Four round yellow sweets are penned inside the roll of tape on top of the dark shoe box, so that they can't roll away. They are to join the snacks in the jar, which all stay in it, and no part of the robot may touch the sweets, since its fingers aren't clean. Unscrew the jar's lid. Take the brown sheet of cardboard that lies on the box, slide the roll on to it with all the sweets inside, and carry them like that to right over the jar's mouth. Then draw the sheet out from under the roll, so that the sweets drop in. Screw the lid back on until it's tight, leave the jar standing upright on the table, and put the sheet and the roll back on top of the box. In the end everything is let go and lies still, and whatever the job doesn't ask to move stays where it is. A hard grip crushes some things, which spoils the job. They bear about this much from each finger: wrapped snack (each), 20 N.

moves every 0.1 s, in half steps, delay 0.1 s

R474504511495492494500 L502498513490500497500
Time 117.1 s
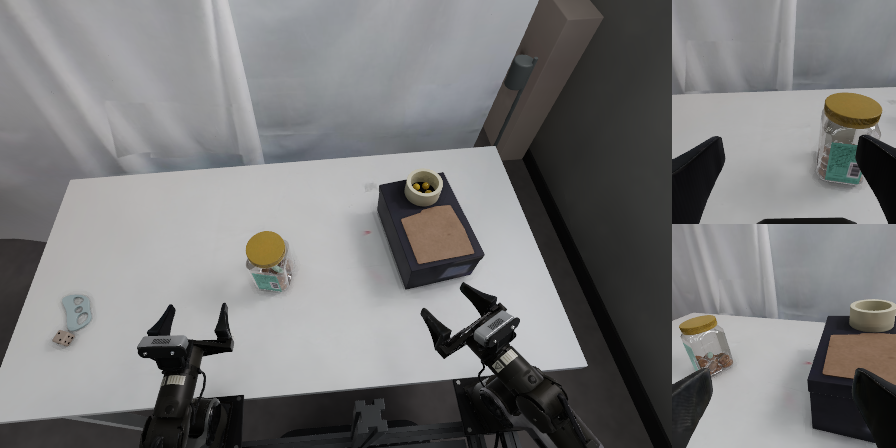C558 R548681316445506583583512554100 L425679317501515599600503499100

R449508523493484489500 L507496525481502494500
R428508533494480486500 L512490537475502493500
R420502537498478487500 L517482542474502490500
R425494536503482490500 L517484541476502491500
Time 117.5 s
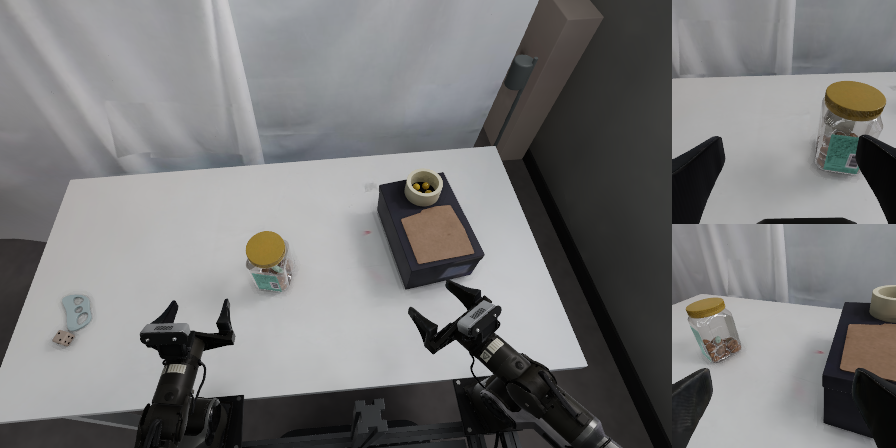C558 R540686320438517577579511561100 L426680321501530595600501498100

R424492538504480493500 L523486542476500491500
R422498539506478495500 L526490545474498490500
R416504538503476497500 L528492546471496491500
R414508537503474497500 L530494546473490494500
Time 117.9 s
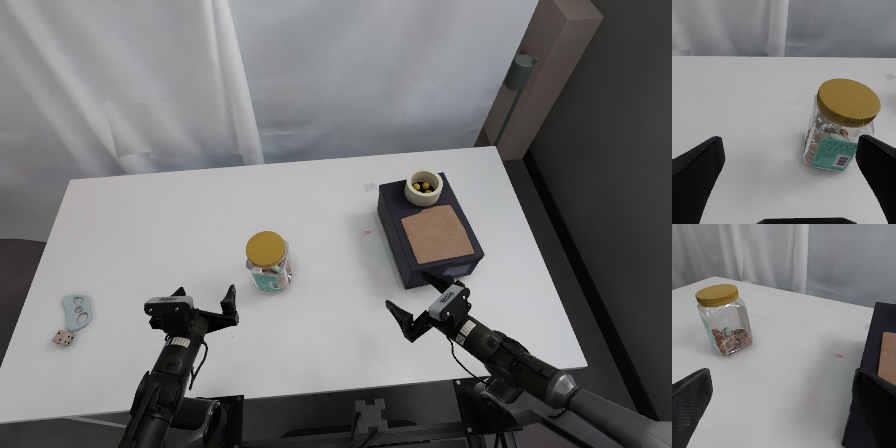C558 R528688325431522569572506570100 L430679328505544590600495497100

R415510541504476495500 L530492546472486496500
R417514542504476495500 L528492546474486496500
R418520543503476497500 L534494546471486498500
R421522541503474497500 L543498544471486498500
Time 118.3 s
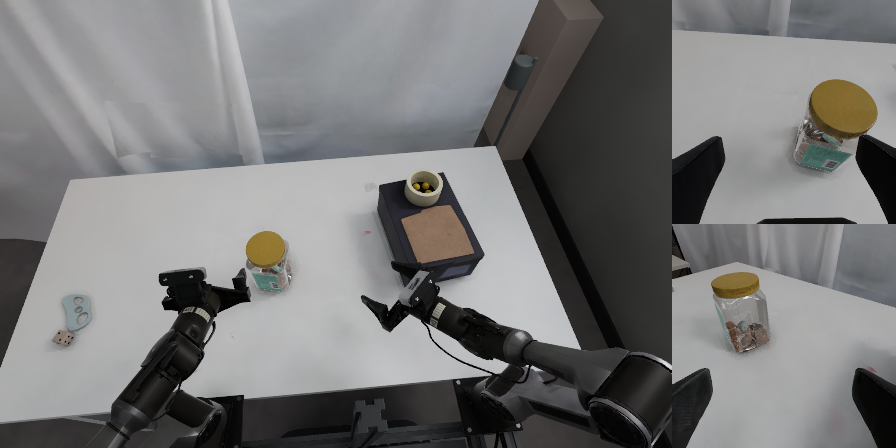C558 R515692332424526559562504578100 L435678336500557582600493504100

R421522541504474499500 L546502543472484496500
R421524541504474499500 L548504543471482498500
R423526542504476499500 L550504542471482498500
R423528542503476497500 L553504541471482498500
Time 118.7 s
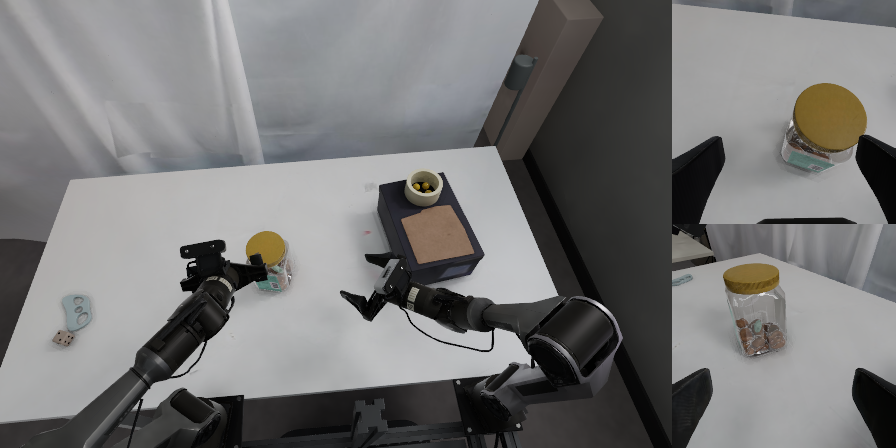C558 R503698338417528548551502586100 L442678343494569572599494514100

R423530540503474497500 L551508538471482500500
R425530540502474499500 L552506536473482500500
R428532539502476499500 L550506534473482500500
R428532539502476499500 L541514529475482499500
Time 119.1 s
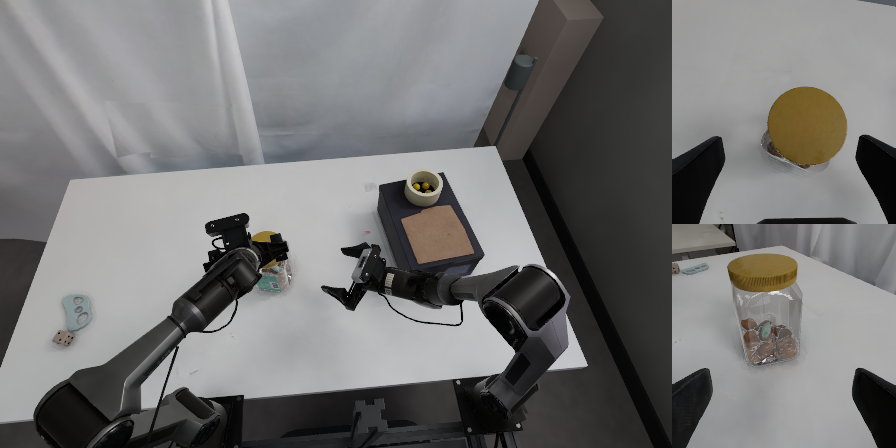C558 R491704345412530537538500592100 L450679350488579560597497524100

R433530536504478499500 L531518524480484498500
R441526530502480499500 L521520519484486499500
R461518520502486501500 L514514510487490500500
R471520514502490501500 L506518508492490500500
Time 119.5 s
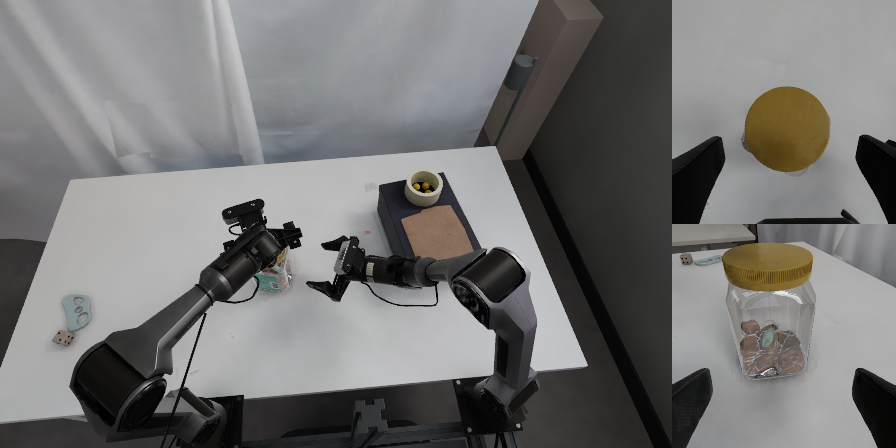C558 R483708350409531528529499596100 L454681354484584553595499531100

R478524512502492501500 L500522506492490498500
R478522512502492501500 L498524508494490498500
R479516508502492501500 L498520508494490498500
R486512506501494502500 L498512508496492499500
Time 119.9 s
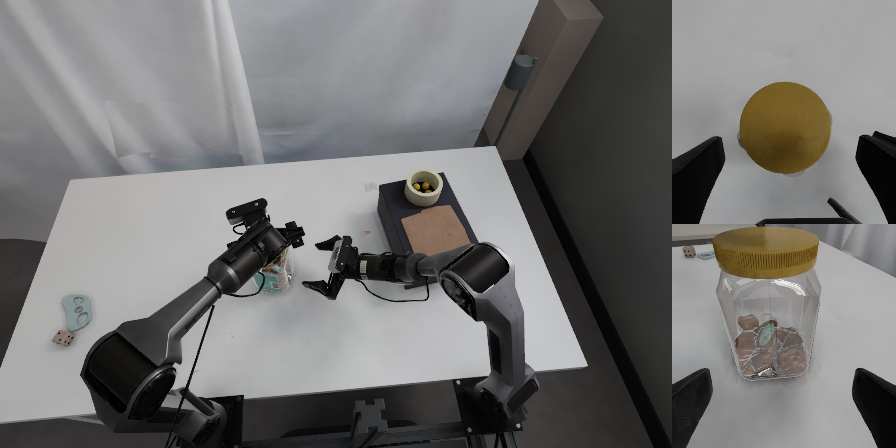C558 R479713352408532524525499597100 L454685354482586548594500535100

R491512503 L500506506
R493514502 L501502502
R493514502
R494512505
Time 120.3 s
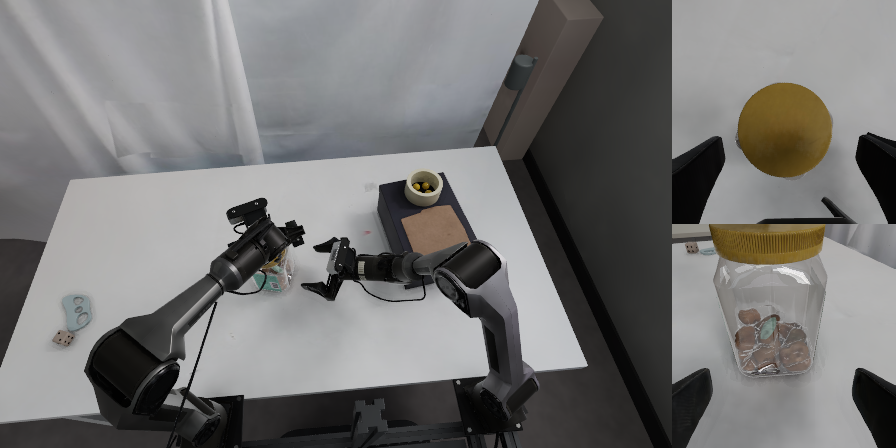C558 R479716351408532523524500597100 L454685355482586548593500536100

R494506507
R494500507
R494496507
R494494507
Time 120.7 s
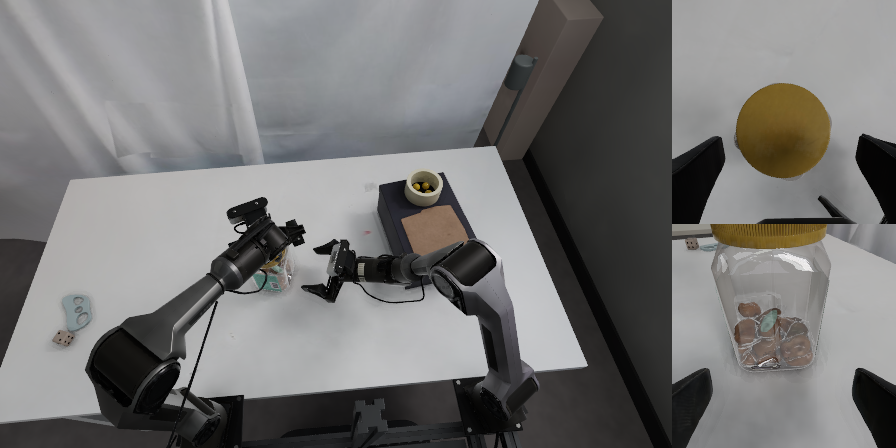C558 R479718351408532523524500597100 L455685355482586548593499536100

R494494507
R496494505
R498496501
hold
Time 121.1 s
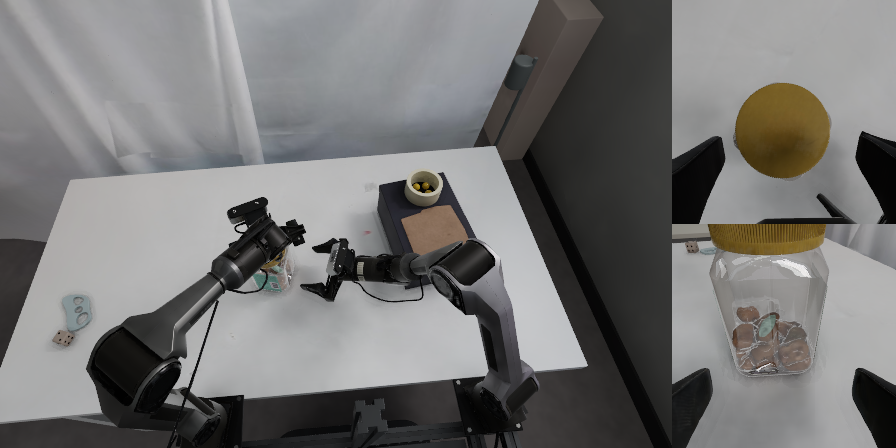C558 R478717352408531523524499597100 L455685355482586548593499537100

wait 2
L498516499499494498500
L497534497495488496500
L495546496493484496500
L491554495490482497500
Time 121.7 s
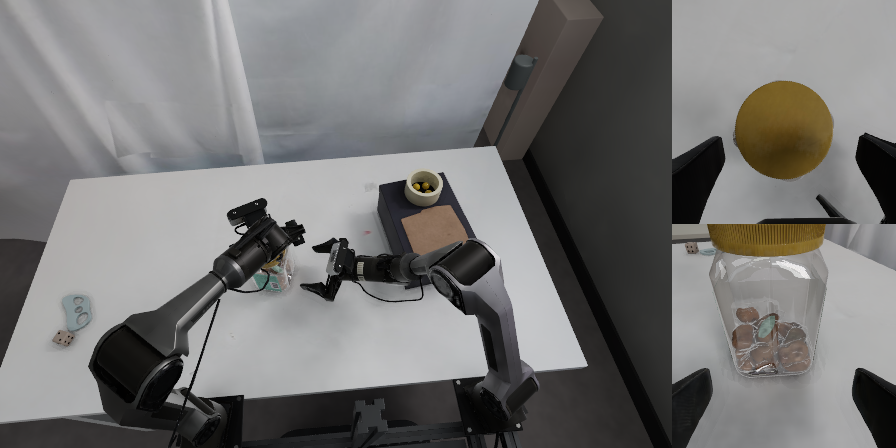C558 R478717352408531523524499597100 L454689355480587544591499542100

L493550502491484495500
L494546507493484494500
L492536512495488494500
L491528516497492495500
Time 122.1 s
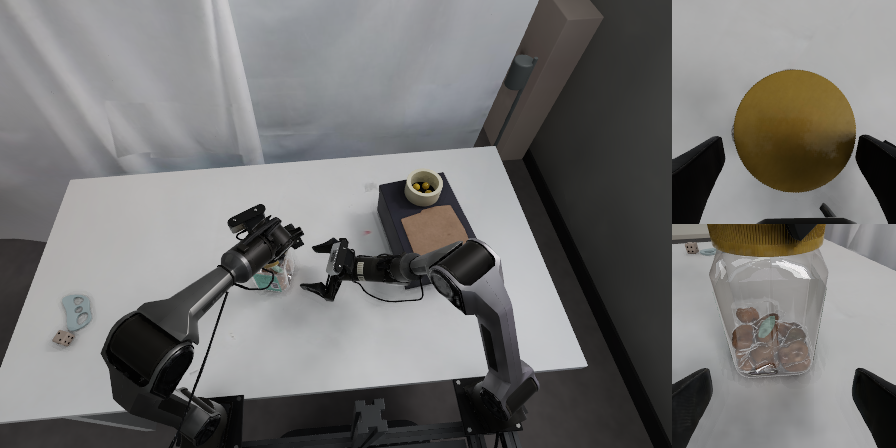C558 R478717352408531523524499597100 L452696355478590538586500551100

L490518518
L490508520
L493502517
L497500512
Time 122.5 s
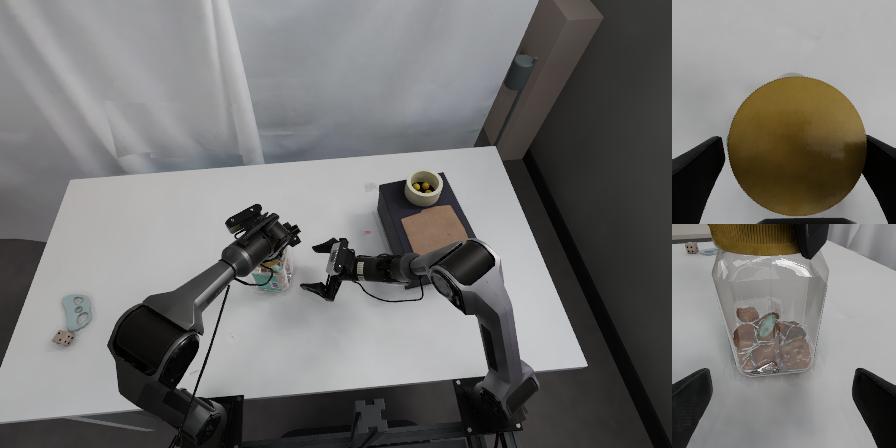C558 R478717352408531523524499597100 L450698357478590536585499553100

L500500506500504500460
L503500505500504500460
L501502502500502500460
L501502502500502500460
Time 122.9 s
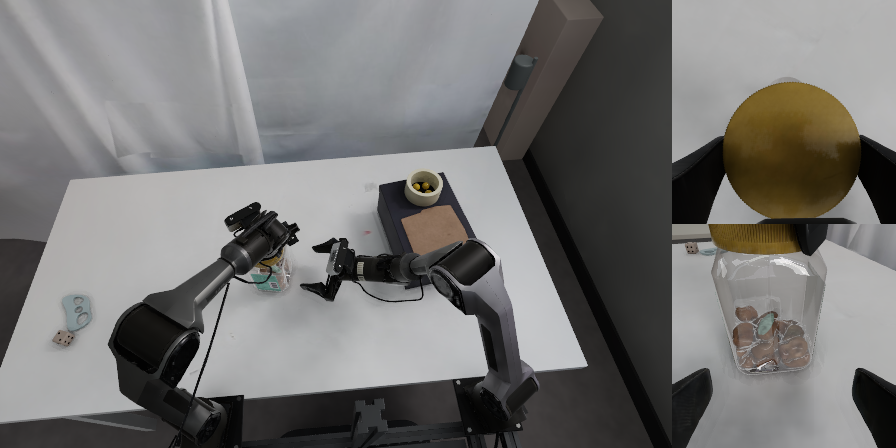C558 R478717352408531523524499597100 L450698358478590537585499553092

L501502502500502500460
L501490502500506500490
L501480502500508500490
L501478502502520501490
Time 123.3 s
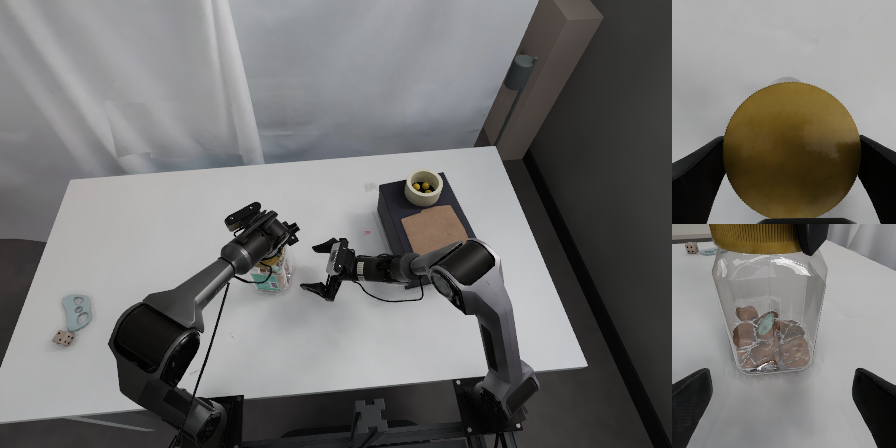C558 R478717352408531523524499597100 L450698358479591536585499552092

L501474504502530501490
L500476506504540501490
L500480506504548501490
L502484509506554500490
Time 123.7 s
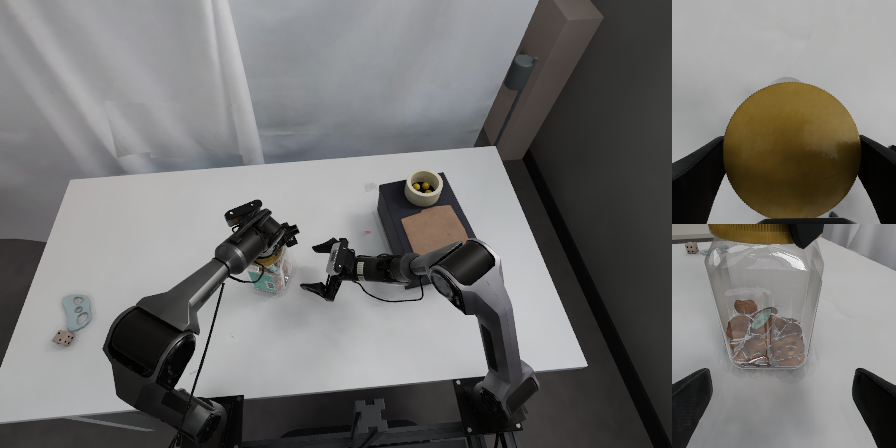C558 R478717352408531523524499597100 L450696358484591537593501537092

L503486509507556498490
L505484512509554498490
L505484512509554498490
L505484512509554498490
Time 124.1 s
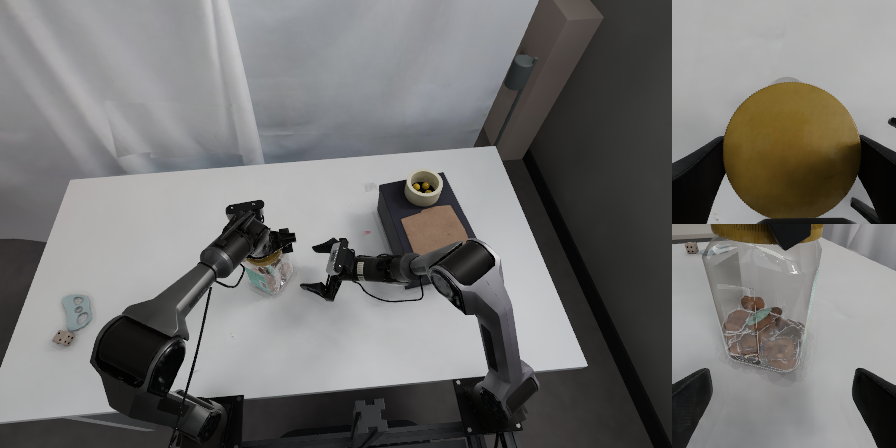C558 R478717352408531523524499597100 L450697359496592539600501510092

L505484510509556498490
L505484510509556498490
L507482511509556498490
L507482512509554498490
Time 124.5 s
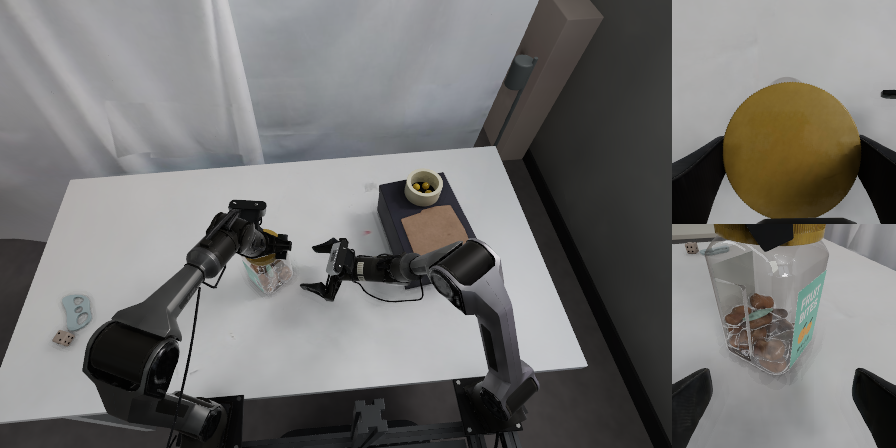C558 R478717352408531523524499597100 L451697360508592538598499480092

L505482512511554499490
L505480512511554499490
L504480514511554499490
L504482514509552498490
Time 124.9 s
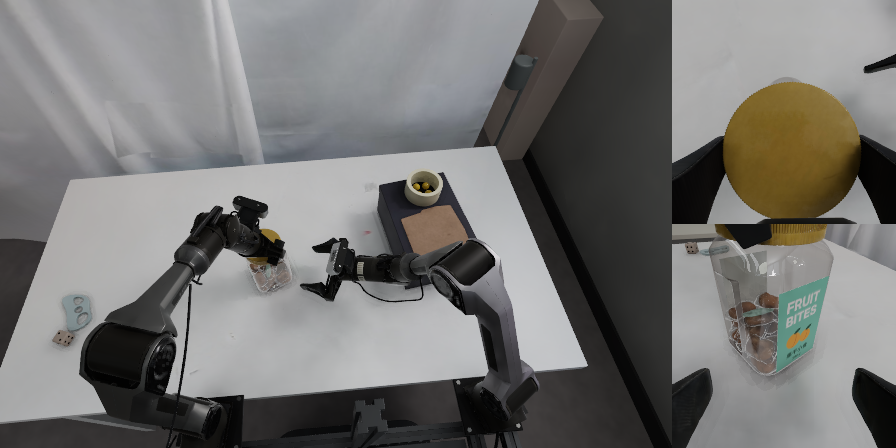C558 R478717352408531523524499597100 L452696360520592535588499453092

L505486512507552498490
L503490509506552500490
L504490507506554500490
L504494507506552500490
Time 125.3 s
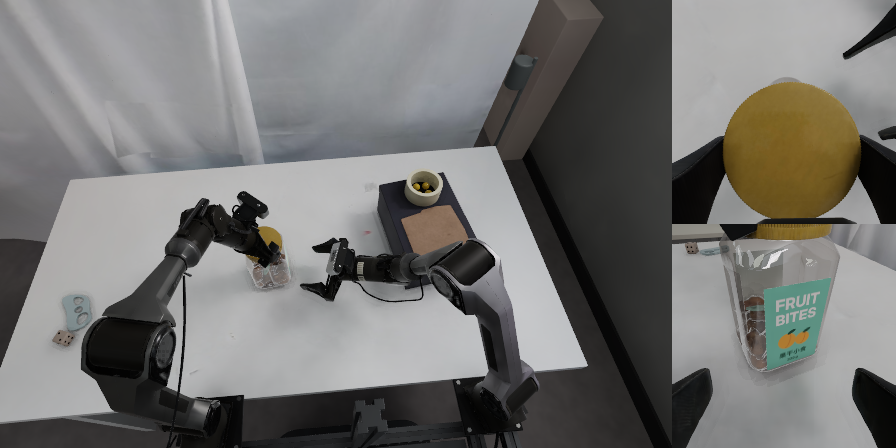C558 R478717352408531523524499597100 L453696361530591528572498430092

L504496507506552500490
R489502503 L504498507506542500490
R479502506501500502500 L505496506504532499490
R474502509503500505500 L503494505504522499490
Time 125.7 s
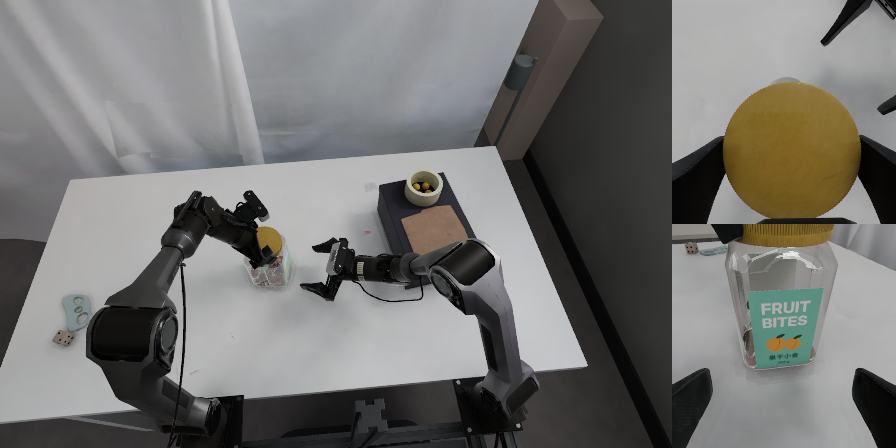C558 R477717352407530523524499597100 L453697361536591520552498415092

R477504508 L503492505505516497490
R479504506 L503494505505510497490
R482502505501500504500 L505496506505508497490
R479502506 L505498506504506499490
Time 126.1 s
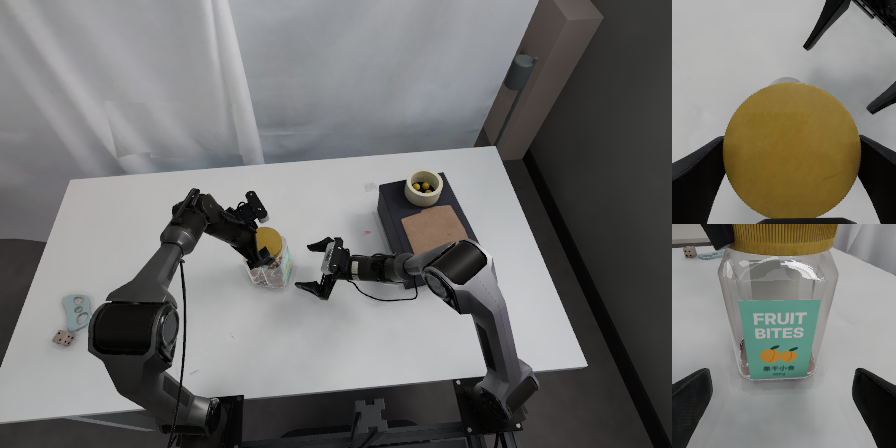C558 R474718353407528523524499597100 L453698361537591518547498412092

R479502506 L503500505502506499490
R482502505501500502500 L503500505
R489502503 L503500503
R495504503
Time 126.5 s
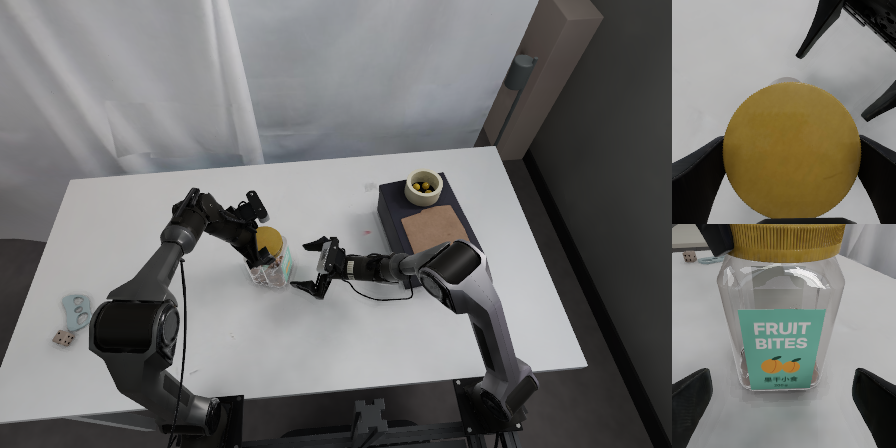C558 R471718354407527524524499597100 L453698361538591518546499411092

R497502503
R497500503
hold
hold
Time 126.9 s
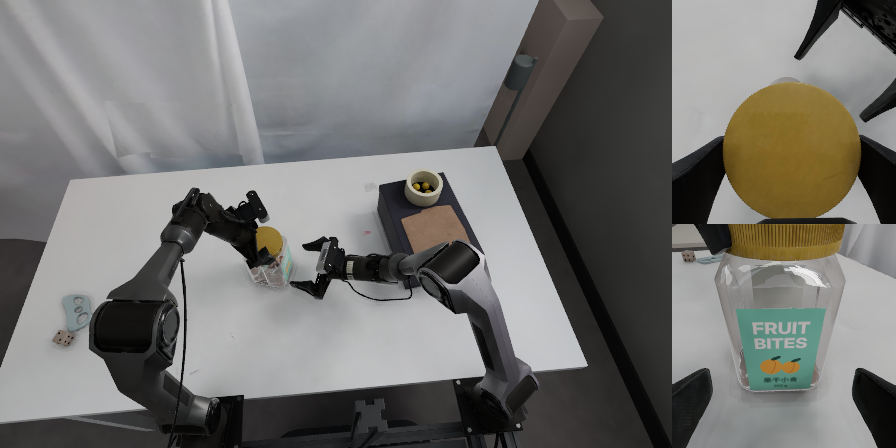C558 R471718354407527524524499597100 L453698361538591518545499411092

hold
hold
hold
hold
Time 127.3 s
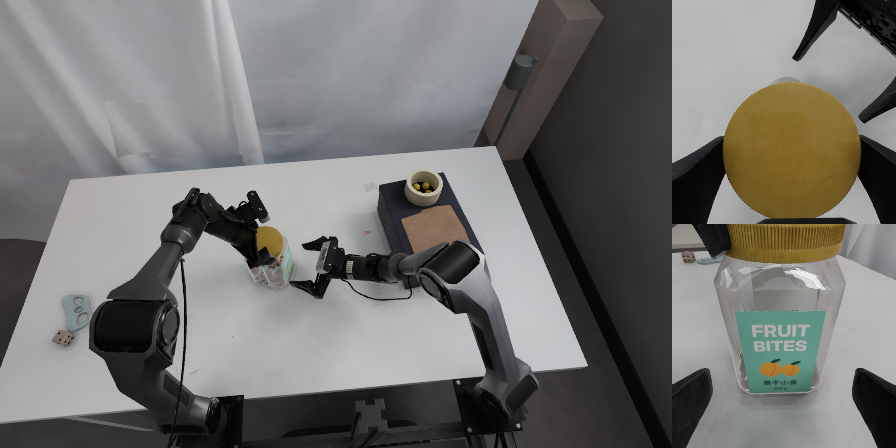C558 R471718354406526524524498597100 L454698362538591518545499411092

hold
R482506503501498504500
R464508508502496507500 L500502500
R449508510501496511500
R445506511501496511500 L500504500
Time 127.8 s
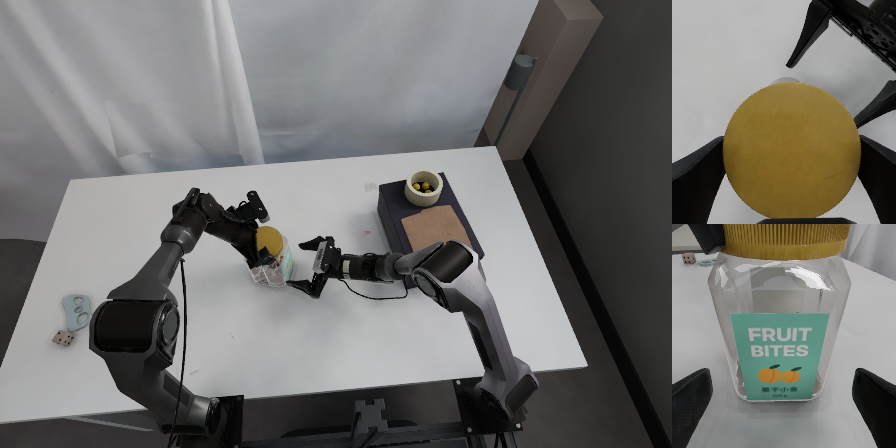C558 R466719355405524522522498597100 L454698362538591518545499411092

R445502511501498511500
R445500511501500511500
R449500510501500511500
R453500511501500511500
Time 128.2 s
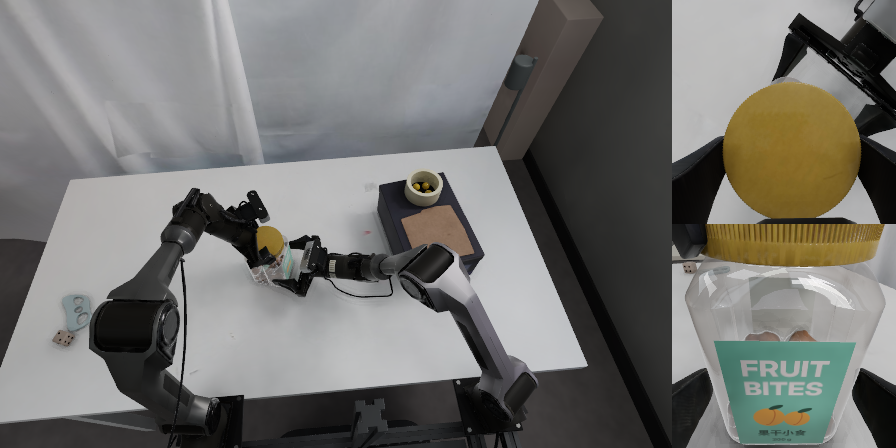C558 R457721357404518521521497598100 L454698362539590518545499411092

R471500508500500508500
R486498504
R496498501498502501460
R498496499498502501460
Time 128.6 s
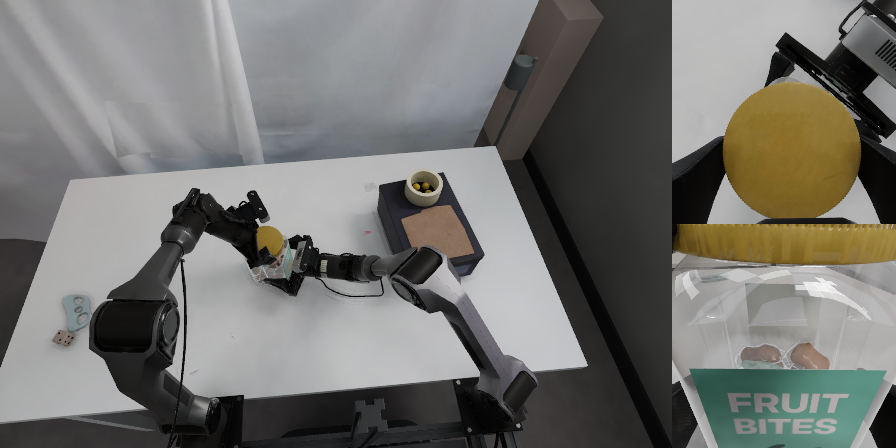C558 R454721358404515522522497598095 L454698362539590518545499410092

R499496498498500501460
R499496498498500501460
R499496498498500501460
R499496498 L498502499498488499490
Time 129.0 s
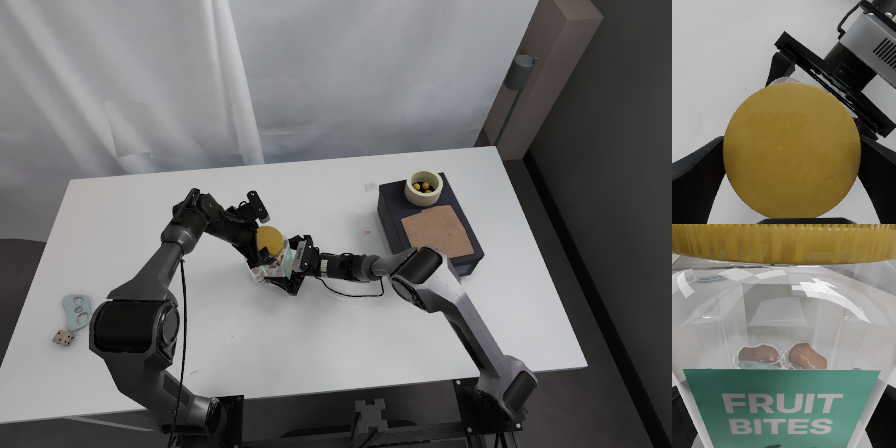C558 R454721358404515522521497598095 L454698362539590519545499411092

R499496498 L500502500498476499490
R499496498 L498502499498462499490
L497502503497450497490
L496502505497442497490
L496502505497440495490
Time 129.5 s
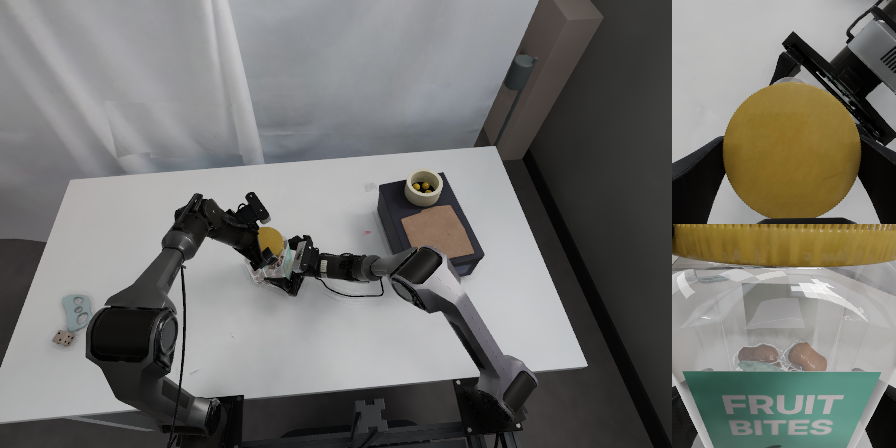C558 R453721358403515521521497598095 L454698361534591525558501418092

L496502507497438495490
L496502507497440495490
L496502505497442495490
L497502503499446496490
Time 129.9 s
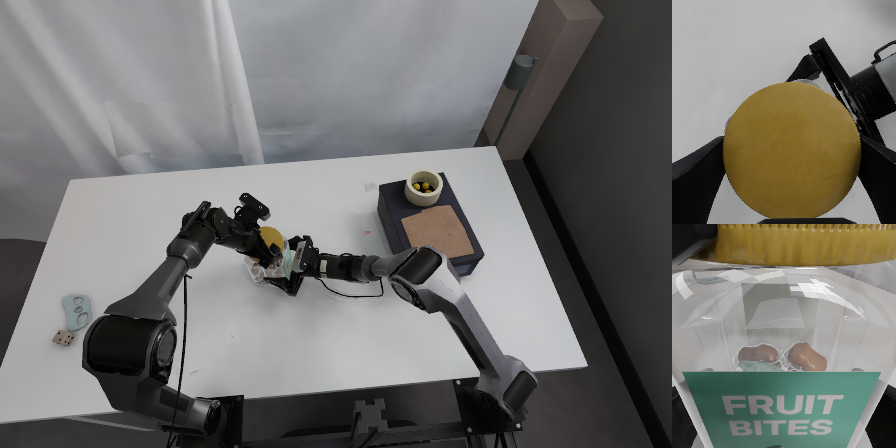C558 R453721358403515521521499598095 L453698362527590533579499439092

L497502503499448498490
L498502501499450498490
L498502501499450498490
L498504499499450498490
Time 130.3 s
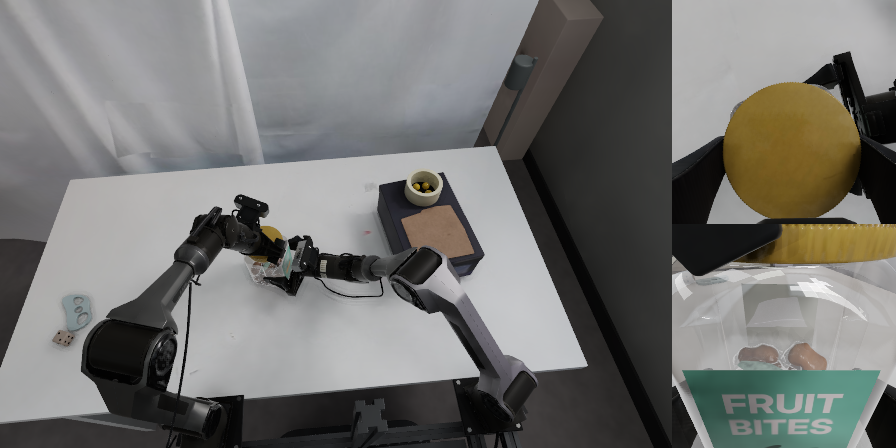C558 R453721358404515522522499598095 L452698362517590539592499461092

L498504499499450498490
L498502499499452498490
L498502499499452498490
L498502499498452499490
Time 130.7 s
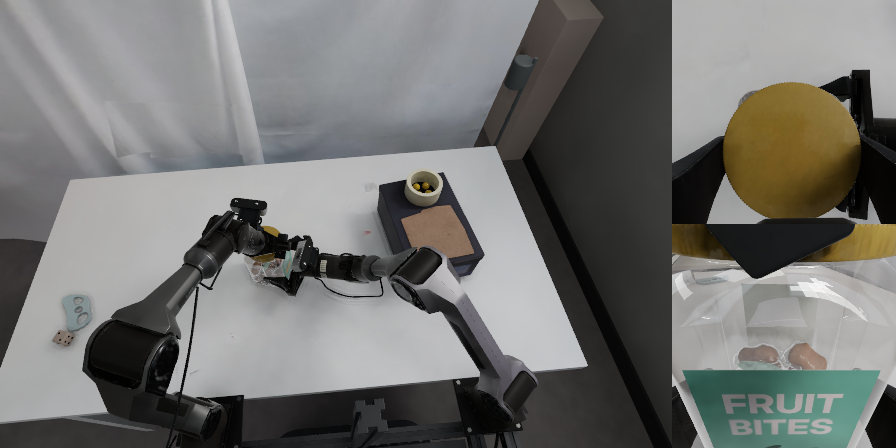C558 R453721358404515522522499598095 L451698362508590543599499485092

L498502501498450499490
L498502501496450499490
L498502501496452499490
L498502501498452499490
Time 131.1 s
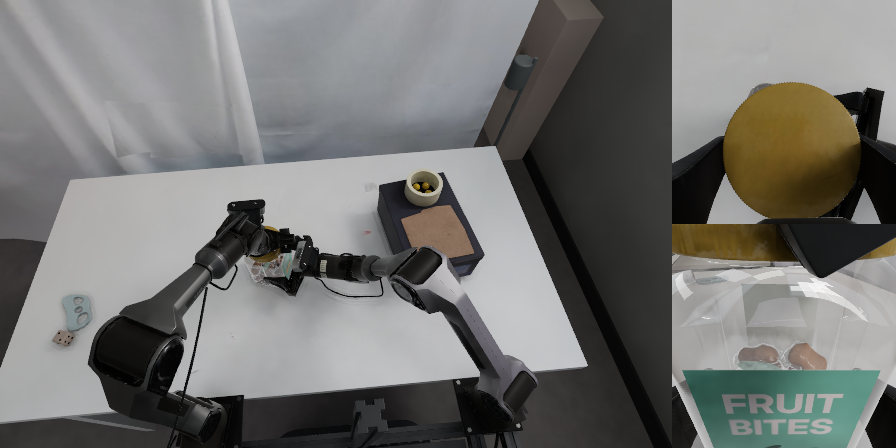C558 R453721358404515522522499598095 L451698362497590543599498510092

L498502501498452499490
L498502501498452499490
L496500501498458499490
L496500501498462499490
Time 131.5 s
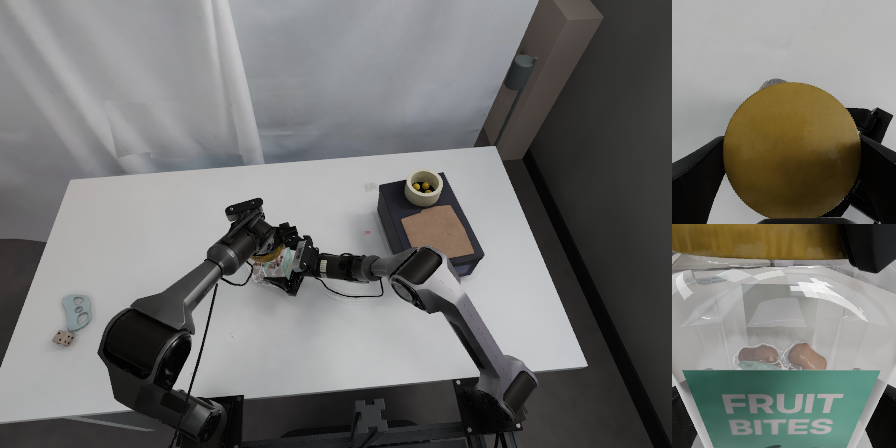C558 R453721358404515522522499598095 L450698362488590541594498533092

L496490501499474502490
L496480501499482502490
L496472501499492502490
L497464503
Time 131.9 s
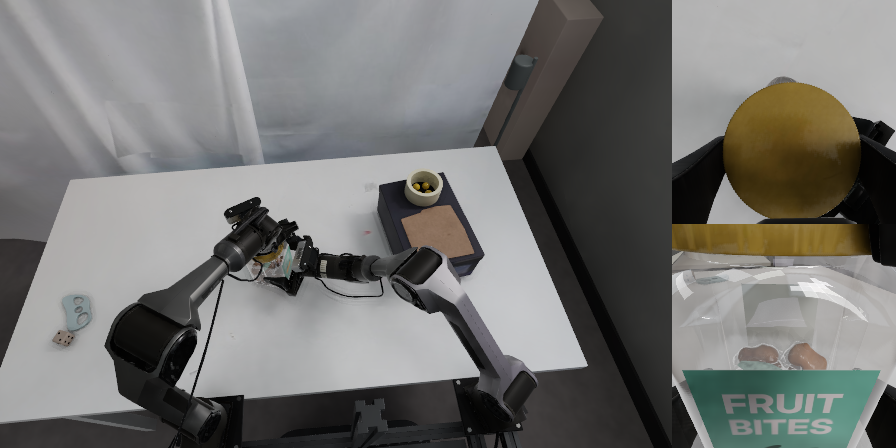C558 R453721358404515521522499598095 L450697361484591539590497543092

L499464504501502502490
L499468504
R500500500502500501514 L499466504502506501490
R500500500502500501506 L497464503504508501490
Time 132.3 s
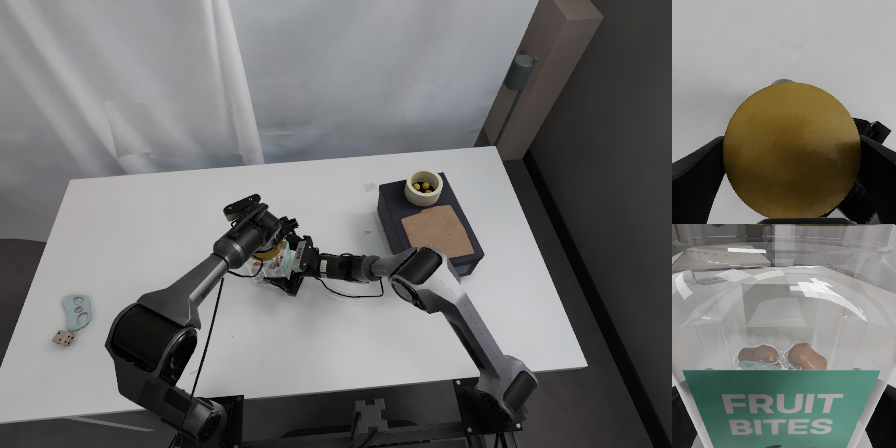C558 R453721358404515521522499598095 L450695361484591538591499542092

R499500502502500501505 L499460504504510501490
L499460504504508501490
R501506502 L497466503504504499490
R501508502 L497472503
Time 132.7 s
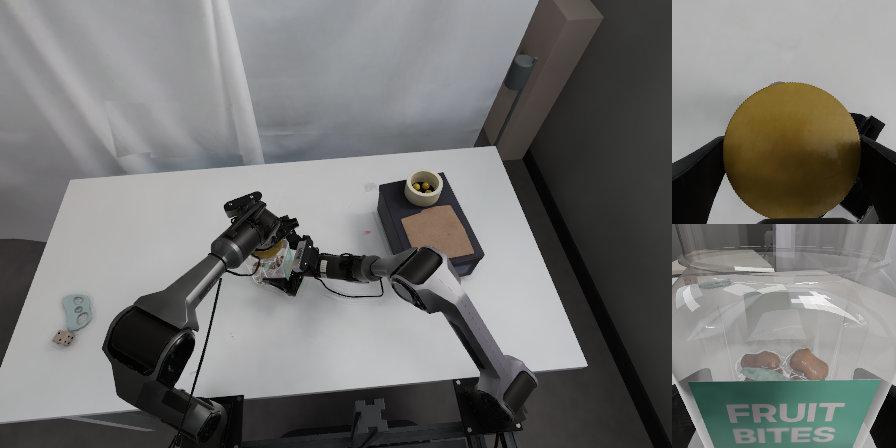C558 R453720358403514521521499598099 L451693361486591539593499537092

R501508502 L495476503
R501508504 L495478503
R501508504 L495478503
R501508504 L495478503
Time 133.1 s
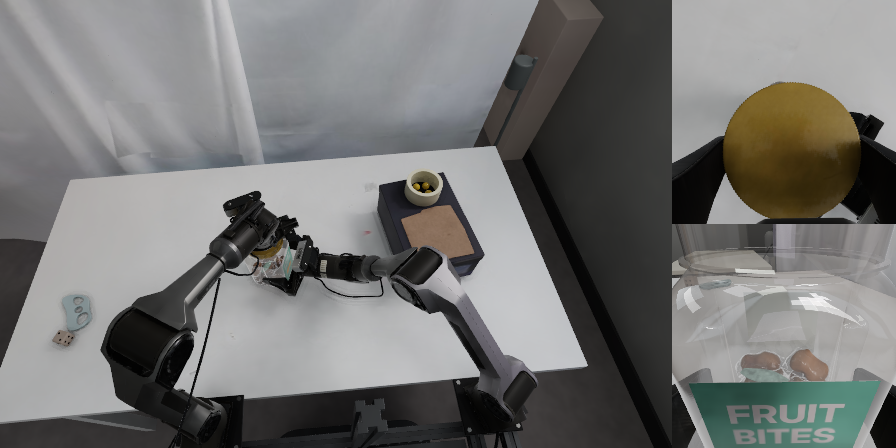C558 R453720358403513521521499598099 L451693361486591539593499537092

R501508504 L495478503
R501508504 L497482503
R501508504 L498488501
R501508502 L499496502
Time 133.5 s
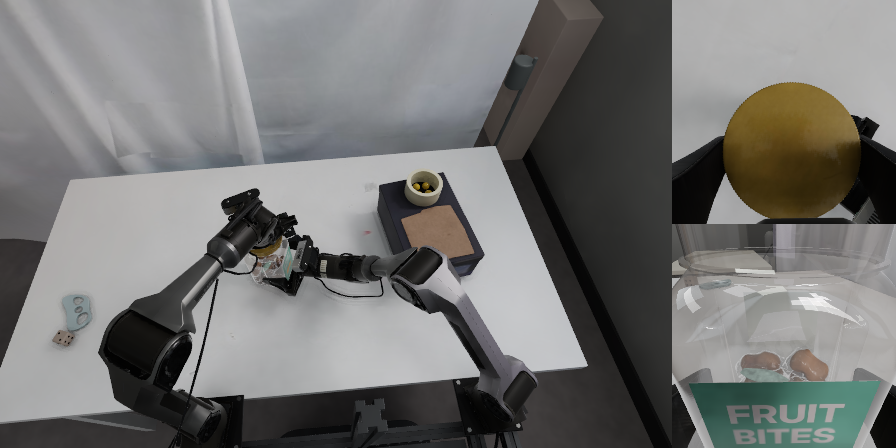C558 R453720358403513521521499598099 L450690361486591540593498538092

R501508502
R501506502
R501506502
R501506502 L511492526499506502490
R501506502 L523488549497510503490
R501506502 L534494569497516503490
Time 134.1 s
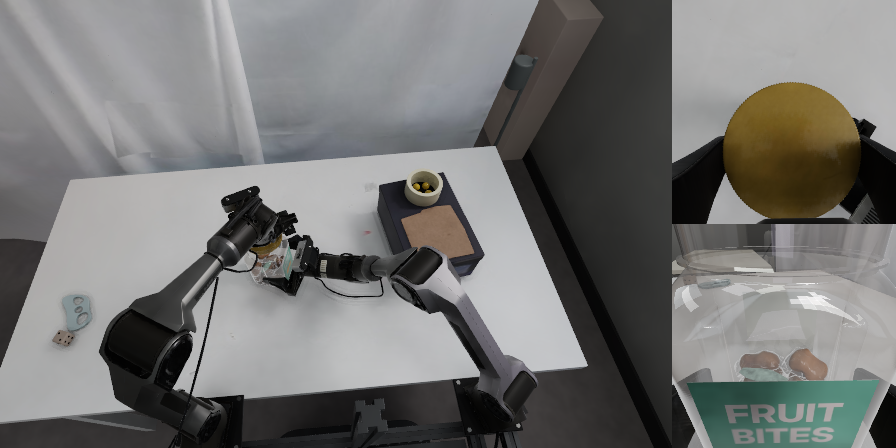C558 R453720358403514521521499598099 L451689364486590541593498537092

R501506502 L538506574494518505490
R501504502 L535512565493516504490
L533524564495516503490
L533534566495516503490
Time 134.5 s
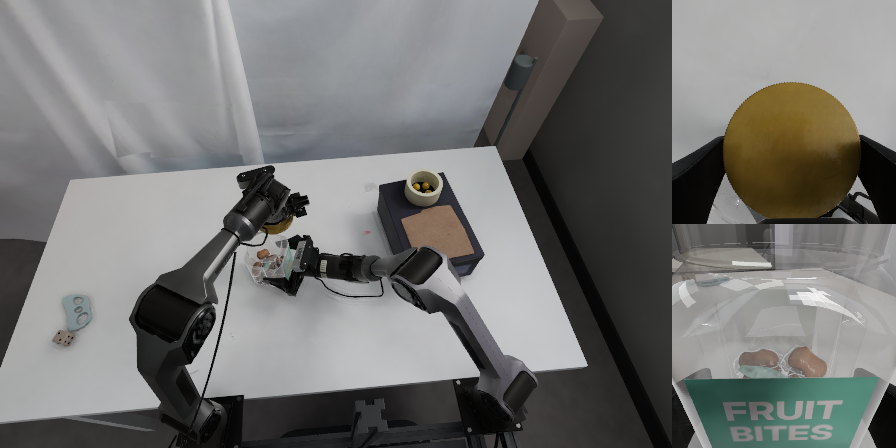C558 R453720358403514521521499598099 L457688376488591541596500528092

L533540566496518501490
R509502497499500498500 L532552562498518501490
R521500494499500496500 L529562557498518501490
R529500492498500493500 L529568557500518500490
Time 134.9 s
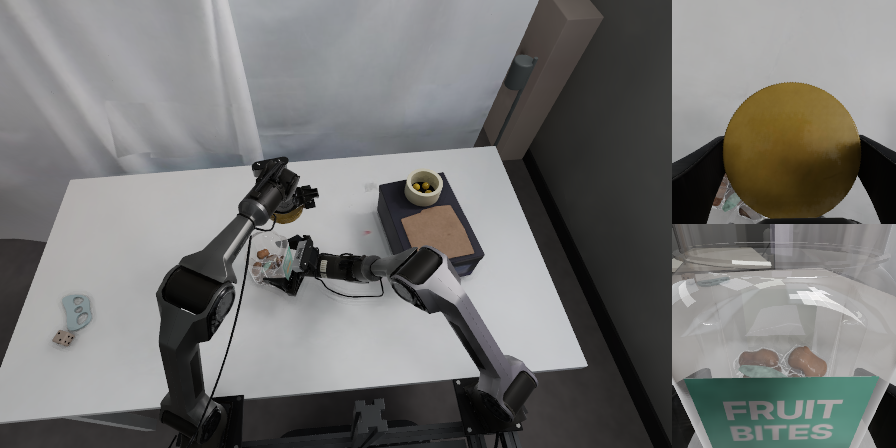C558 R454721357403515521521499598099 L463695387492591540598501518092

R538498492498500491500 L529572557501520498490
R543496494498500491500 L528576554503520497490
R546498493498500491500 L526576552503518497490
R546498493498500491500 L525578549505518497490
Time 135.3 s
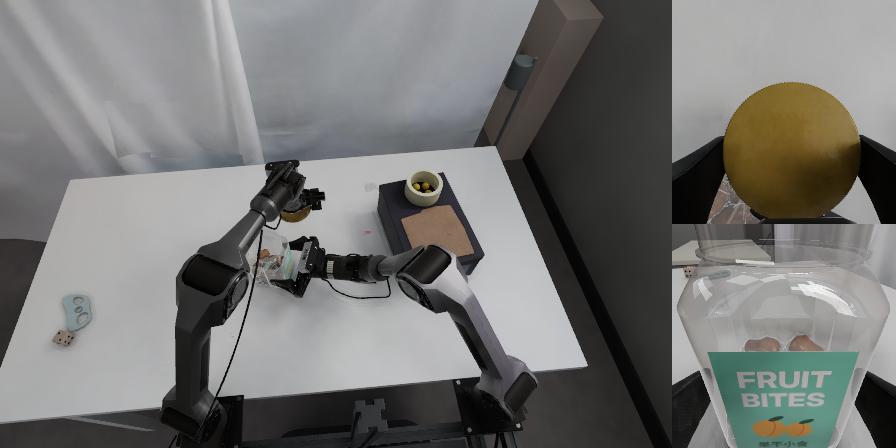C558 R459720356404519521522499598099 L466706394496592540600501509092

R548498491498500491500 L526580547505518497490
R545498490500500492500 L523572542505516497490
R549496490498498491500 L521572542503516497490
R553496489499498489500 L521572542503516497490
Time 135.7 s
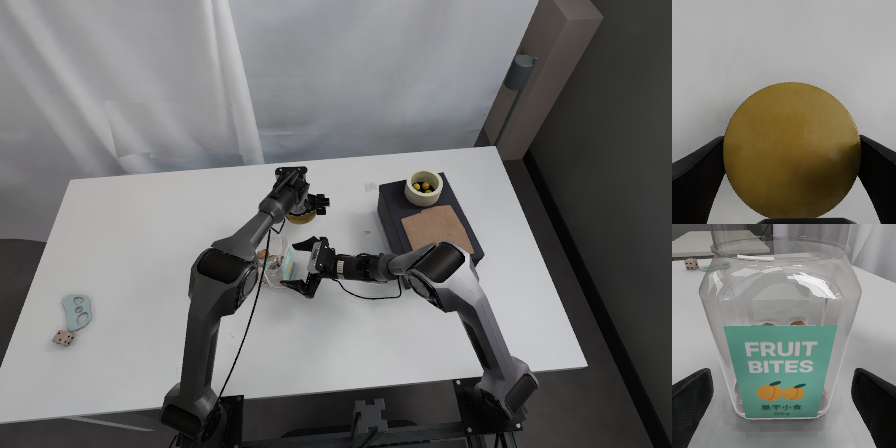C558 R466719355405523522522499597099 L470719401500591541600501498092

R560480487491506495460 L519562535505512497490
R563468485483512501460 L513552525505508497490
R565452484475518507460 L510540515503504497490
R569444487472522510478 L509530511
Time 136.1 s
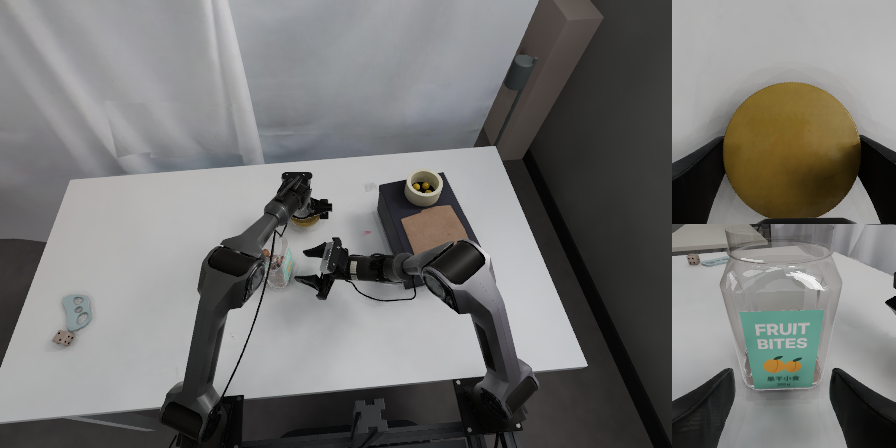C558 R476715352407527524526504596054 L472729405503591541600500493092

R557450490476520510491 L506522508
R557450490476520512500 L505520506
R562450487473522513500 L505520506
R560456489476522512500 L503522505
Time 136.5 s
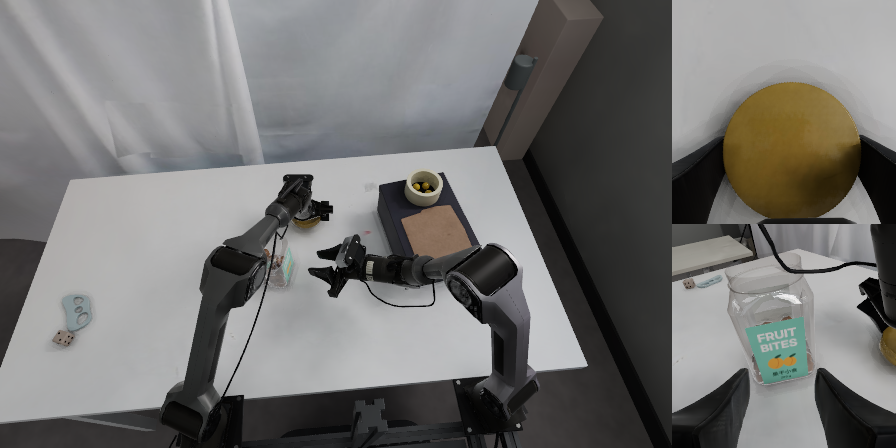C558 R485706350408525531536518592046 L472731406504591542600499492092

R564456488473522513500 L503520503501500498514
R569454487473524513500 L502516501501500498509
R560462487476522512500 L502512501500500500507
R563464485474522511500 L502512501
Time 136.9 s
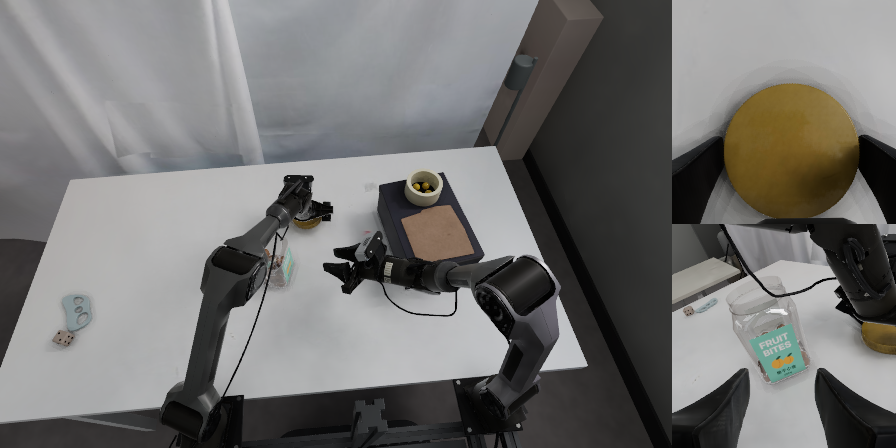C558 R494697347411523539545532583046 L472732406504590542600499492099

R569464485471524512500 L502512501
R560472489476520510500 L502510499
R563476485475520513500 L502496492
R570478481473522513500 L502480486
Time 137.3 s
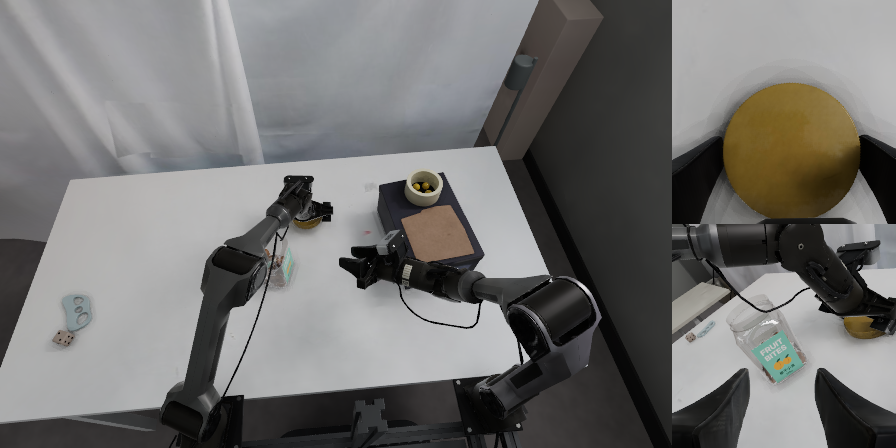C558 R503691346415523547552545572046 L472732406504591542600499492099

R559484484478518510500 L502482486
R561488485475520513500 L509470484502502499500
R569490485475522515500 L514462481503504497500
R580494484471526519500 L535454479507512496500
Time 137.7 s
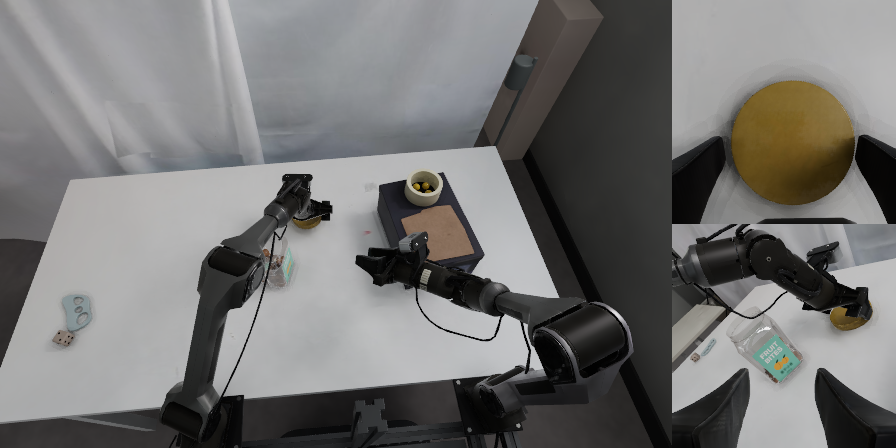C558 R514687344419522555556558559046 L471727404504590543600499492099

R580498484471528521500 L561446483512518493500
R556502487478518517500 L560460487512518493500
R548502487481516515500 L569460487513518491500
R543502488483514516500 L571456486515520492500
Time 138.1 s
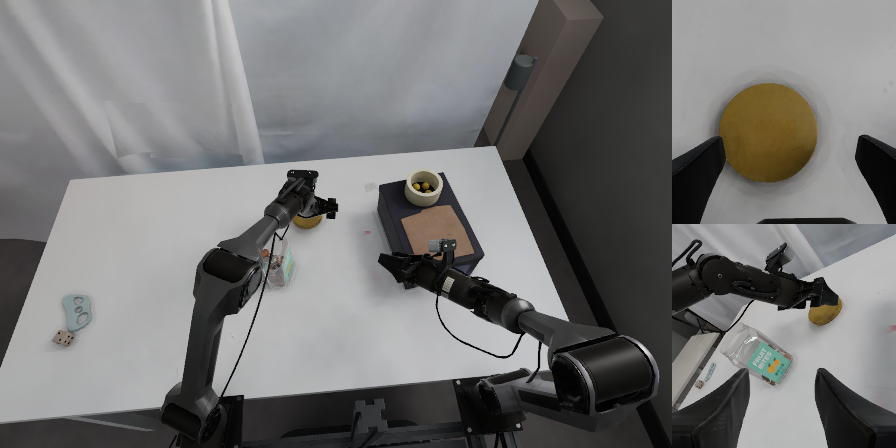C558 R524686343426523563558570542046 L479720403510588547599497484099

R548504487482516518500 L577450485515522492500
R548506487482516520500 L586444484517524491500
R548508487482518520500 L586444484517524491500
R546508486482518520500 L586442484519524491500
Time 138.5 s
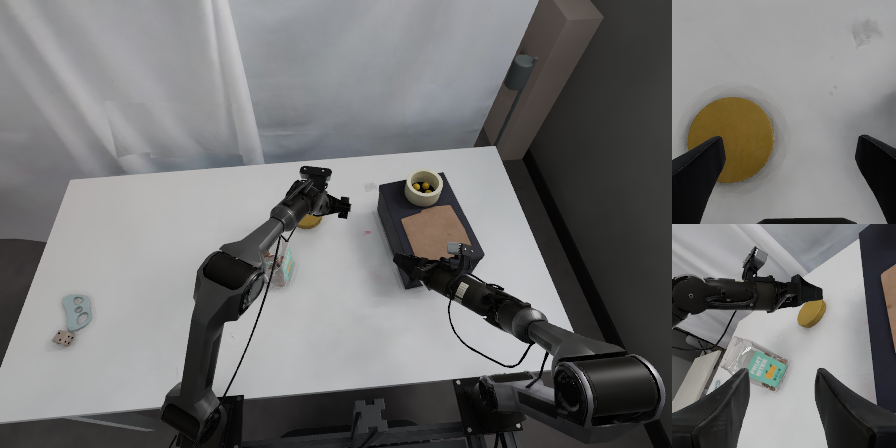C558 R533687342431523569555578528046 L490711401519583552596495473099

R531506488488510513500 L562462487512518493500
R529506488488510513500 L562460487515518492500
R533510489485512514500 L569456487515520490500
R541512489482516518500 L581446487520522489500
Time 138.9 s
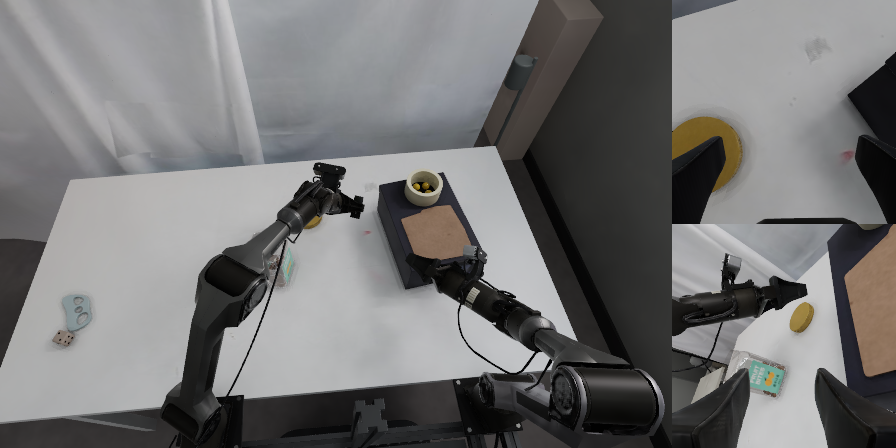C558 R539688342436524573552584518046 L499705399527579555593494463099

R526510489488510513500 L564458488515518492500
R526510489488510513500 L569456487517518491500
R531512488487514515500 L575452487517520491500
R538514491484518518500 L586444484522522490500
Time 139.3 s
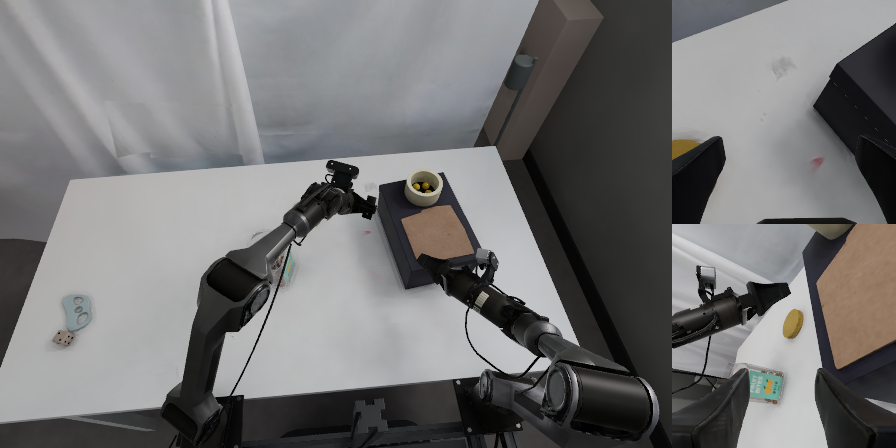C558 R545690341441525577547588507046 L509700397535574558588495454099

R524510490488512513500 L569454487517516491500
R524512490488510513500 L571456486517518491500
R528514492485514514500 L575456487520520489500
R534518491484516518500 L588450484522524490500
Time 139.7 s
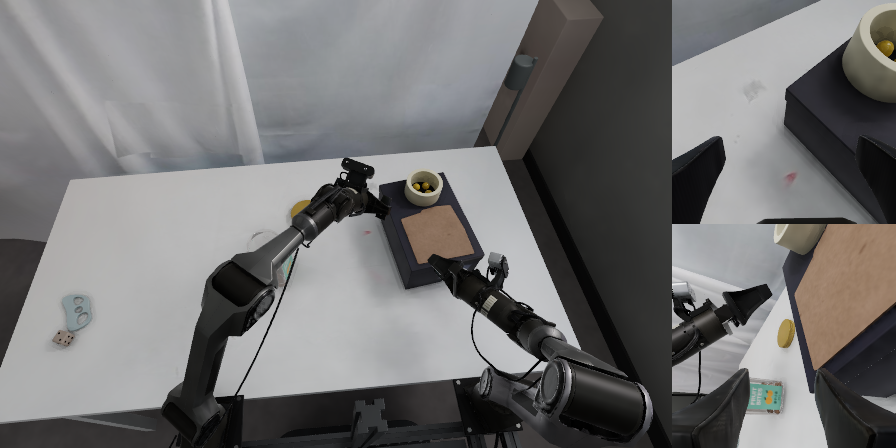C558 R550691341447527580542591498046 L518694396542568560584496446099

R538524491481520521500 L596452480524524488500
R540526491481522523500 L598458479524524490500
R534526491481518521500 L585472481519520491500
R536528492479520521500 L574486489515516492500
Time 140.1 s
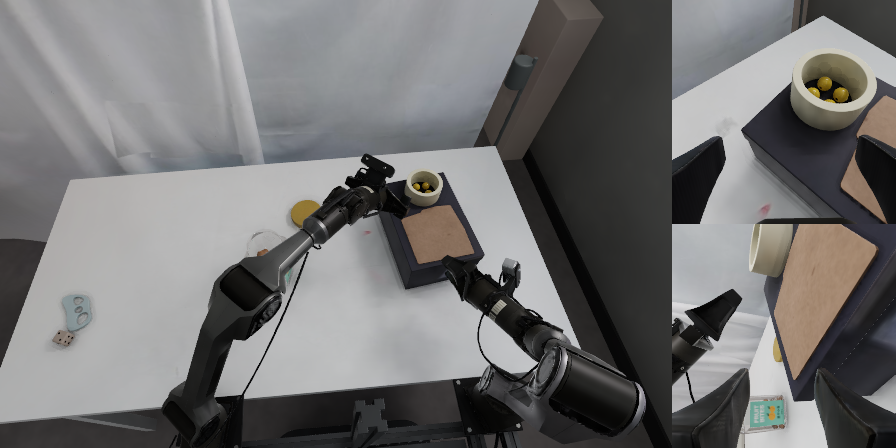C558 R558694341456530585531593483046 L533686393553558562575500434099

R536528492481520521500 L564494496511514493500
R529526492482518520500 L552498501508510494500
R523524492484516518500 L543506504506506495500
R517522492486514519500 L534510506
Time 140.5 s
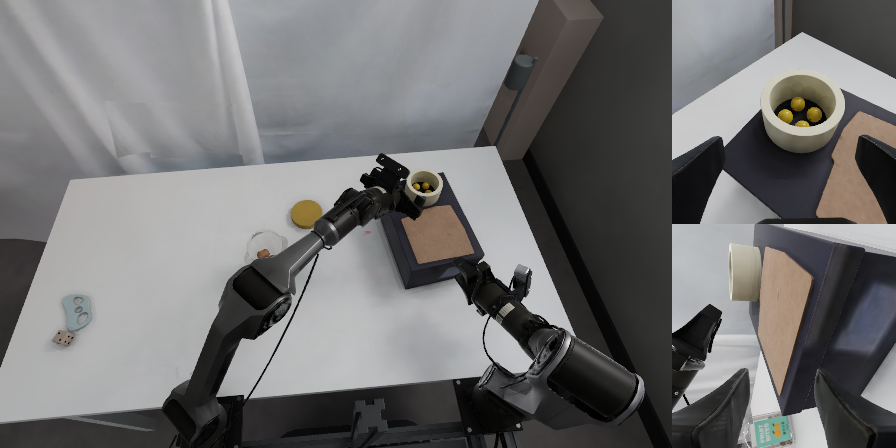C558 R564697342463534587521594473046 L540685394558554561572501431099

R515522492487512517500 L529514507
R512520493490510514500 L524516505
R506514493493508510500 L518514501
R501514496493504510500 L516512496
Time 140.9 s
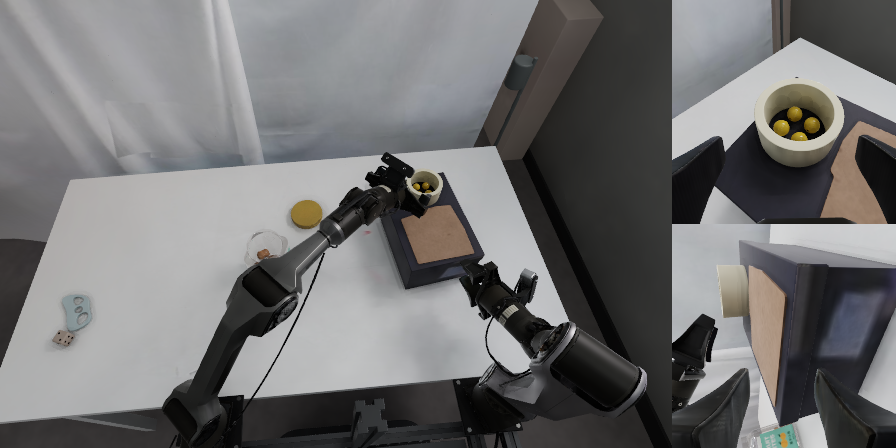C558 R567699342466536587515593467046 L543686396559553561572501430099

R499516502495504509500 L512508495
R501518504495506509500 L512506493
R500514506496506507500 L512506493
R498508501498502506500 L511506493
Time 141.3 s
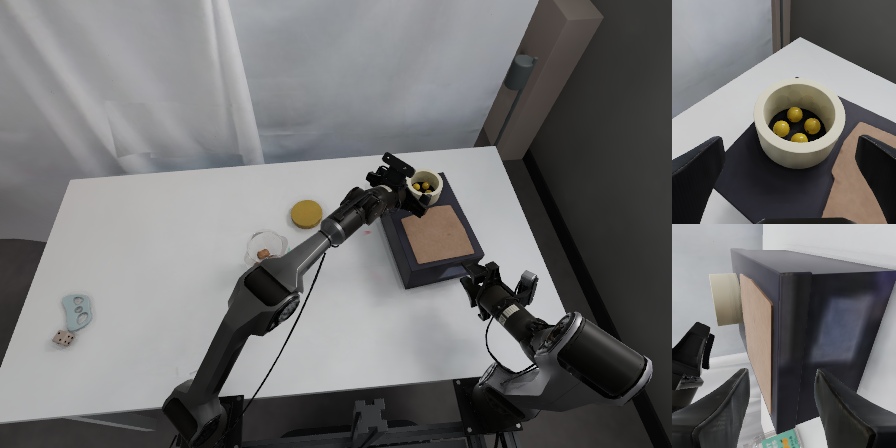C558 R569701343469537588511593465046 L543686396559553561572501430099

R494506498 L511508493
R493506496 L511508493
R493504496 L511508493
R493502496 L511508493
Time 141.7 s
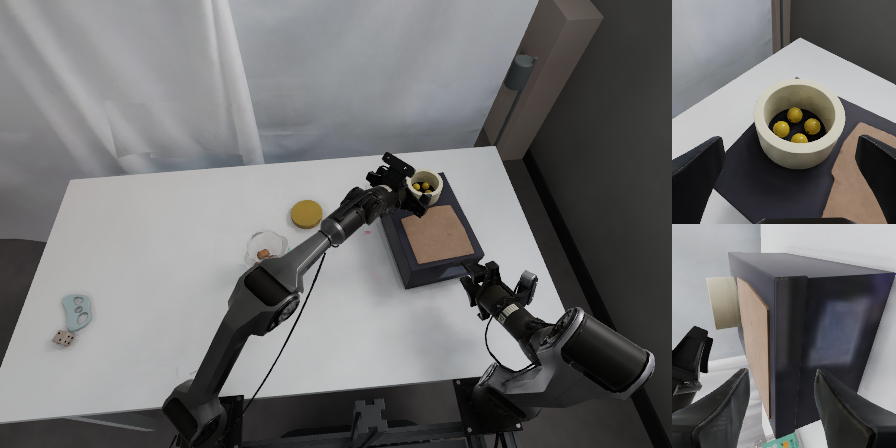C558 R569702343469537587511593464046 L543686396559553561572501430099

R493500496 L510508495
R492500498 L507506496
R492500498 L504502499
R493500496
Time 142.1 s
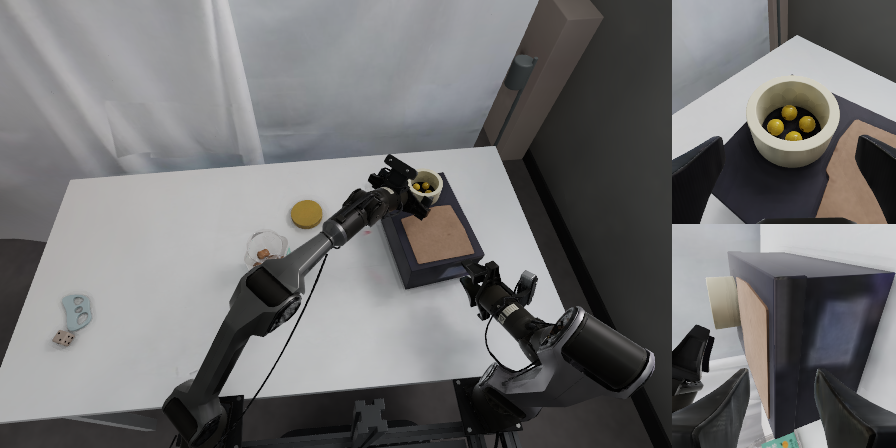C558 R569702343469537587511593464046 L544687395559553561571501430099

R493500496
R493500496
R493500496
R493500496
R493500496
R493500496
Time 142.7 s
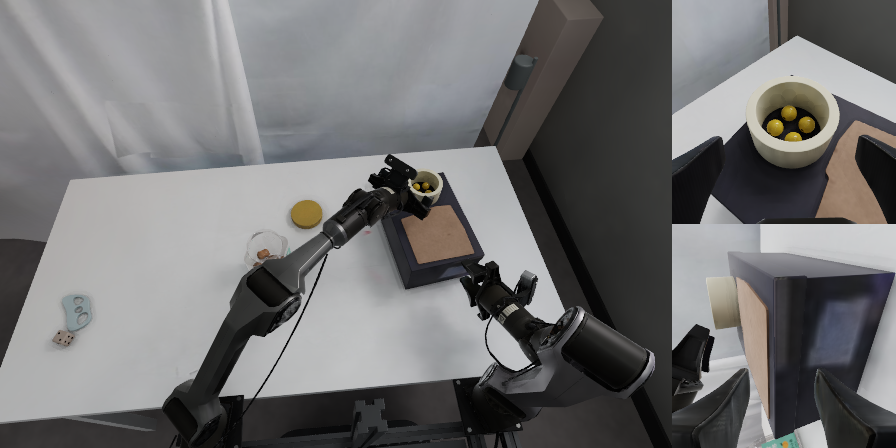C558 R569702343469537587511593464046 L544687395559553561571501430099

R493500496
R491500495 L508510507505502497500
R491500495 L517518513508502494500
R493502496 L523524521511502491500
R493502496 L526528524514500489500
R493502496 L528522525512500489500
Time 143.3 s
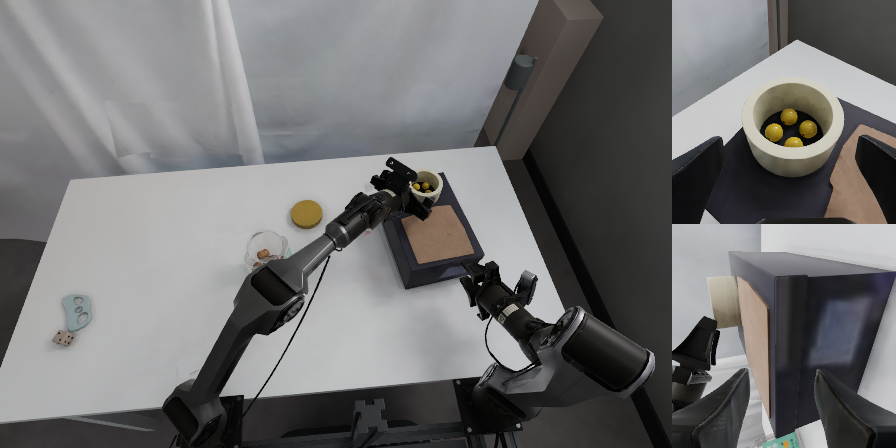C558 R569702343469537587510593464046 L547692398561548563571501430099

R493502496 L526514524512500489500
R493502496 L522508523511500491500
R493502496 L520504523511500491500
R493502496 L519504520509500490500
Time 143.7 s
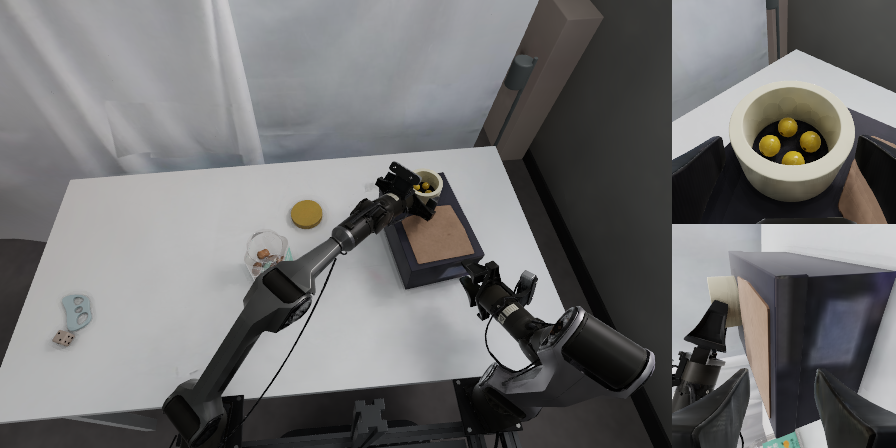C558 R569702343469537587510593464046 L551695401563542565571502430099

R493502496 L519504520509500492500
R494502498 L516504517509500492500
L514502515506500493500
L510498509506500495500
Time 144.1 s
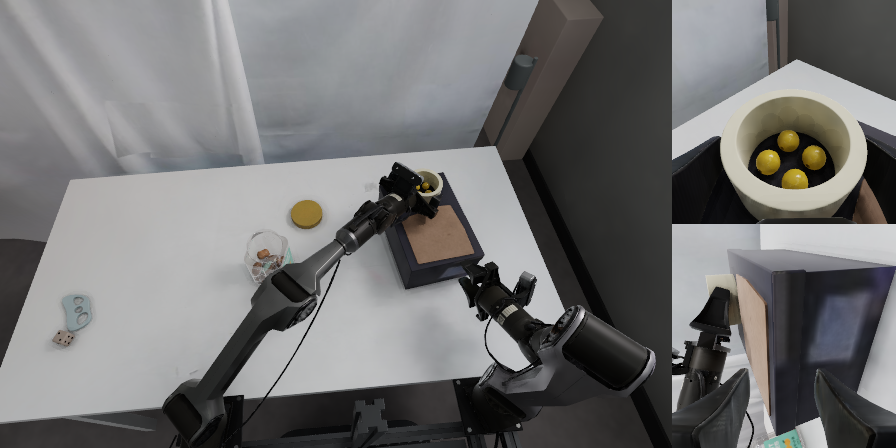C558 R568702343468537587509593464046 L554696404565537567571502430099

L505496506
L502496501501500498460
L500496500501500498460
L500496500501500498460
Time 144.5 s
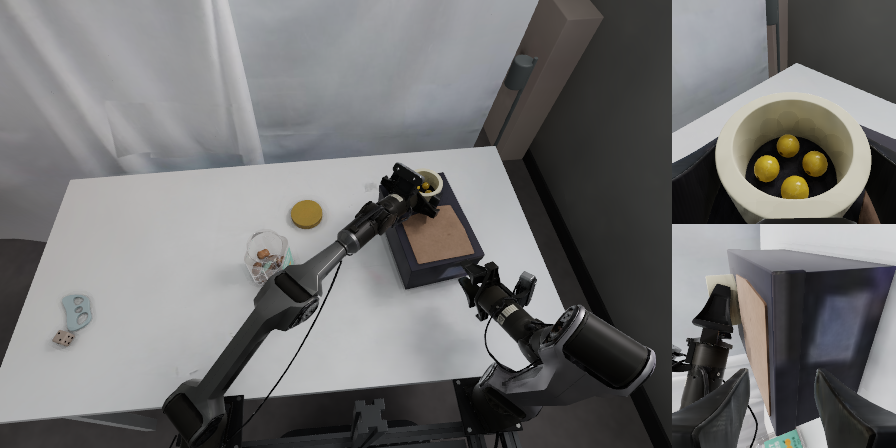C558 R568702343468537587509593464046 L554697405565536567571502430092

L499496502500500500460
L499496502502500501460
L495498496
L488500492
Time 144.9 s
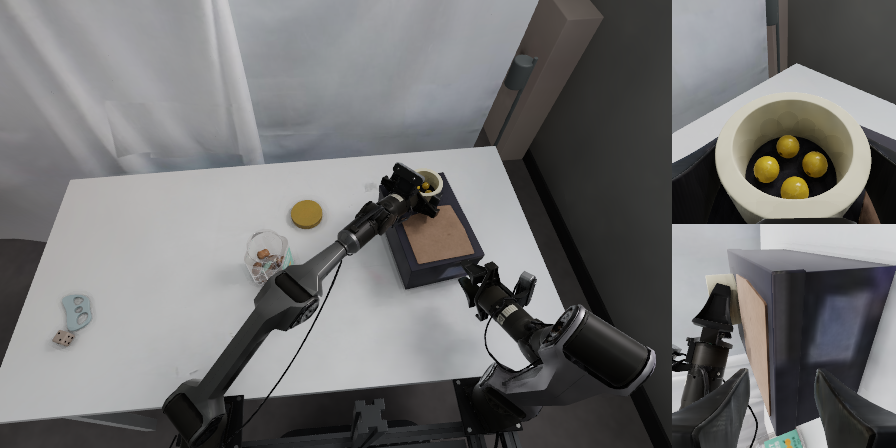C558 R568702343468537587509593464046 L554697405565536567571502430092

L481502486
L478502483
L483502478
L489502474500502500490
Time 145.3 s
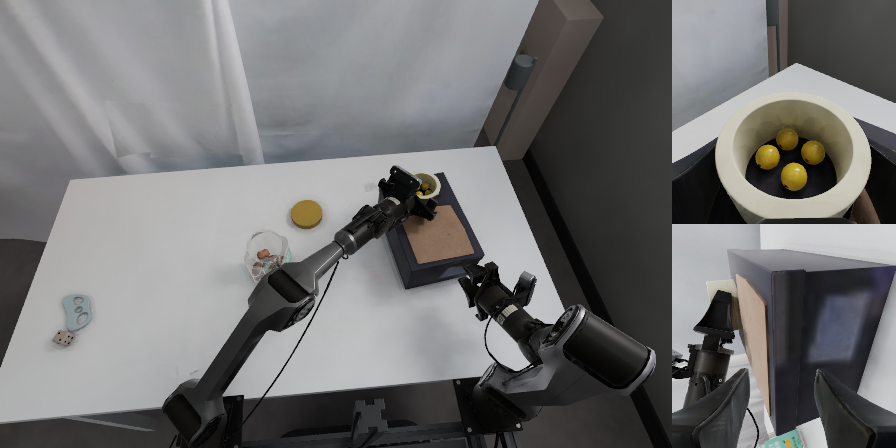C558 R568702343468537587509593464046 L552696402565535567571502430092

L498502466
L504502459500504500490
L509502455498506499490
L512502453499506502490
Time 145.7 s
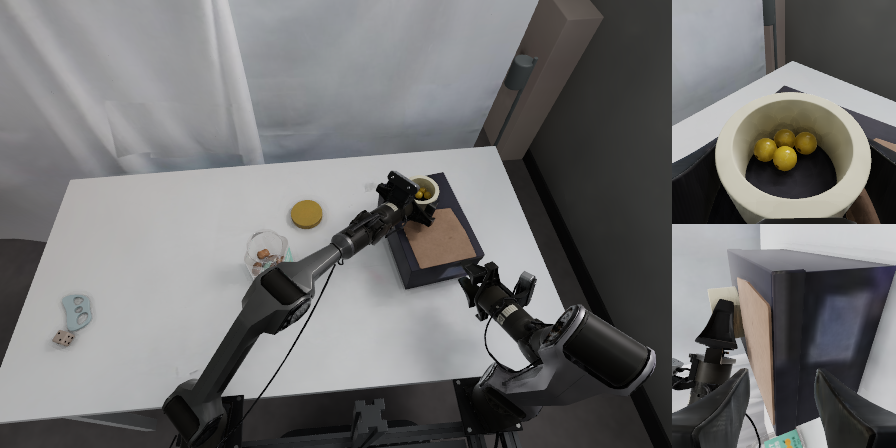C558 R568702343468537587509593464046 L551696397566535566570502429092

L512502453499506502490
L512502453500506500490
L511502457500506500490
L509502461
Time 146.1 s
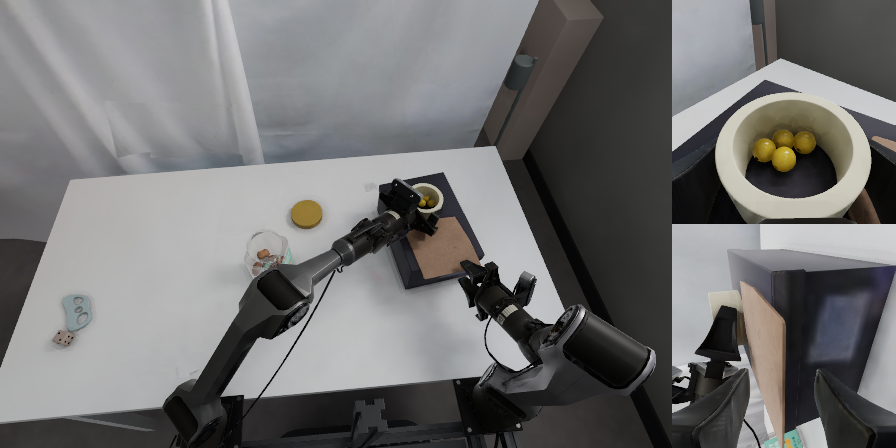C558 R568702343468537587509593464046 L553697391569535564567502426092

L505498476492500500490
L499494489485496500490
L497490495478494498490
L499486498474492496490
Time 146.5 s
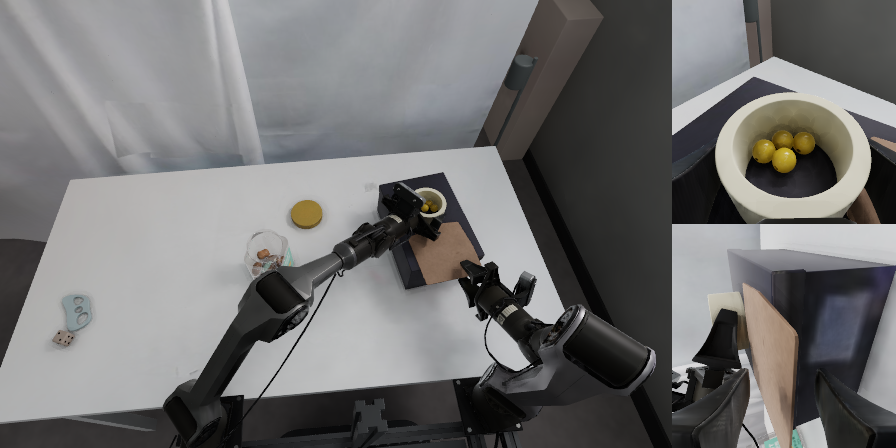C558 R568702343468537587509593464046 L554696388569537562568499426092

L498488491480494496490
L498492487488496497490
L501494484
L502494480498502499490
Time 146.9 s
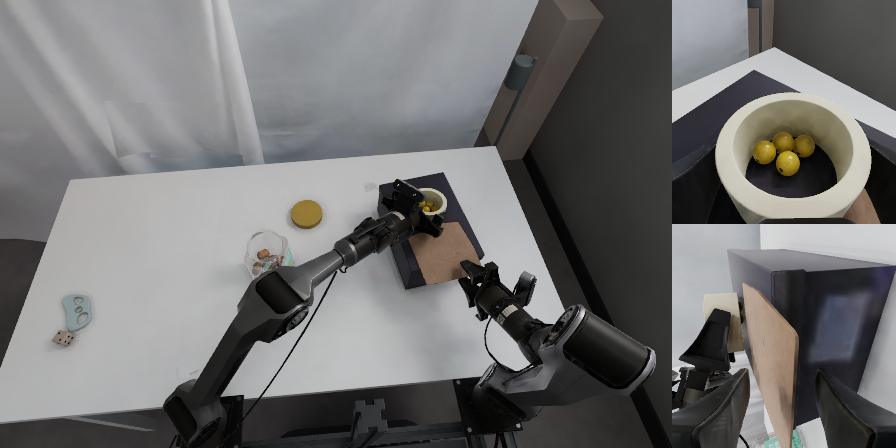C558 R568702343468537587509593464046 L554696388568541561570491429092

L503496476
L503496482
L503496482
L504496480498502499490
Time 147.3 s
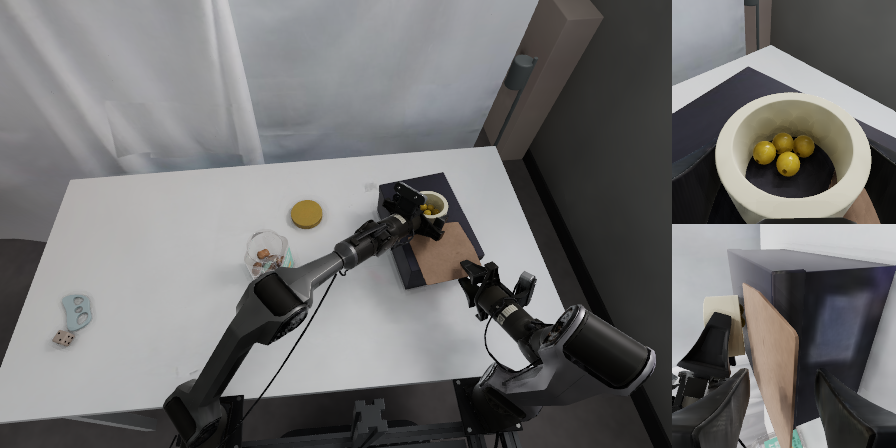C558 R568702343468537587509593464046 L555696385568541561569491428092

L503496484
L502494488
L500494492
L498496493
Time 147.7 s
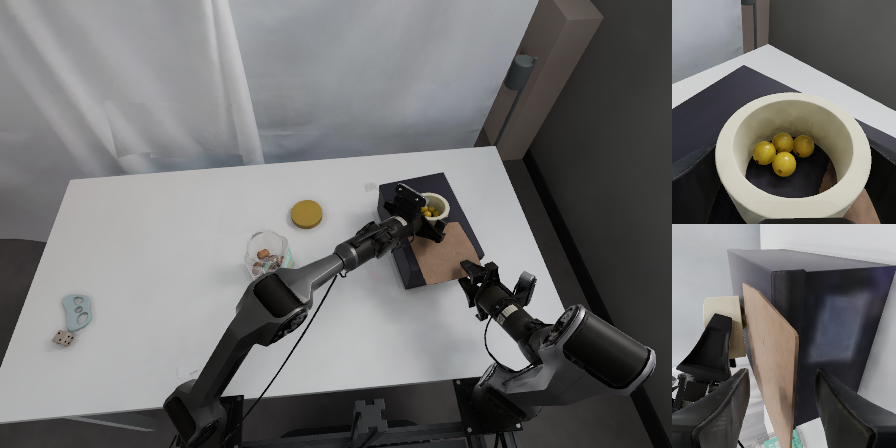C558 R568702343468537587509593464046 L555696384568541560569491428092

L500496494
L500496494
L500494494
L500494494
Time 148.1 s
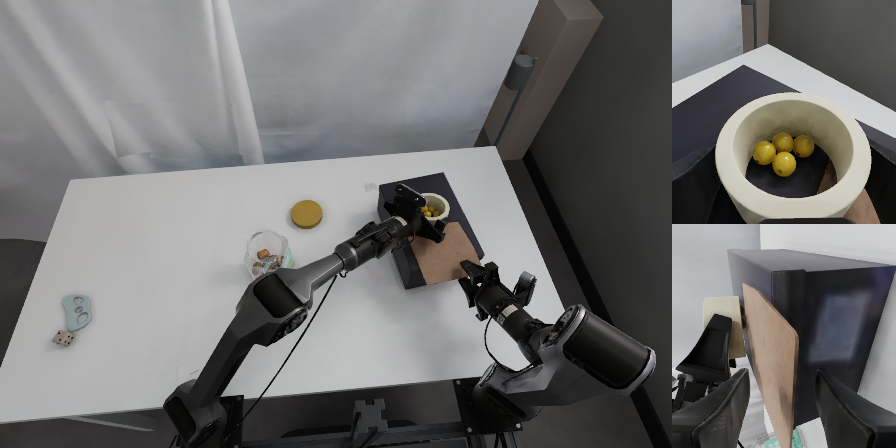C558 R568702343468537587509593464046 L555696384568542560569491428092

L500496494
L500496494
L500496494
L500494494
L500496494
R498502506500502500484 L500496494
R497504512500502500484 L500494494
R498506514501504498491 L500496494
R501508517 L500496494
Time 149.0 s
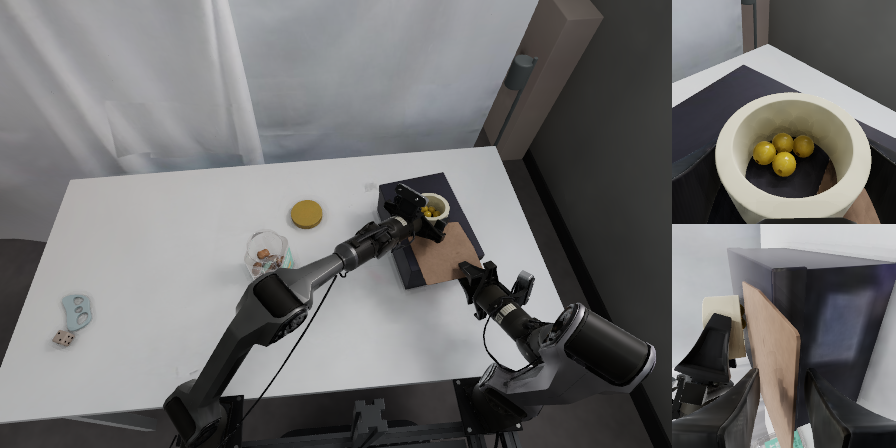C558 R567702344468537587509593464031 L555696384568542560569491428092

R503500511502504499493 L499502496496498499490
R502492507504502499493 L499508498490496497490
R503478505508502500486 L500514500487494496490
R500470506512500502489 L500520500484494497490
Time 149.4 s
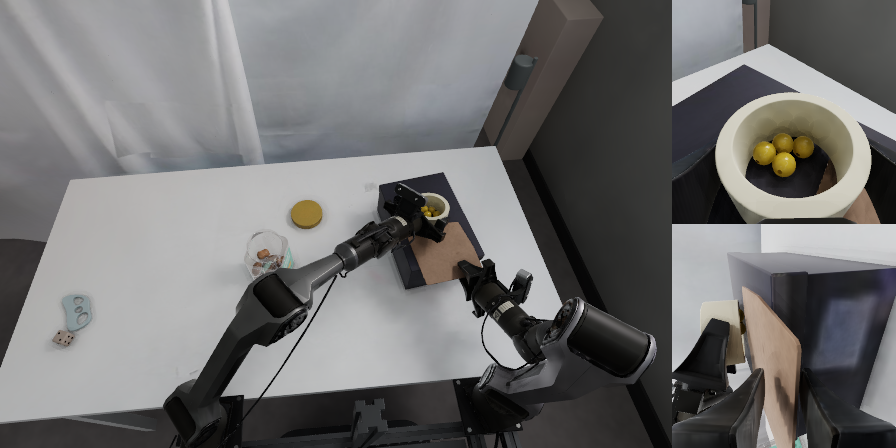C558 R567702345470536588508593465020 L555695384568542560570488429092

R500464506516500503480 L503520490484496497490
R498462508516500503485 L506518481484498499490
R500470506512500502493 L509518471483498501490
R504492501 L511518464481500501490
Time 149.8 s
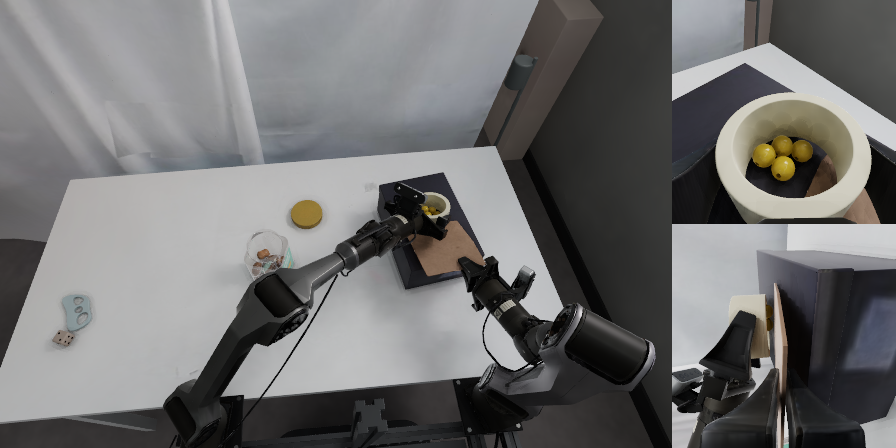C558 R566696346468526591506597475003 L556695384568542560571483431092

R504498501 L513520456479500500490
L512520452480500503490
R504504501 L509520450479500502490
R504504501 L506520452478498504490
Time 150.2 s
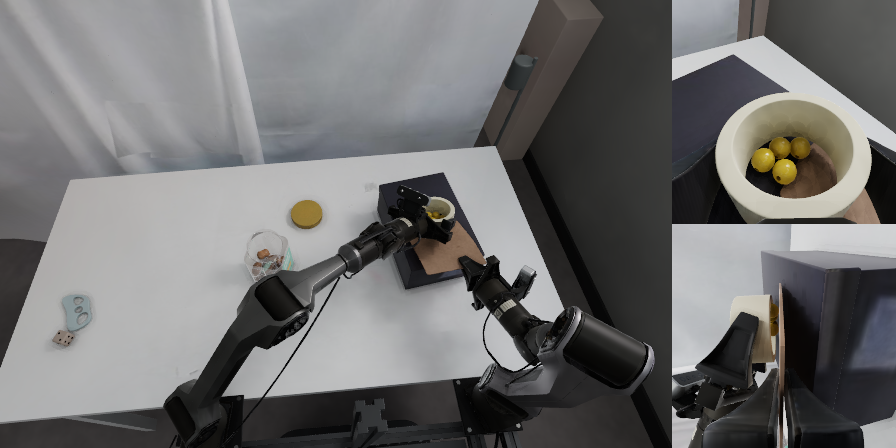C558 R566695346469525592505597475003 L558694379569545557570477433092

R504504501 L504518453480500504490
R504504501 L503516455482500503490
R504504501 L502512457491504503490
R504502501 L501508461495504503490
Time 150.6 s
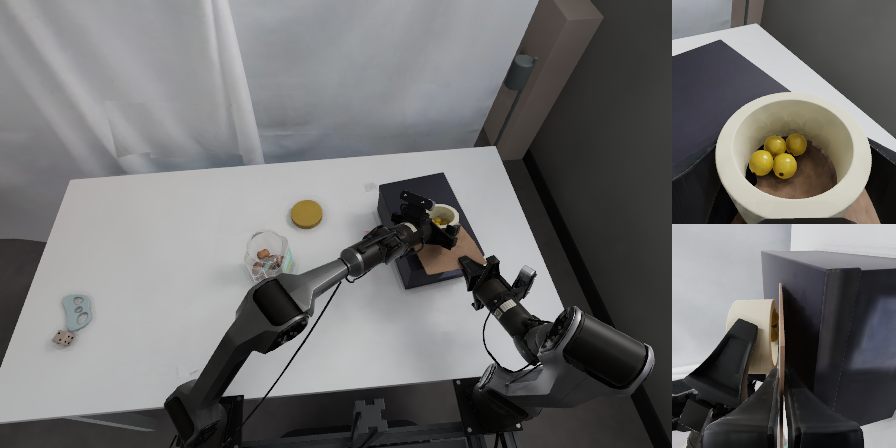C558 R566695346469525592505597475003 L559694374569548554570473434092

R504502501 L501508469497504503490
R504502501 L502506471499504502490
R506500502 L504502472502506501490
R506500502 L504500474502506501490
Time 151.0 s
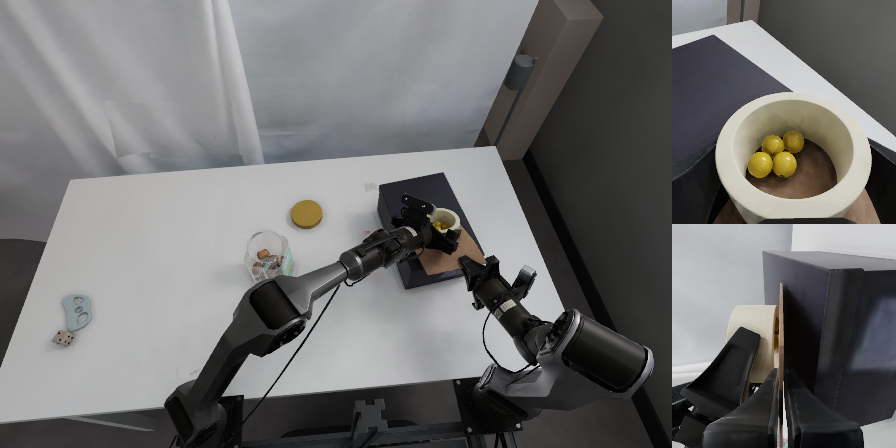C558 R566695346469525592506597475003 L559694372570548554569475432092

R506498502 L506498473504506501490
R506498502 L507498471502506501490
R503498503 L506498475
R505498504 L504498480
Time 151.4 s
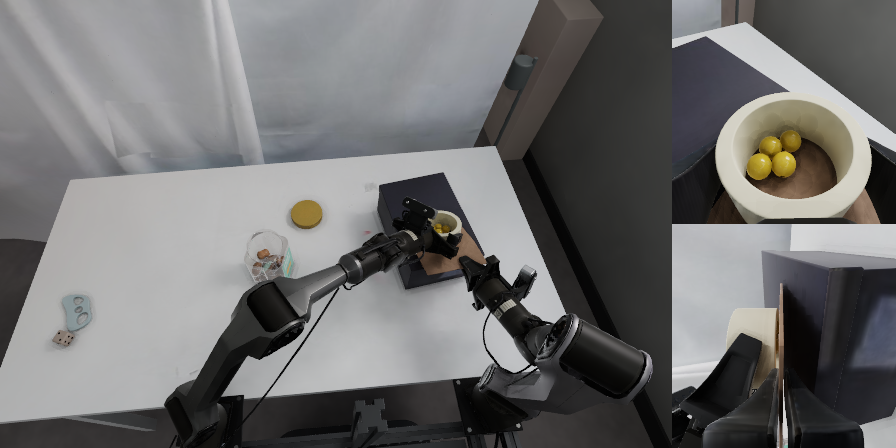C558 R566695346469526591506597475003 L560693369571547553567476430092

R505500504 L502500486
R505500504 L502500488
R505500504 L502502488
R505500504 L502502488
R505500504 L502502488
R505500504 L502500488
R505500504 L502500488
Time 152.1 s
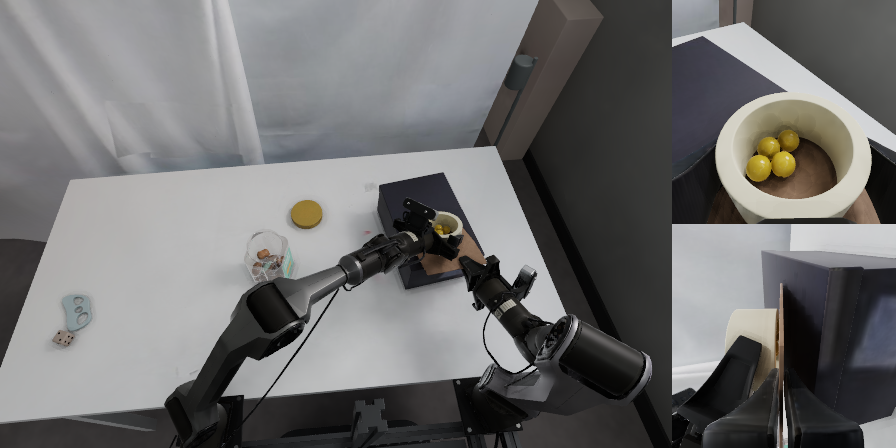C558 R566695346469526591506596474003 L560693369571547553567476430092

R505500504 L501502490
R505500504 L500502492
R505500504 L500502492
R506500502 L500502492
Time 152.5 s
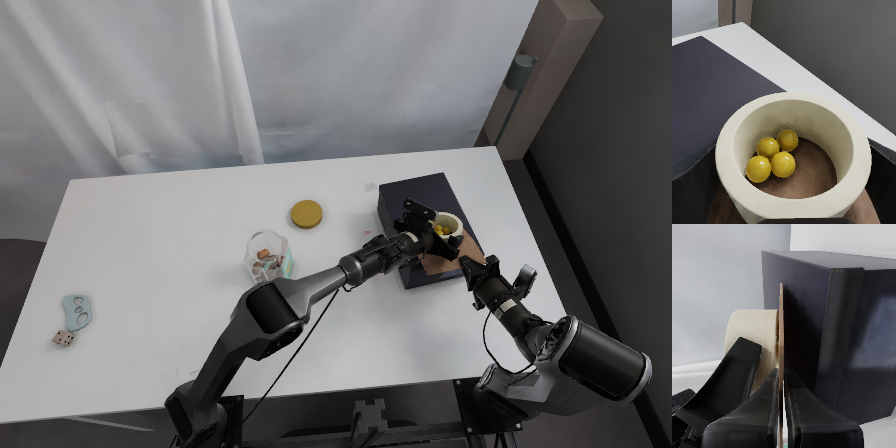C558 R566695346469527591507596474003 L560693368571547552567476430092

R504500501 L502500492
L502502494
L501502496
L501502496
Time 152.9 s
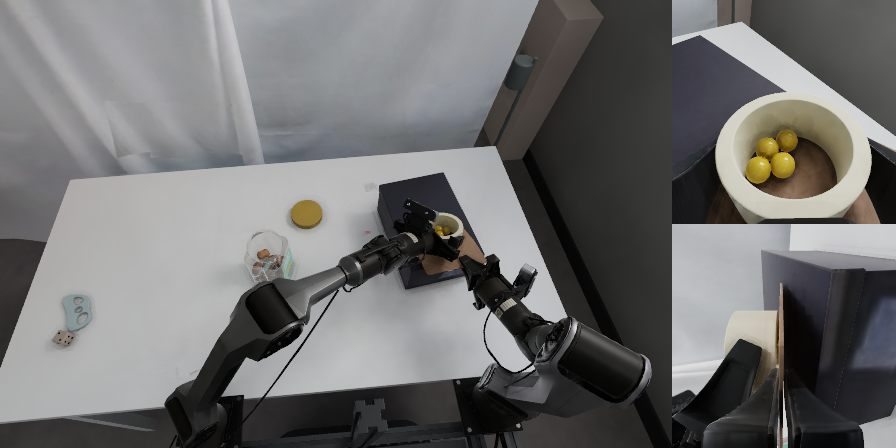C558 R567694346468527591507596474003 L560693367572546552567476429092

L501502496
L501502496
L501502496
L501502496
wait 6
R500492500502502501498 L497502503502500501490
R498484499 L496500507
R494476500502506501498 L493496508503500503490
R489468503501508502498 L490492512
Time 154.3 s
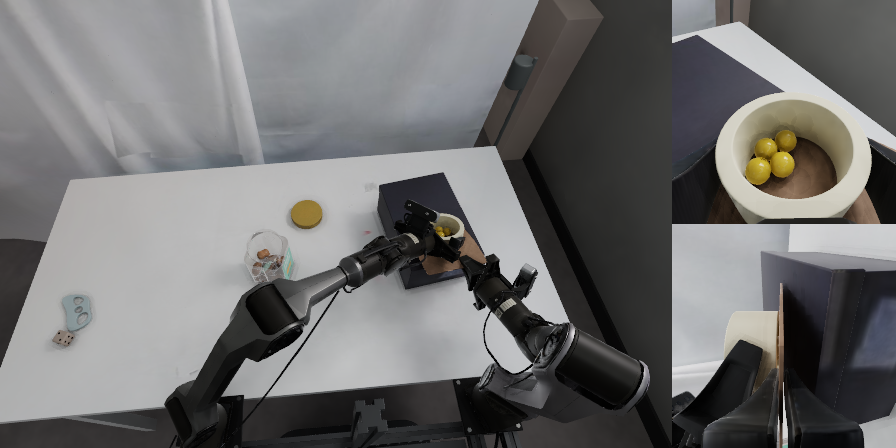C558 R566694346470529591508596473003 L560693367572547552567476429092

R485466508503508503498 L485488516
R480462511507508506498 L480484519501498504490
R477464514508506507498 L477484522
R475464515511506505498 L474484524503496503490
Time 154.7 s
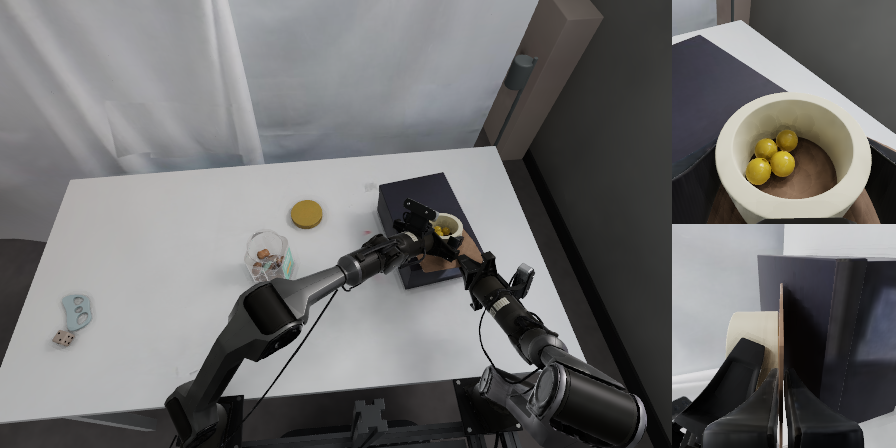C558 R564693346475532591507595469003 L559692368571549551567477430092

R474464517511504505498 L472484523503496503490
R474464517512502503498 L472486525504494501490
R472466517512500502498 L468488524503494503490
R472468517512500502498 L465490525504494501490
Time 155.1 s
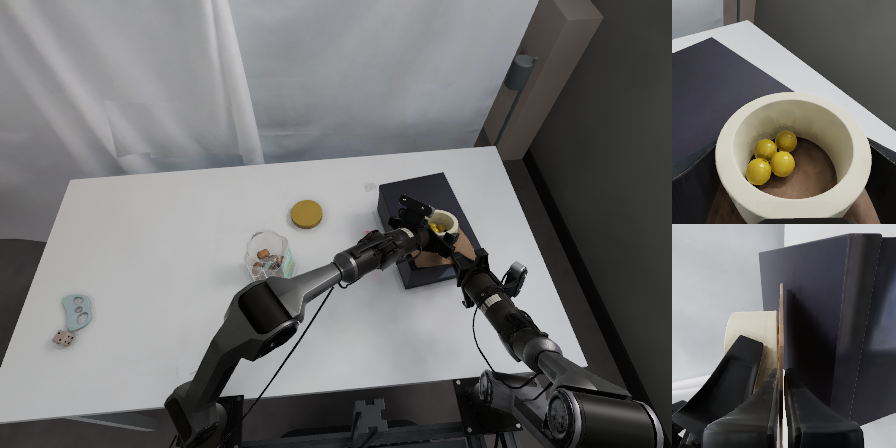C558 R560691348477532592504595468003 L556691369569549553569477431092

R470468518515500500498 L462490524504494501490
R468468518514498502498 L459490525504494501490
R465466519512498502498 L457488527504492499490
R463466520512498502498 L454488528504492499490
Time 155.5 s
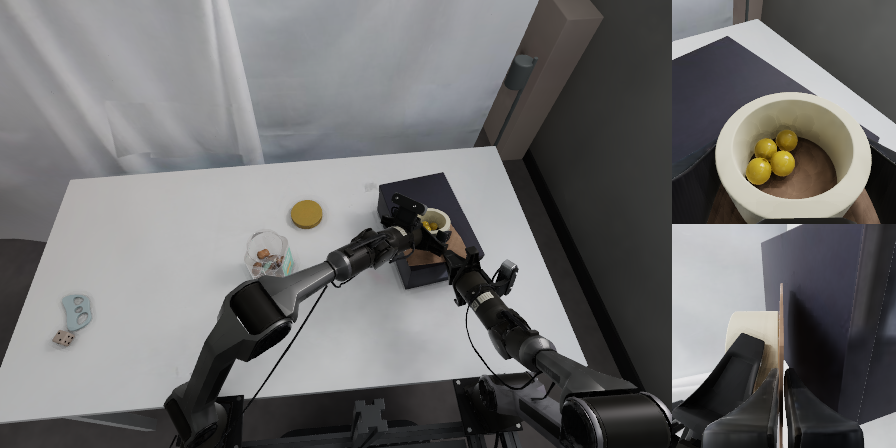C558 R555691348476531592505595469003 L551690370567550554570478433092

R456466520512496502498 L450486527504492499490
R454464520514496502498 L446486526504492499490
R446462519514494502498 L439482524506492500490
R442460520514494502498 L432480524508492500490
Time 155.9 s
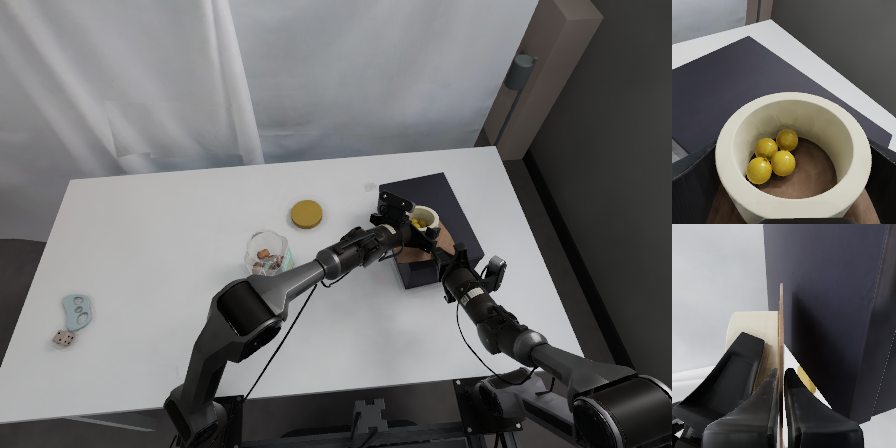C558 R549690350474532591505595469003 L543689371565551556573478435092

R432456517518490503498 L423476521511492499490
R426454516520488504498 L415472519513490500490
R423454515522486504498 L409470517515490500490
R423452515524484505498 L408466516517490499490
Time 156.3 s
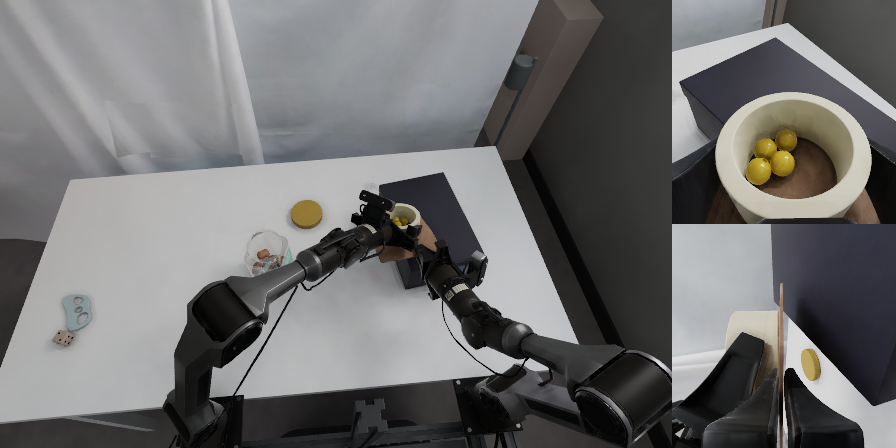C558 R539688350469530590507595470003 L533687371563550560576479438092

R442454514524488505498 L429472514515492498490
R440456511523488507498 L428472512517492499490
R433458509523484507498 L419472511518492501490
R443458508523488507498 L430476510516492501490
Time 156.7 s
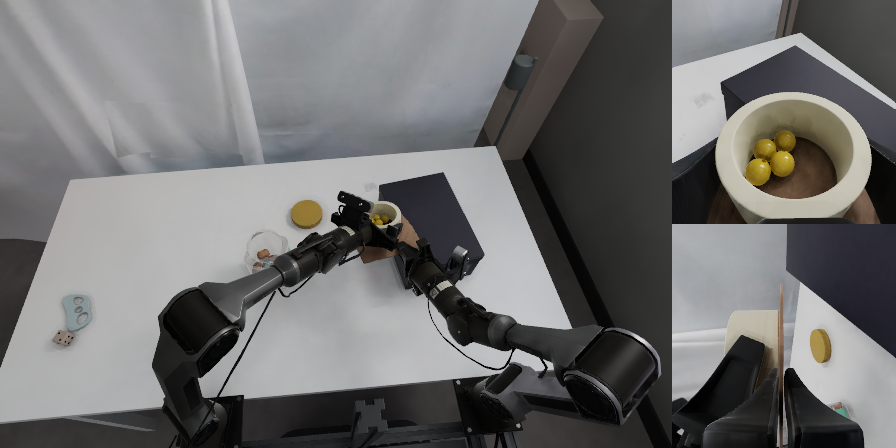C558 R527686351460525588508597476003 L520684371560547565578483439092

R441458508522486509498 L426476511515490500490
R434460505522482509498 L418476509516490501490
R442462506521484508498 L426480509514492502490
R434464503522482511498 L422480508514490502490
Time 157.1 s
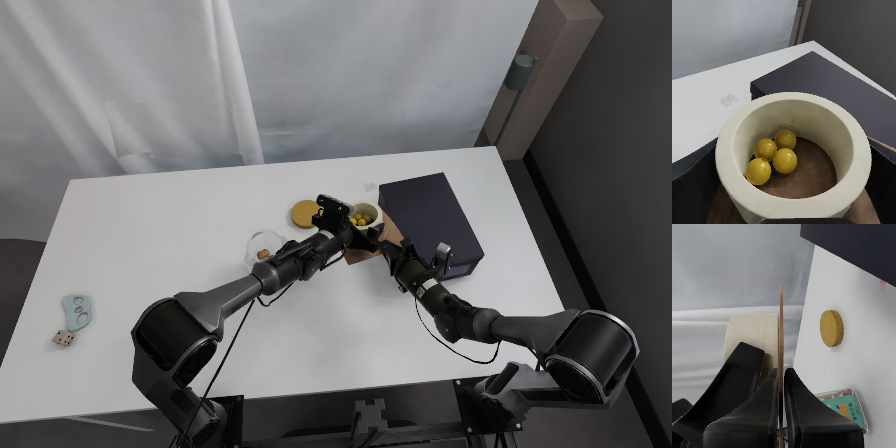C558 R518685351452520585508598482003 L509681369558543569580486442092

R429466502522480511498 L415482506516490503490
R437466502520484510498 L427484507514490502490
R433468501518482510498 L423486506514488502490
R427468499519480512498 L415486504513488504490
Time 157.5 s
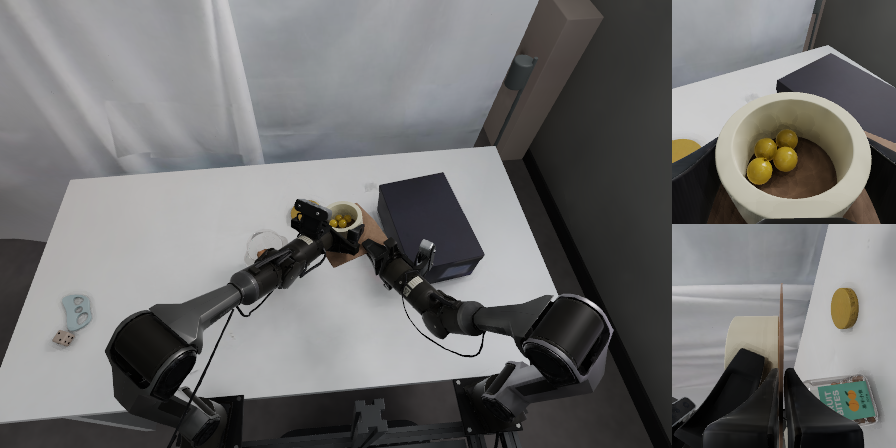C558 R509684351445516582508599486003 L498680368554541573583490445092

R438470498517482511498 L425488505512490503490
R432470497517482511498 L422490504510488503490
R426470497516480511498 L416490502512484503490
R436470498516482511498 L427490506510486503490
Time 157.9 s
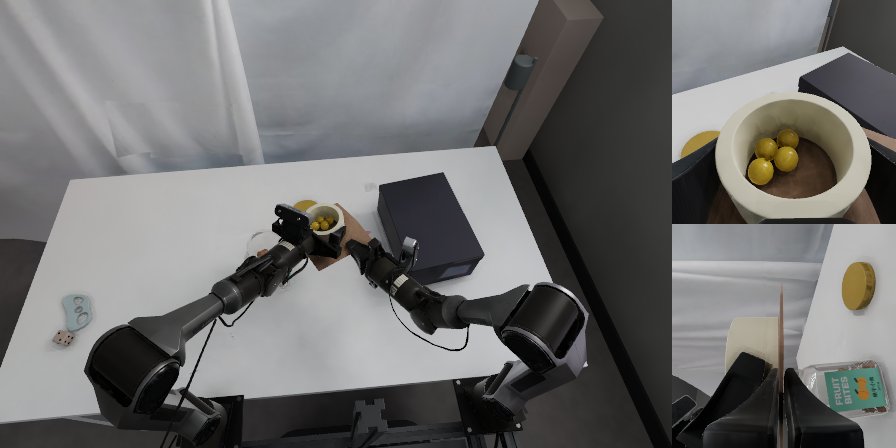C558 R499685351437513577507599490003 L486680366549540577586492450092

R433472495514482510498 L424492504510484503490
R425472492514482510498 L416494502508482502490
R435472493512484510498 L426494503508484502490
R429478492510484509498 L420498501506482502490
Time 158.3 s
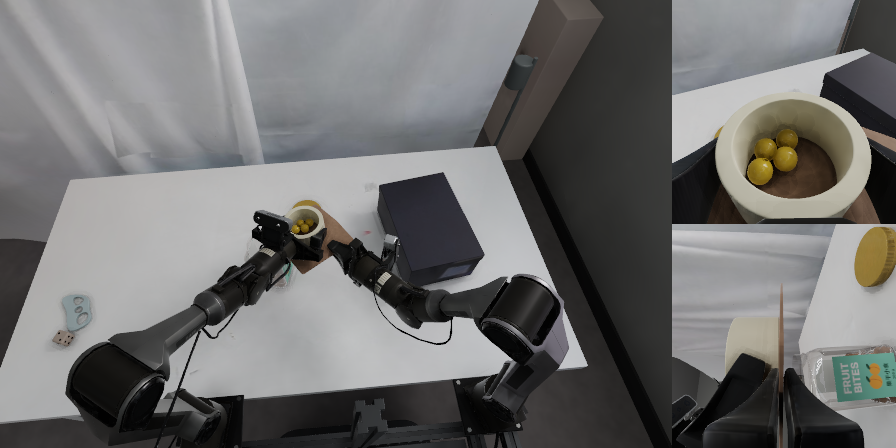C558 R489685351431511571507599492003 L475680365543539582590494456092

R425482492510484509498 L418502503506482502490
R438482492510488509498 L430500502506484502490
R444484492510490509498 L436500504506486502490
R448484491508490509498 L441498503506486502490
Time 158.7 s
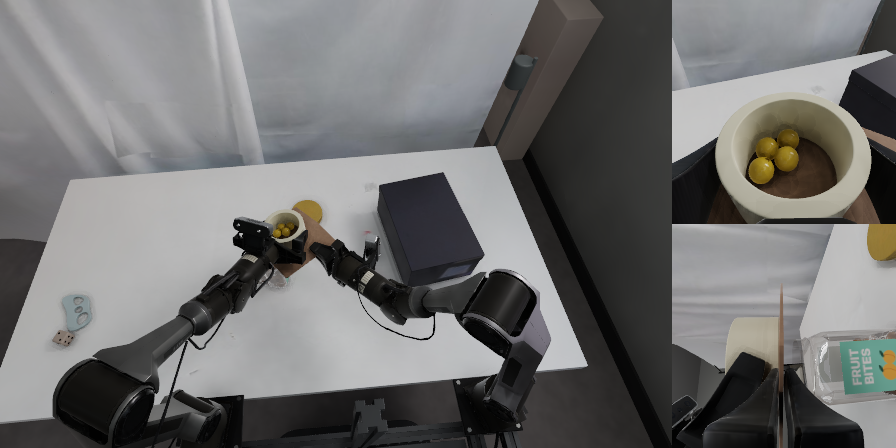C558 R481687350426510567507599493003 L465682363536540585593494463092

R450484491508492509498 L444496504506488502490
R456484493508494509498 L451496504506488502490
R461484492508494507498 L457494506506488502490
R466484494508496507498 L462492508506490500490
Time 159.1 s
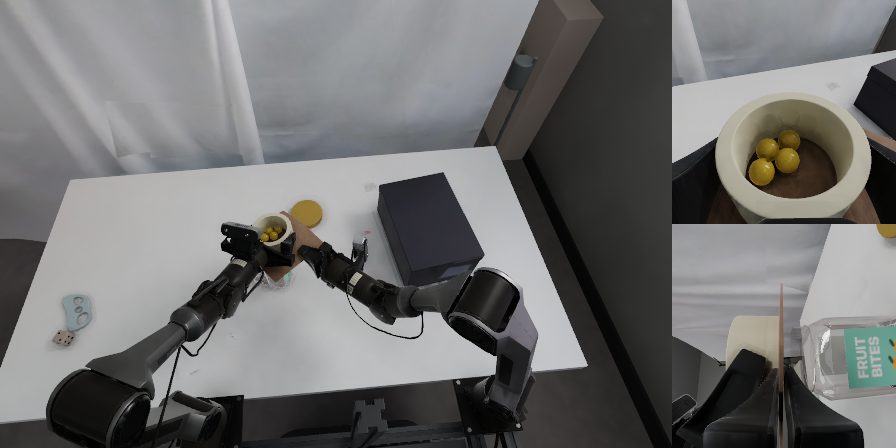C558 R474688349424510564507600493003 L459683362531540586595494469092

R472484496508496507498 L466490509508490500490
R480482496508498507498 L474488509508494500490
R480482496508498507498 L475488507508494502490
R478482496508498507498 L473488507506494502490
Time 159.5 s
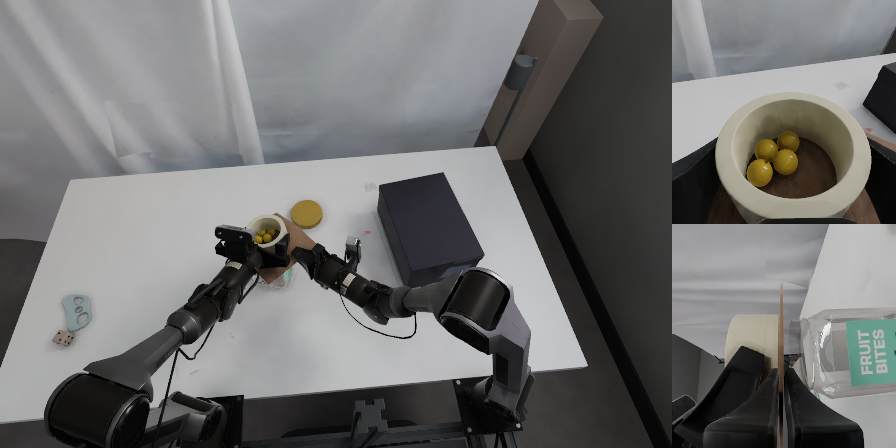C558 R471689349423510564506600493003 L456684362528540587596494471092

R476482497508498507498 L471488508506492502490
R478484498509498505498 L472488508506494502490
R484484497509498505498 L479490508506494502490
R490484497509498505498 L483490508506496502490
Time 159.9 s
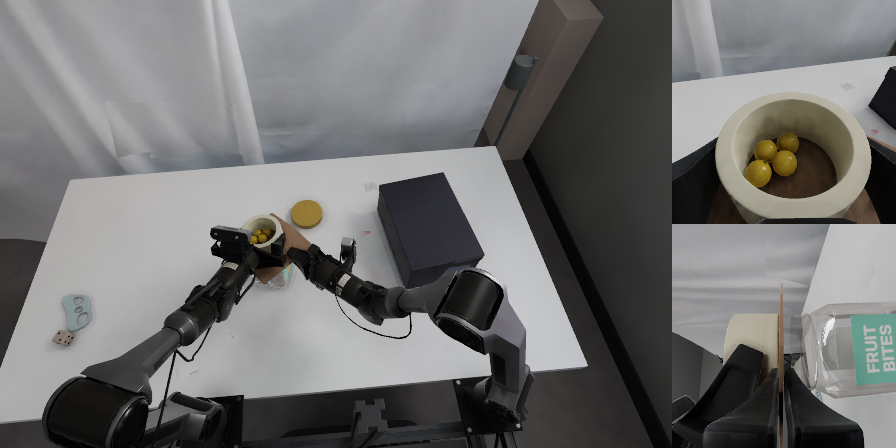C558 R469689349423509563506600493003 L453684362527540588596494473092

R495484496509498505498 L485490508506498502490
R494482498509498505498 L487488509506498500490
R494482498509498505498 L487486509506496500490
R494482498509498505498 L487486509508496500490
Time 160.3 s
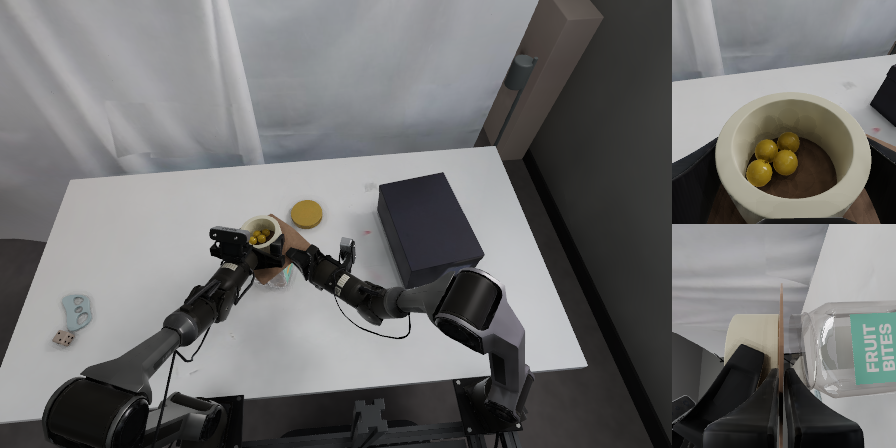C558 R468690349423509563506600493003 L453684362527540588596494473092

R494482498509498505498 L489486509508496502490
R494480498509498505498 L489486509508498502490
R495480496509498505498 L489486509508498502490
R493480496509498505498 L489486509506498500490
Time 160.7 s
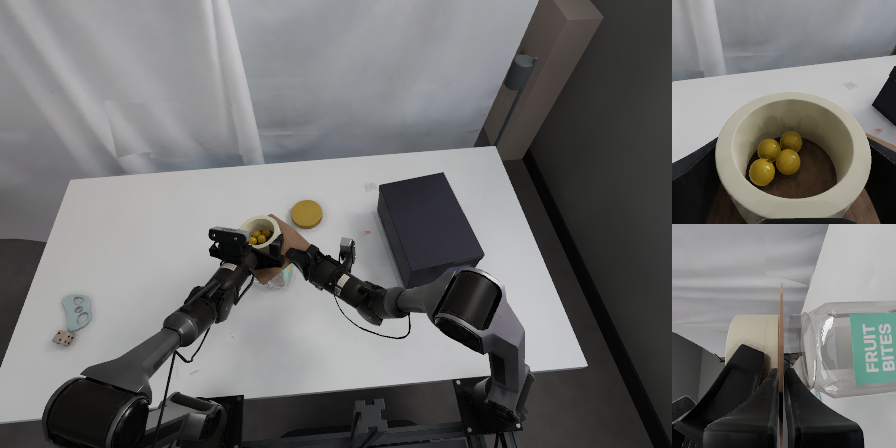C558 R468690349423509563506600493003 L452684362526540588596495474092

R495480496509498505498 L489486509506498500490
R495480496509498505498 L489486509506498500490
R494480498508498507498 L489486509506498500490
R494480498508498507498 L489486509506496500490
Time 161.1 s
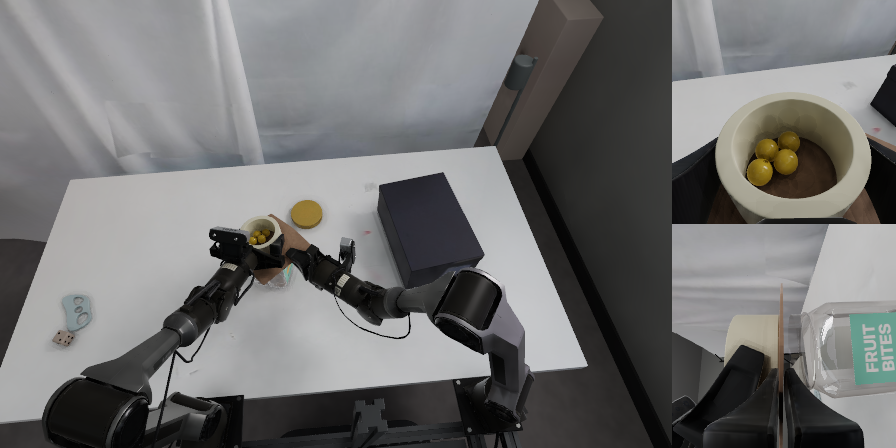C558 R468690349423509563506600493003 L453684362526540588596494474092

R494480498509498505498 L489486509508496500490
R492480498508498507498 L488488511508496502490
R492480498508498507498 L486492512508498502490
R490478499508498507498 L486496512508498502490
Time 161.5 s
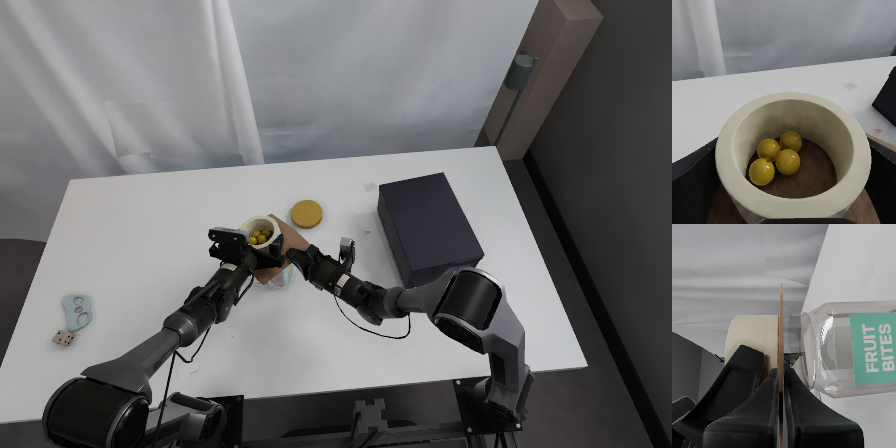C558 R468690349423509563506600493003 L452684362526540588597494474092

R491478502509498505498 L486500512508498502490
R503478511509498505498 L488500513506498502490
R515476521509498505498 L488500511
R528474533508498507498 L488498511
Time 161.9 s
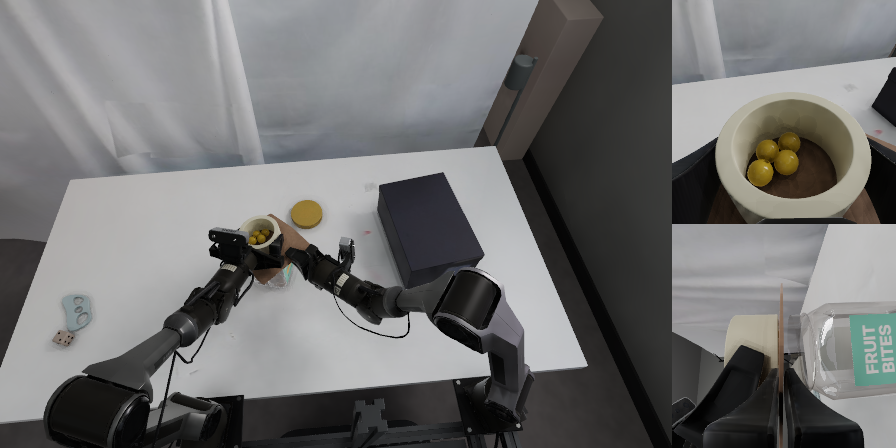C558 R468690350423509563507600494003 L452684362526539588596495474092

R539474543508500507498 L488498511
R545474545508500507498 L488498511
R546474543508498507498 L486498511
R547472539508498507498 L487496509
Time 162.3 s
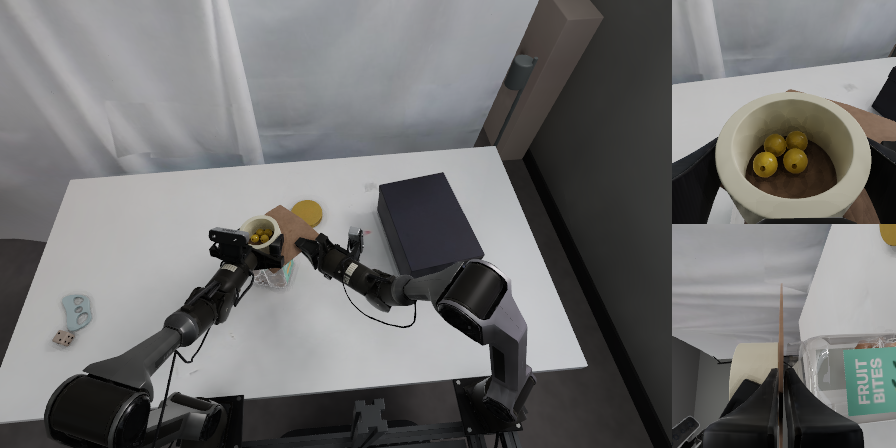C558 R475690358423510564507600493003 L452685362526539588596495474092

R545472538508498509498 L489496509
R545472536508498509498 L489496509
R545472536508496509498 L489496509
R531472524508496509498 L489496509
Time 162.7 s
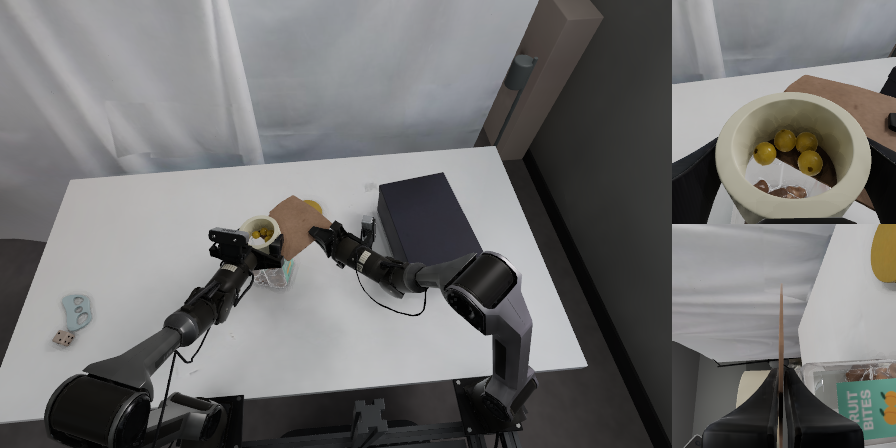C558 R483690365424510564507599493003 L452685362526539588596495474092

R525474520508496507498 L489496509
R521474519510496507498 L489496509
R523474521510498507498 L491496510
R514474515510496507498 L493496508
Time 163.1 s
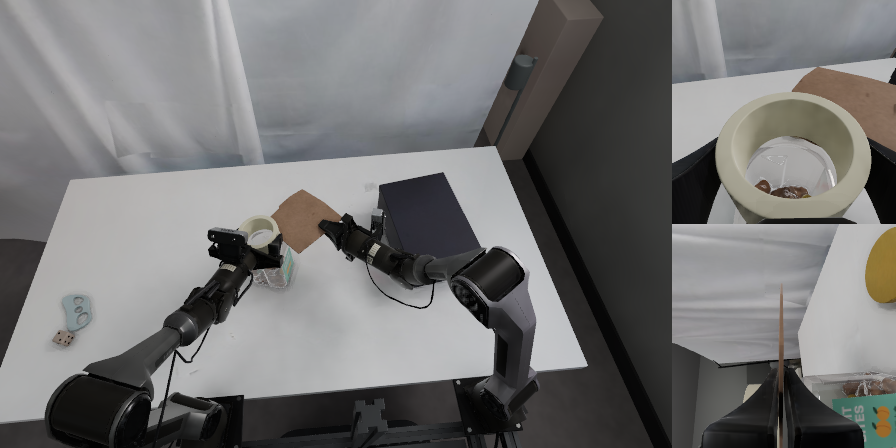C558 R488690369424510564507600493003 L451685363525538589597495475092

R511478512508496509498 L496496505
R509480511508496507498 L499494504
R509486511507496506498 L499494504
R507490511507496504498 L499494504
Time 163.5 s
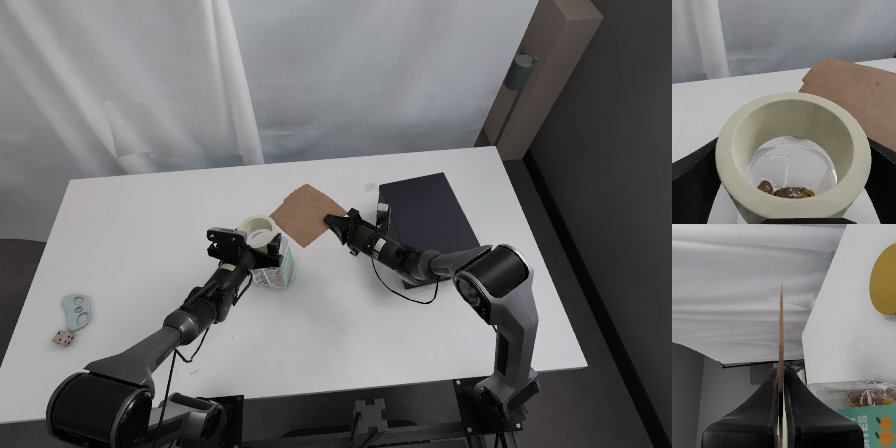C558 R490689371424508564506600494003 L451685363525539589597495475092

R508492509507496504498 L499494504
R508494509507496504498 L499494504
R505492506507496504498 L501494504
R501490502507496504498 L501494502
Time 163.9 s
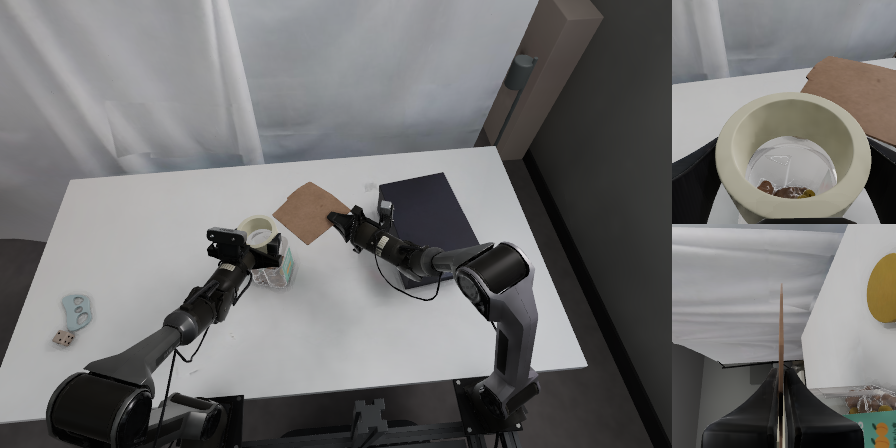C558 R492689373423508564506600494003 L451685363525538589597495475092

R499488498507498504498 L501494502
R497486497507498504498 L501494502
R497488497507496504498 L501494502
R495488496507496504498 L501494502
R495488496507496504498 L501494502
R497488497507498504498 L501494502
R497488497507498504498 L501494502
R497488497507496504498 L501496502
R495488496507496504498 L499496502
R495488496507496504498 L499496502
R497488497507498504498
R497488497507498504498
R497488497507496504498
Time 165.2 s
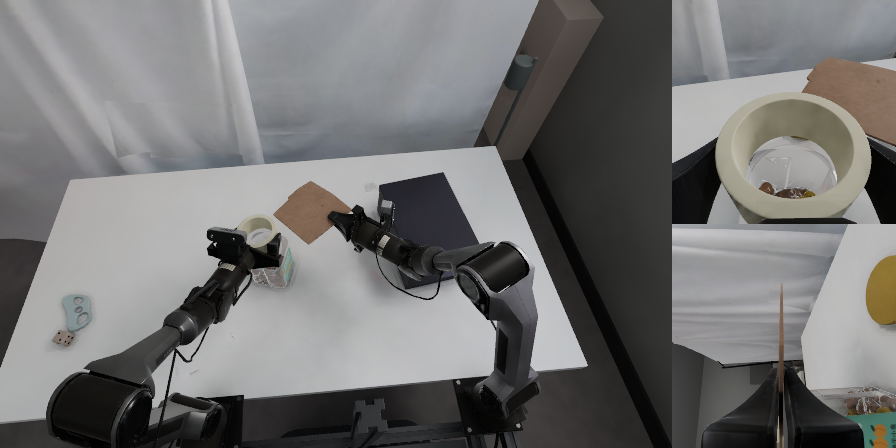C558 R492689373423508564506600494003 L451685363525538589597496475092

R495488496507496504498
R495488496507496504498
R524476490501504502498 L526488512502506501490
R551466482498508499498 L552480522502512501490
R574462476495514496498 L571482527502516501490
R583462475495516494498 L578490525499516502490
R574470476495514494498 L567500520498514501490
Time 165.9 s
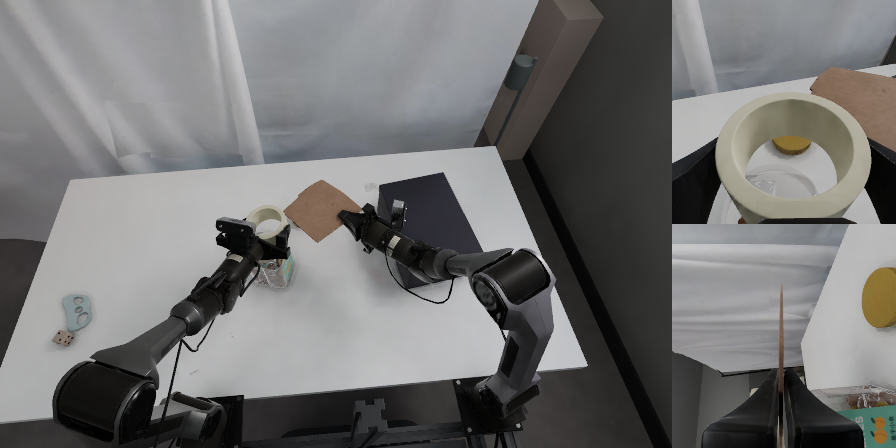C558 R501684371428512569507599490003 L460681368531535588595497468092

R576476475495514494498 L567506520496514501490
R579480473493516494498 L569510521496514501490
R576482475493514494498 L570512519498514501490
R578488475495514494498 L571512519498516501490
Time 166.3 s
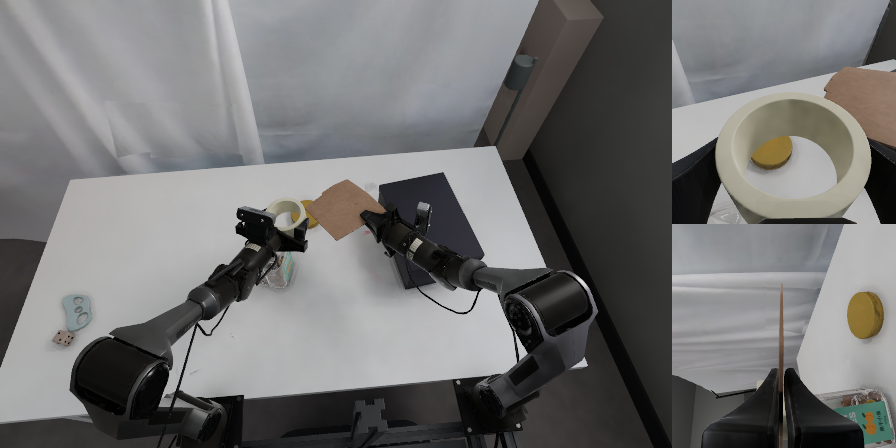C558 R514681368436517575509598485003 L470681372537535586592497461092

R581494474495514494498 L573510522498514501490
R577498473495514494498 L571506521498514499490
R578504475497514497498 L573506520499514502490
R580508476497514497498 L573508520498514501490
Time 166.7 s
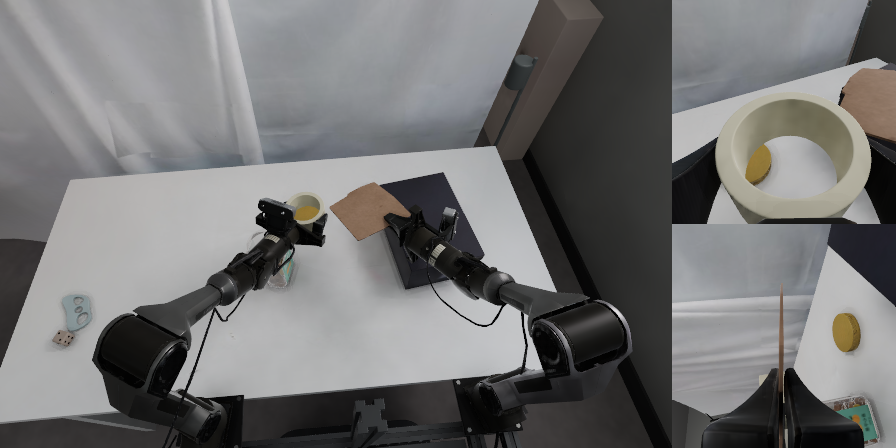C558 R527680365444522580509597480003 L481682377543534583589498455092

R576510477499512498498 L571510519498512501490
R576514477499512496498 L571510519498512501490
R576518477499514496498 L574510518498512501490
R571518477501512498498 L570508517498512501490
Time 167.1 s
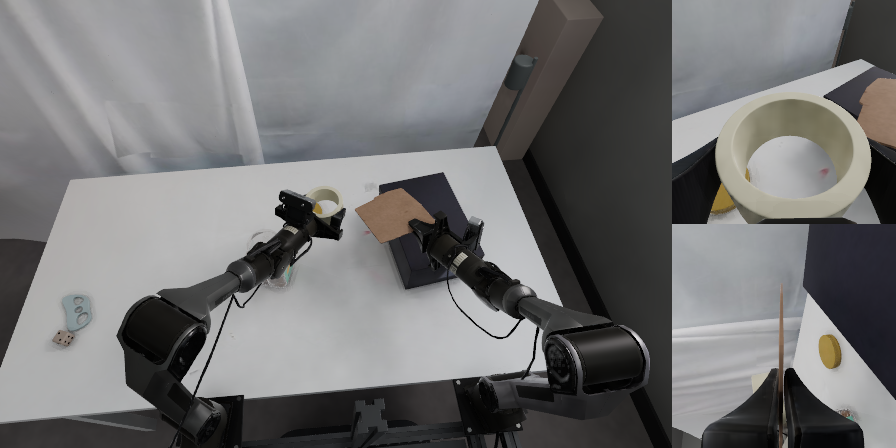C558 R542683362454527585509596475003 L492682382548534581586498449092

R569518479502512499498 L572508517497512503490
R569518479504512499498 L573508520499510504490
R562516481506510500498 L570508517497510503490
R558516482507510498498 L576508518499510504490
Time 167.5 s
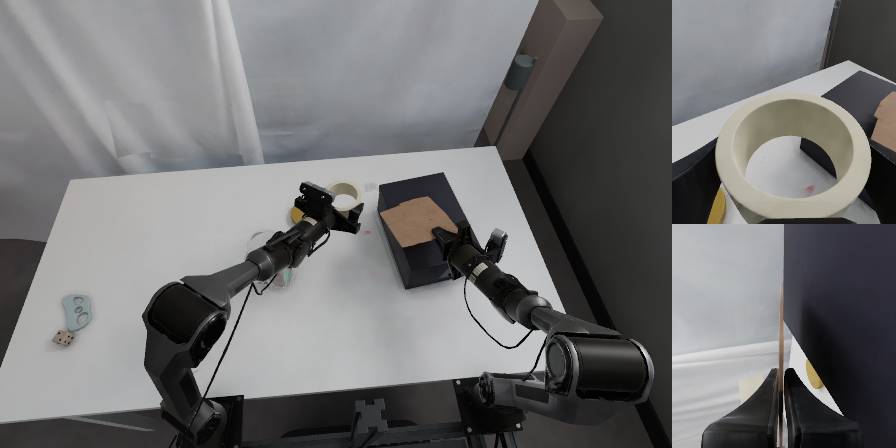C558 R555688360463528589507596472003 L503683387553534578583499445092

R553518484507508498498 L579508521498510501490
R539520487504506499498 L568508516498510501490
R524520488 L570508517498510501490
R511518491504500499498 L576508518497510503490
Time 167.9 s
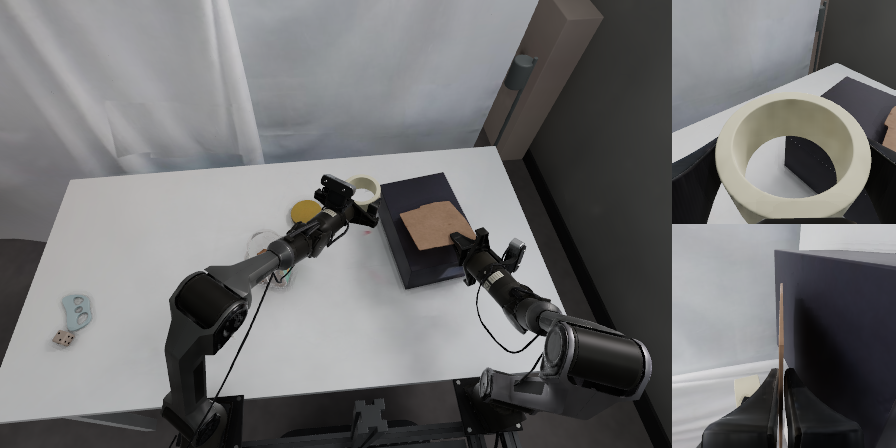C558 R564691359470528591506596472003 L514684391556534576581499441092

R505514491 L569506514498508501490
R498514493 L571506513497508503490
R497516495 L576508517499510504490
R495512496 L563506513497508503490
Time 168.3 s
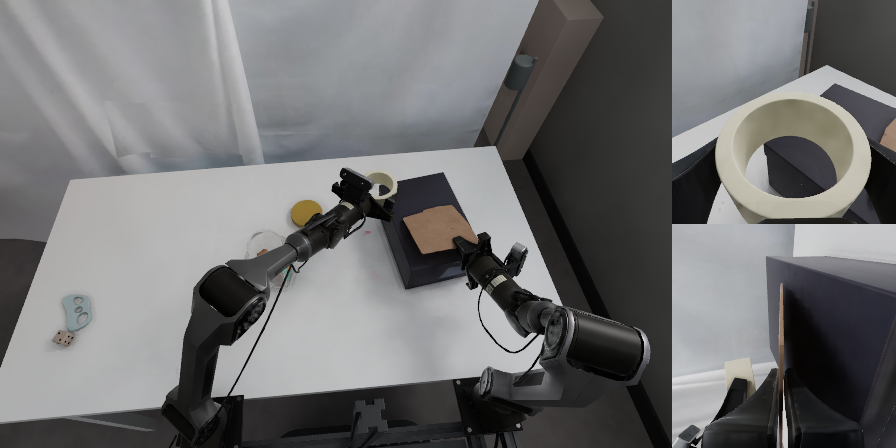C558 R565694358470528591507596473003 L526685396559534574578500438092

R495506496504498501518 L566514511498508501490
R495504494502498501518 L569520514498508501490
R495502494502498501513 L575526516498508501490
R495502494 L577532515497508503490
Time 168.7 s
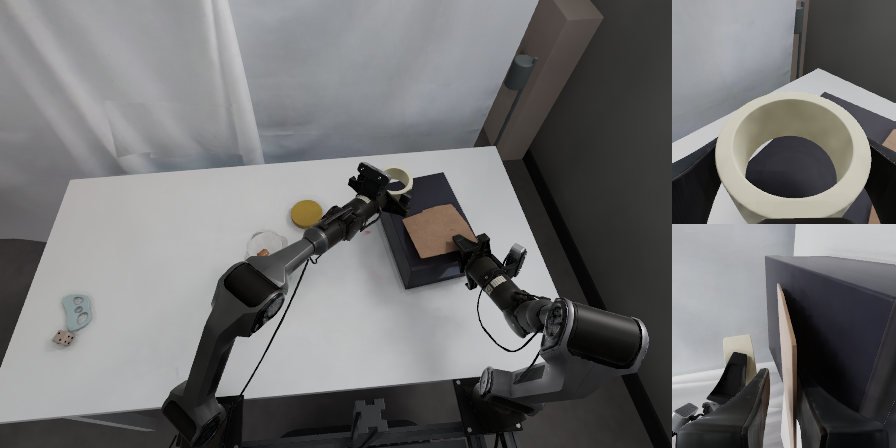C558 R565695359470527591507596474019 L536688401561533572576501435092

R496500493492502500500 L566532511497508503490
R497500491484508497500 L557530506498506501490
R496498484476516497500 L537526501
R499496483473522498500 L525522495
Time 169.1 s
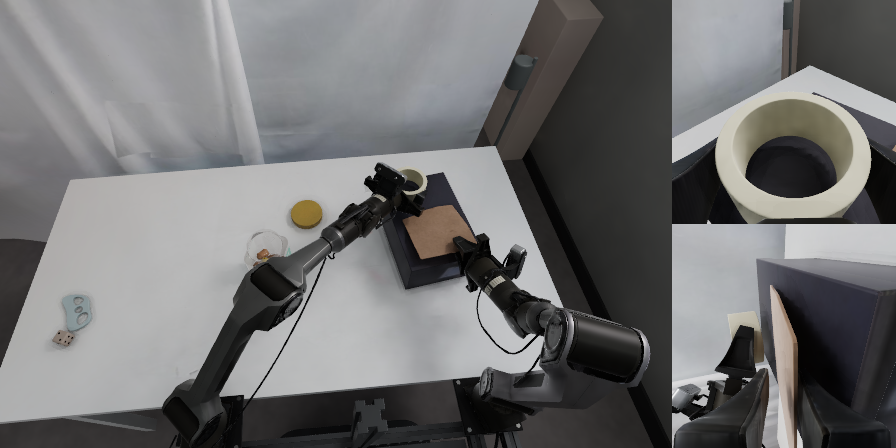C558 R564695357474536590507593465019 L545694404563534570574501433092

R505494476479528500500 L515520492
R507496469483530501500 L513516491
R508496465491524502500 L511510491500502500514
R506500464496516501500 L511508491498502501509
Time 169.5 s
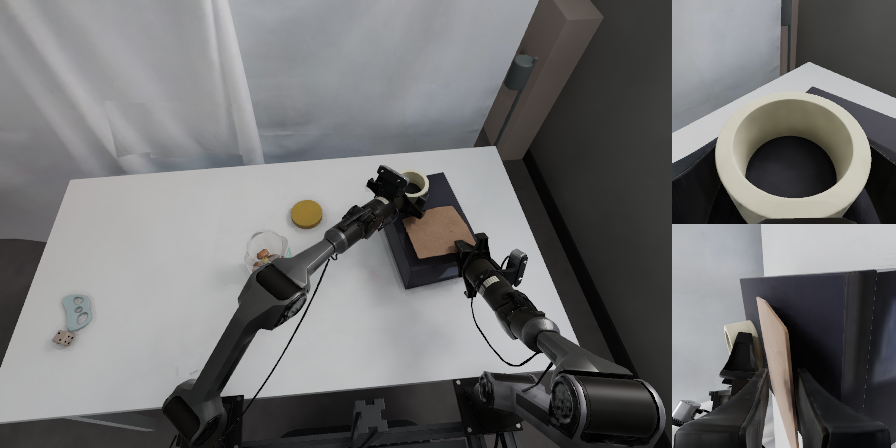C558 R565694353488545589500589455019 L545696404563534570574501433092

R503502468498510499500 L510508488498502501508
R502500473 L510508488
R501500482501502496500 L510506488
R499500481 L508506488
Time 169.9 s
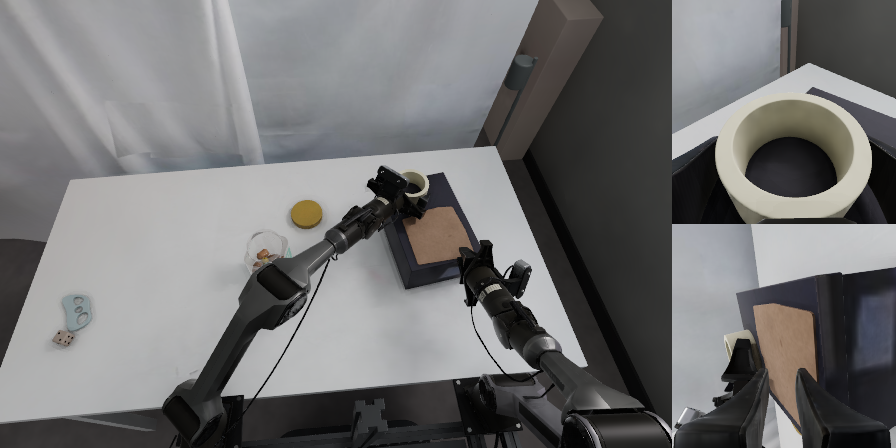C558 R567694349493546588496588453019 L545697405563534570574501433099

R499500481503500497500 L508506488
R500498479 L510506488
R499500483 L508506488
R499500489 L508506488
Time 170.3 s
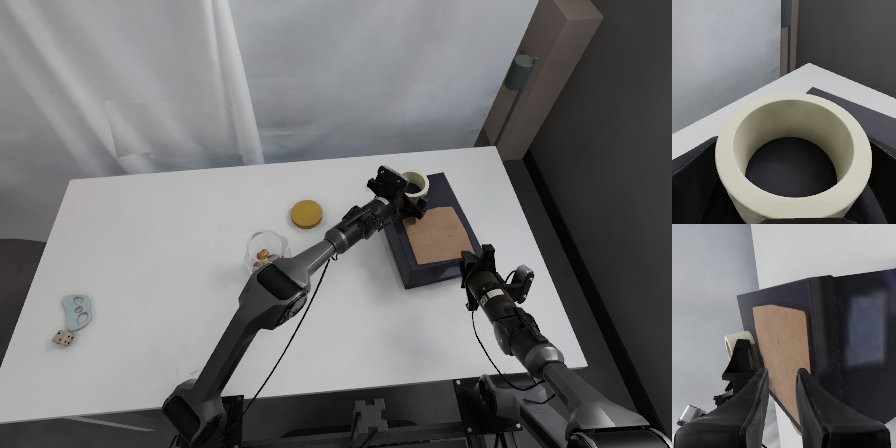C558 R567693347495546589495589454019 L545697405563534570574501433099

R496502493 L510506488
R495500496 L510506488
R495502496 L508506488
R497502497 L508506488
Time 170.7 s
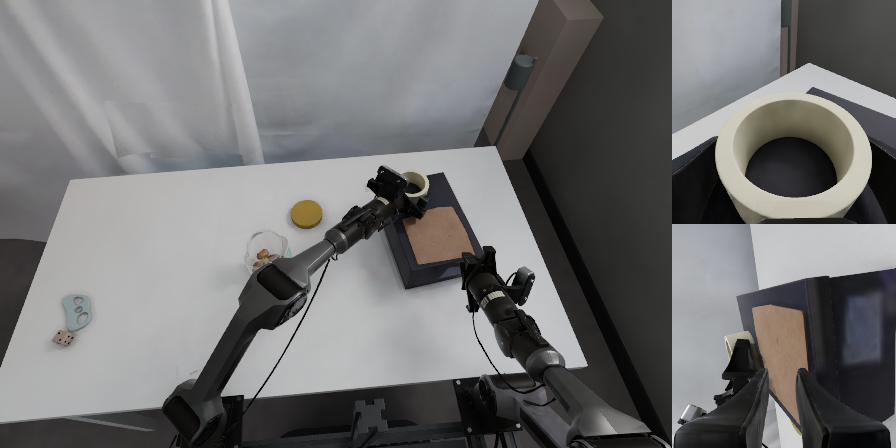C558 R567693346495546589495589454019 L545697405563534570574501433099

R497500497 L510506488
R497500497 L510506488
R495500496 L508506488
R495500496 L510506488
R495500496 L508506488
R497500497 L508506488
R497502497 L510506488
R497500497 L510506488
R497500497 L499498477492502506500
R496500499 L487488465486502511500
R496500499 L475478451481502515500
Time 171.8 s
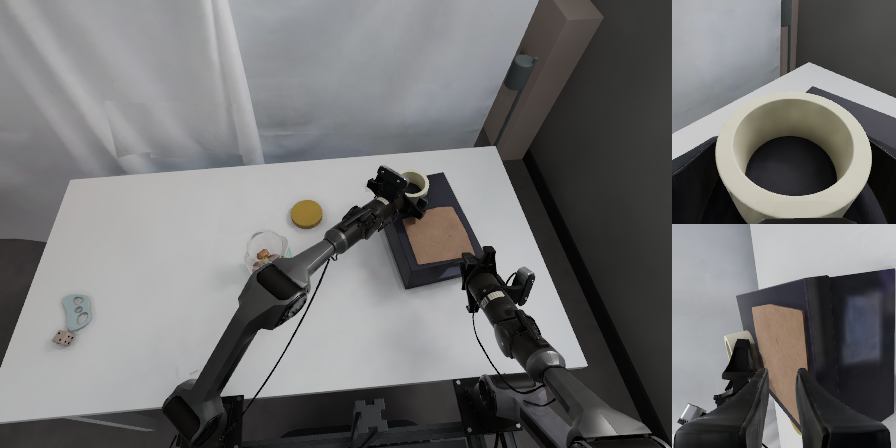C558 R567693346495546589495588454019 L544697403563536569574501433099

R497500497 L468468445478502517500
R494500498 L456472443476498516500
R494500498 L444482442475494515500
R496500499 L427502449473486513500
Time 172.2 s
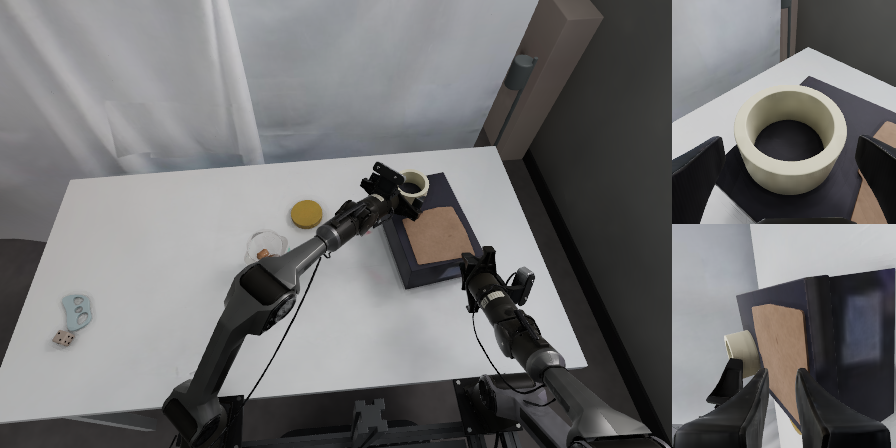C558 R567693346495546589496589454019 L538690396559547566574500433099

L416516458471480512500
R497500497 L422520468474480509500
R497500497 L415526483476476510500
R497500497 L411528492476474510500
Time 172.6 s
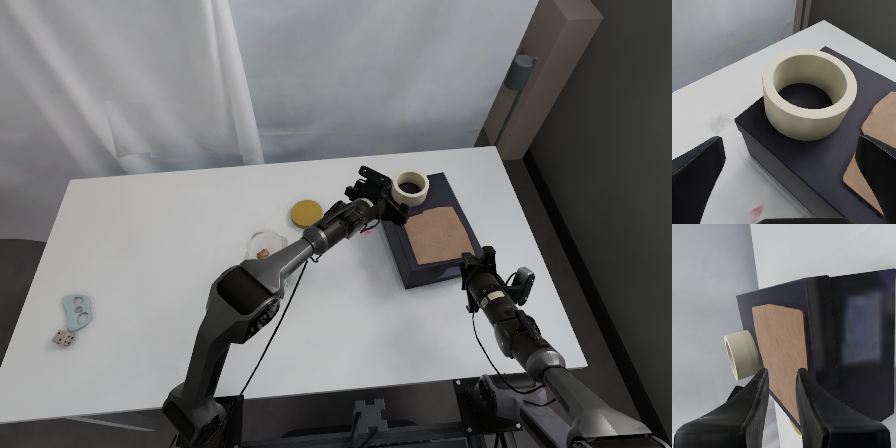C558 R567693346495546589495589454019 L527692391550557565581496441099

R496500499 L414530495478474510500
R496502499 L410532500478472510500
R494500498 L410536502478472510500
R494500498 L412534503478472510500
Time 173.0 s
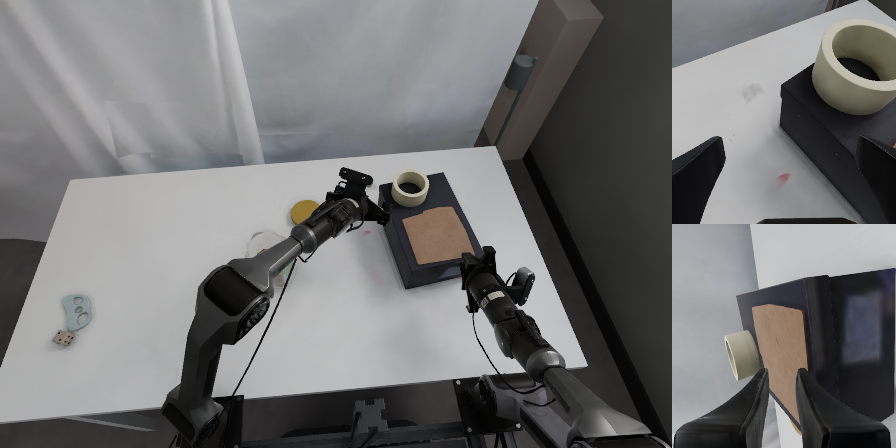C558 R567693346495546589495589454019 L513696393539565565588494454099

R496500499 L409536504478472510500
R497500497 L408536506480470511500
R497500497 L408538506480470511500
R496502499 L408538506480470511500
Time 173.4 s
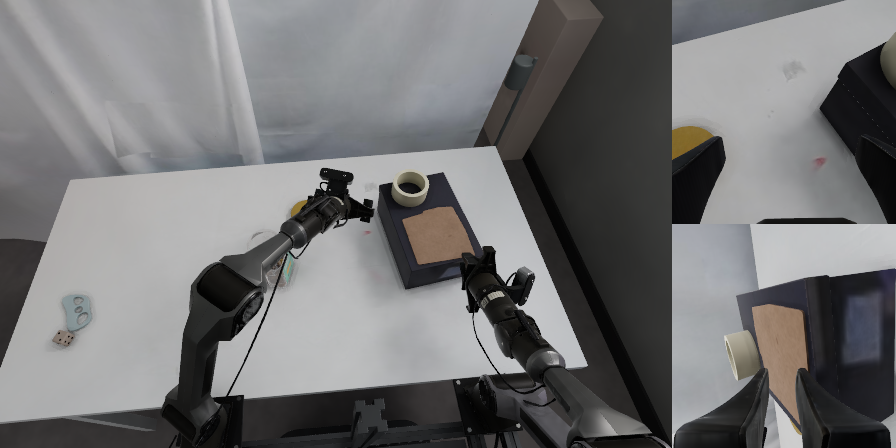C558 R567693346495546589495589454019 L502701395528571564594494466099

R496500499 L407542506480470511500
R496500499 L407548506478470510500
R496500499 L407552506478470510500
R496502499 L411550505480472511500
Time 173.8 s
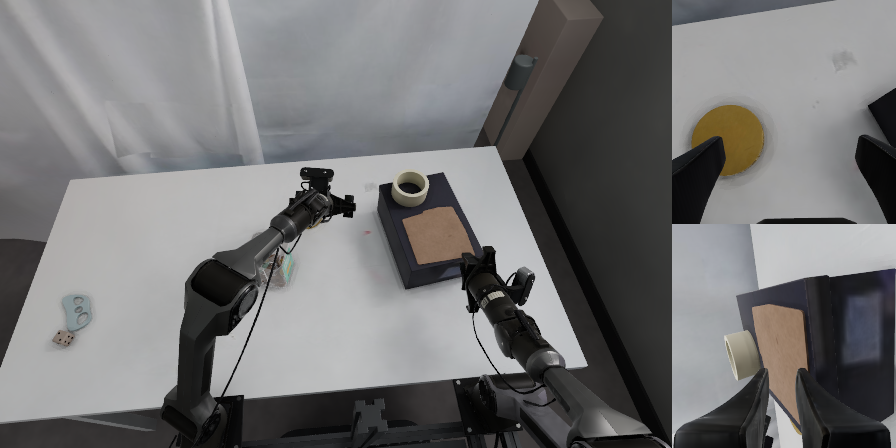C558 R567693346495546589495589454019 L486706398514578561599495484099

R496500499 L424542504483476509500
R494500498 L448528499487484509500
R494500498 L463528499488488507500
R496500499 L469530499488490505500
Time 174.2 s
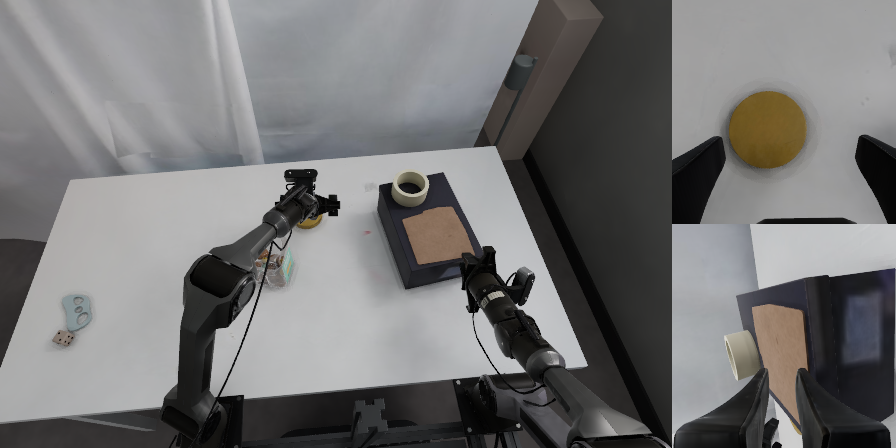C558 R567693346495546589495589454019 L477711400506581558600498493099

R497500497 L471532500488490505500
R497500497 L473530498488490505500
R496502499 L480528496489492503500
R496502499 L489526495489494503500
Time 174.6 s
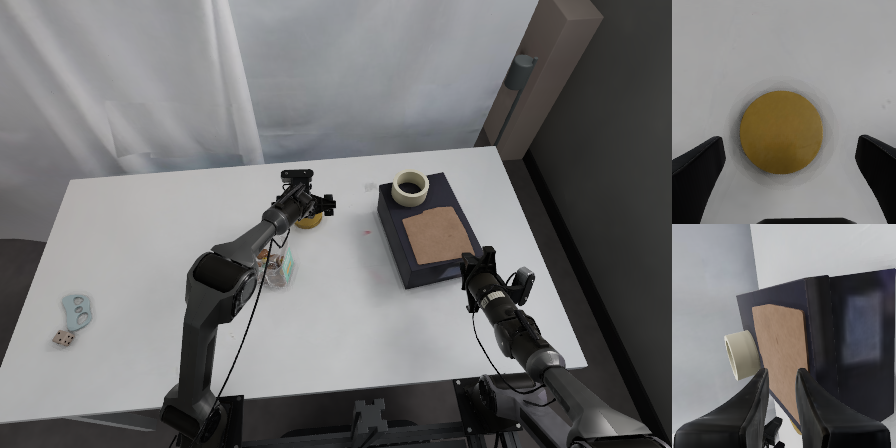C558 R567693346495546589495589454019 L474715402502583556600499497099

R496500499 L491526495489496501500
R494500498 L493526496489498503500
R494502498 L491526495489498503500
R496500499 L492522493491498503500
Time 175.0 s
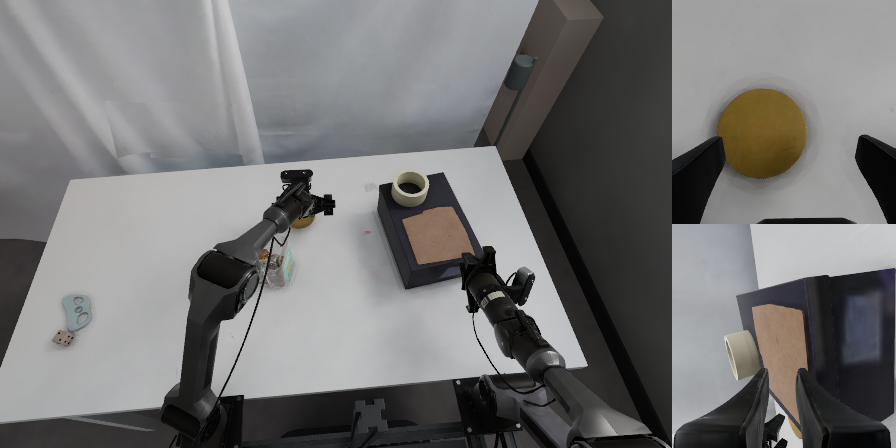C558 R567693346495546589495589454019 L473717403502584554600498498099

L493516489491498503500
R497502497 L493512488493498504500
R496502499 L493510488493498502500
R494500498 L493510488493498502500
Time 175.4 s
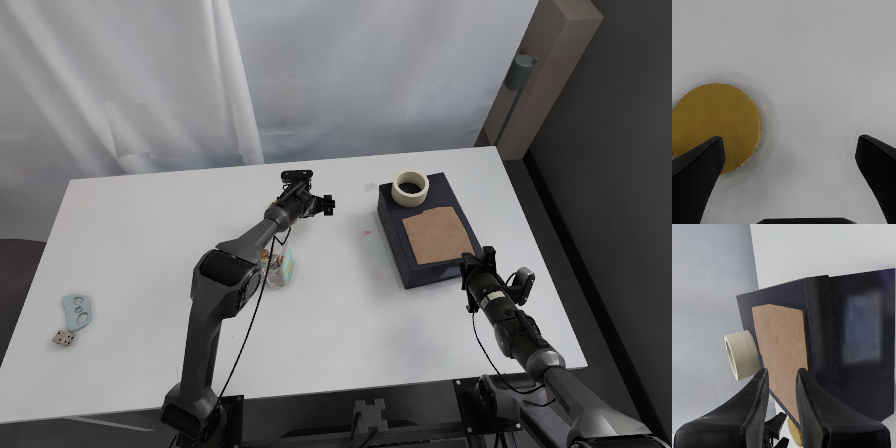C558 R567693346495546589495588454019 L473718404502585553600499498099

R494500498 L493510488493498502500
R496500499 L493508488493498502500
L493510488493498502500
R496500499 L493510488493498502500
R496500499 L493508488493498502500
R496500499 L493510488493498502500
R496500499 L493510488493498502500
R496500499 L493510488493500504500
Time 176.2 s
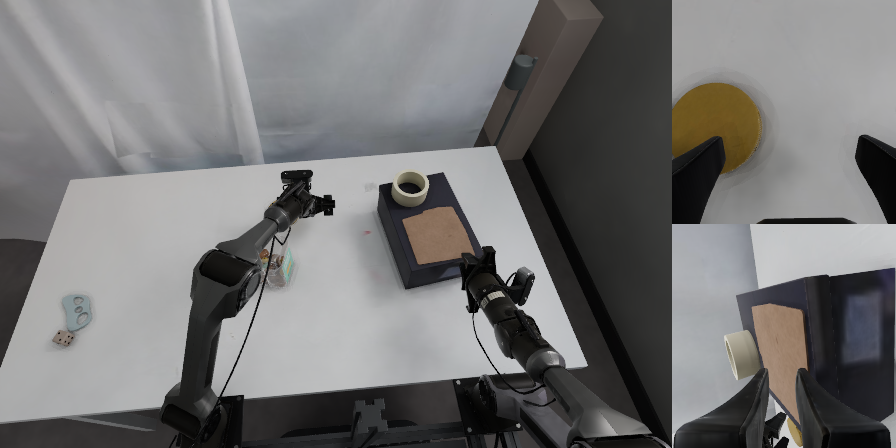C558 R567693346495546589495588454019 L473718404502585553600498498099

R496500499 L493508488493500504500
R496500499 L471500485494498505500
L449494483493498502500
L425486480493498502500
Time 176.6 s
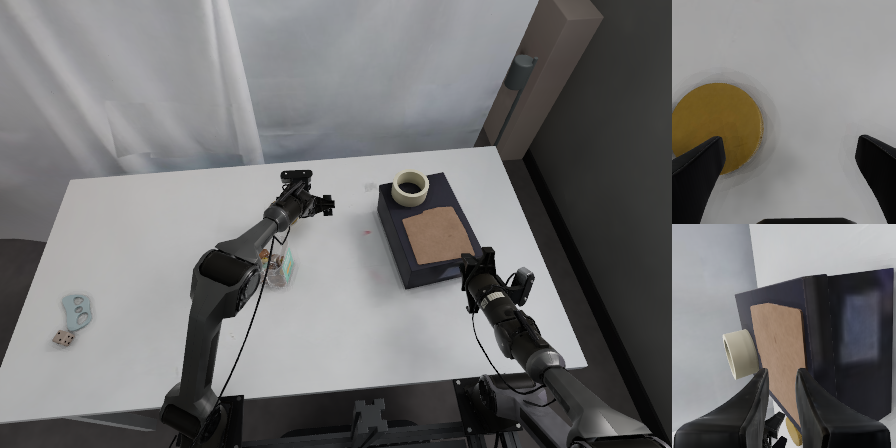C558 R567694346495546588496588453019 L471719403501585552600500498099

L420476480
L440478484
L452484486
L458490486
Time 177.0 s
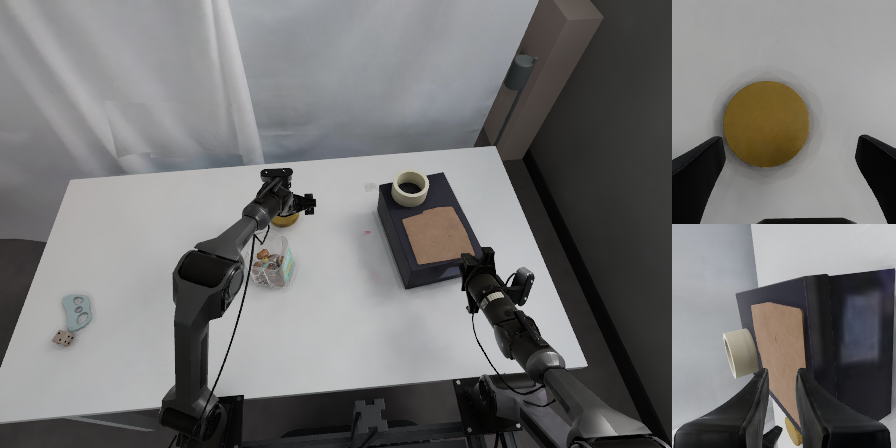C558 R567694346494546589497589454019 L459715402501586552600499500099

L467494486
L478504491
L486512498
L492518500
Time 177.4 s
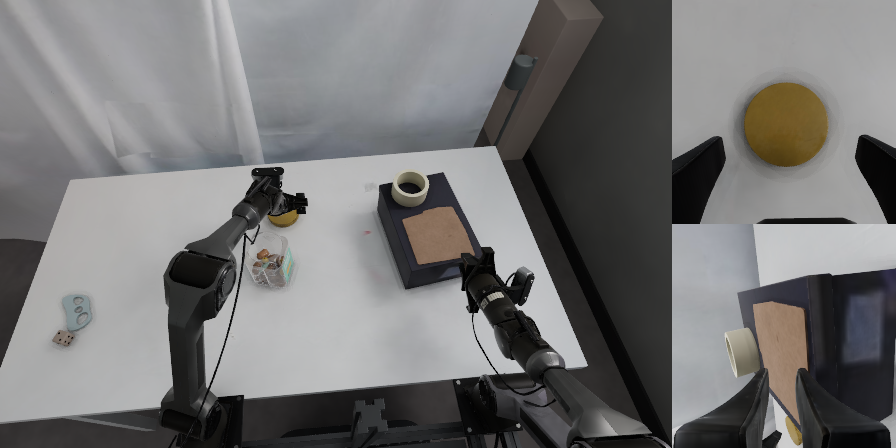C558 R567693346494545589498589455019 L455714402501585552600499499099

L495518496
L497520497
L498520499
L500520500
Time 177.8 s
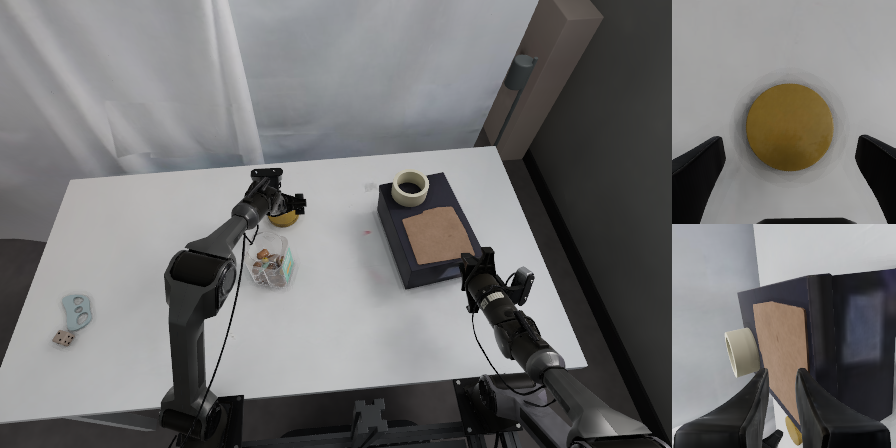C558 R567693346494545589498589455019 L455717403501586552600499499099

L499522502
L500518500
L499512498
L497508495
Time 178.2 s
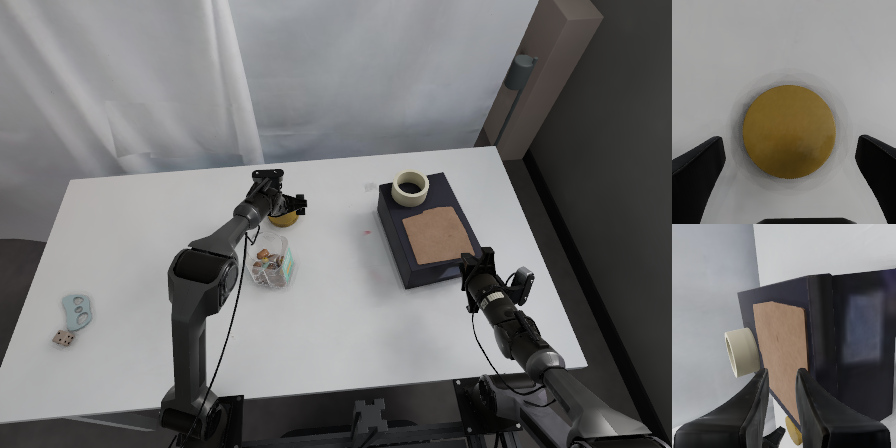C558 R567693346494545589498589455019 L455719404501586551600499499099

L498504493
L498504493
L500504494
L500504494
L498504493
L498506491
L498508491
L498506491
L498506491
L498508491
L498508491
L499524489493500502500
L500542487489500501500
R486494498504494495540 L499554489487500500500
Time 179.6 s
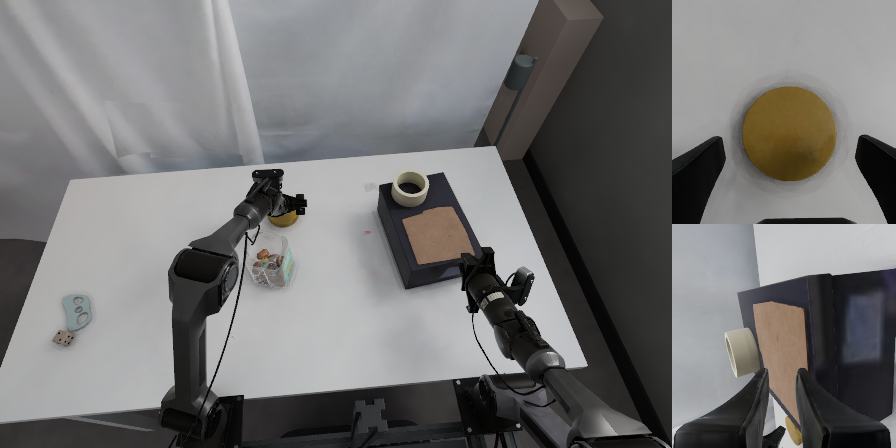C558 R567693346494545589498589455019 L455721404501586551600499499099

R472488496507486490540 L500556492487500500500
R457482496511476483540 L499550498487500500500
R449476495517470478540 L499544504487500500500
R440470497520464475535 L498534508489500501500
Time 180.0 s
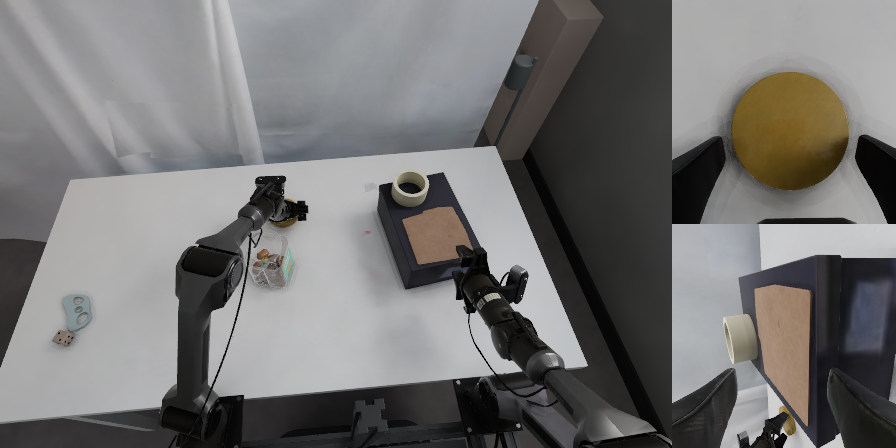C558 R562693345489543589507590457072 L455728405501588547600499498099

R437468496523464473520 L496528505489500501500
R434468497522464475506 L496520505491498502500
R433468501524464474500 L496514507491498502500
R432470505524464476500 L496510501491498502500
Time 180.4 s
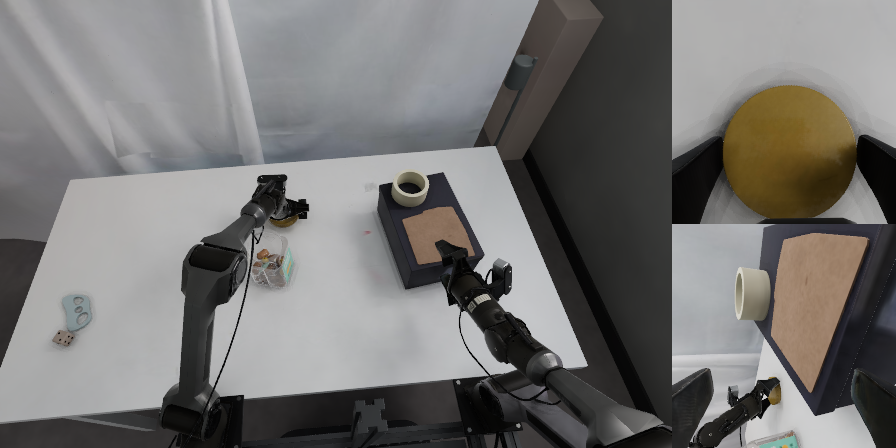C558 R551689343474536590530591472099 L455731409502589546600499499099

R429468508526462474500 L496508493491500502500
R424472509524464474500 L496508486491500502460
R421474508527462473500 L496510484491500502460
R420478510527462473500 L498510485491500502460
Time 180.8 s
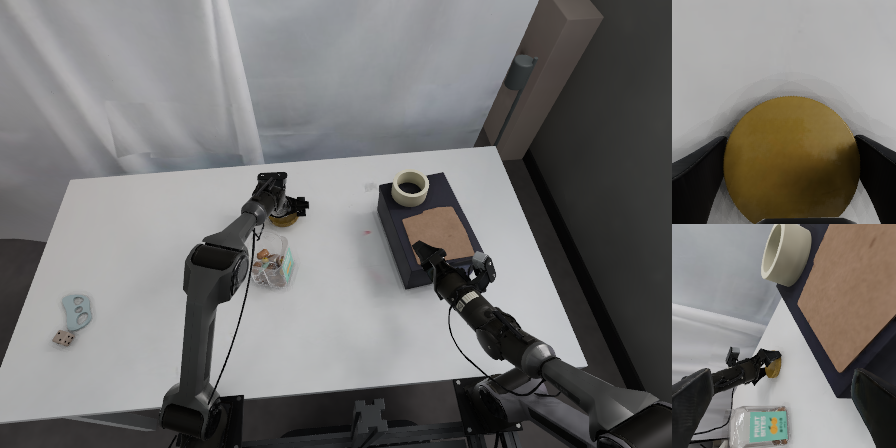C558 R539687343460531587547588491099 L455731410501589546600499499092

R422480510526464474500 L498508485494500500460
R417484511527464473500 L498508485494500500460
R417484511527464473500 L498508485494498500490
R417488511529464473500 L496492484494498500490
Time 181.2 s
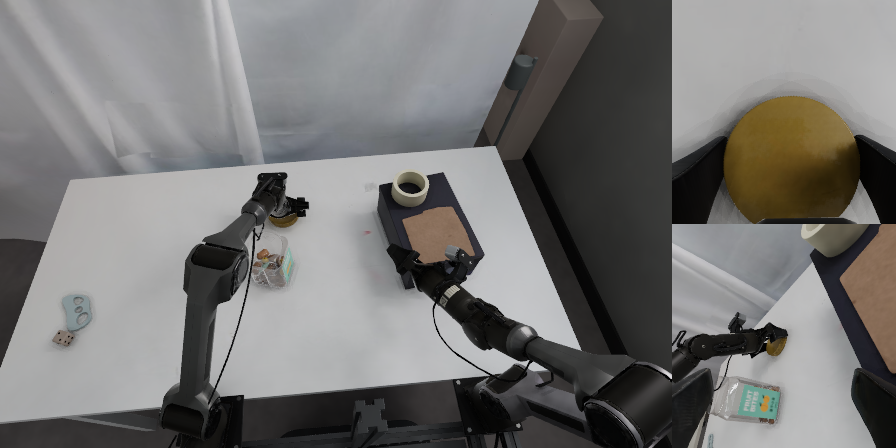C558 R528687345449528581560579510099 L455732410501589545600499498092

R417492511528462475500 L497476482494498500490
R416496510528462475500 L497452474493496502490
R416498510530462478500 L498430466494492500490
R422500508529466479500 L498418458494488500490
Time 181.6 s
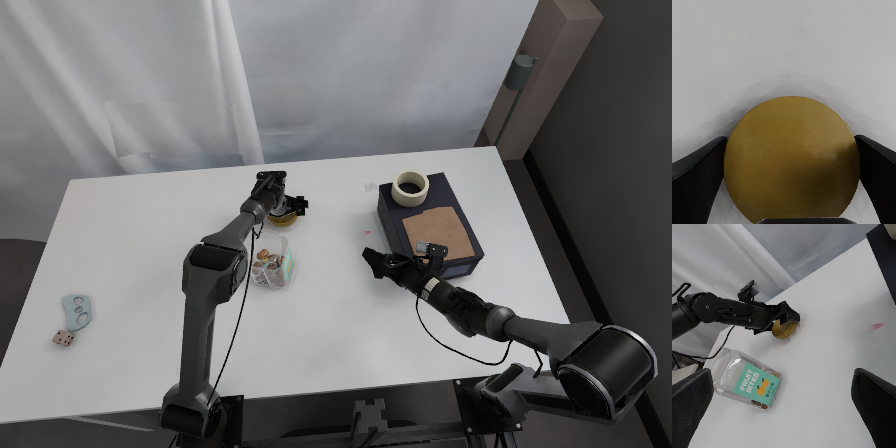C558 R516689346437527573566567533099 L454726409501589545600499500092

R431500509526468483500 L498416449492484500490
R441500508523472486500 L500426446491484502490
R445502509522474488500 L503430442491486502490
R446504507522474488500 L502430438491486502490
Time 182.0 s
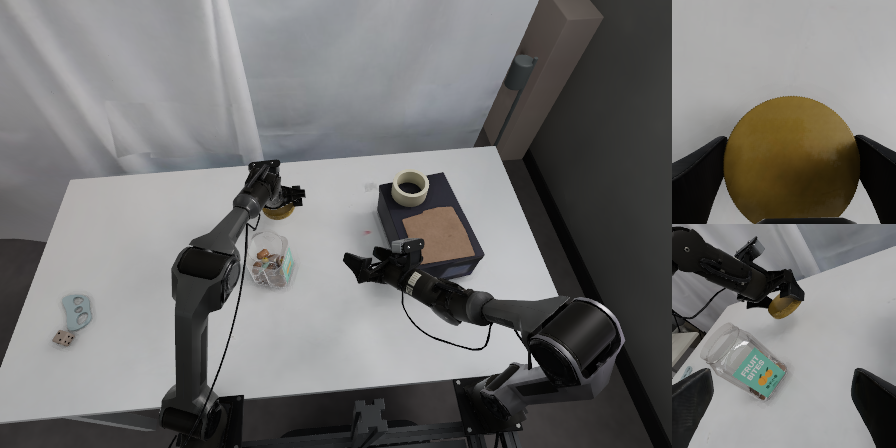C558 R507692348429525565566556550099 L453712404498589545600498509092

R443506508522474488500 L500428435491484502490
R458500506517482492500 L501448448491488502490
R458502506519482493500 L500450444491488502490
R457506506519480493500 L498450437491486503490
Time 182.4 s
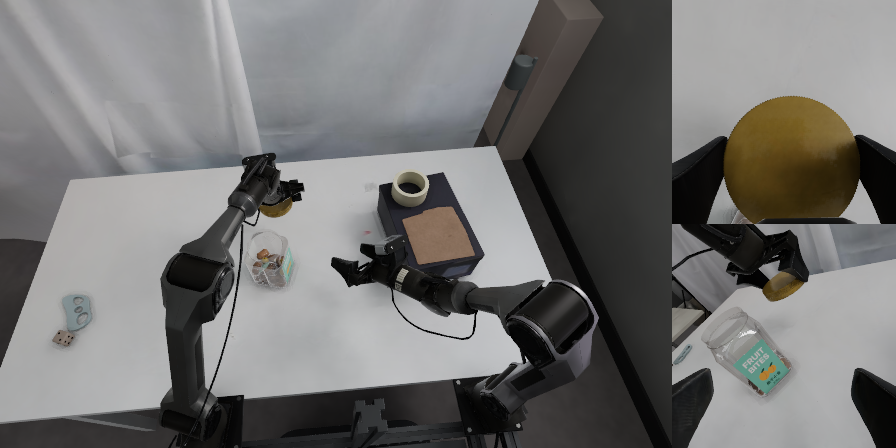C558 R501694349423525559563548561099 L453701398495590544599498516092

R450510508522476490500 L497440426491484503490
R459504504517480492500 L497456441493488502490
R459504504519480493500 L496466430493486502490
R455508505521478494500 L493476419493484502490
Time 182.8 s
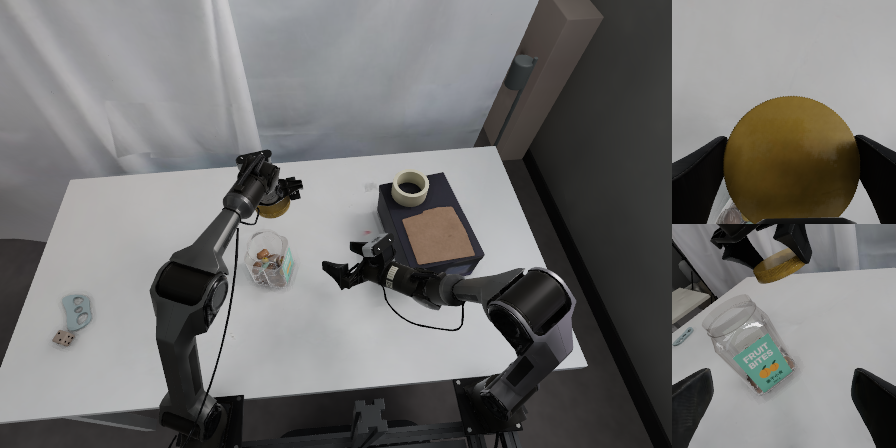C558 R495697350419524553558539571099 L453692391492590543597497523092

R448512507523474492500 L491476403493482502490
R446516507524472490500 L491482397495482503490
R443518508524470490500 L490492395495482503490
R448516505523474492500 L489502405495484503490
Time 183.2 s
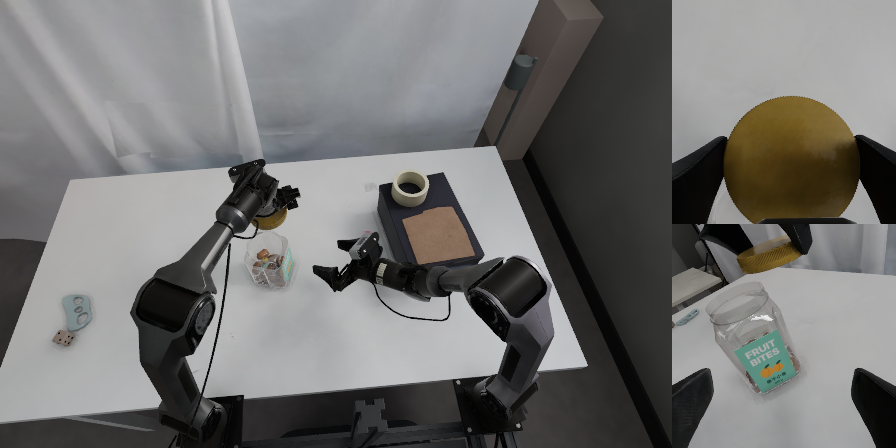C558 R488702351414524544550527582099 L451688377488590542595498532092

R441522508526470491500 L489508411495486503490
R435526508531468488500 L490510416498486501490
R433530509531466488500 L493506439498492501490
R438530505529466488500 L496504465
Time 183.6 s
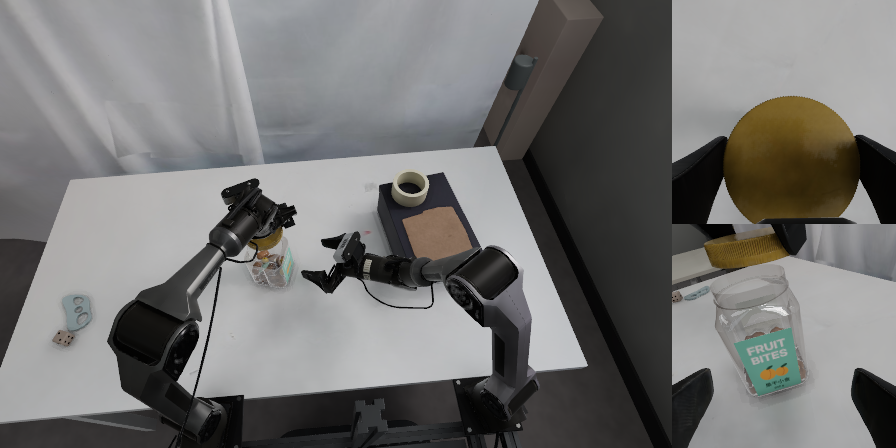C558 R479708353409525533536513592099 L450689365485590540592498539092

R455520503521476492500 L497502482
R468520503516482494500 L498502487
R475522505512488495500 L498502485
R479522506511490497500 L498502485
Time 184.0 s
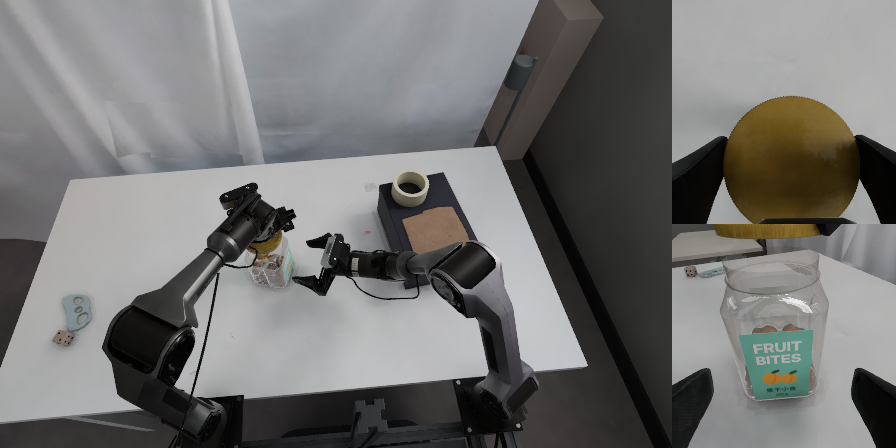C558 R473713354406526524525503597099 L450689364485590540592498539092

R484512504509492498500 L498502485
R489508501506494500500 L498502485
R491504502504496501500 L498502485
R491506502 L497502489
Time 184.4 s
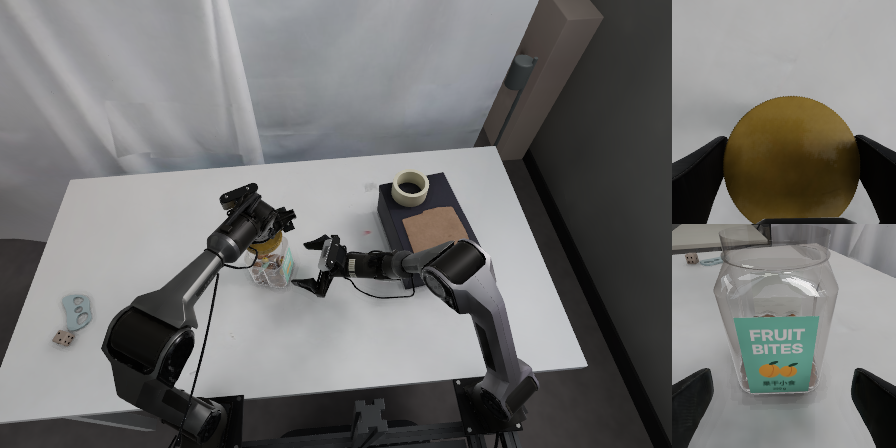C558 R472717354406527522523500597099 L450689364485590541592498539092

R491506502 L497504491
R493508504 L496502493
R493502504 L498502493
R492496506 L497502495
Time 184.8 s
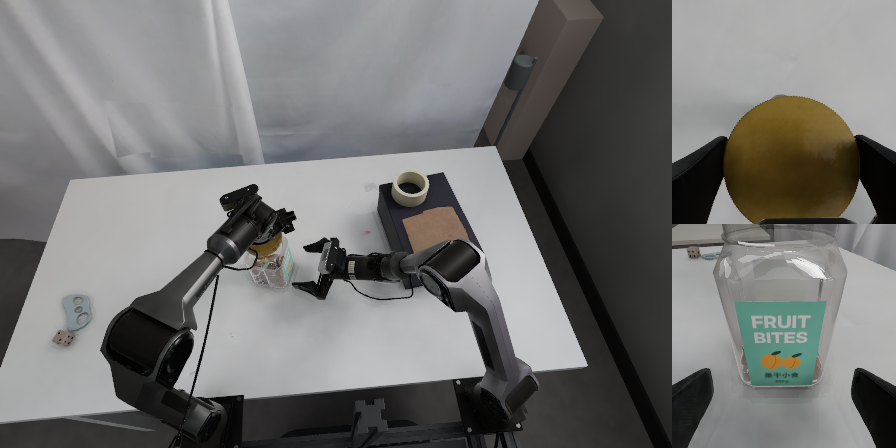C558 R472720353406528521522500598099 L450689363485590540592498539092

R494490507 L497502495
R492488506 L497502495
R492488506 L497502495
R494488507 L497502495
R494488505 L497502495
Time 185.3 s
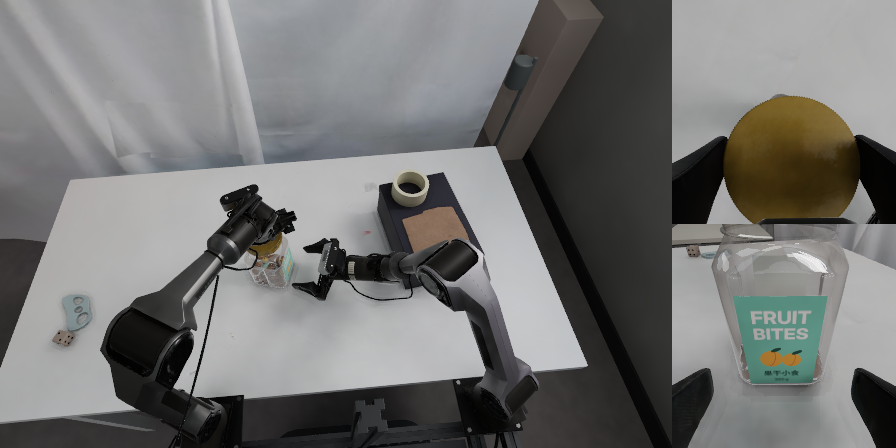C558 R472720354406528521522500598099 L450689363484590540592499539092

R494488505
R494488505
R494488507
R494488507
R494490505
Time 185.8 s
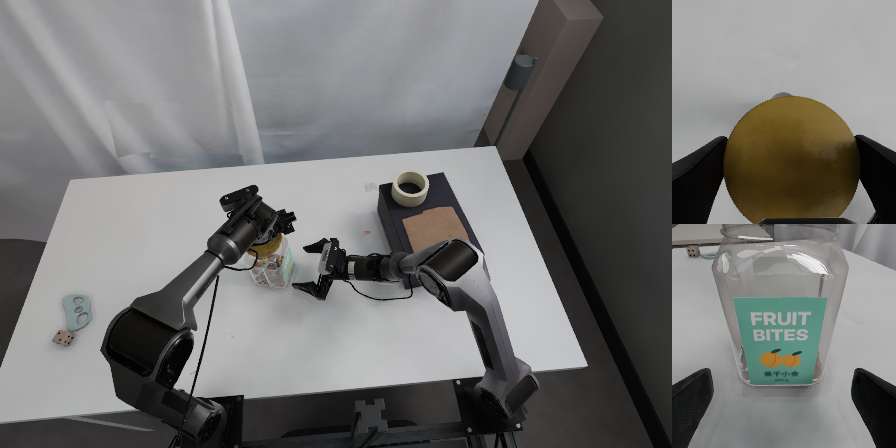C558 R472720354406527521522499598099 L450689363484590540592499539092

R495490503
R495492503
R495492503
R495492503
R497492503
R497492503
R497492503
R497492503
R497492503
R497492503
R497492503
R497494503
R498496501
hold
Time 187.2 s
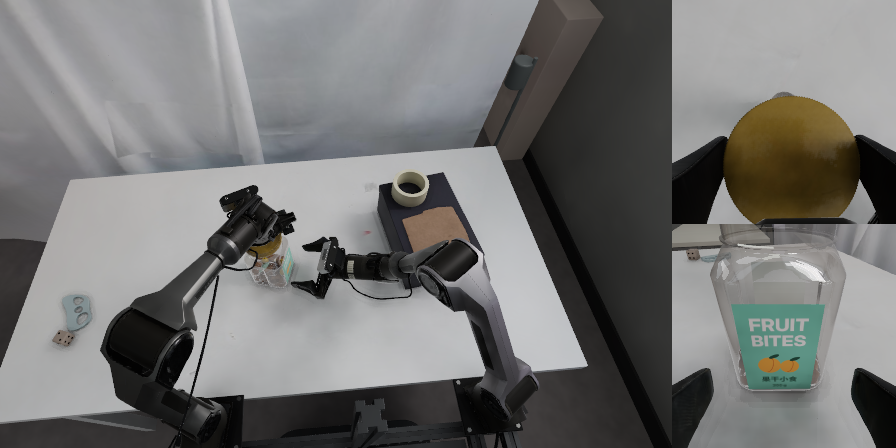C558 R471719354406527521522499598099 L449689362484590539592499539092

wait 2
L499508502500496500490
L499518504500490500490
R482498503501502504500 L499526504500490500490
R463500504502502507500 L500534506500490500490
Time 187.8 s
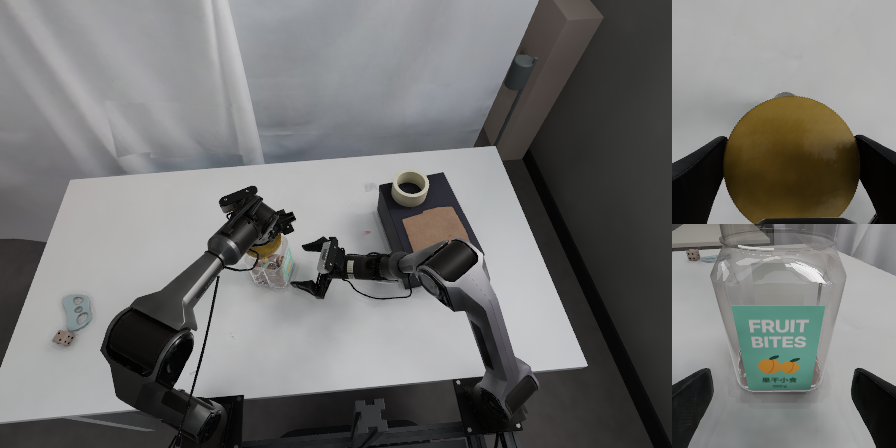C558 R471719354406526521522499598099 L449690362483590539591499542092

R450502506503502509500 L502538507
R446508507503502509500 L506536508
R447510509502500509500 L506536508
R450510512502500509500 L505538506
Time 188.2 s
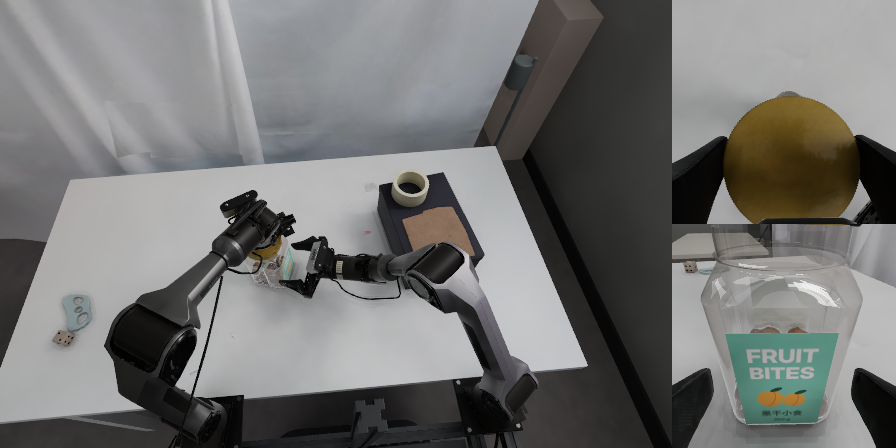C558 R462719356405520523523499597099 L449694363482590540589498545092

R468508509500500506500 L501534502
R473508507501500504500 L501530502
R475506505501500504500 L503526505
R475506505 L503526505
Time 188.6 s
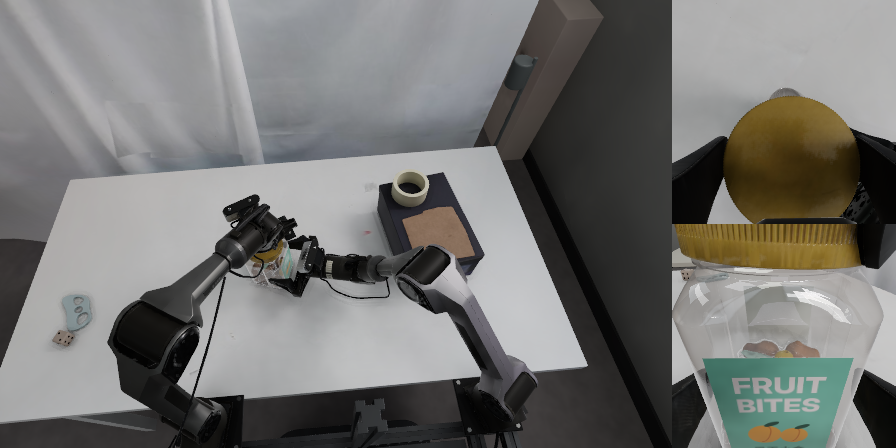C558 R456719357404516523523498597099 L449698362481590539589499545092

R484506504 L503520505
R493508502 L501520502
R499508502498502499460 L502520501
R501510502498502499460 L502520501
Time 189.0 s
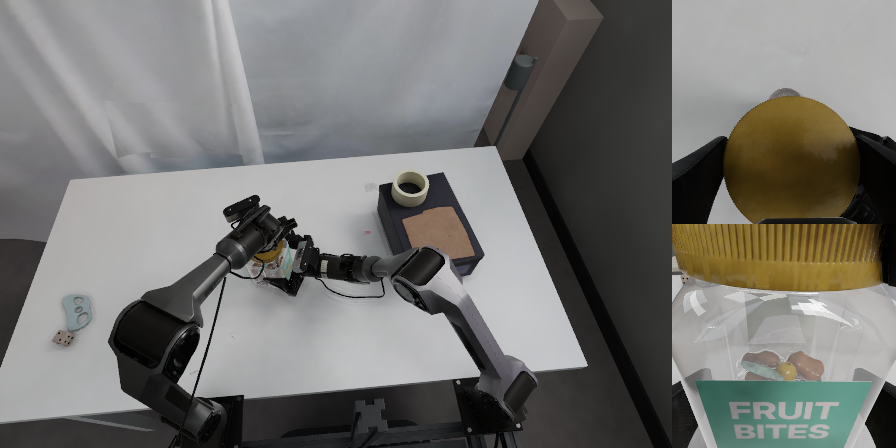C558 R454719358404514523522497597095 L449698363481590540589498545092

R502510501498502499460 L502520501
R502510501498500499460 L502520501
R502510501498500499460 L502520501
R502508501 L504520501496512499490
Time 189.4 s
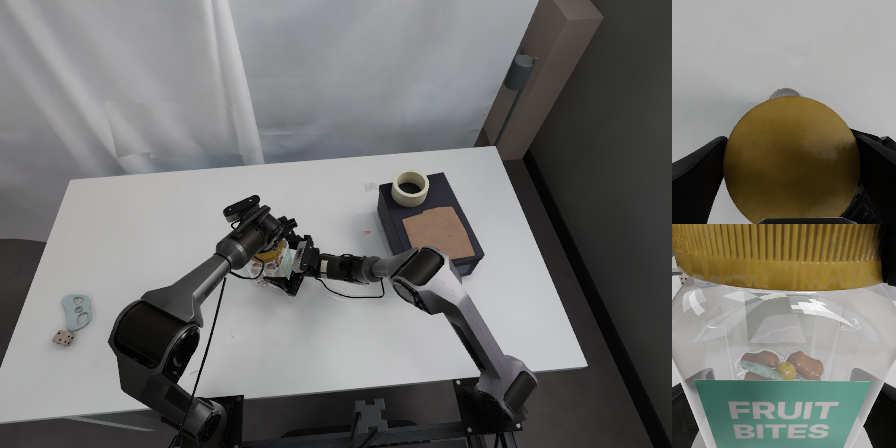C558 R454719358404514523523497597095 L449698363481589540589499545092

R502506499 L504520501496524501490
R502506499 L506518502498536501490
R502506499 L506518502498540501490
R502508499 L508518500498544501490
R502506499 L508518500496546501490
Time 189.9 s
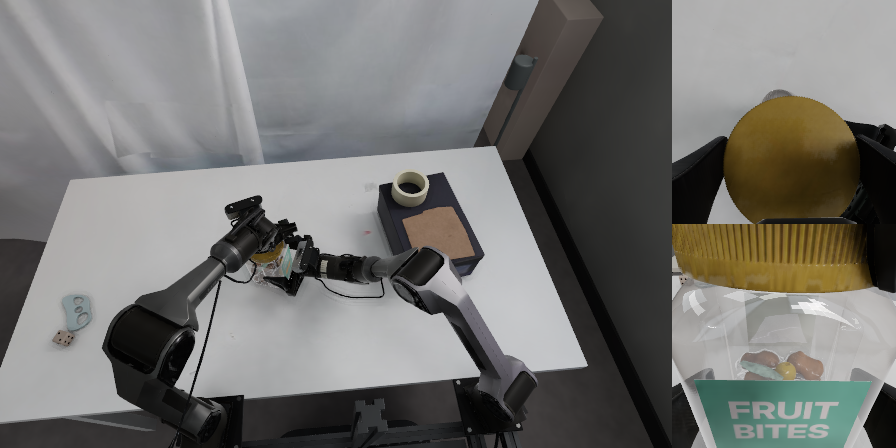C558 R454719358404514523523497597095 L450698364488589544596499528092

R502506499 L508518500496546501490
R502506499 L506518500496546501490
R501506498 L506518500498546501490
R501506496 L507518498498546501490
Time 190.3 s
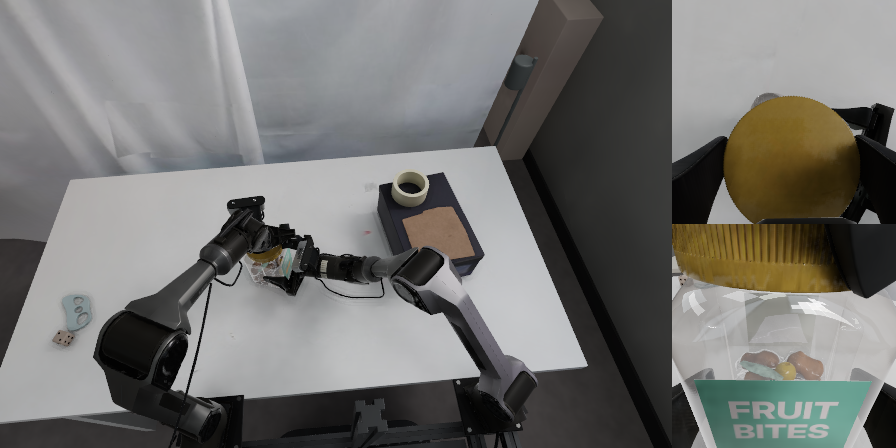C558 R454719358404514523523498597095 L451698364499589545600499505092

R501506496 L507518498498546501490
R501506496 L507516498497544503490
R501506496 L505514497497544503490
R501506496 L505512497497546503490
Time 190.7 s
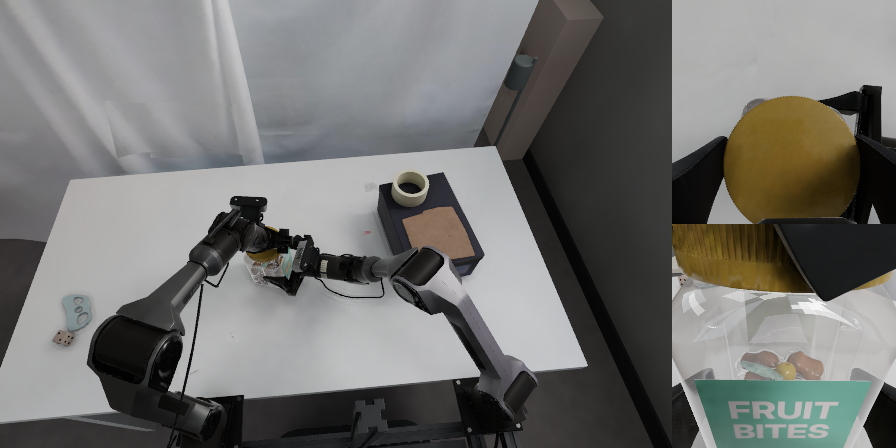C558 R454719358404514523523498597095 L452698364508590544599499483092

R502506499 L505510497497546503490
R502506499 L505508497497546503490
R502506499 L506508495498544501490
R501506498 L506506495498544501490
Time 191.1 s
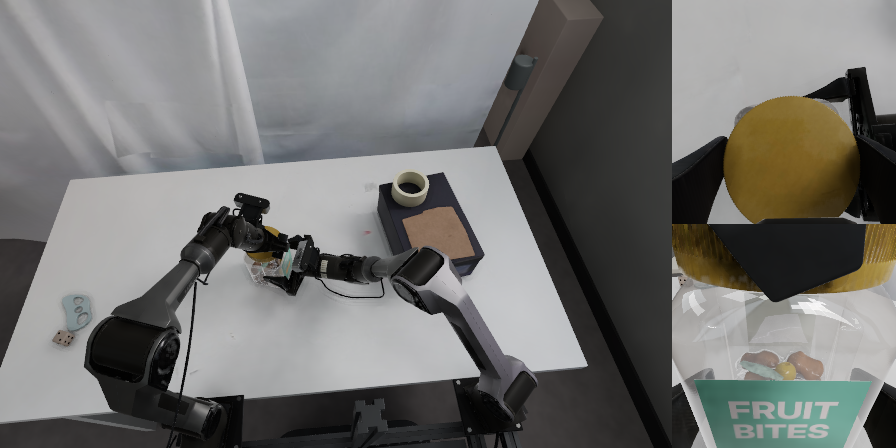C558 R454719358404514523523498597095 L453697364518590541592500461092

R501506498 L506506495498546501490
R501506498 L506504495497546503490
R501504498 L506506495497548503490
R501506498 L505504497499548504490
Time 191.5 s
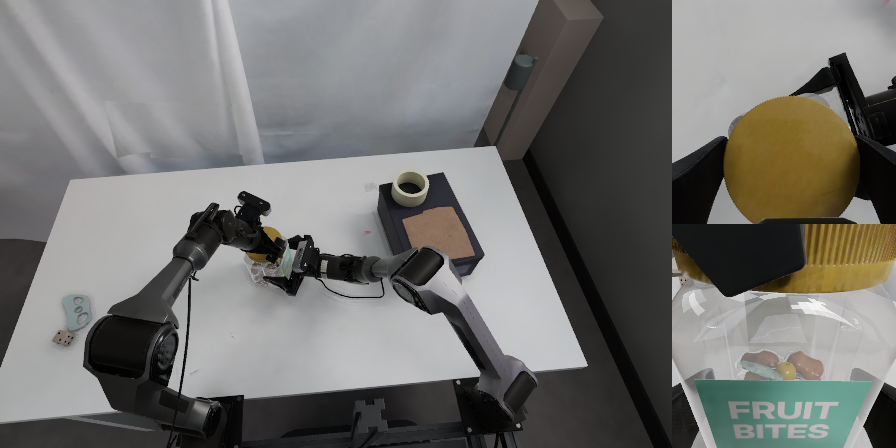C558 R454719358404514523523498597095 L454697364526590535582499442092

R501506498 L506506495499550504490
R502506501 L506506495499550504490
R502506501 L506506495499550502490
R502506501 L505506497501552502490
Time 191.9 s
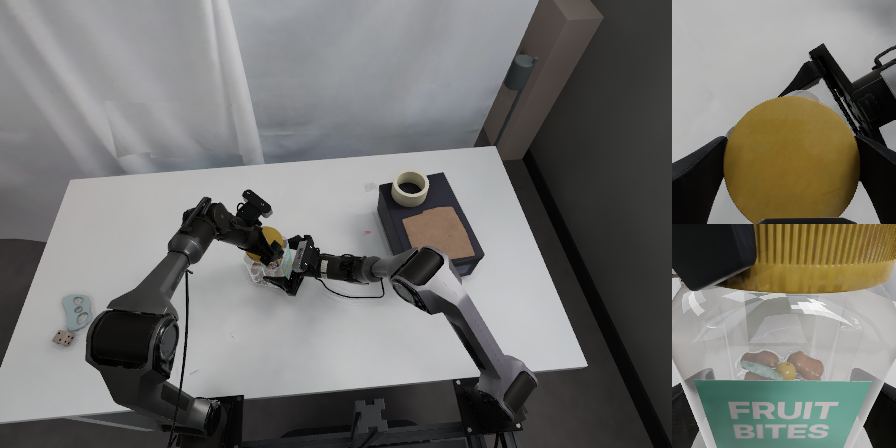C558 R454719358404513523523498597095 L455697363533590529568499426092

R502506499 L503506497501552504490
R502506501 L503504497501554504490
R501506498 L504504495503552505490
R501506498 L504506495503550503490
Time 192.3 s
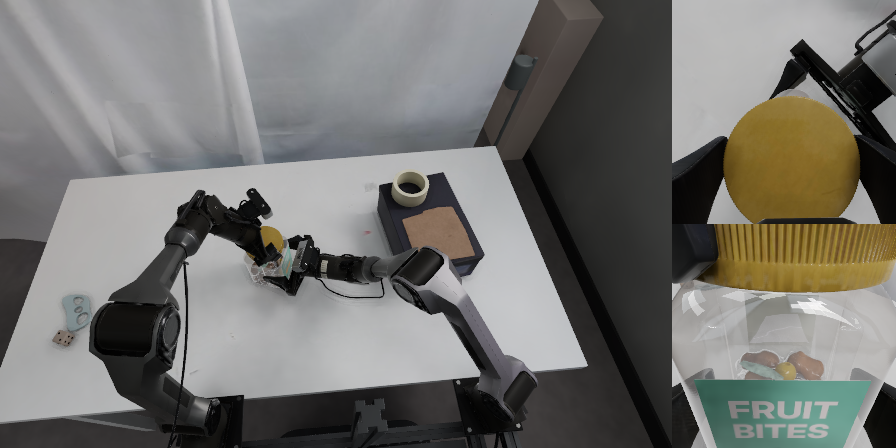C558 R454719358404513523523499597095 L455697363538590521552498415092

R501506498 L504506495503540503490
R502506501 L503504497503530503490
R502506499 L503504497505528506490
R501506498 L504504495505526506490
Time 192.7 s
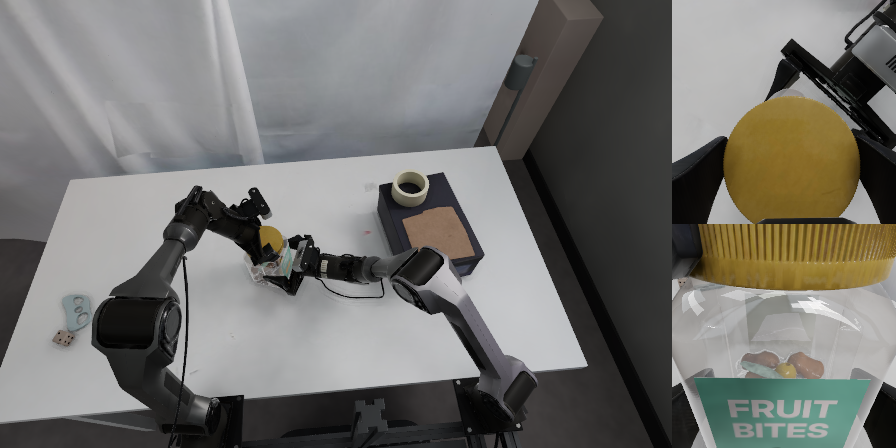C558 R454719358404513524524499597095 L456697363540590518547497412092

R501506496 L504504495505526506490
R501506496 L504504495505526506490
R501506498 L504504495505526506490
R501506498 L504504495505526506490
R502506499 L504504495505526506490
R501506498 L504504495505526506490
R501506496 L502504492505524504490
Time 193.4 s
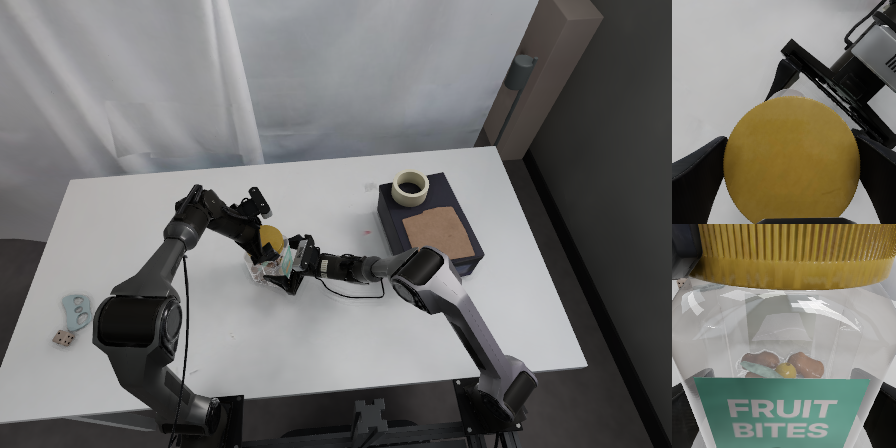C558 R454719358404513524524500597095 L456697364540590518547497412092

R501506496 L502504492505524504490
R501506496 L502504492507524504490
R501506496 L502504492507522506490
R500506494 L502504492505522506490
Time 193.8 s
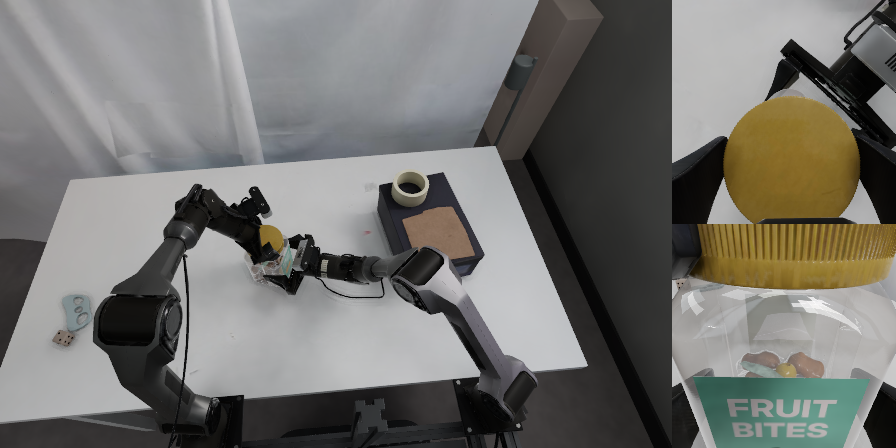C558 R454719358404513524525500597095 L456697364541590518546497411092

R500504494 L502504492505514504514
R500502494 L502504492505508504509
R501502496 L497492491505508504508
L492474493502492499500
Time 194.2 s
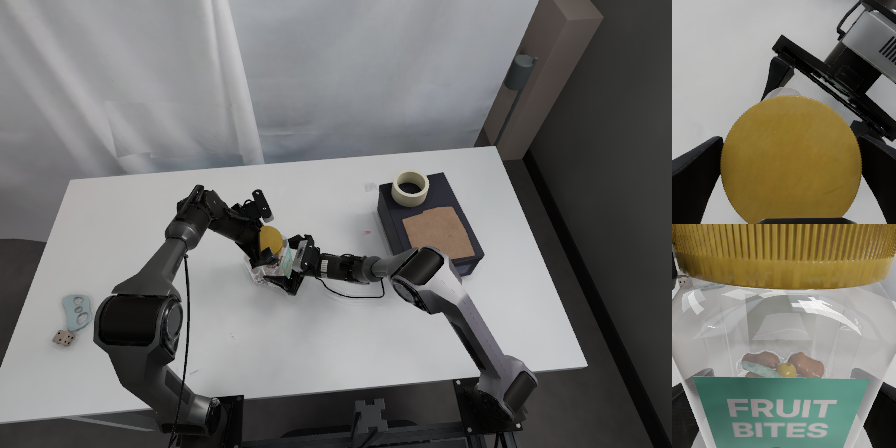C558 R454719358404513523523498597095 L456699362539591515536500407099

L486458498504480493500
L484450499505472489500
R501500502499502498514 L482446499509464484500
R501500502499502498506 L481448501509456478500
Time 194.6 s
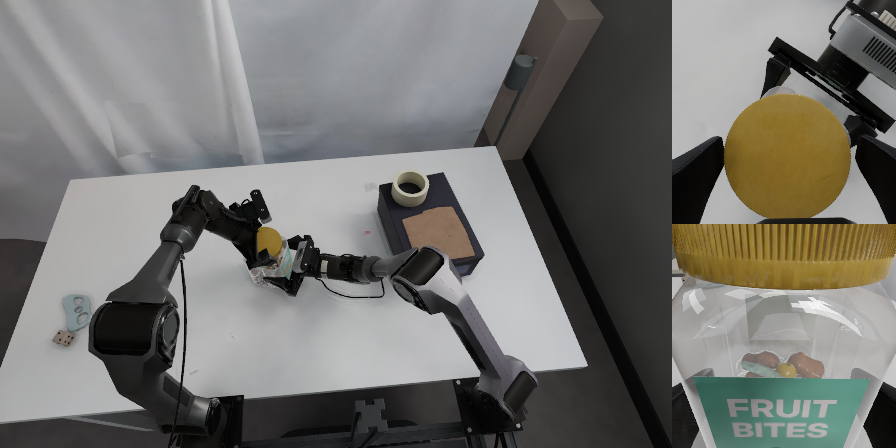C558 R454719357403514522522498597095 L454694360539590519539502408099

R515496500497502495505 L483450501509454476500
R526490497499502496500 L484454506509454476500
R537482494500502494500 L486464511510462482500
R545476497500502494500 L490474514506470487500
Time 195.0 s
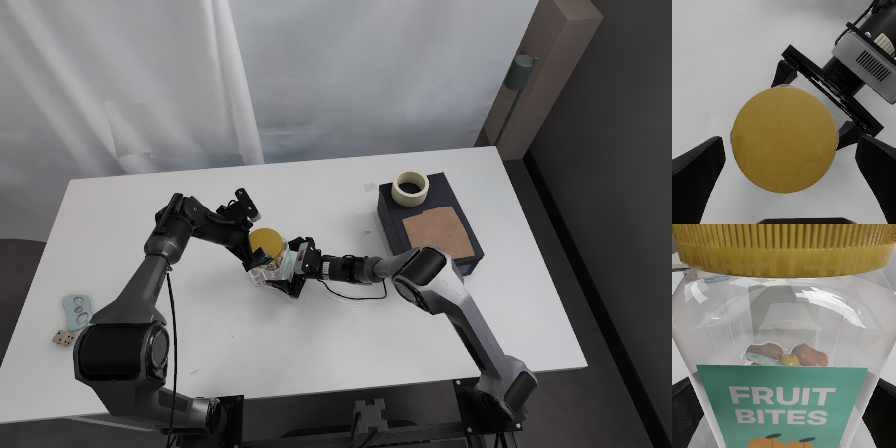C558 R456720355404518522522499598099 L453688358543586527551501414099

R549474498500502494500 L492482514505478491500
R550474500500502494500 L494484515503480490500
R535480502 L494484515503480490500
R532482503501504496500 L492484514503480490500
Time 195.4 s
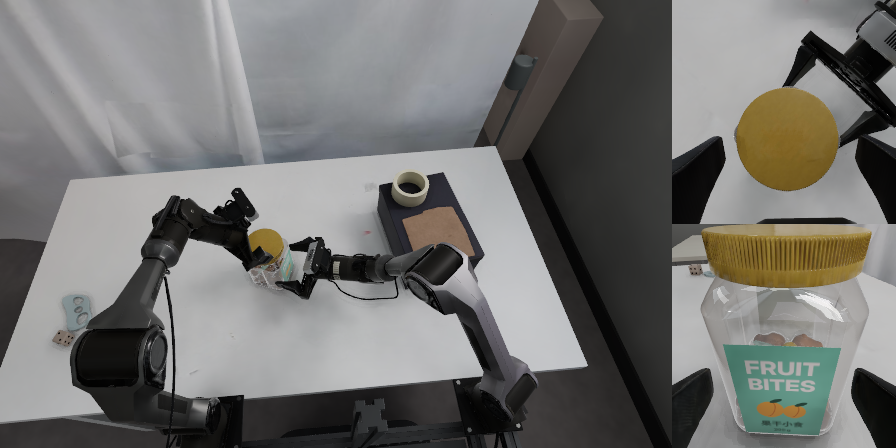C558 R463717354405522521521500598099 L453688358544586528553501415099

R530482503501504496500 L492486512502480492500
R533482501502502494500 L492486512502480492500
R524484505 L494486513502480492500
R521486506 L494486513504482493500
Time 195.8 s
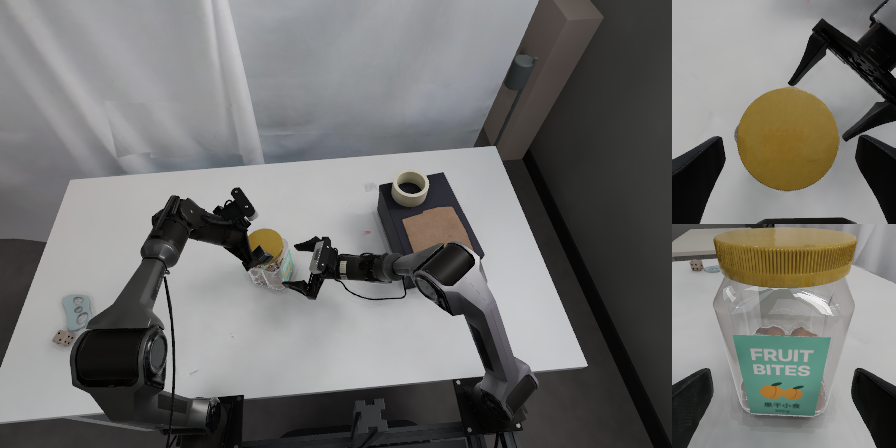C558 R467716353405525521521499598099 L452688359544586528553500415099

R519486506 L494486513504482493500
R522486504502504499500 L492486512504482493500
R522484504 L492484512504482493500
R522484504502502499500 L494484513504482493500
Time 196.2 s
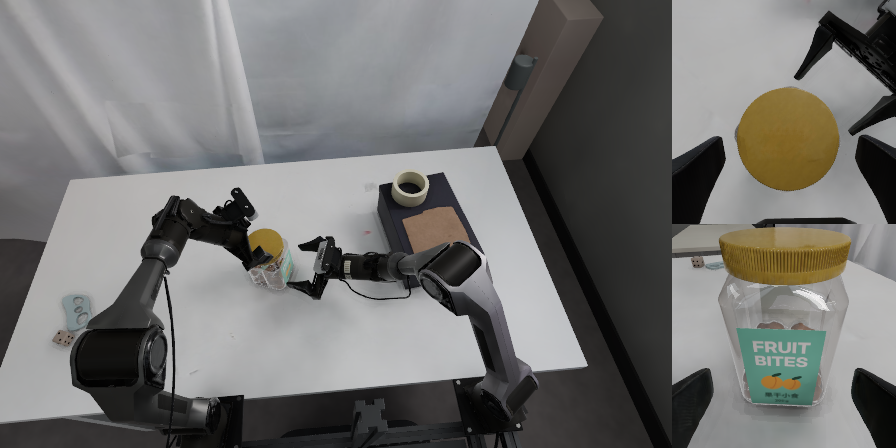C558 R470715352406526521522500598099 L452688358544586528553500415099

R517486507 L494484513502482492500
R510488507 L494486513502482492500
R507490506 L494484513504482493500
R506490508 L494484513504482493500
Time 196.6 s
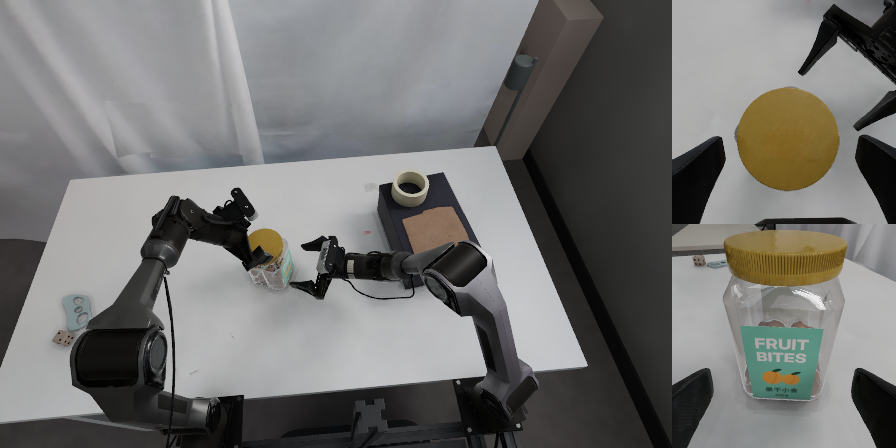C558 R471714352406527521521499598099 L452688358544586528553500415099

R506490508 L494486513504482493500
R506490508 L492484512504482493500
R506490508 L492486512502482492500
R506492508 L494484513502482492500
R505490510 L494484513502482492500
R505490510 L494484513502482492500
R505490510 L494484513502482492500
R505490510 L494484513502482492500
R504490507 L494484513502482492500
R504492507 L494486513504484493500
R503494505 L497488510504488495500
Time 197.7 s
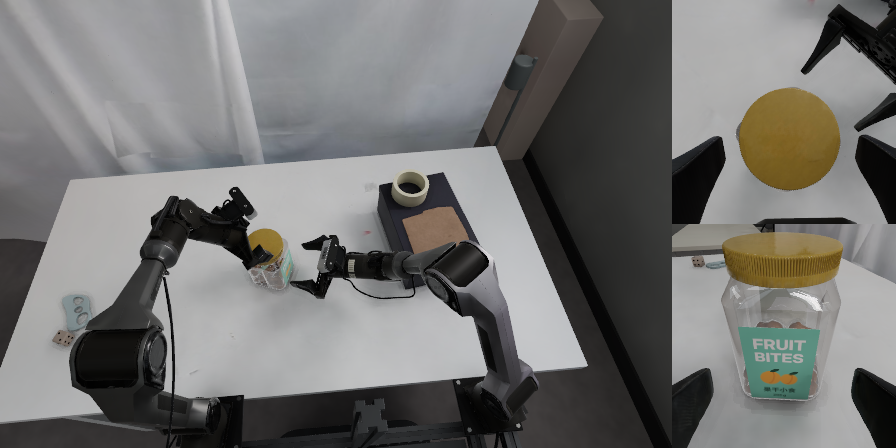C558 R472714352406526521522499598099 L452687359544585530558500418099

R503498505 L498494506503494497500
R501498502
R501496502
R501498502
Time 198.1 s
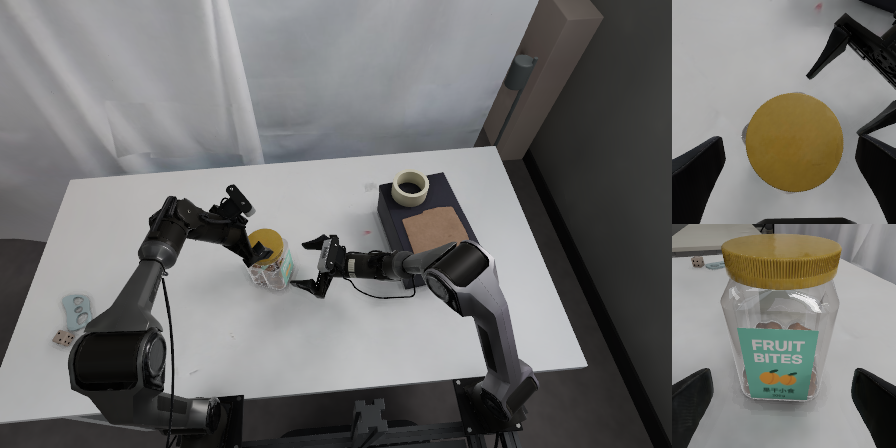C558 R472714353406526521522499598099 L452686360544584532559500419099

R501498502
R501498502
R501498502
R501496502
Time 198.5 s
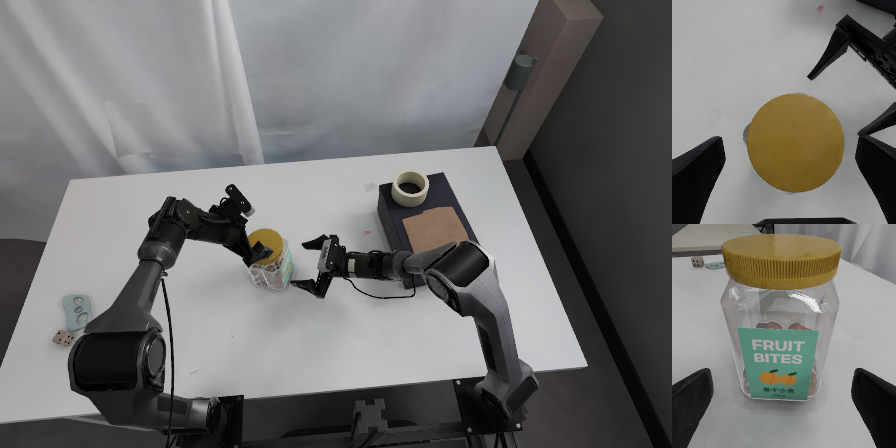C558 R472714353406526521522499598099 L452686360544584533560500420099

R501498502
R501498502
hold
hold
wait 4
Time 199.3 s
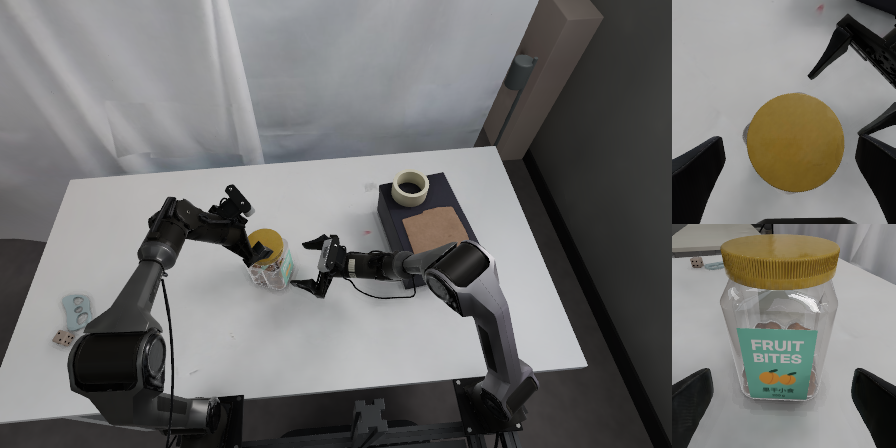C558 R472713353406526522522499597099 L451686360544584533560500420099

hold
hold
hold
hold
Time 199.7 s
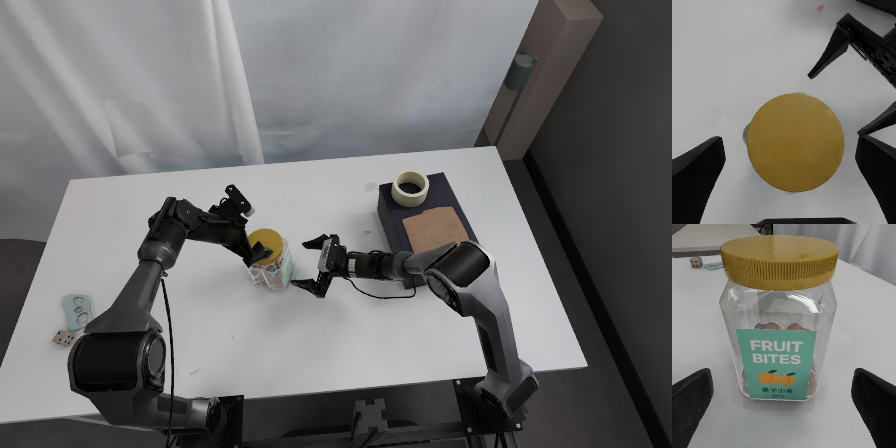C558 R472713353406526522522499597099 L451686360544584533560500420099

hold
hold
hold
hold
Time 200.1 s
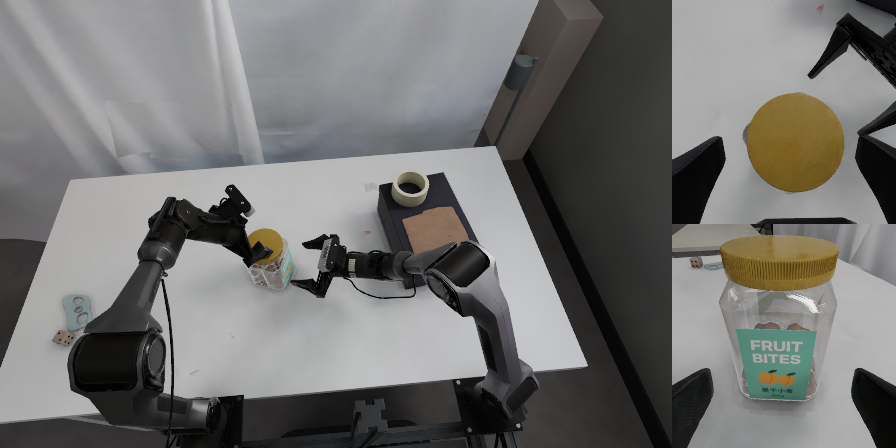C558 R472713353406526522522499597099 L451686360544584533560500420099

done
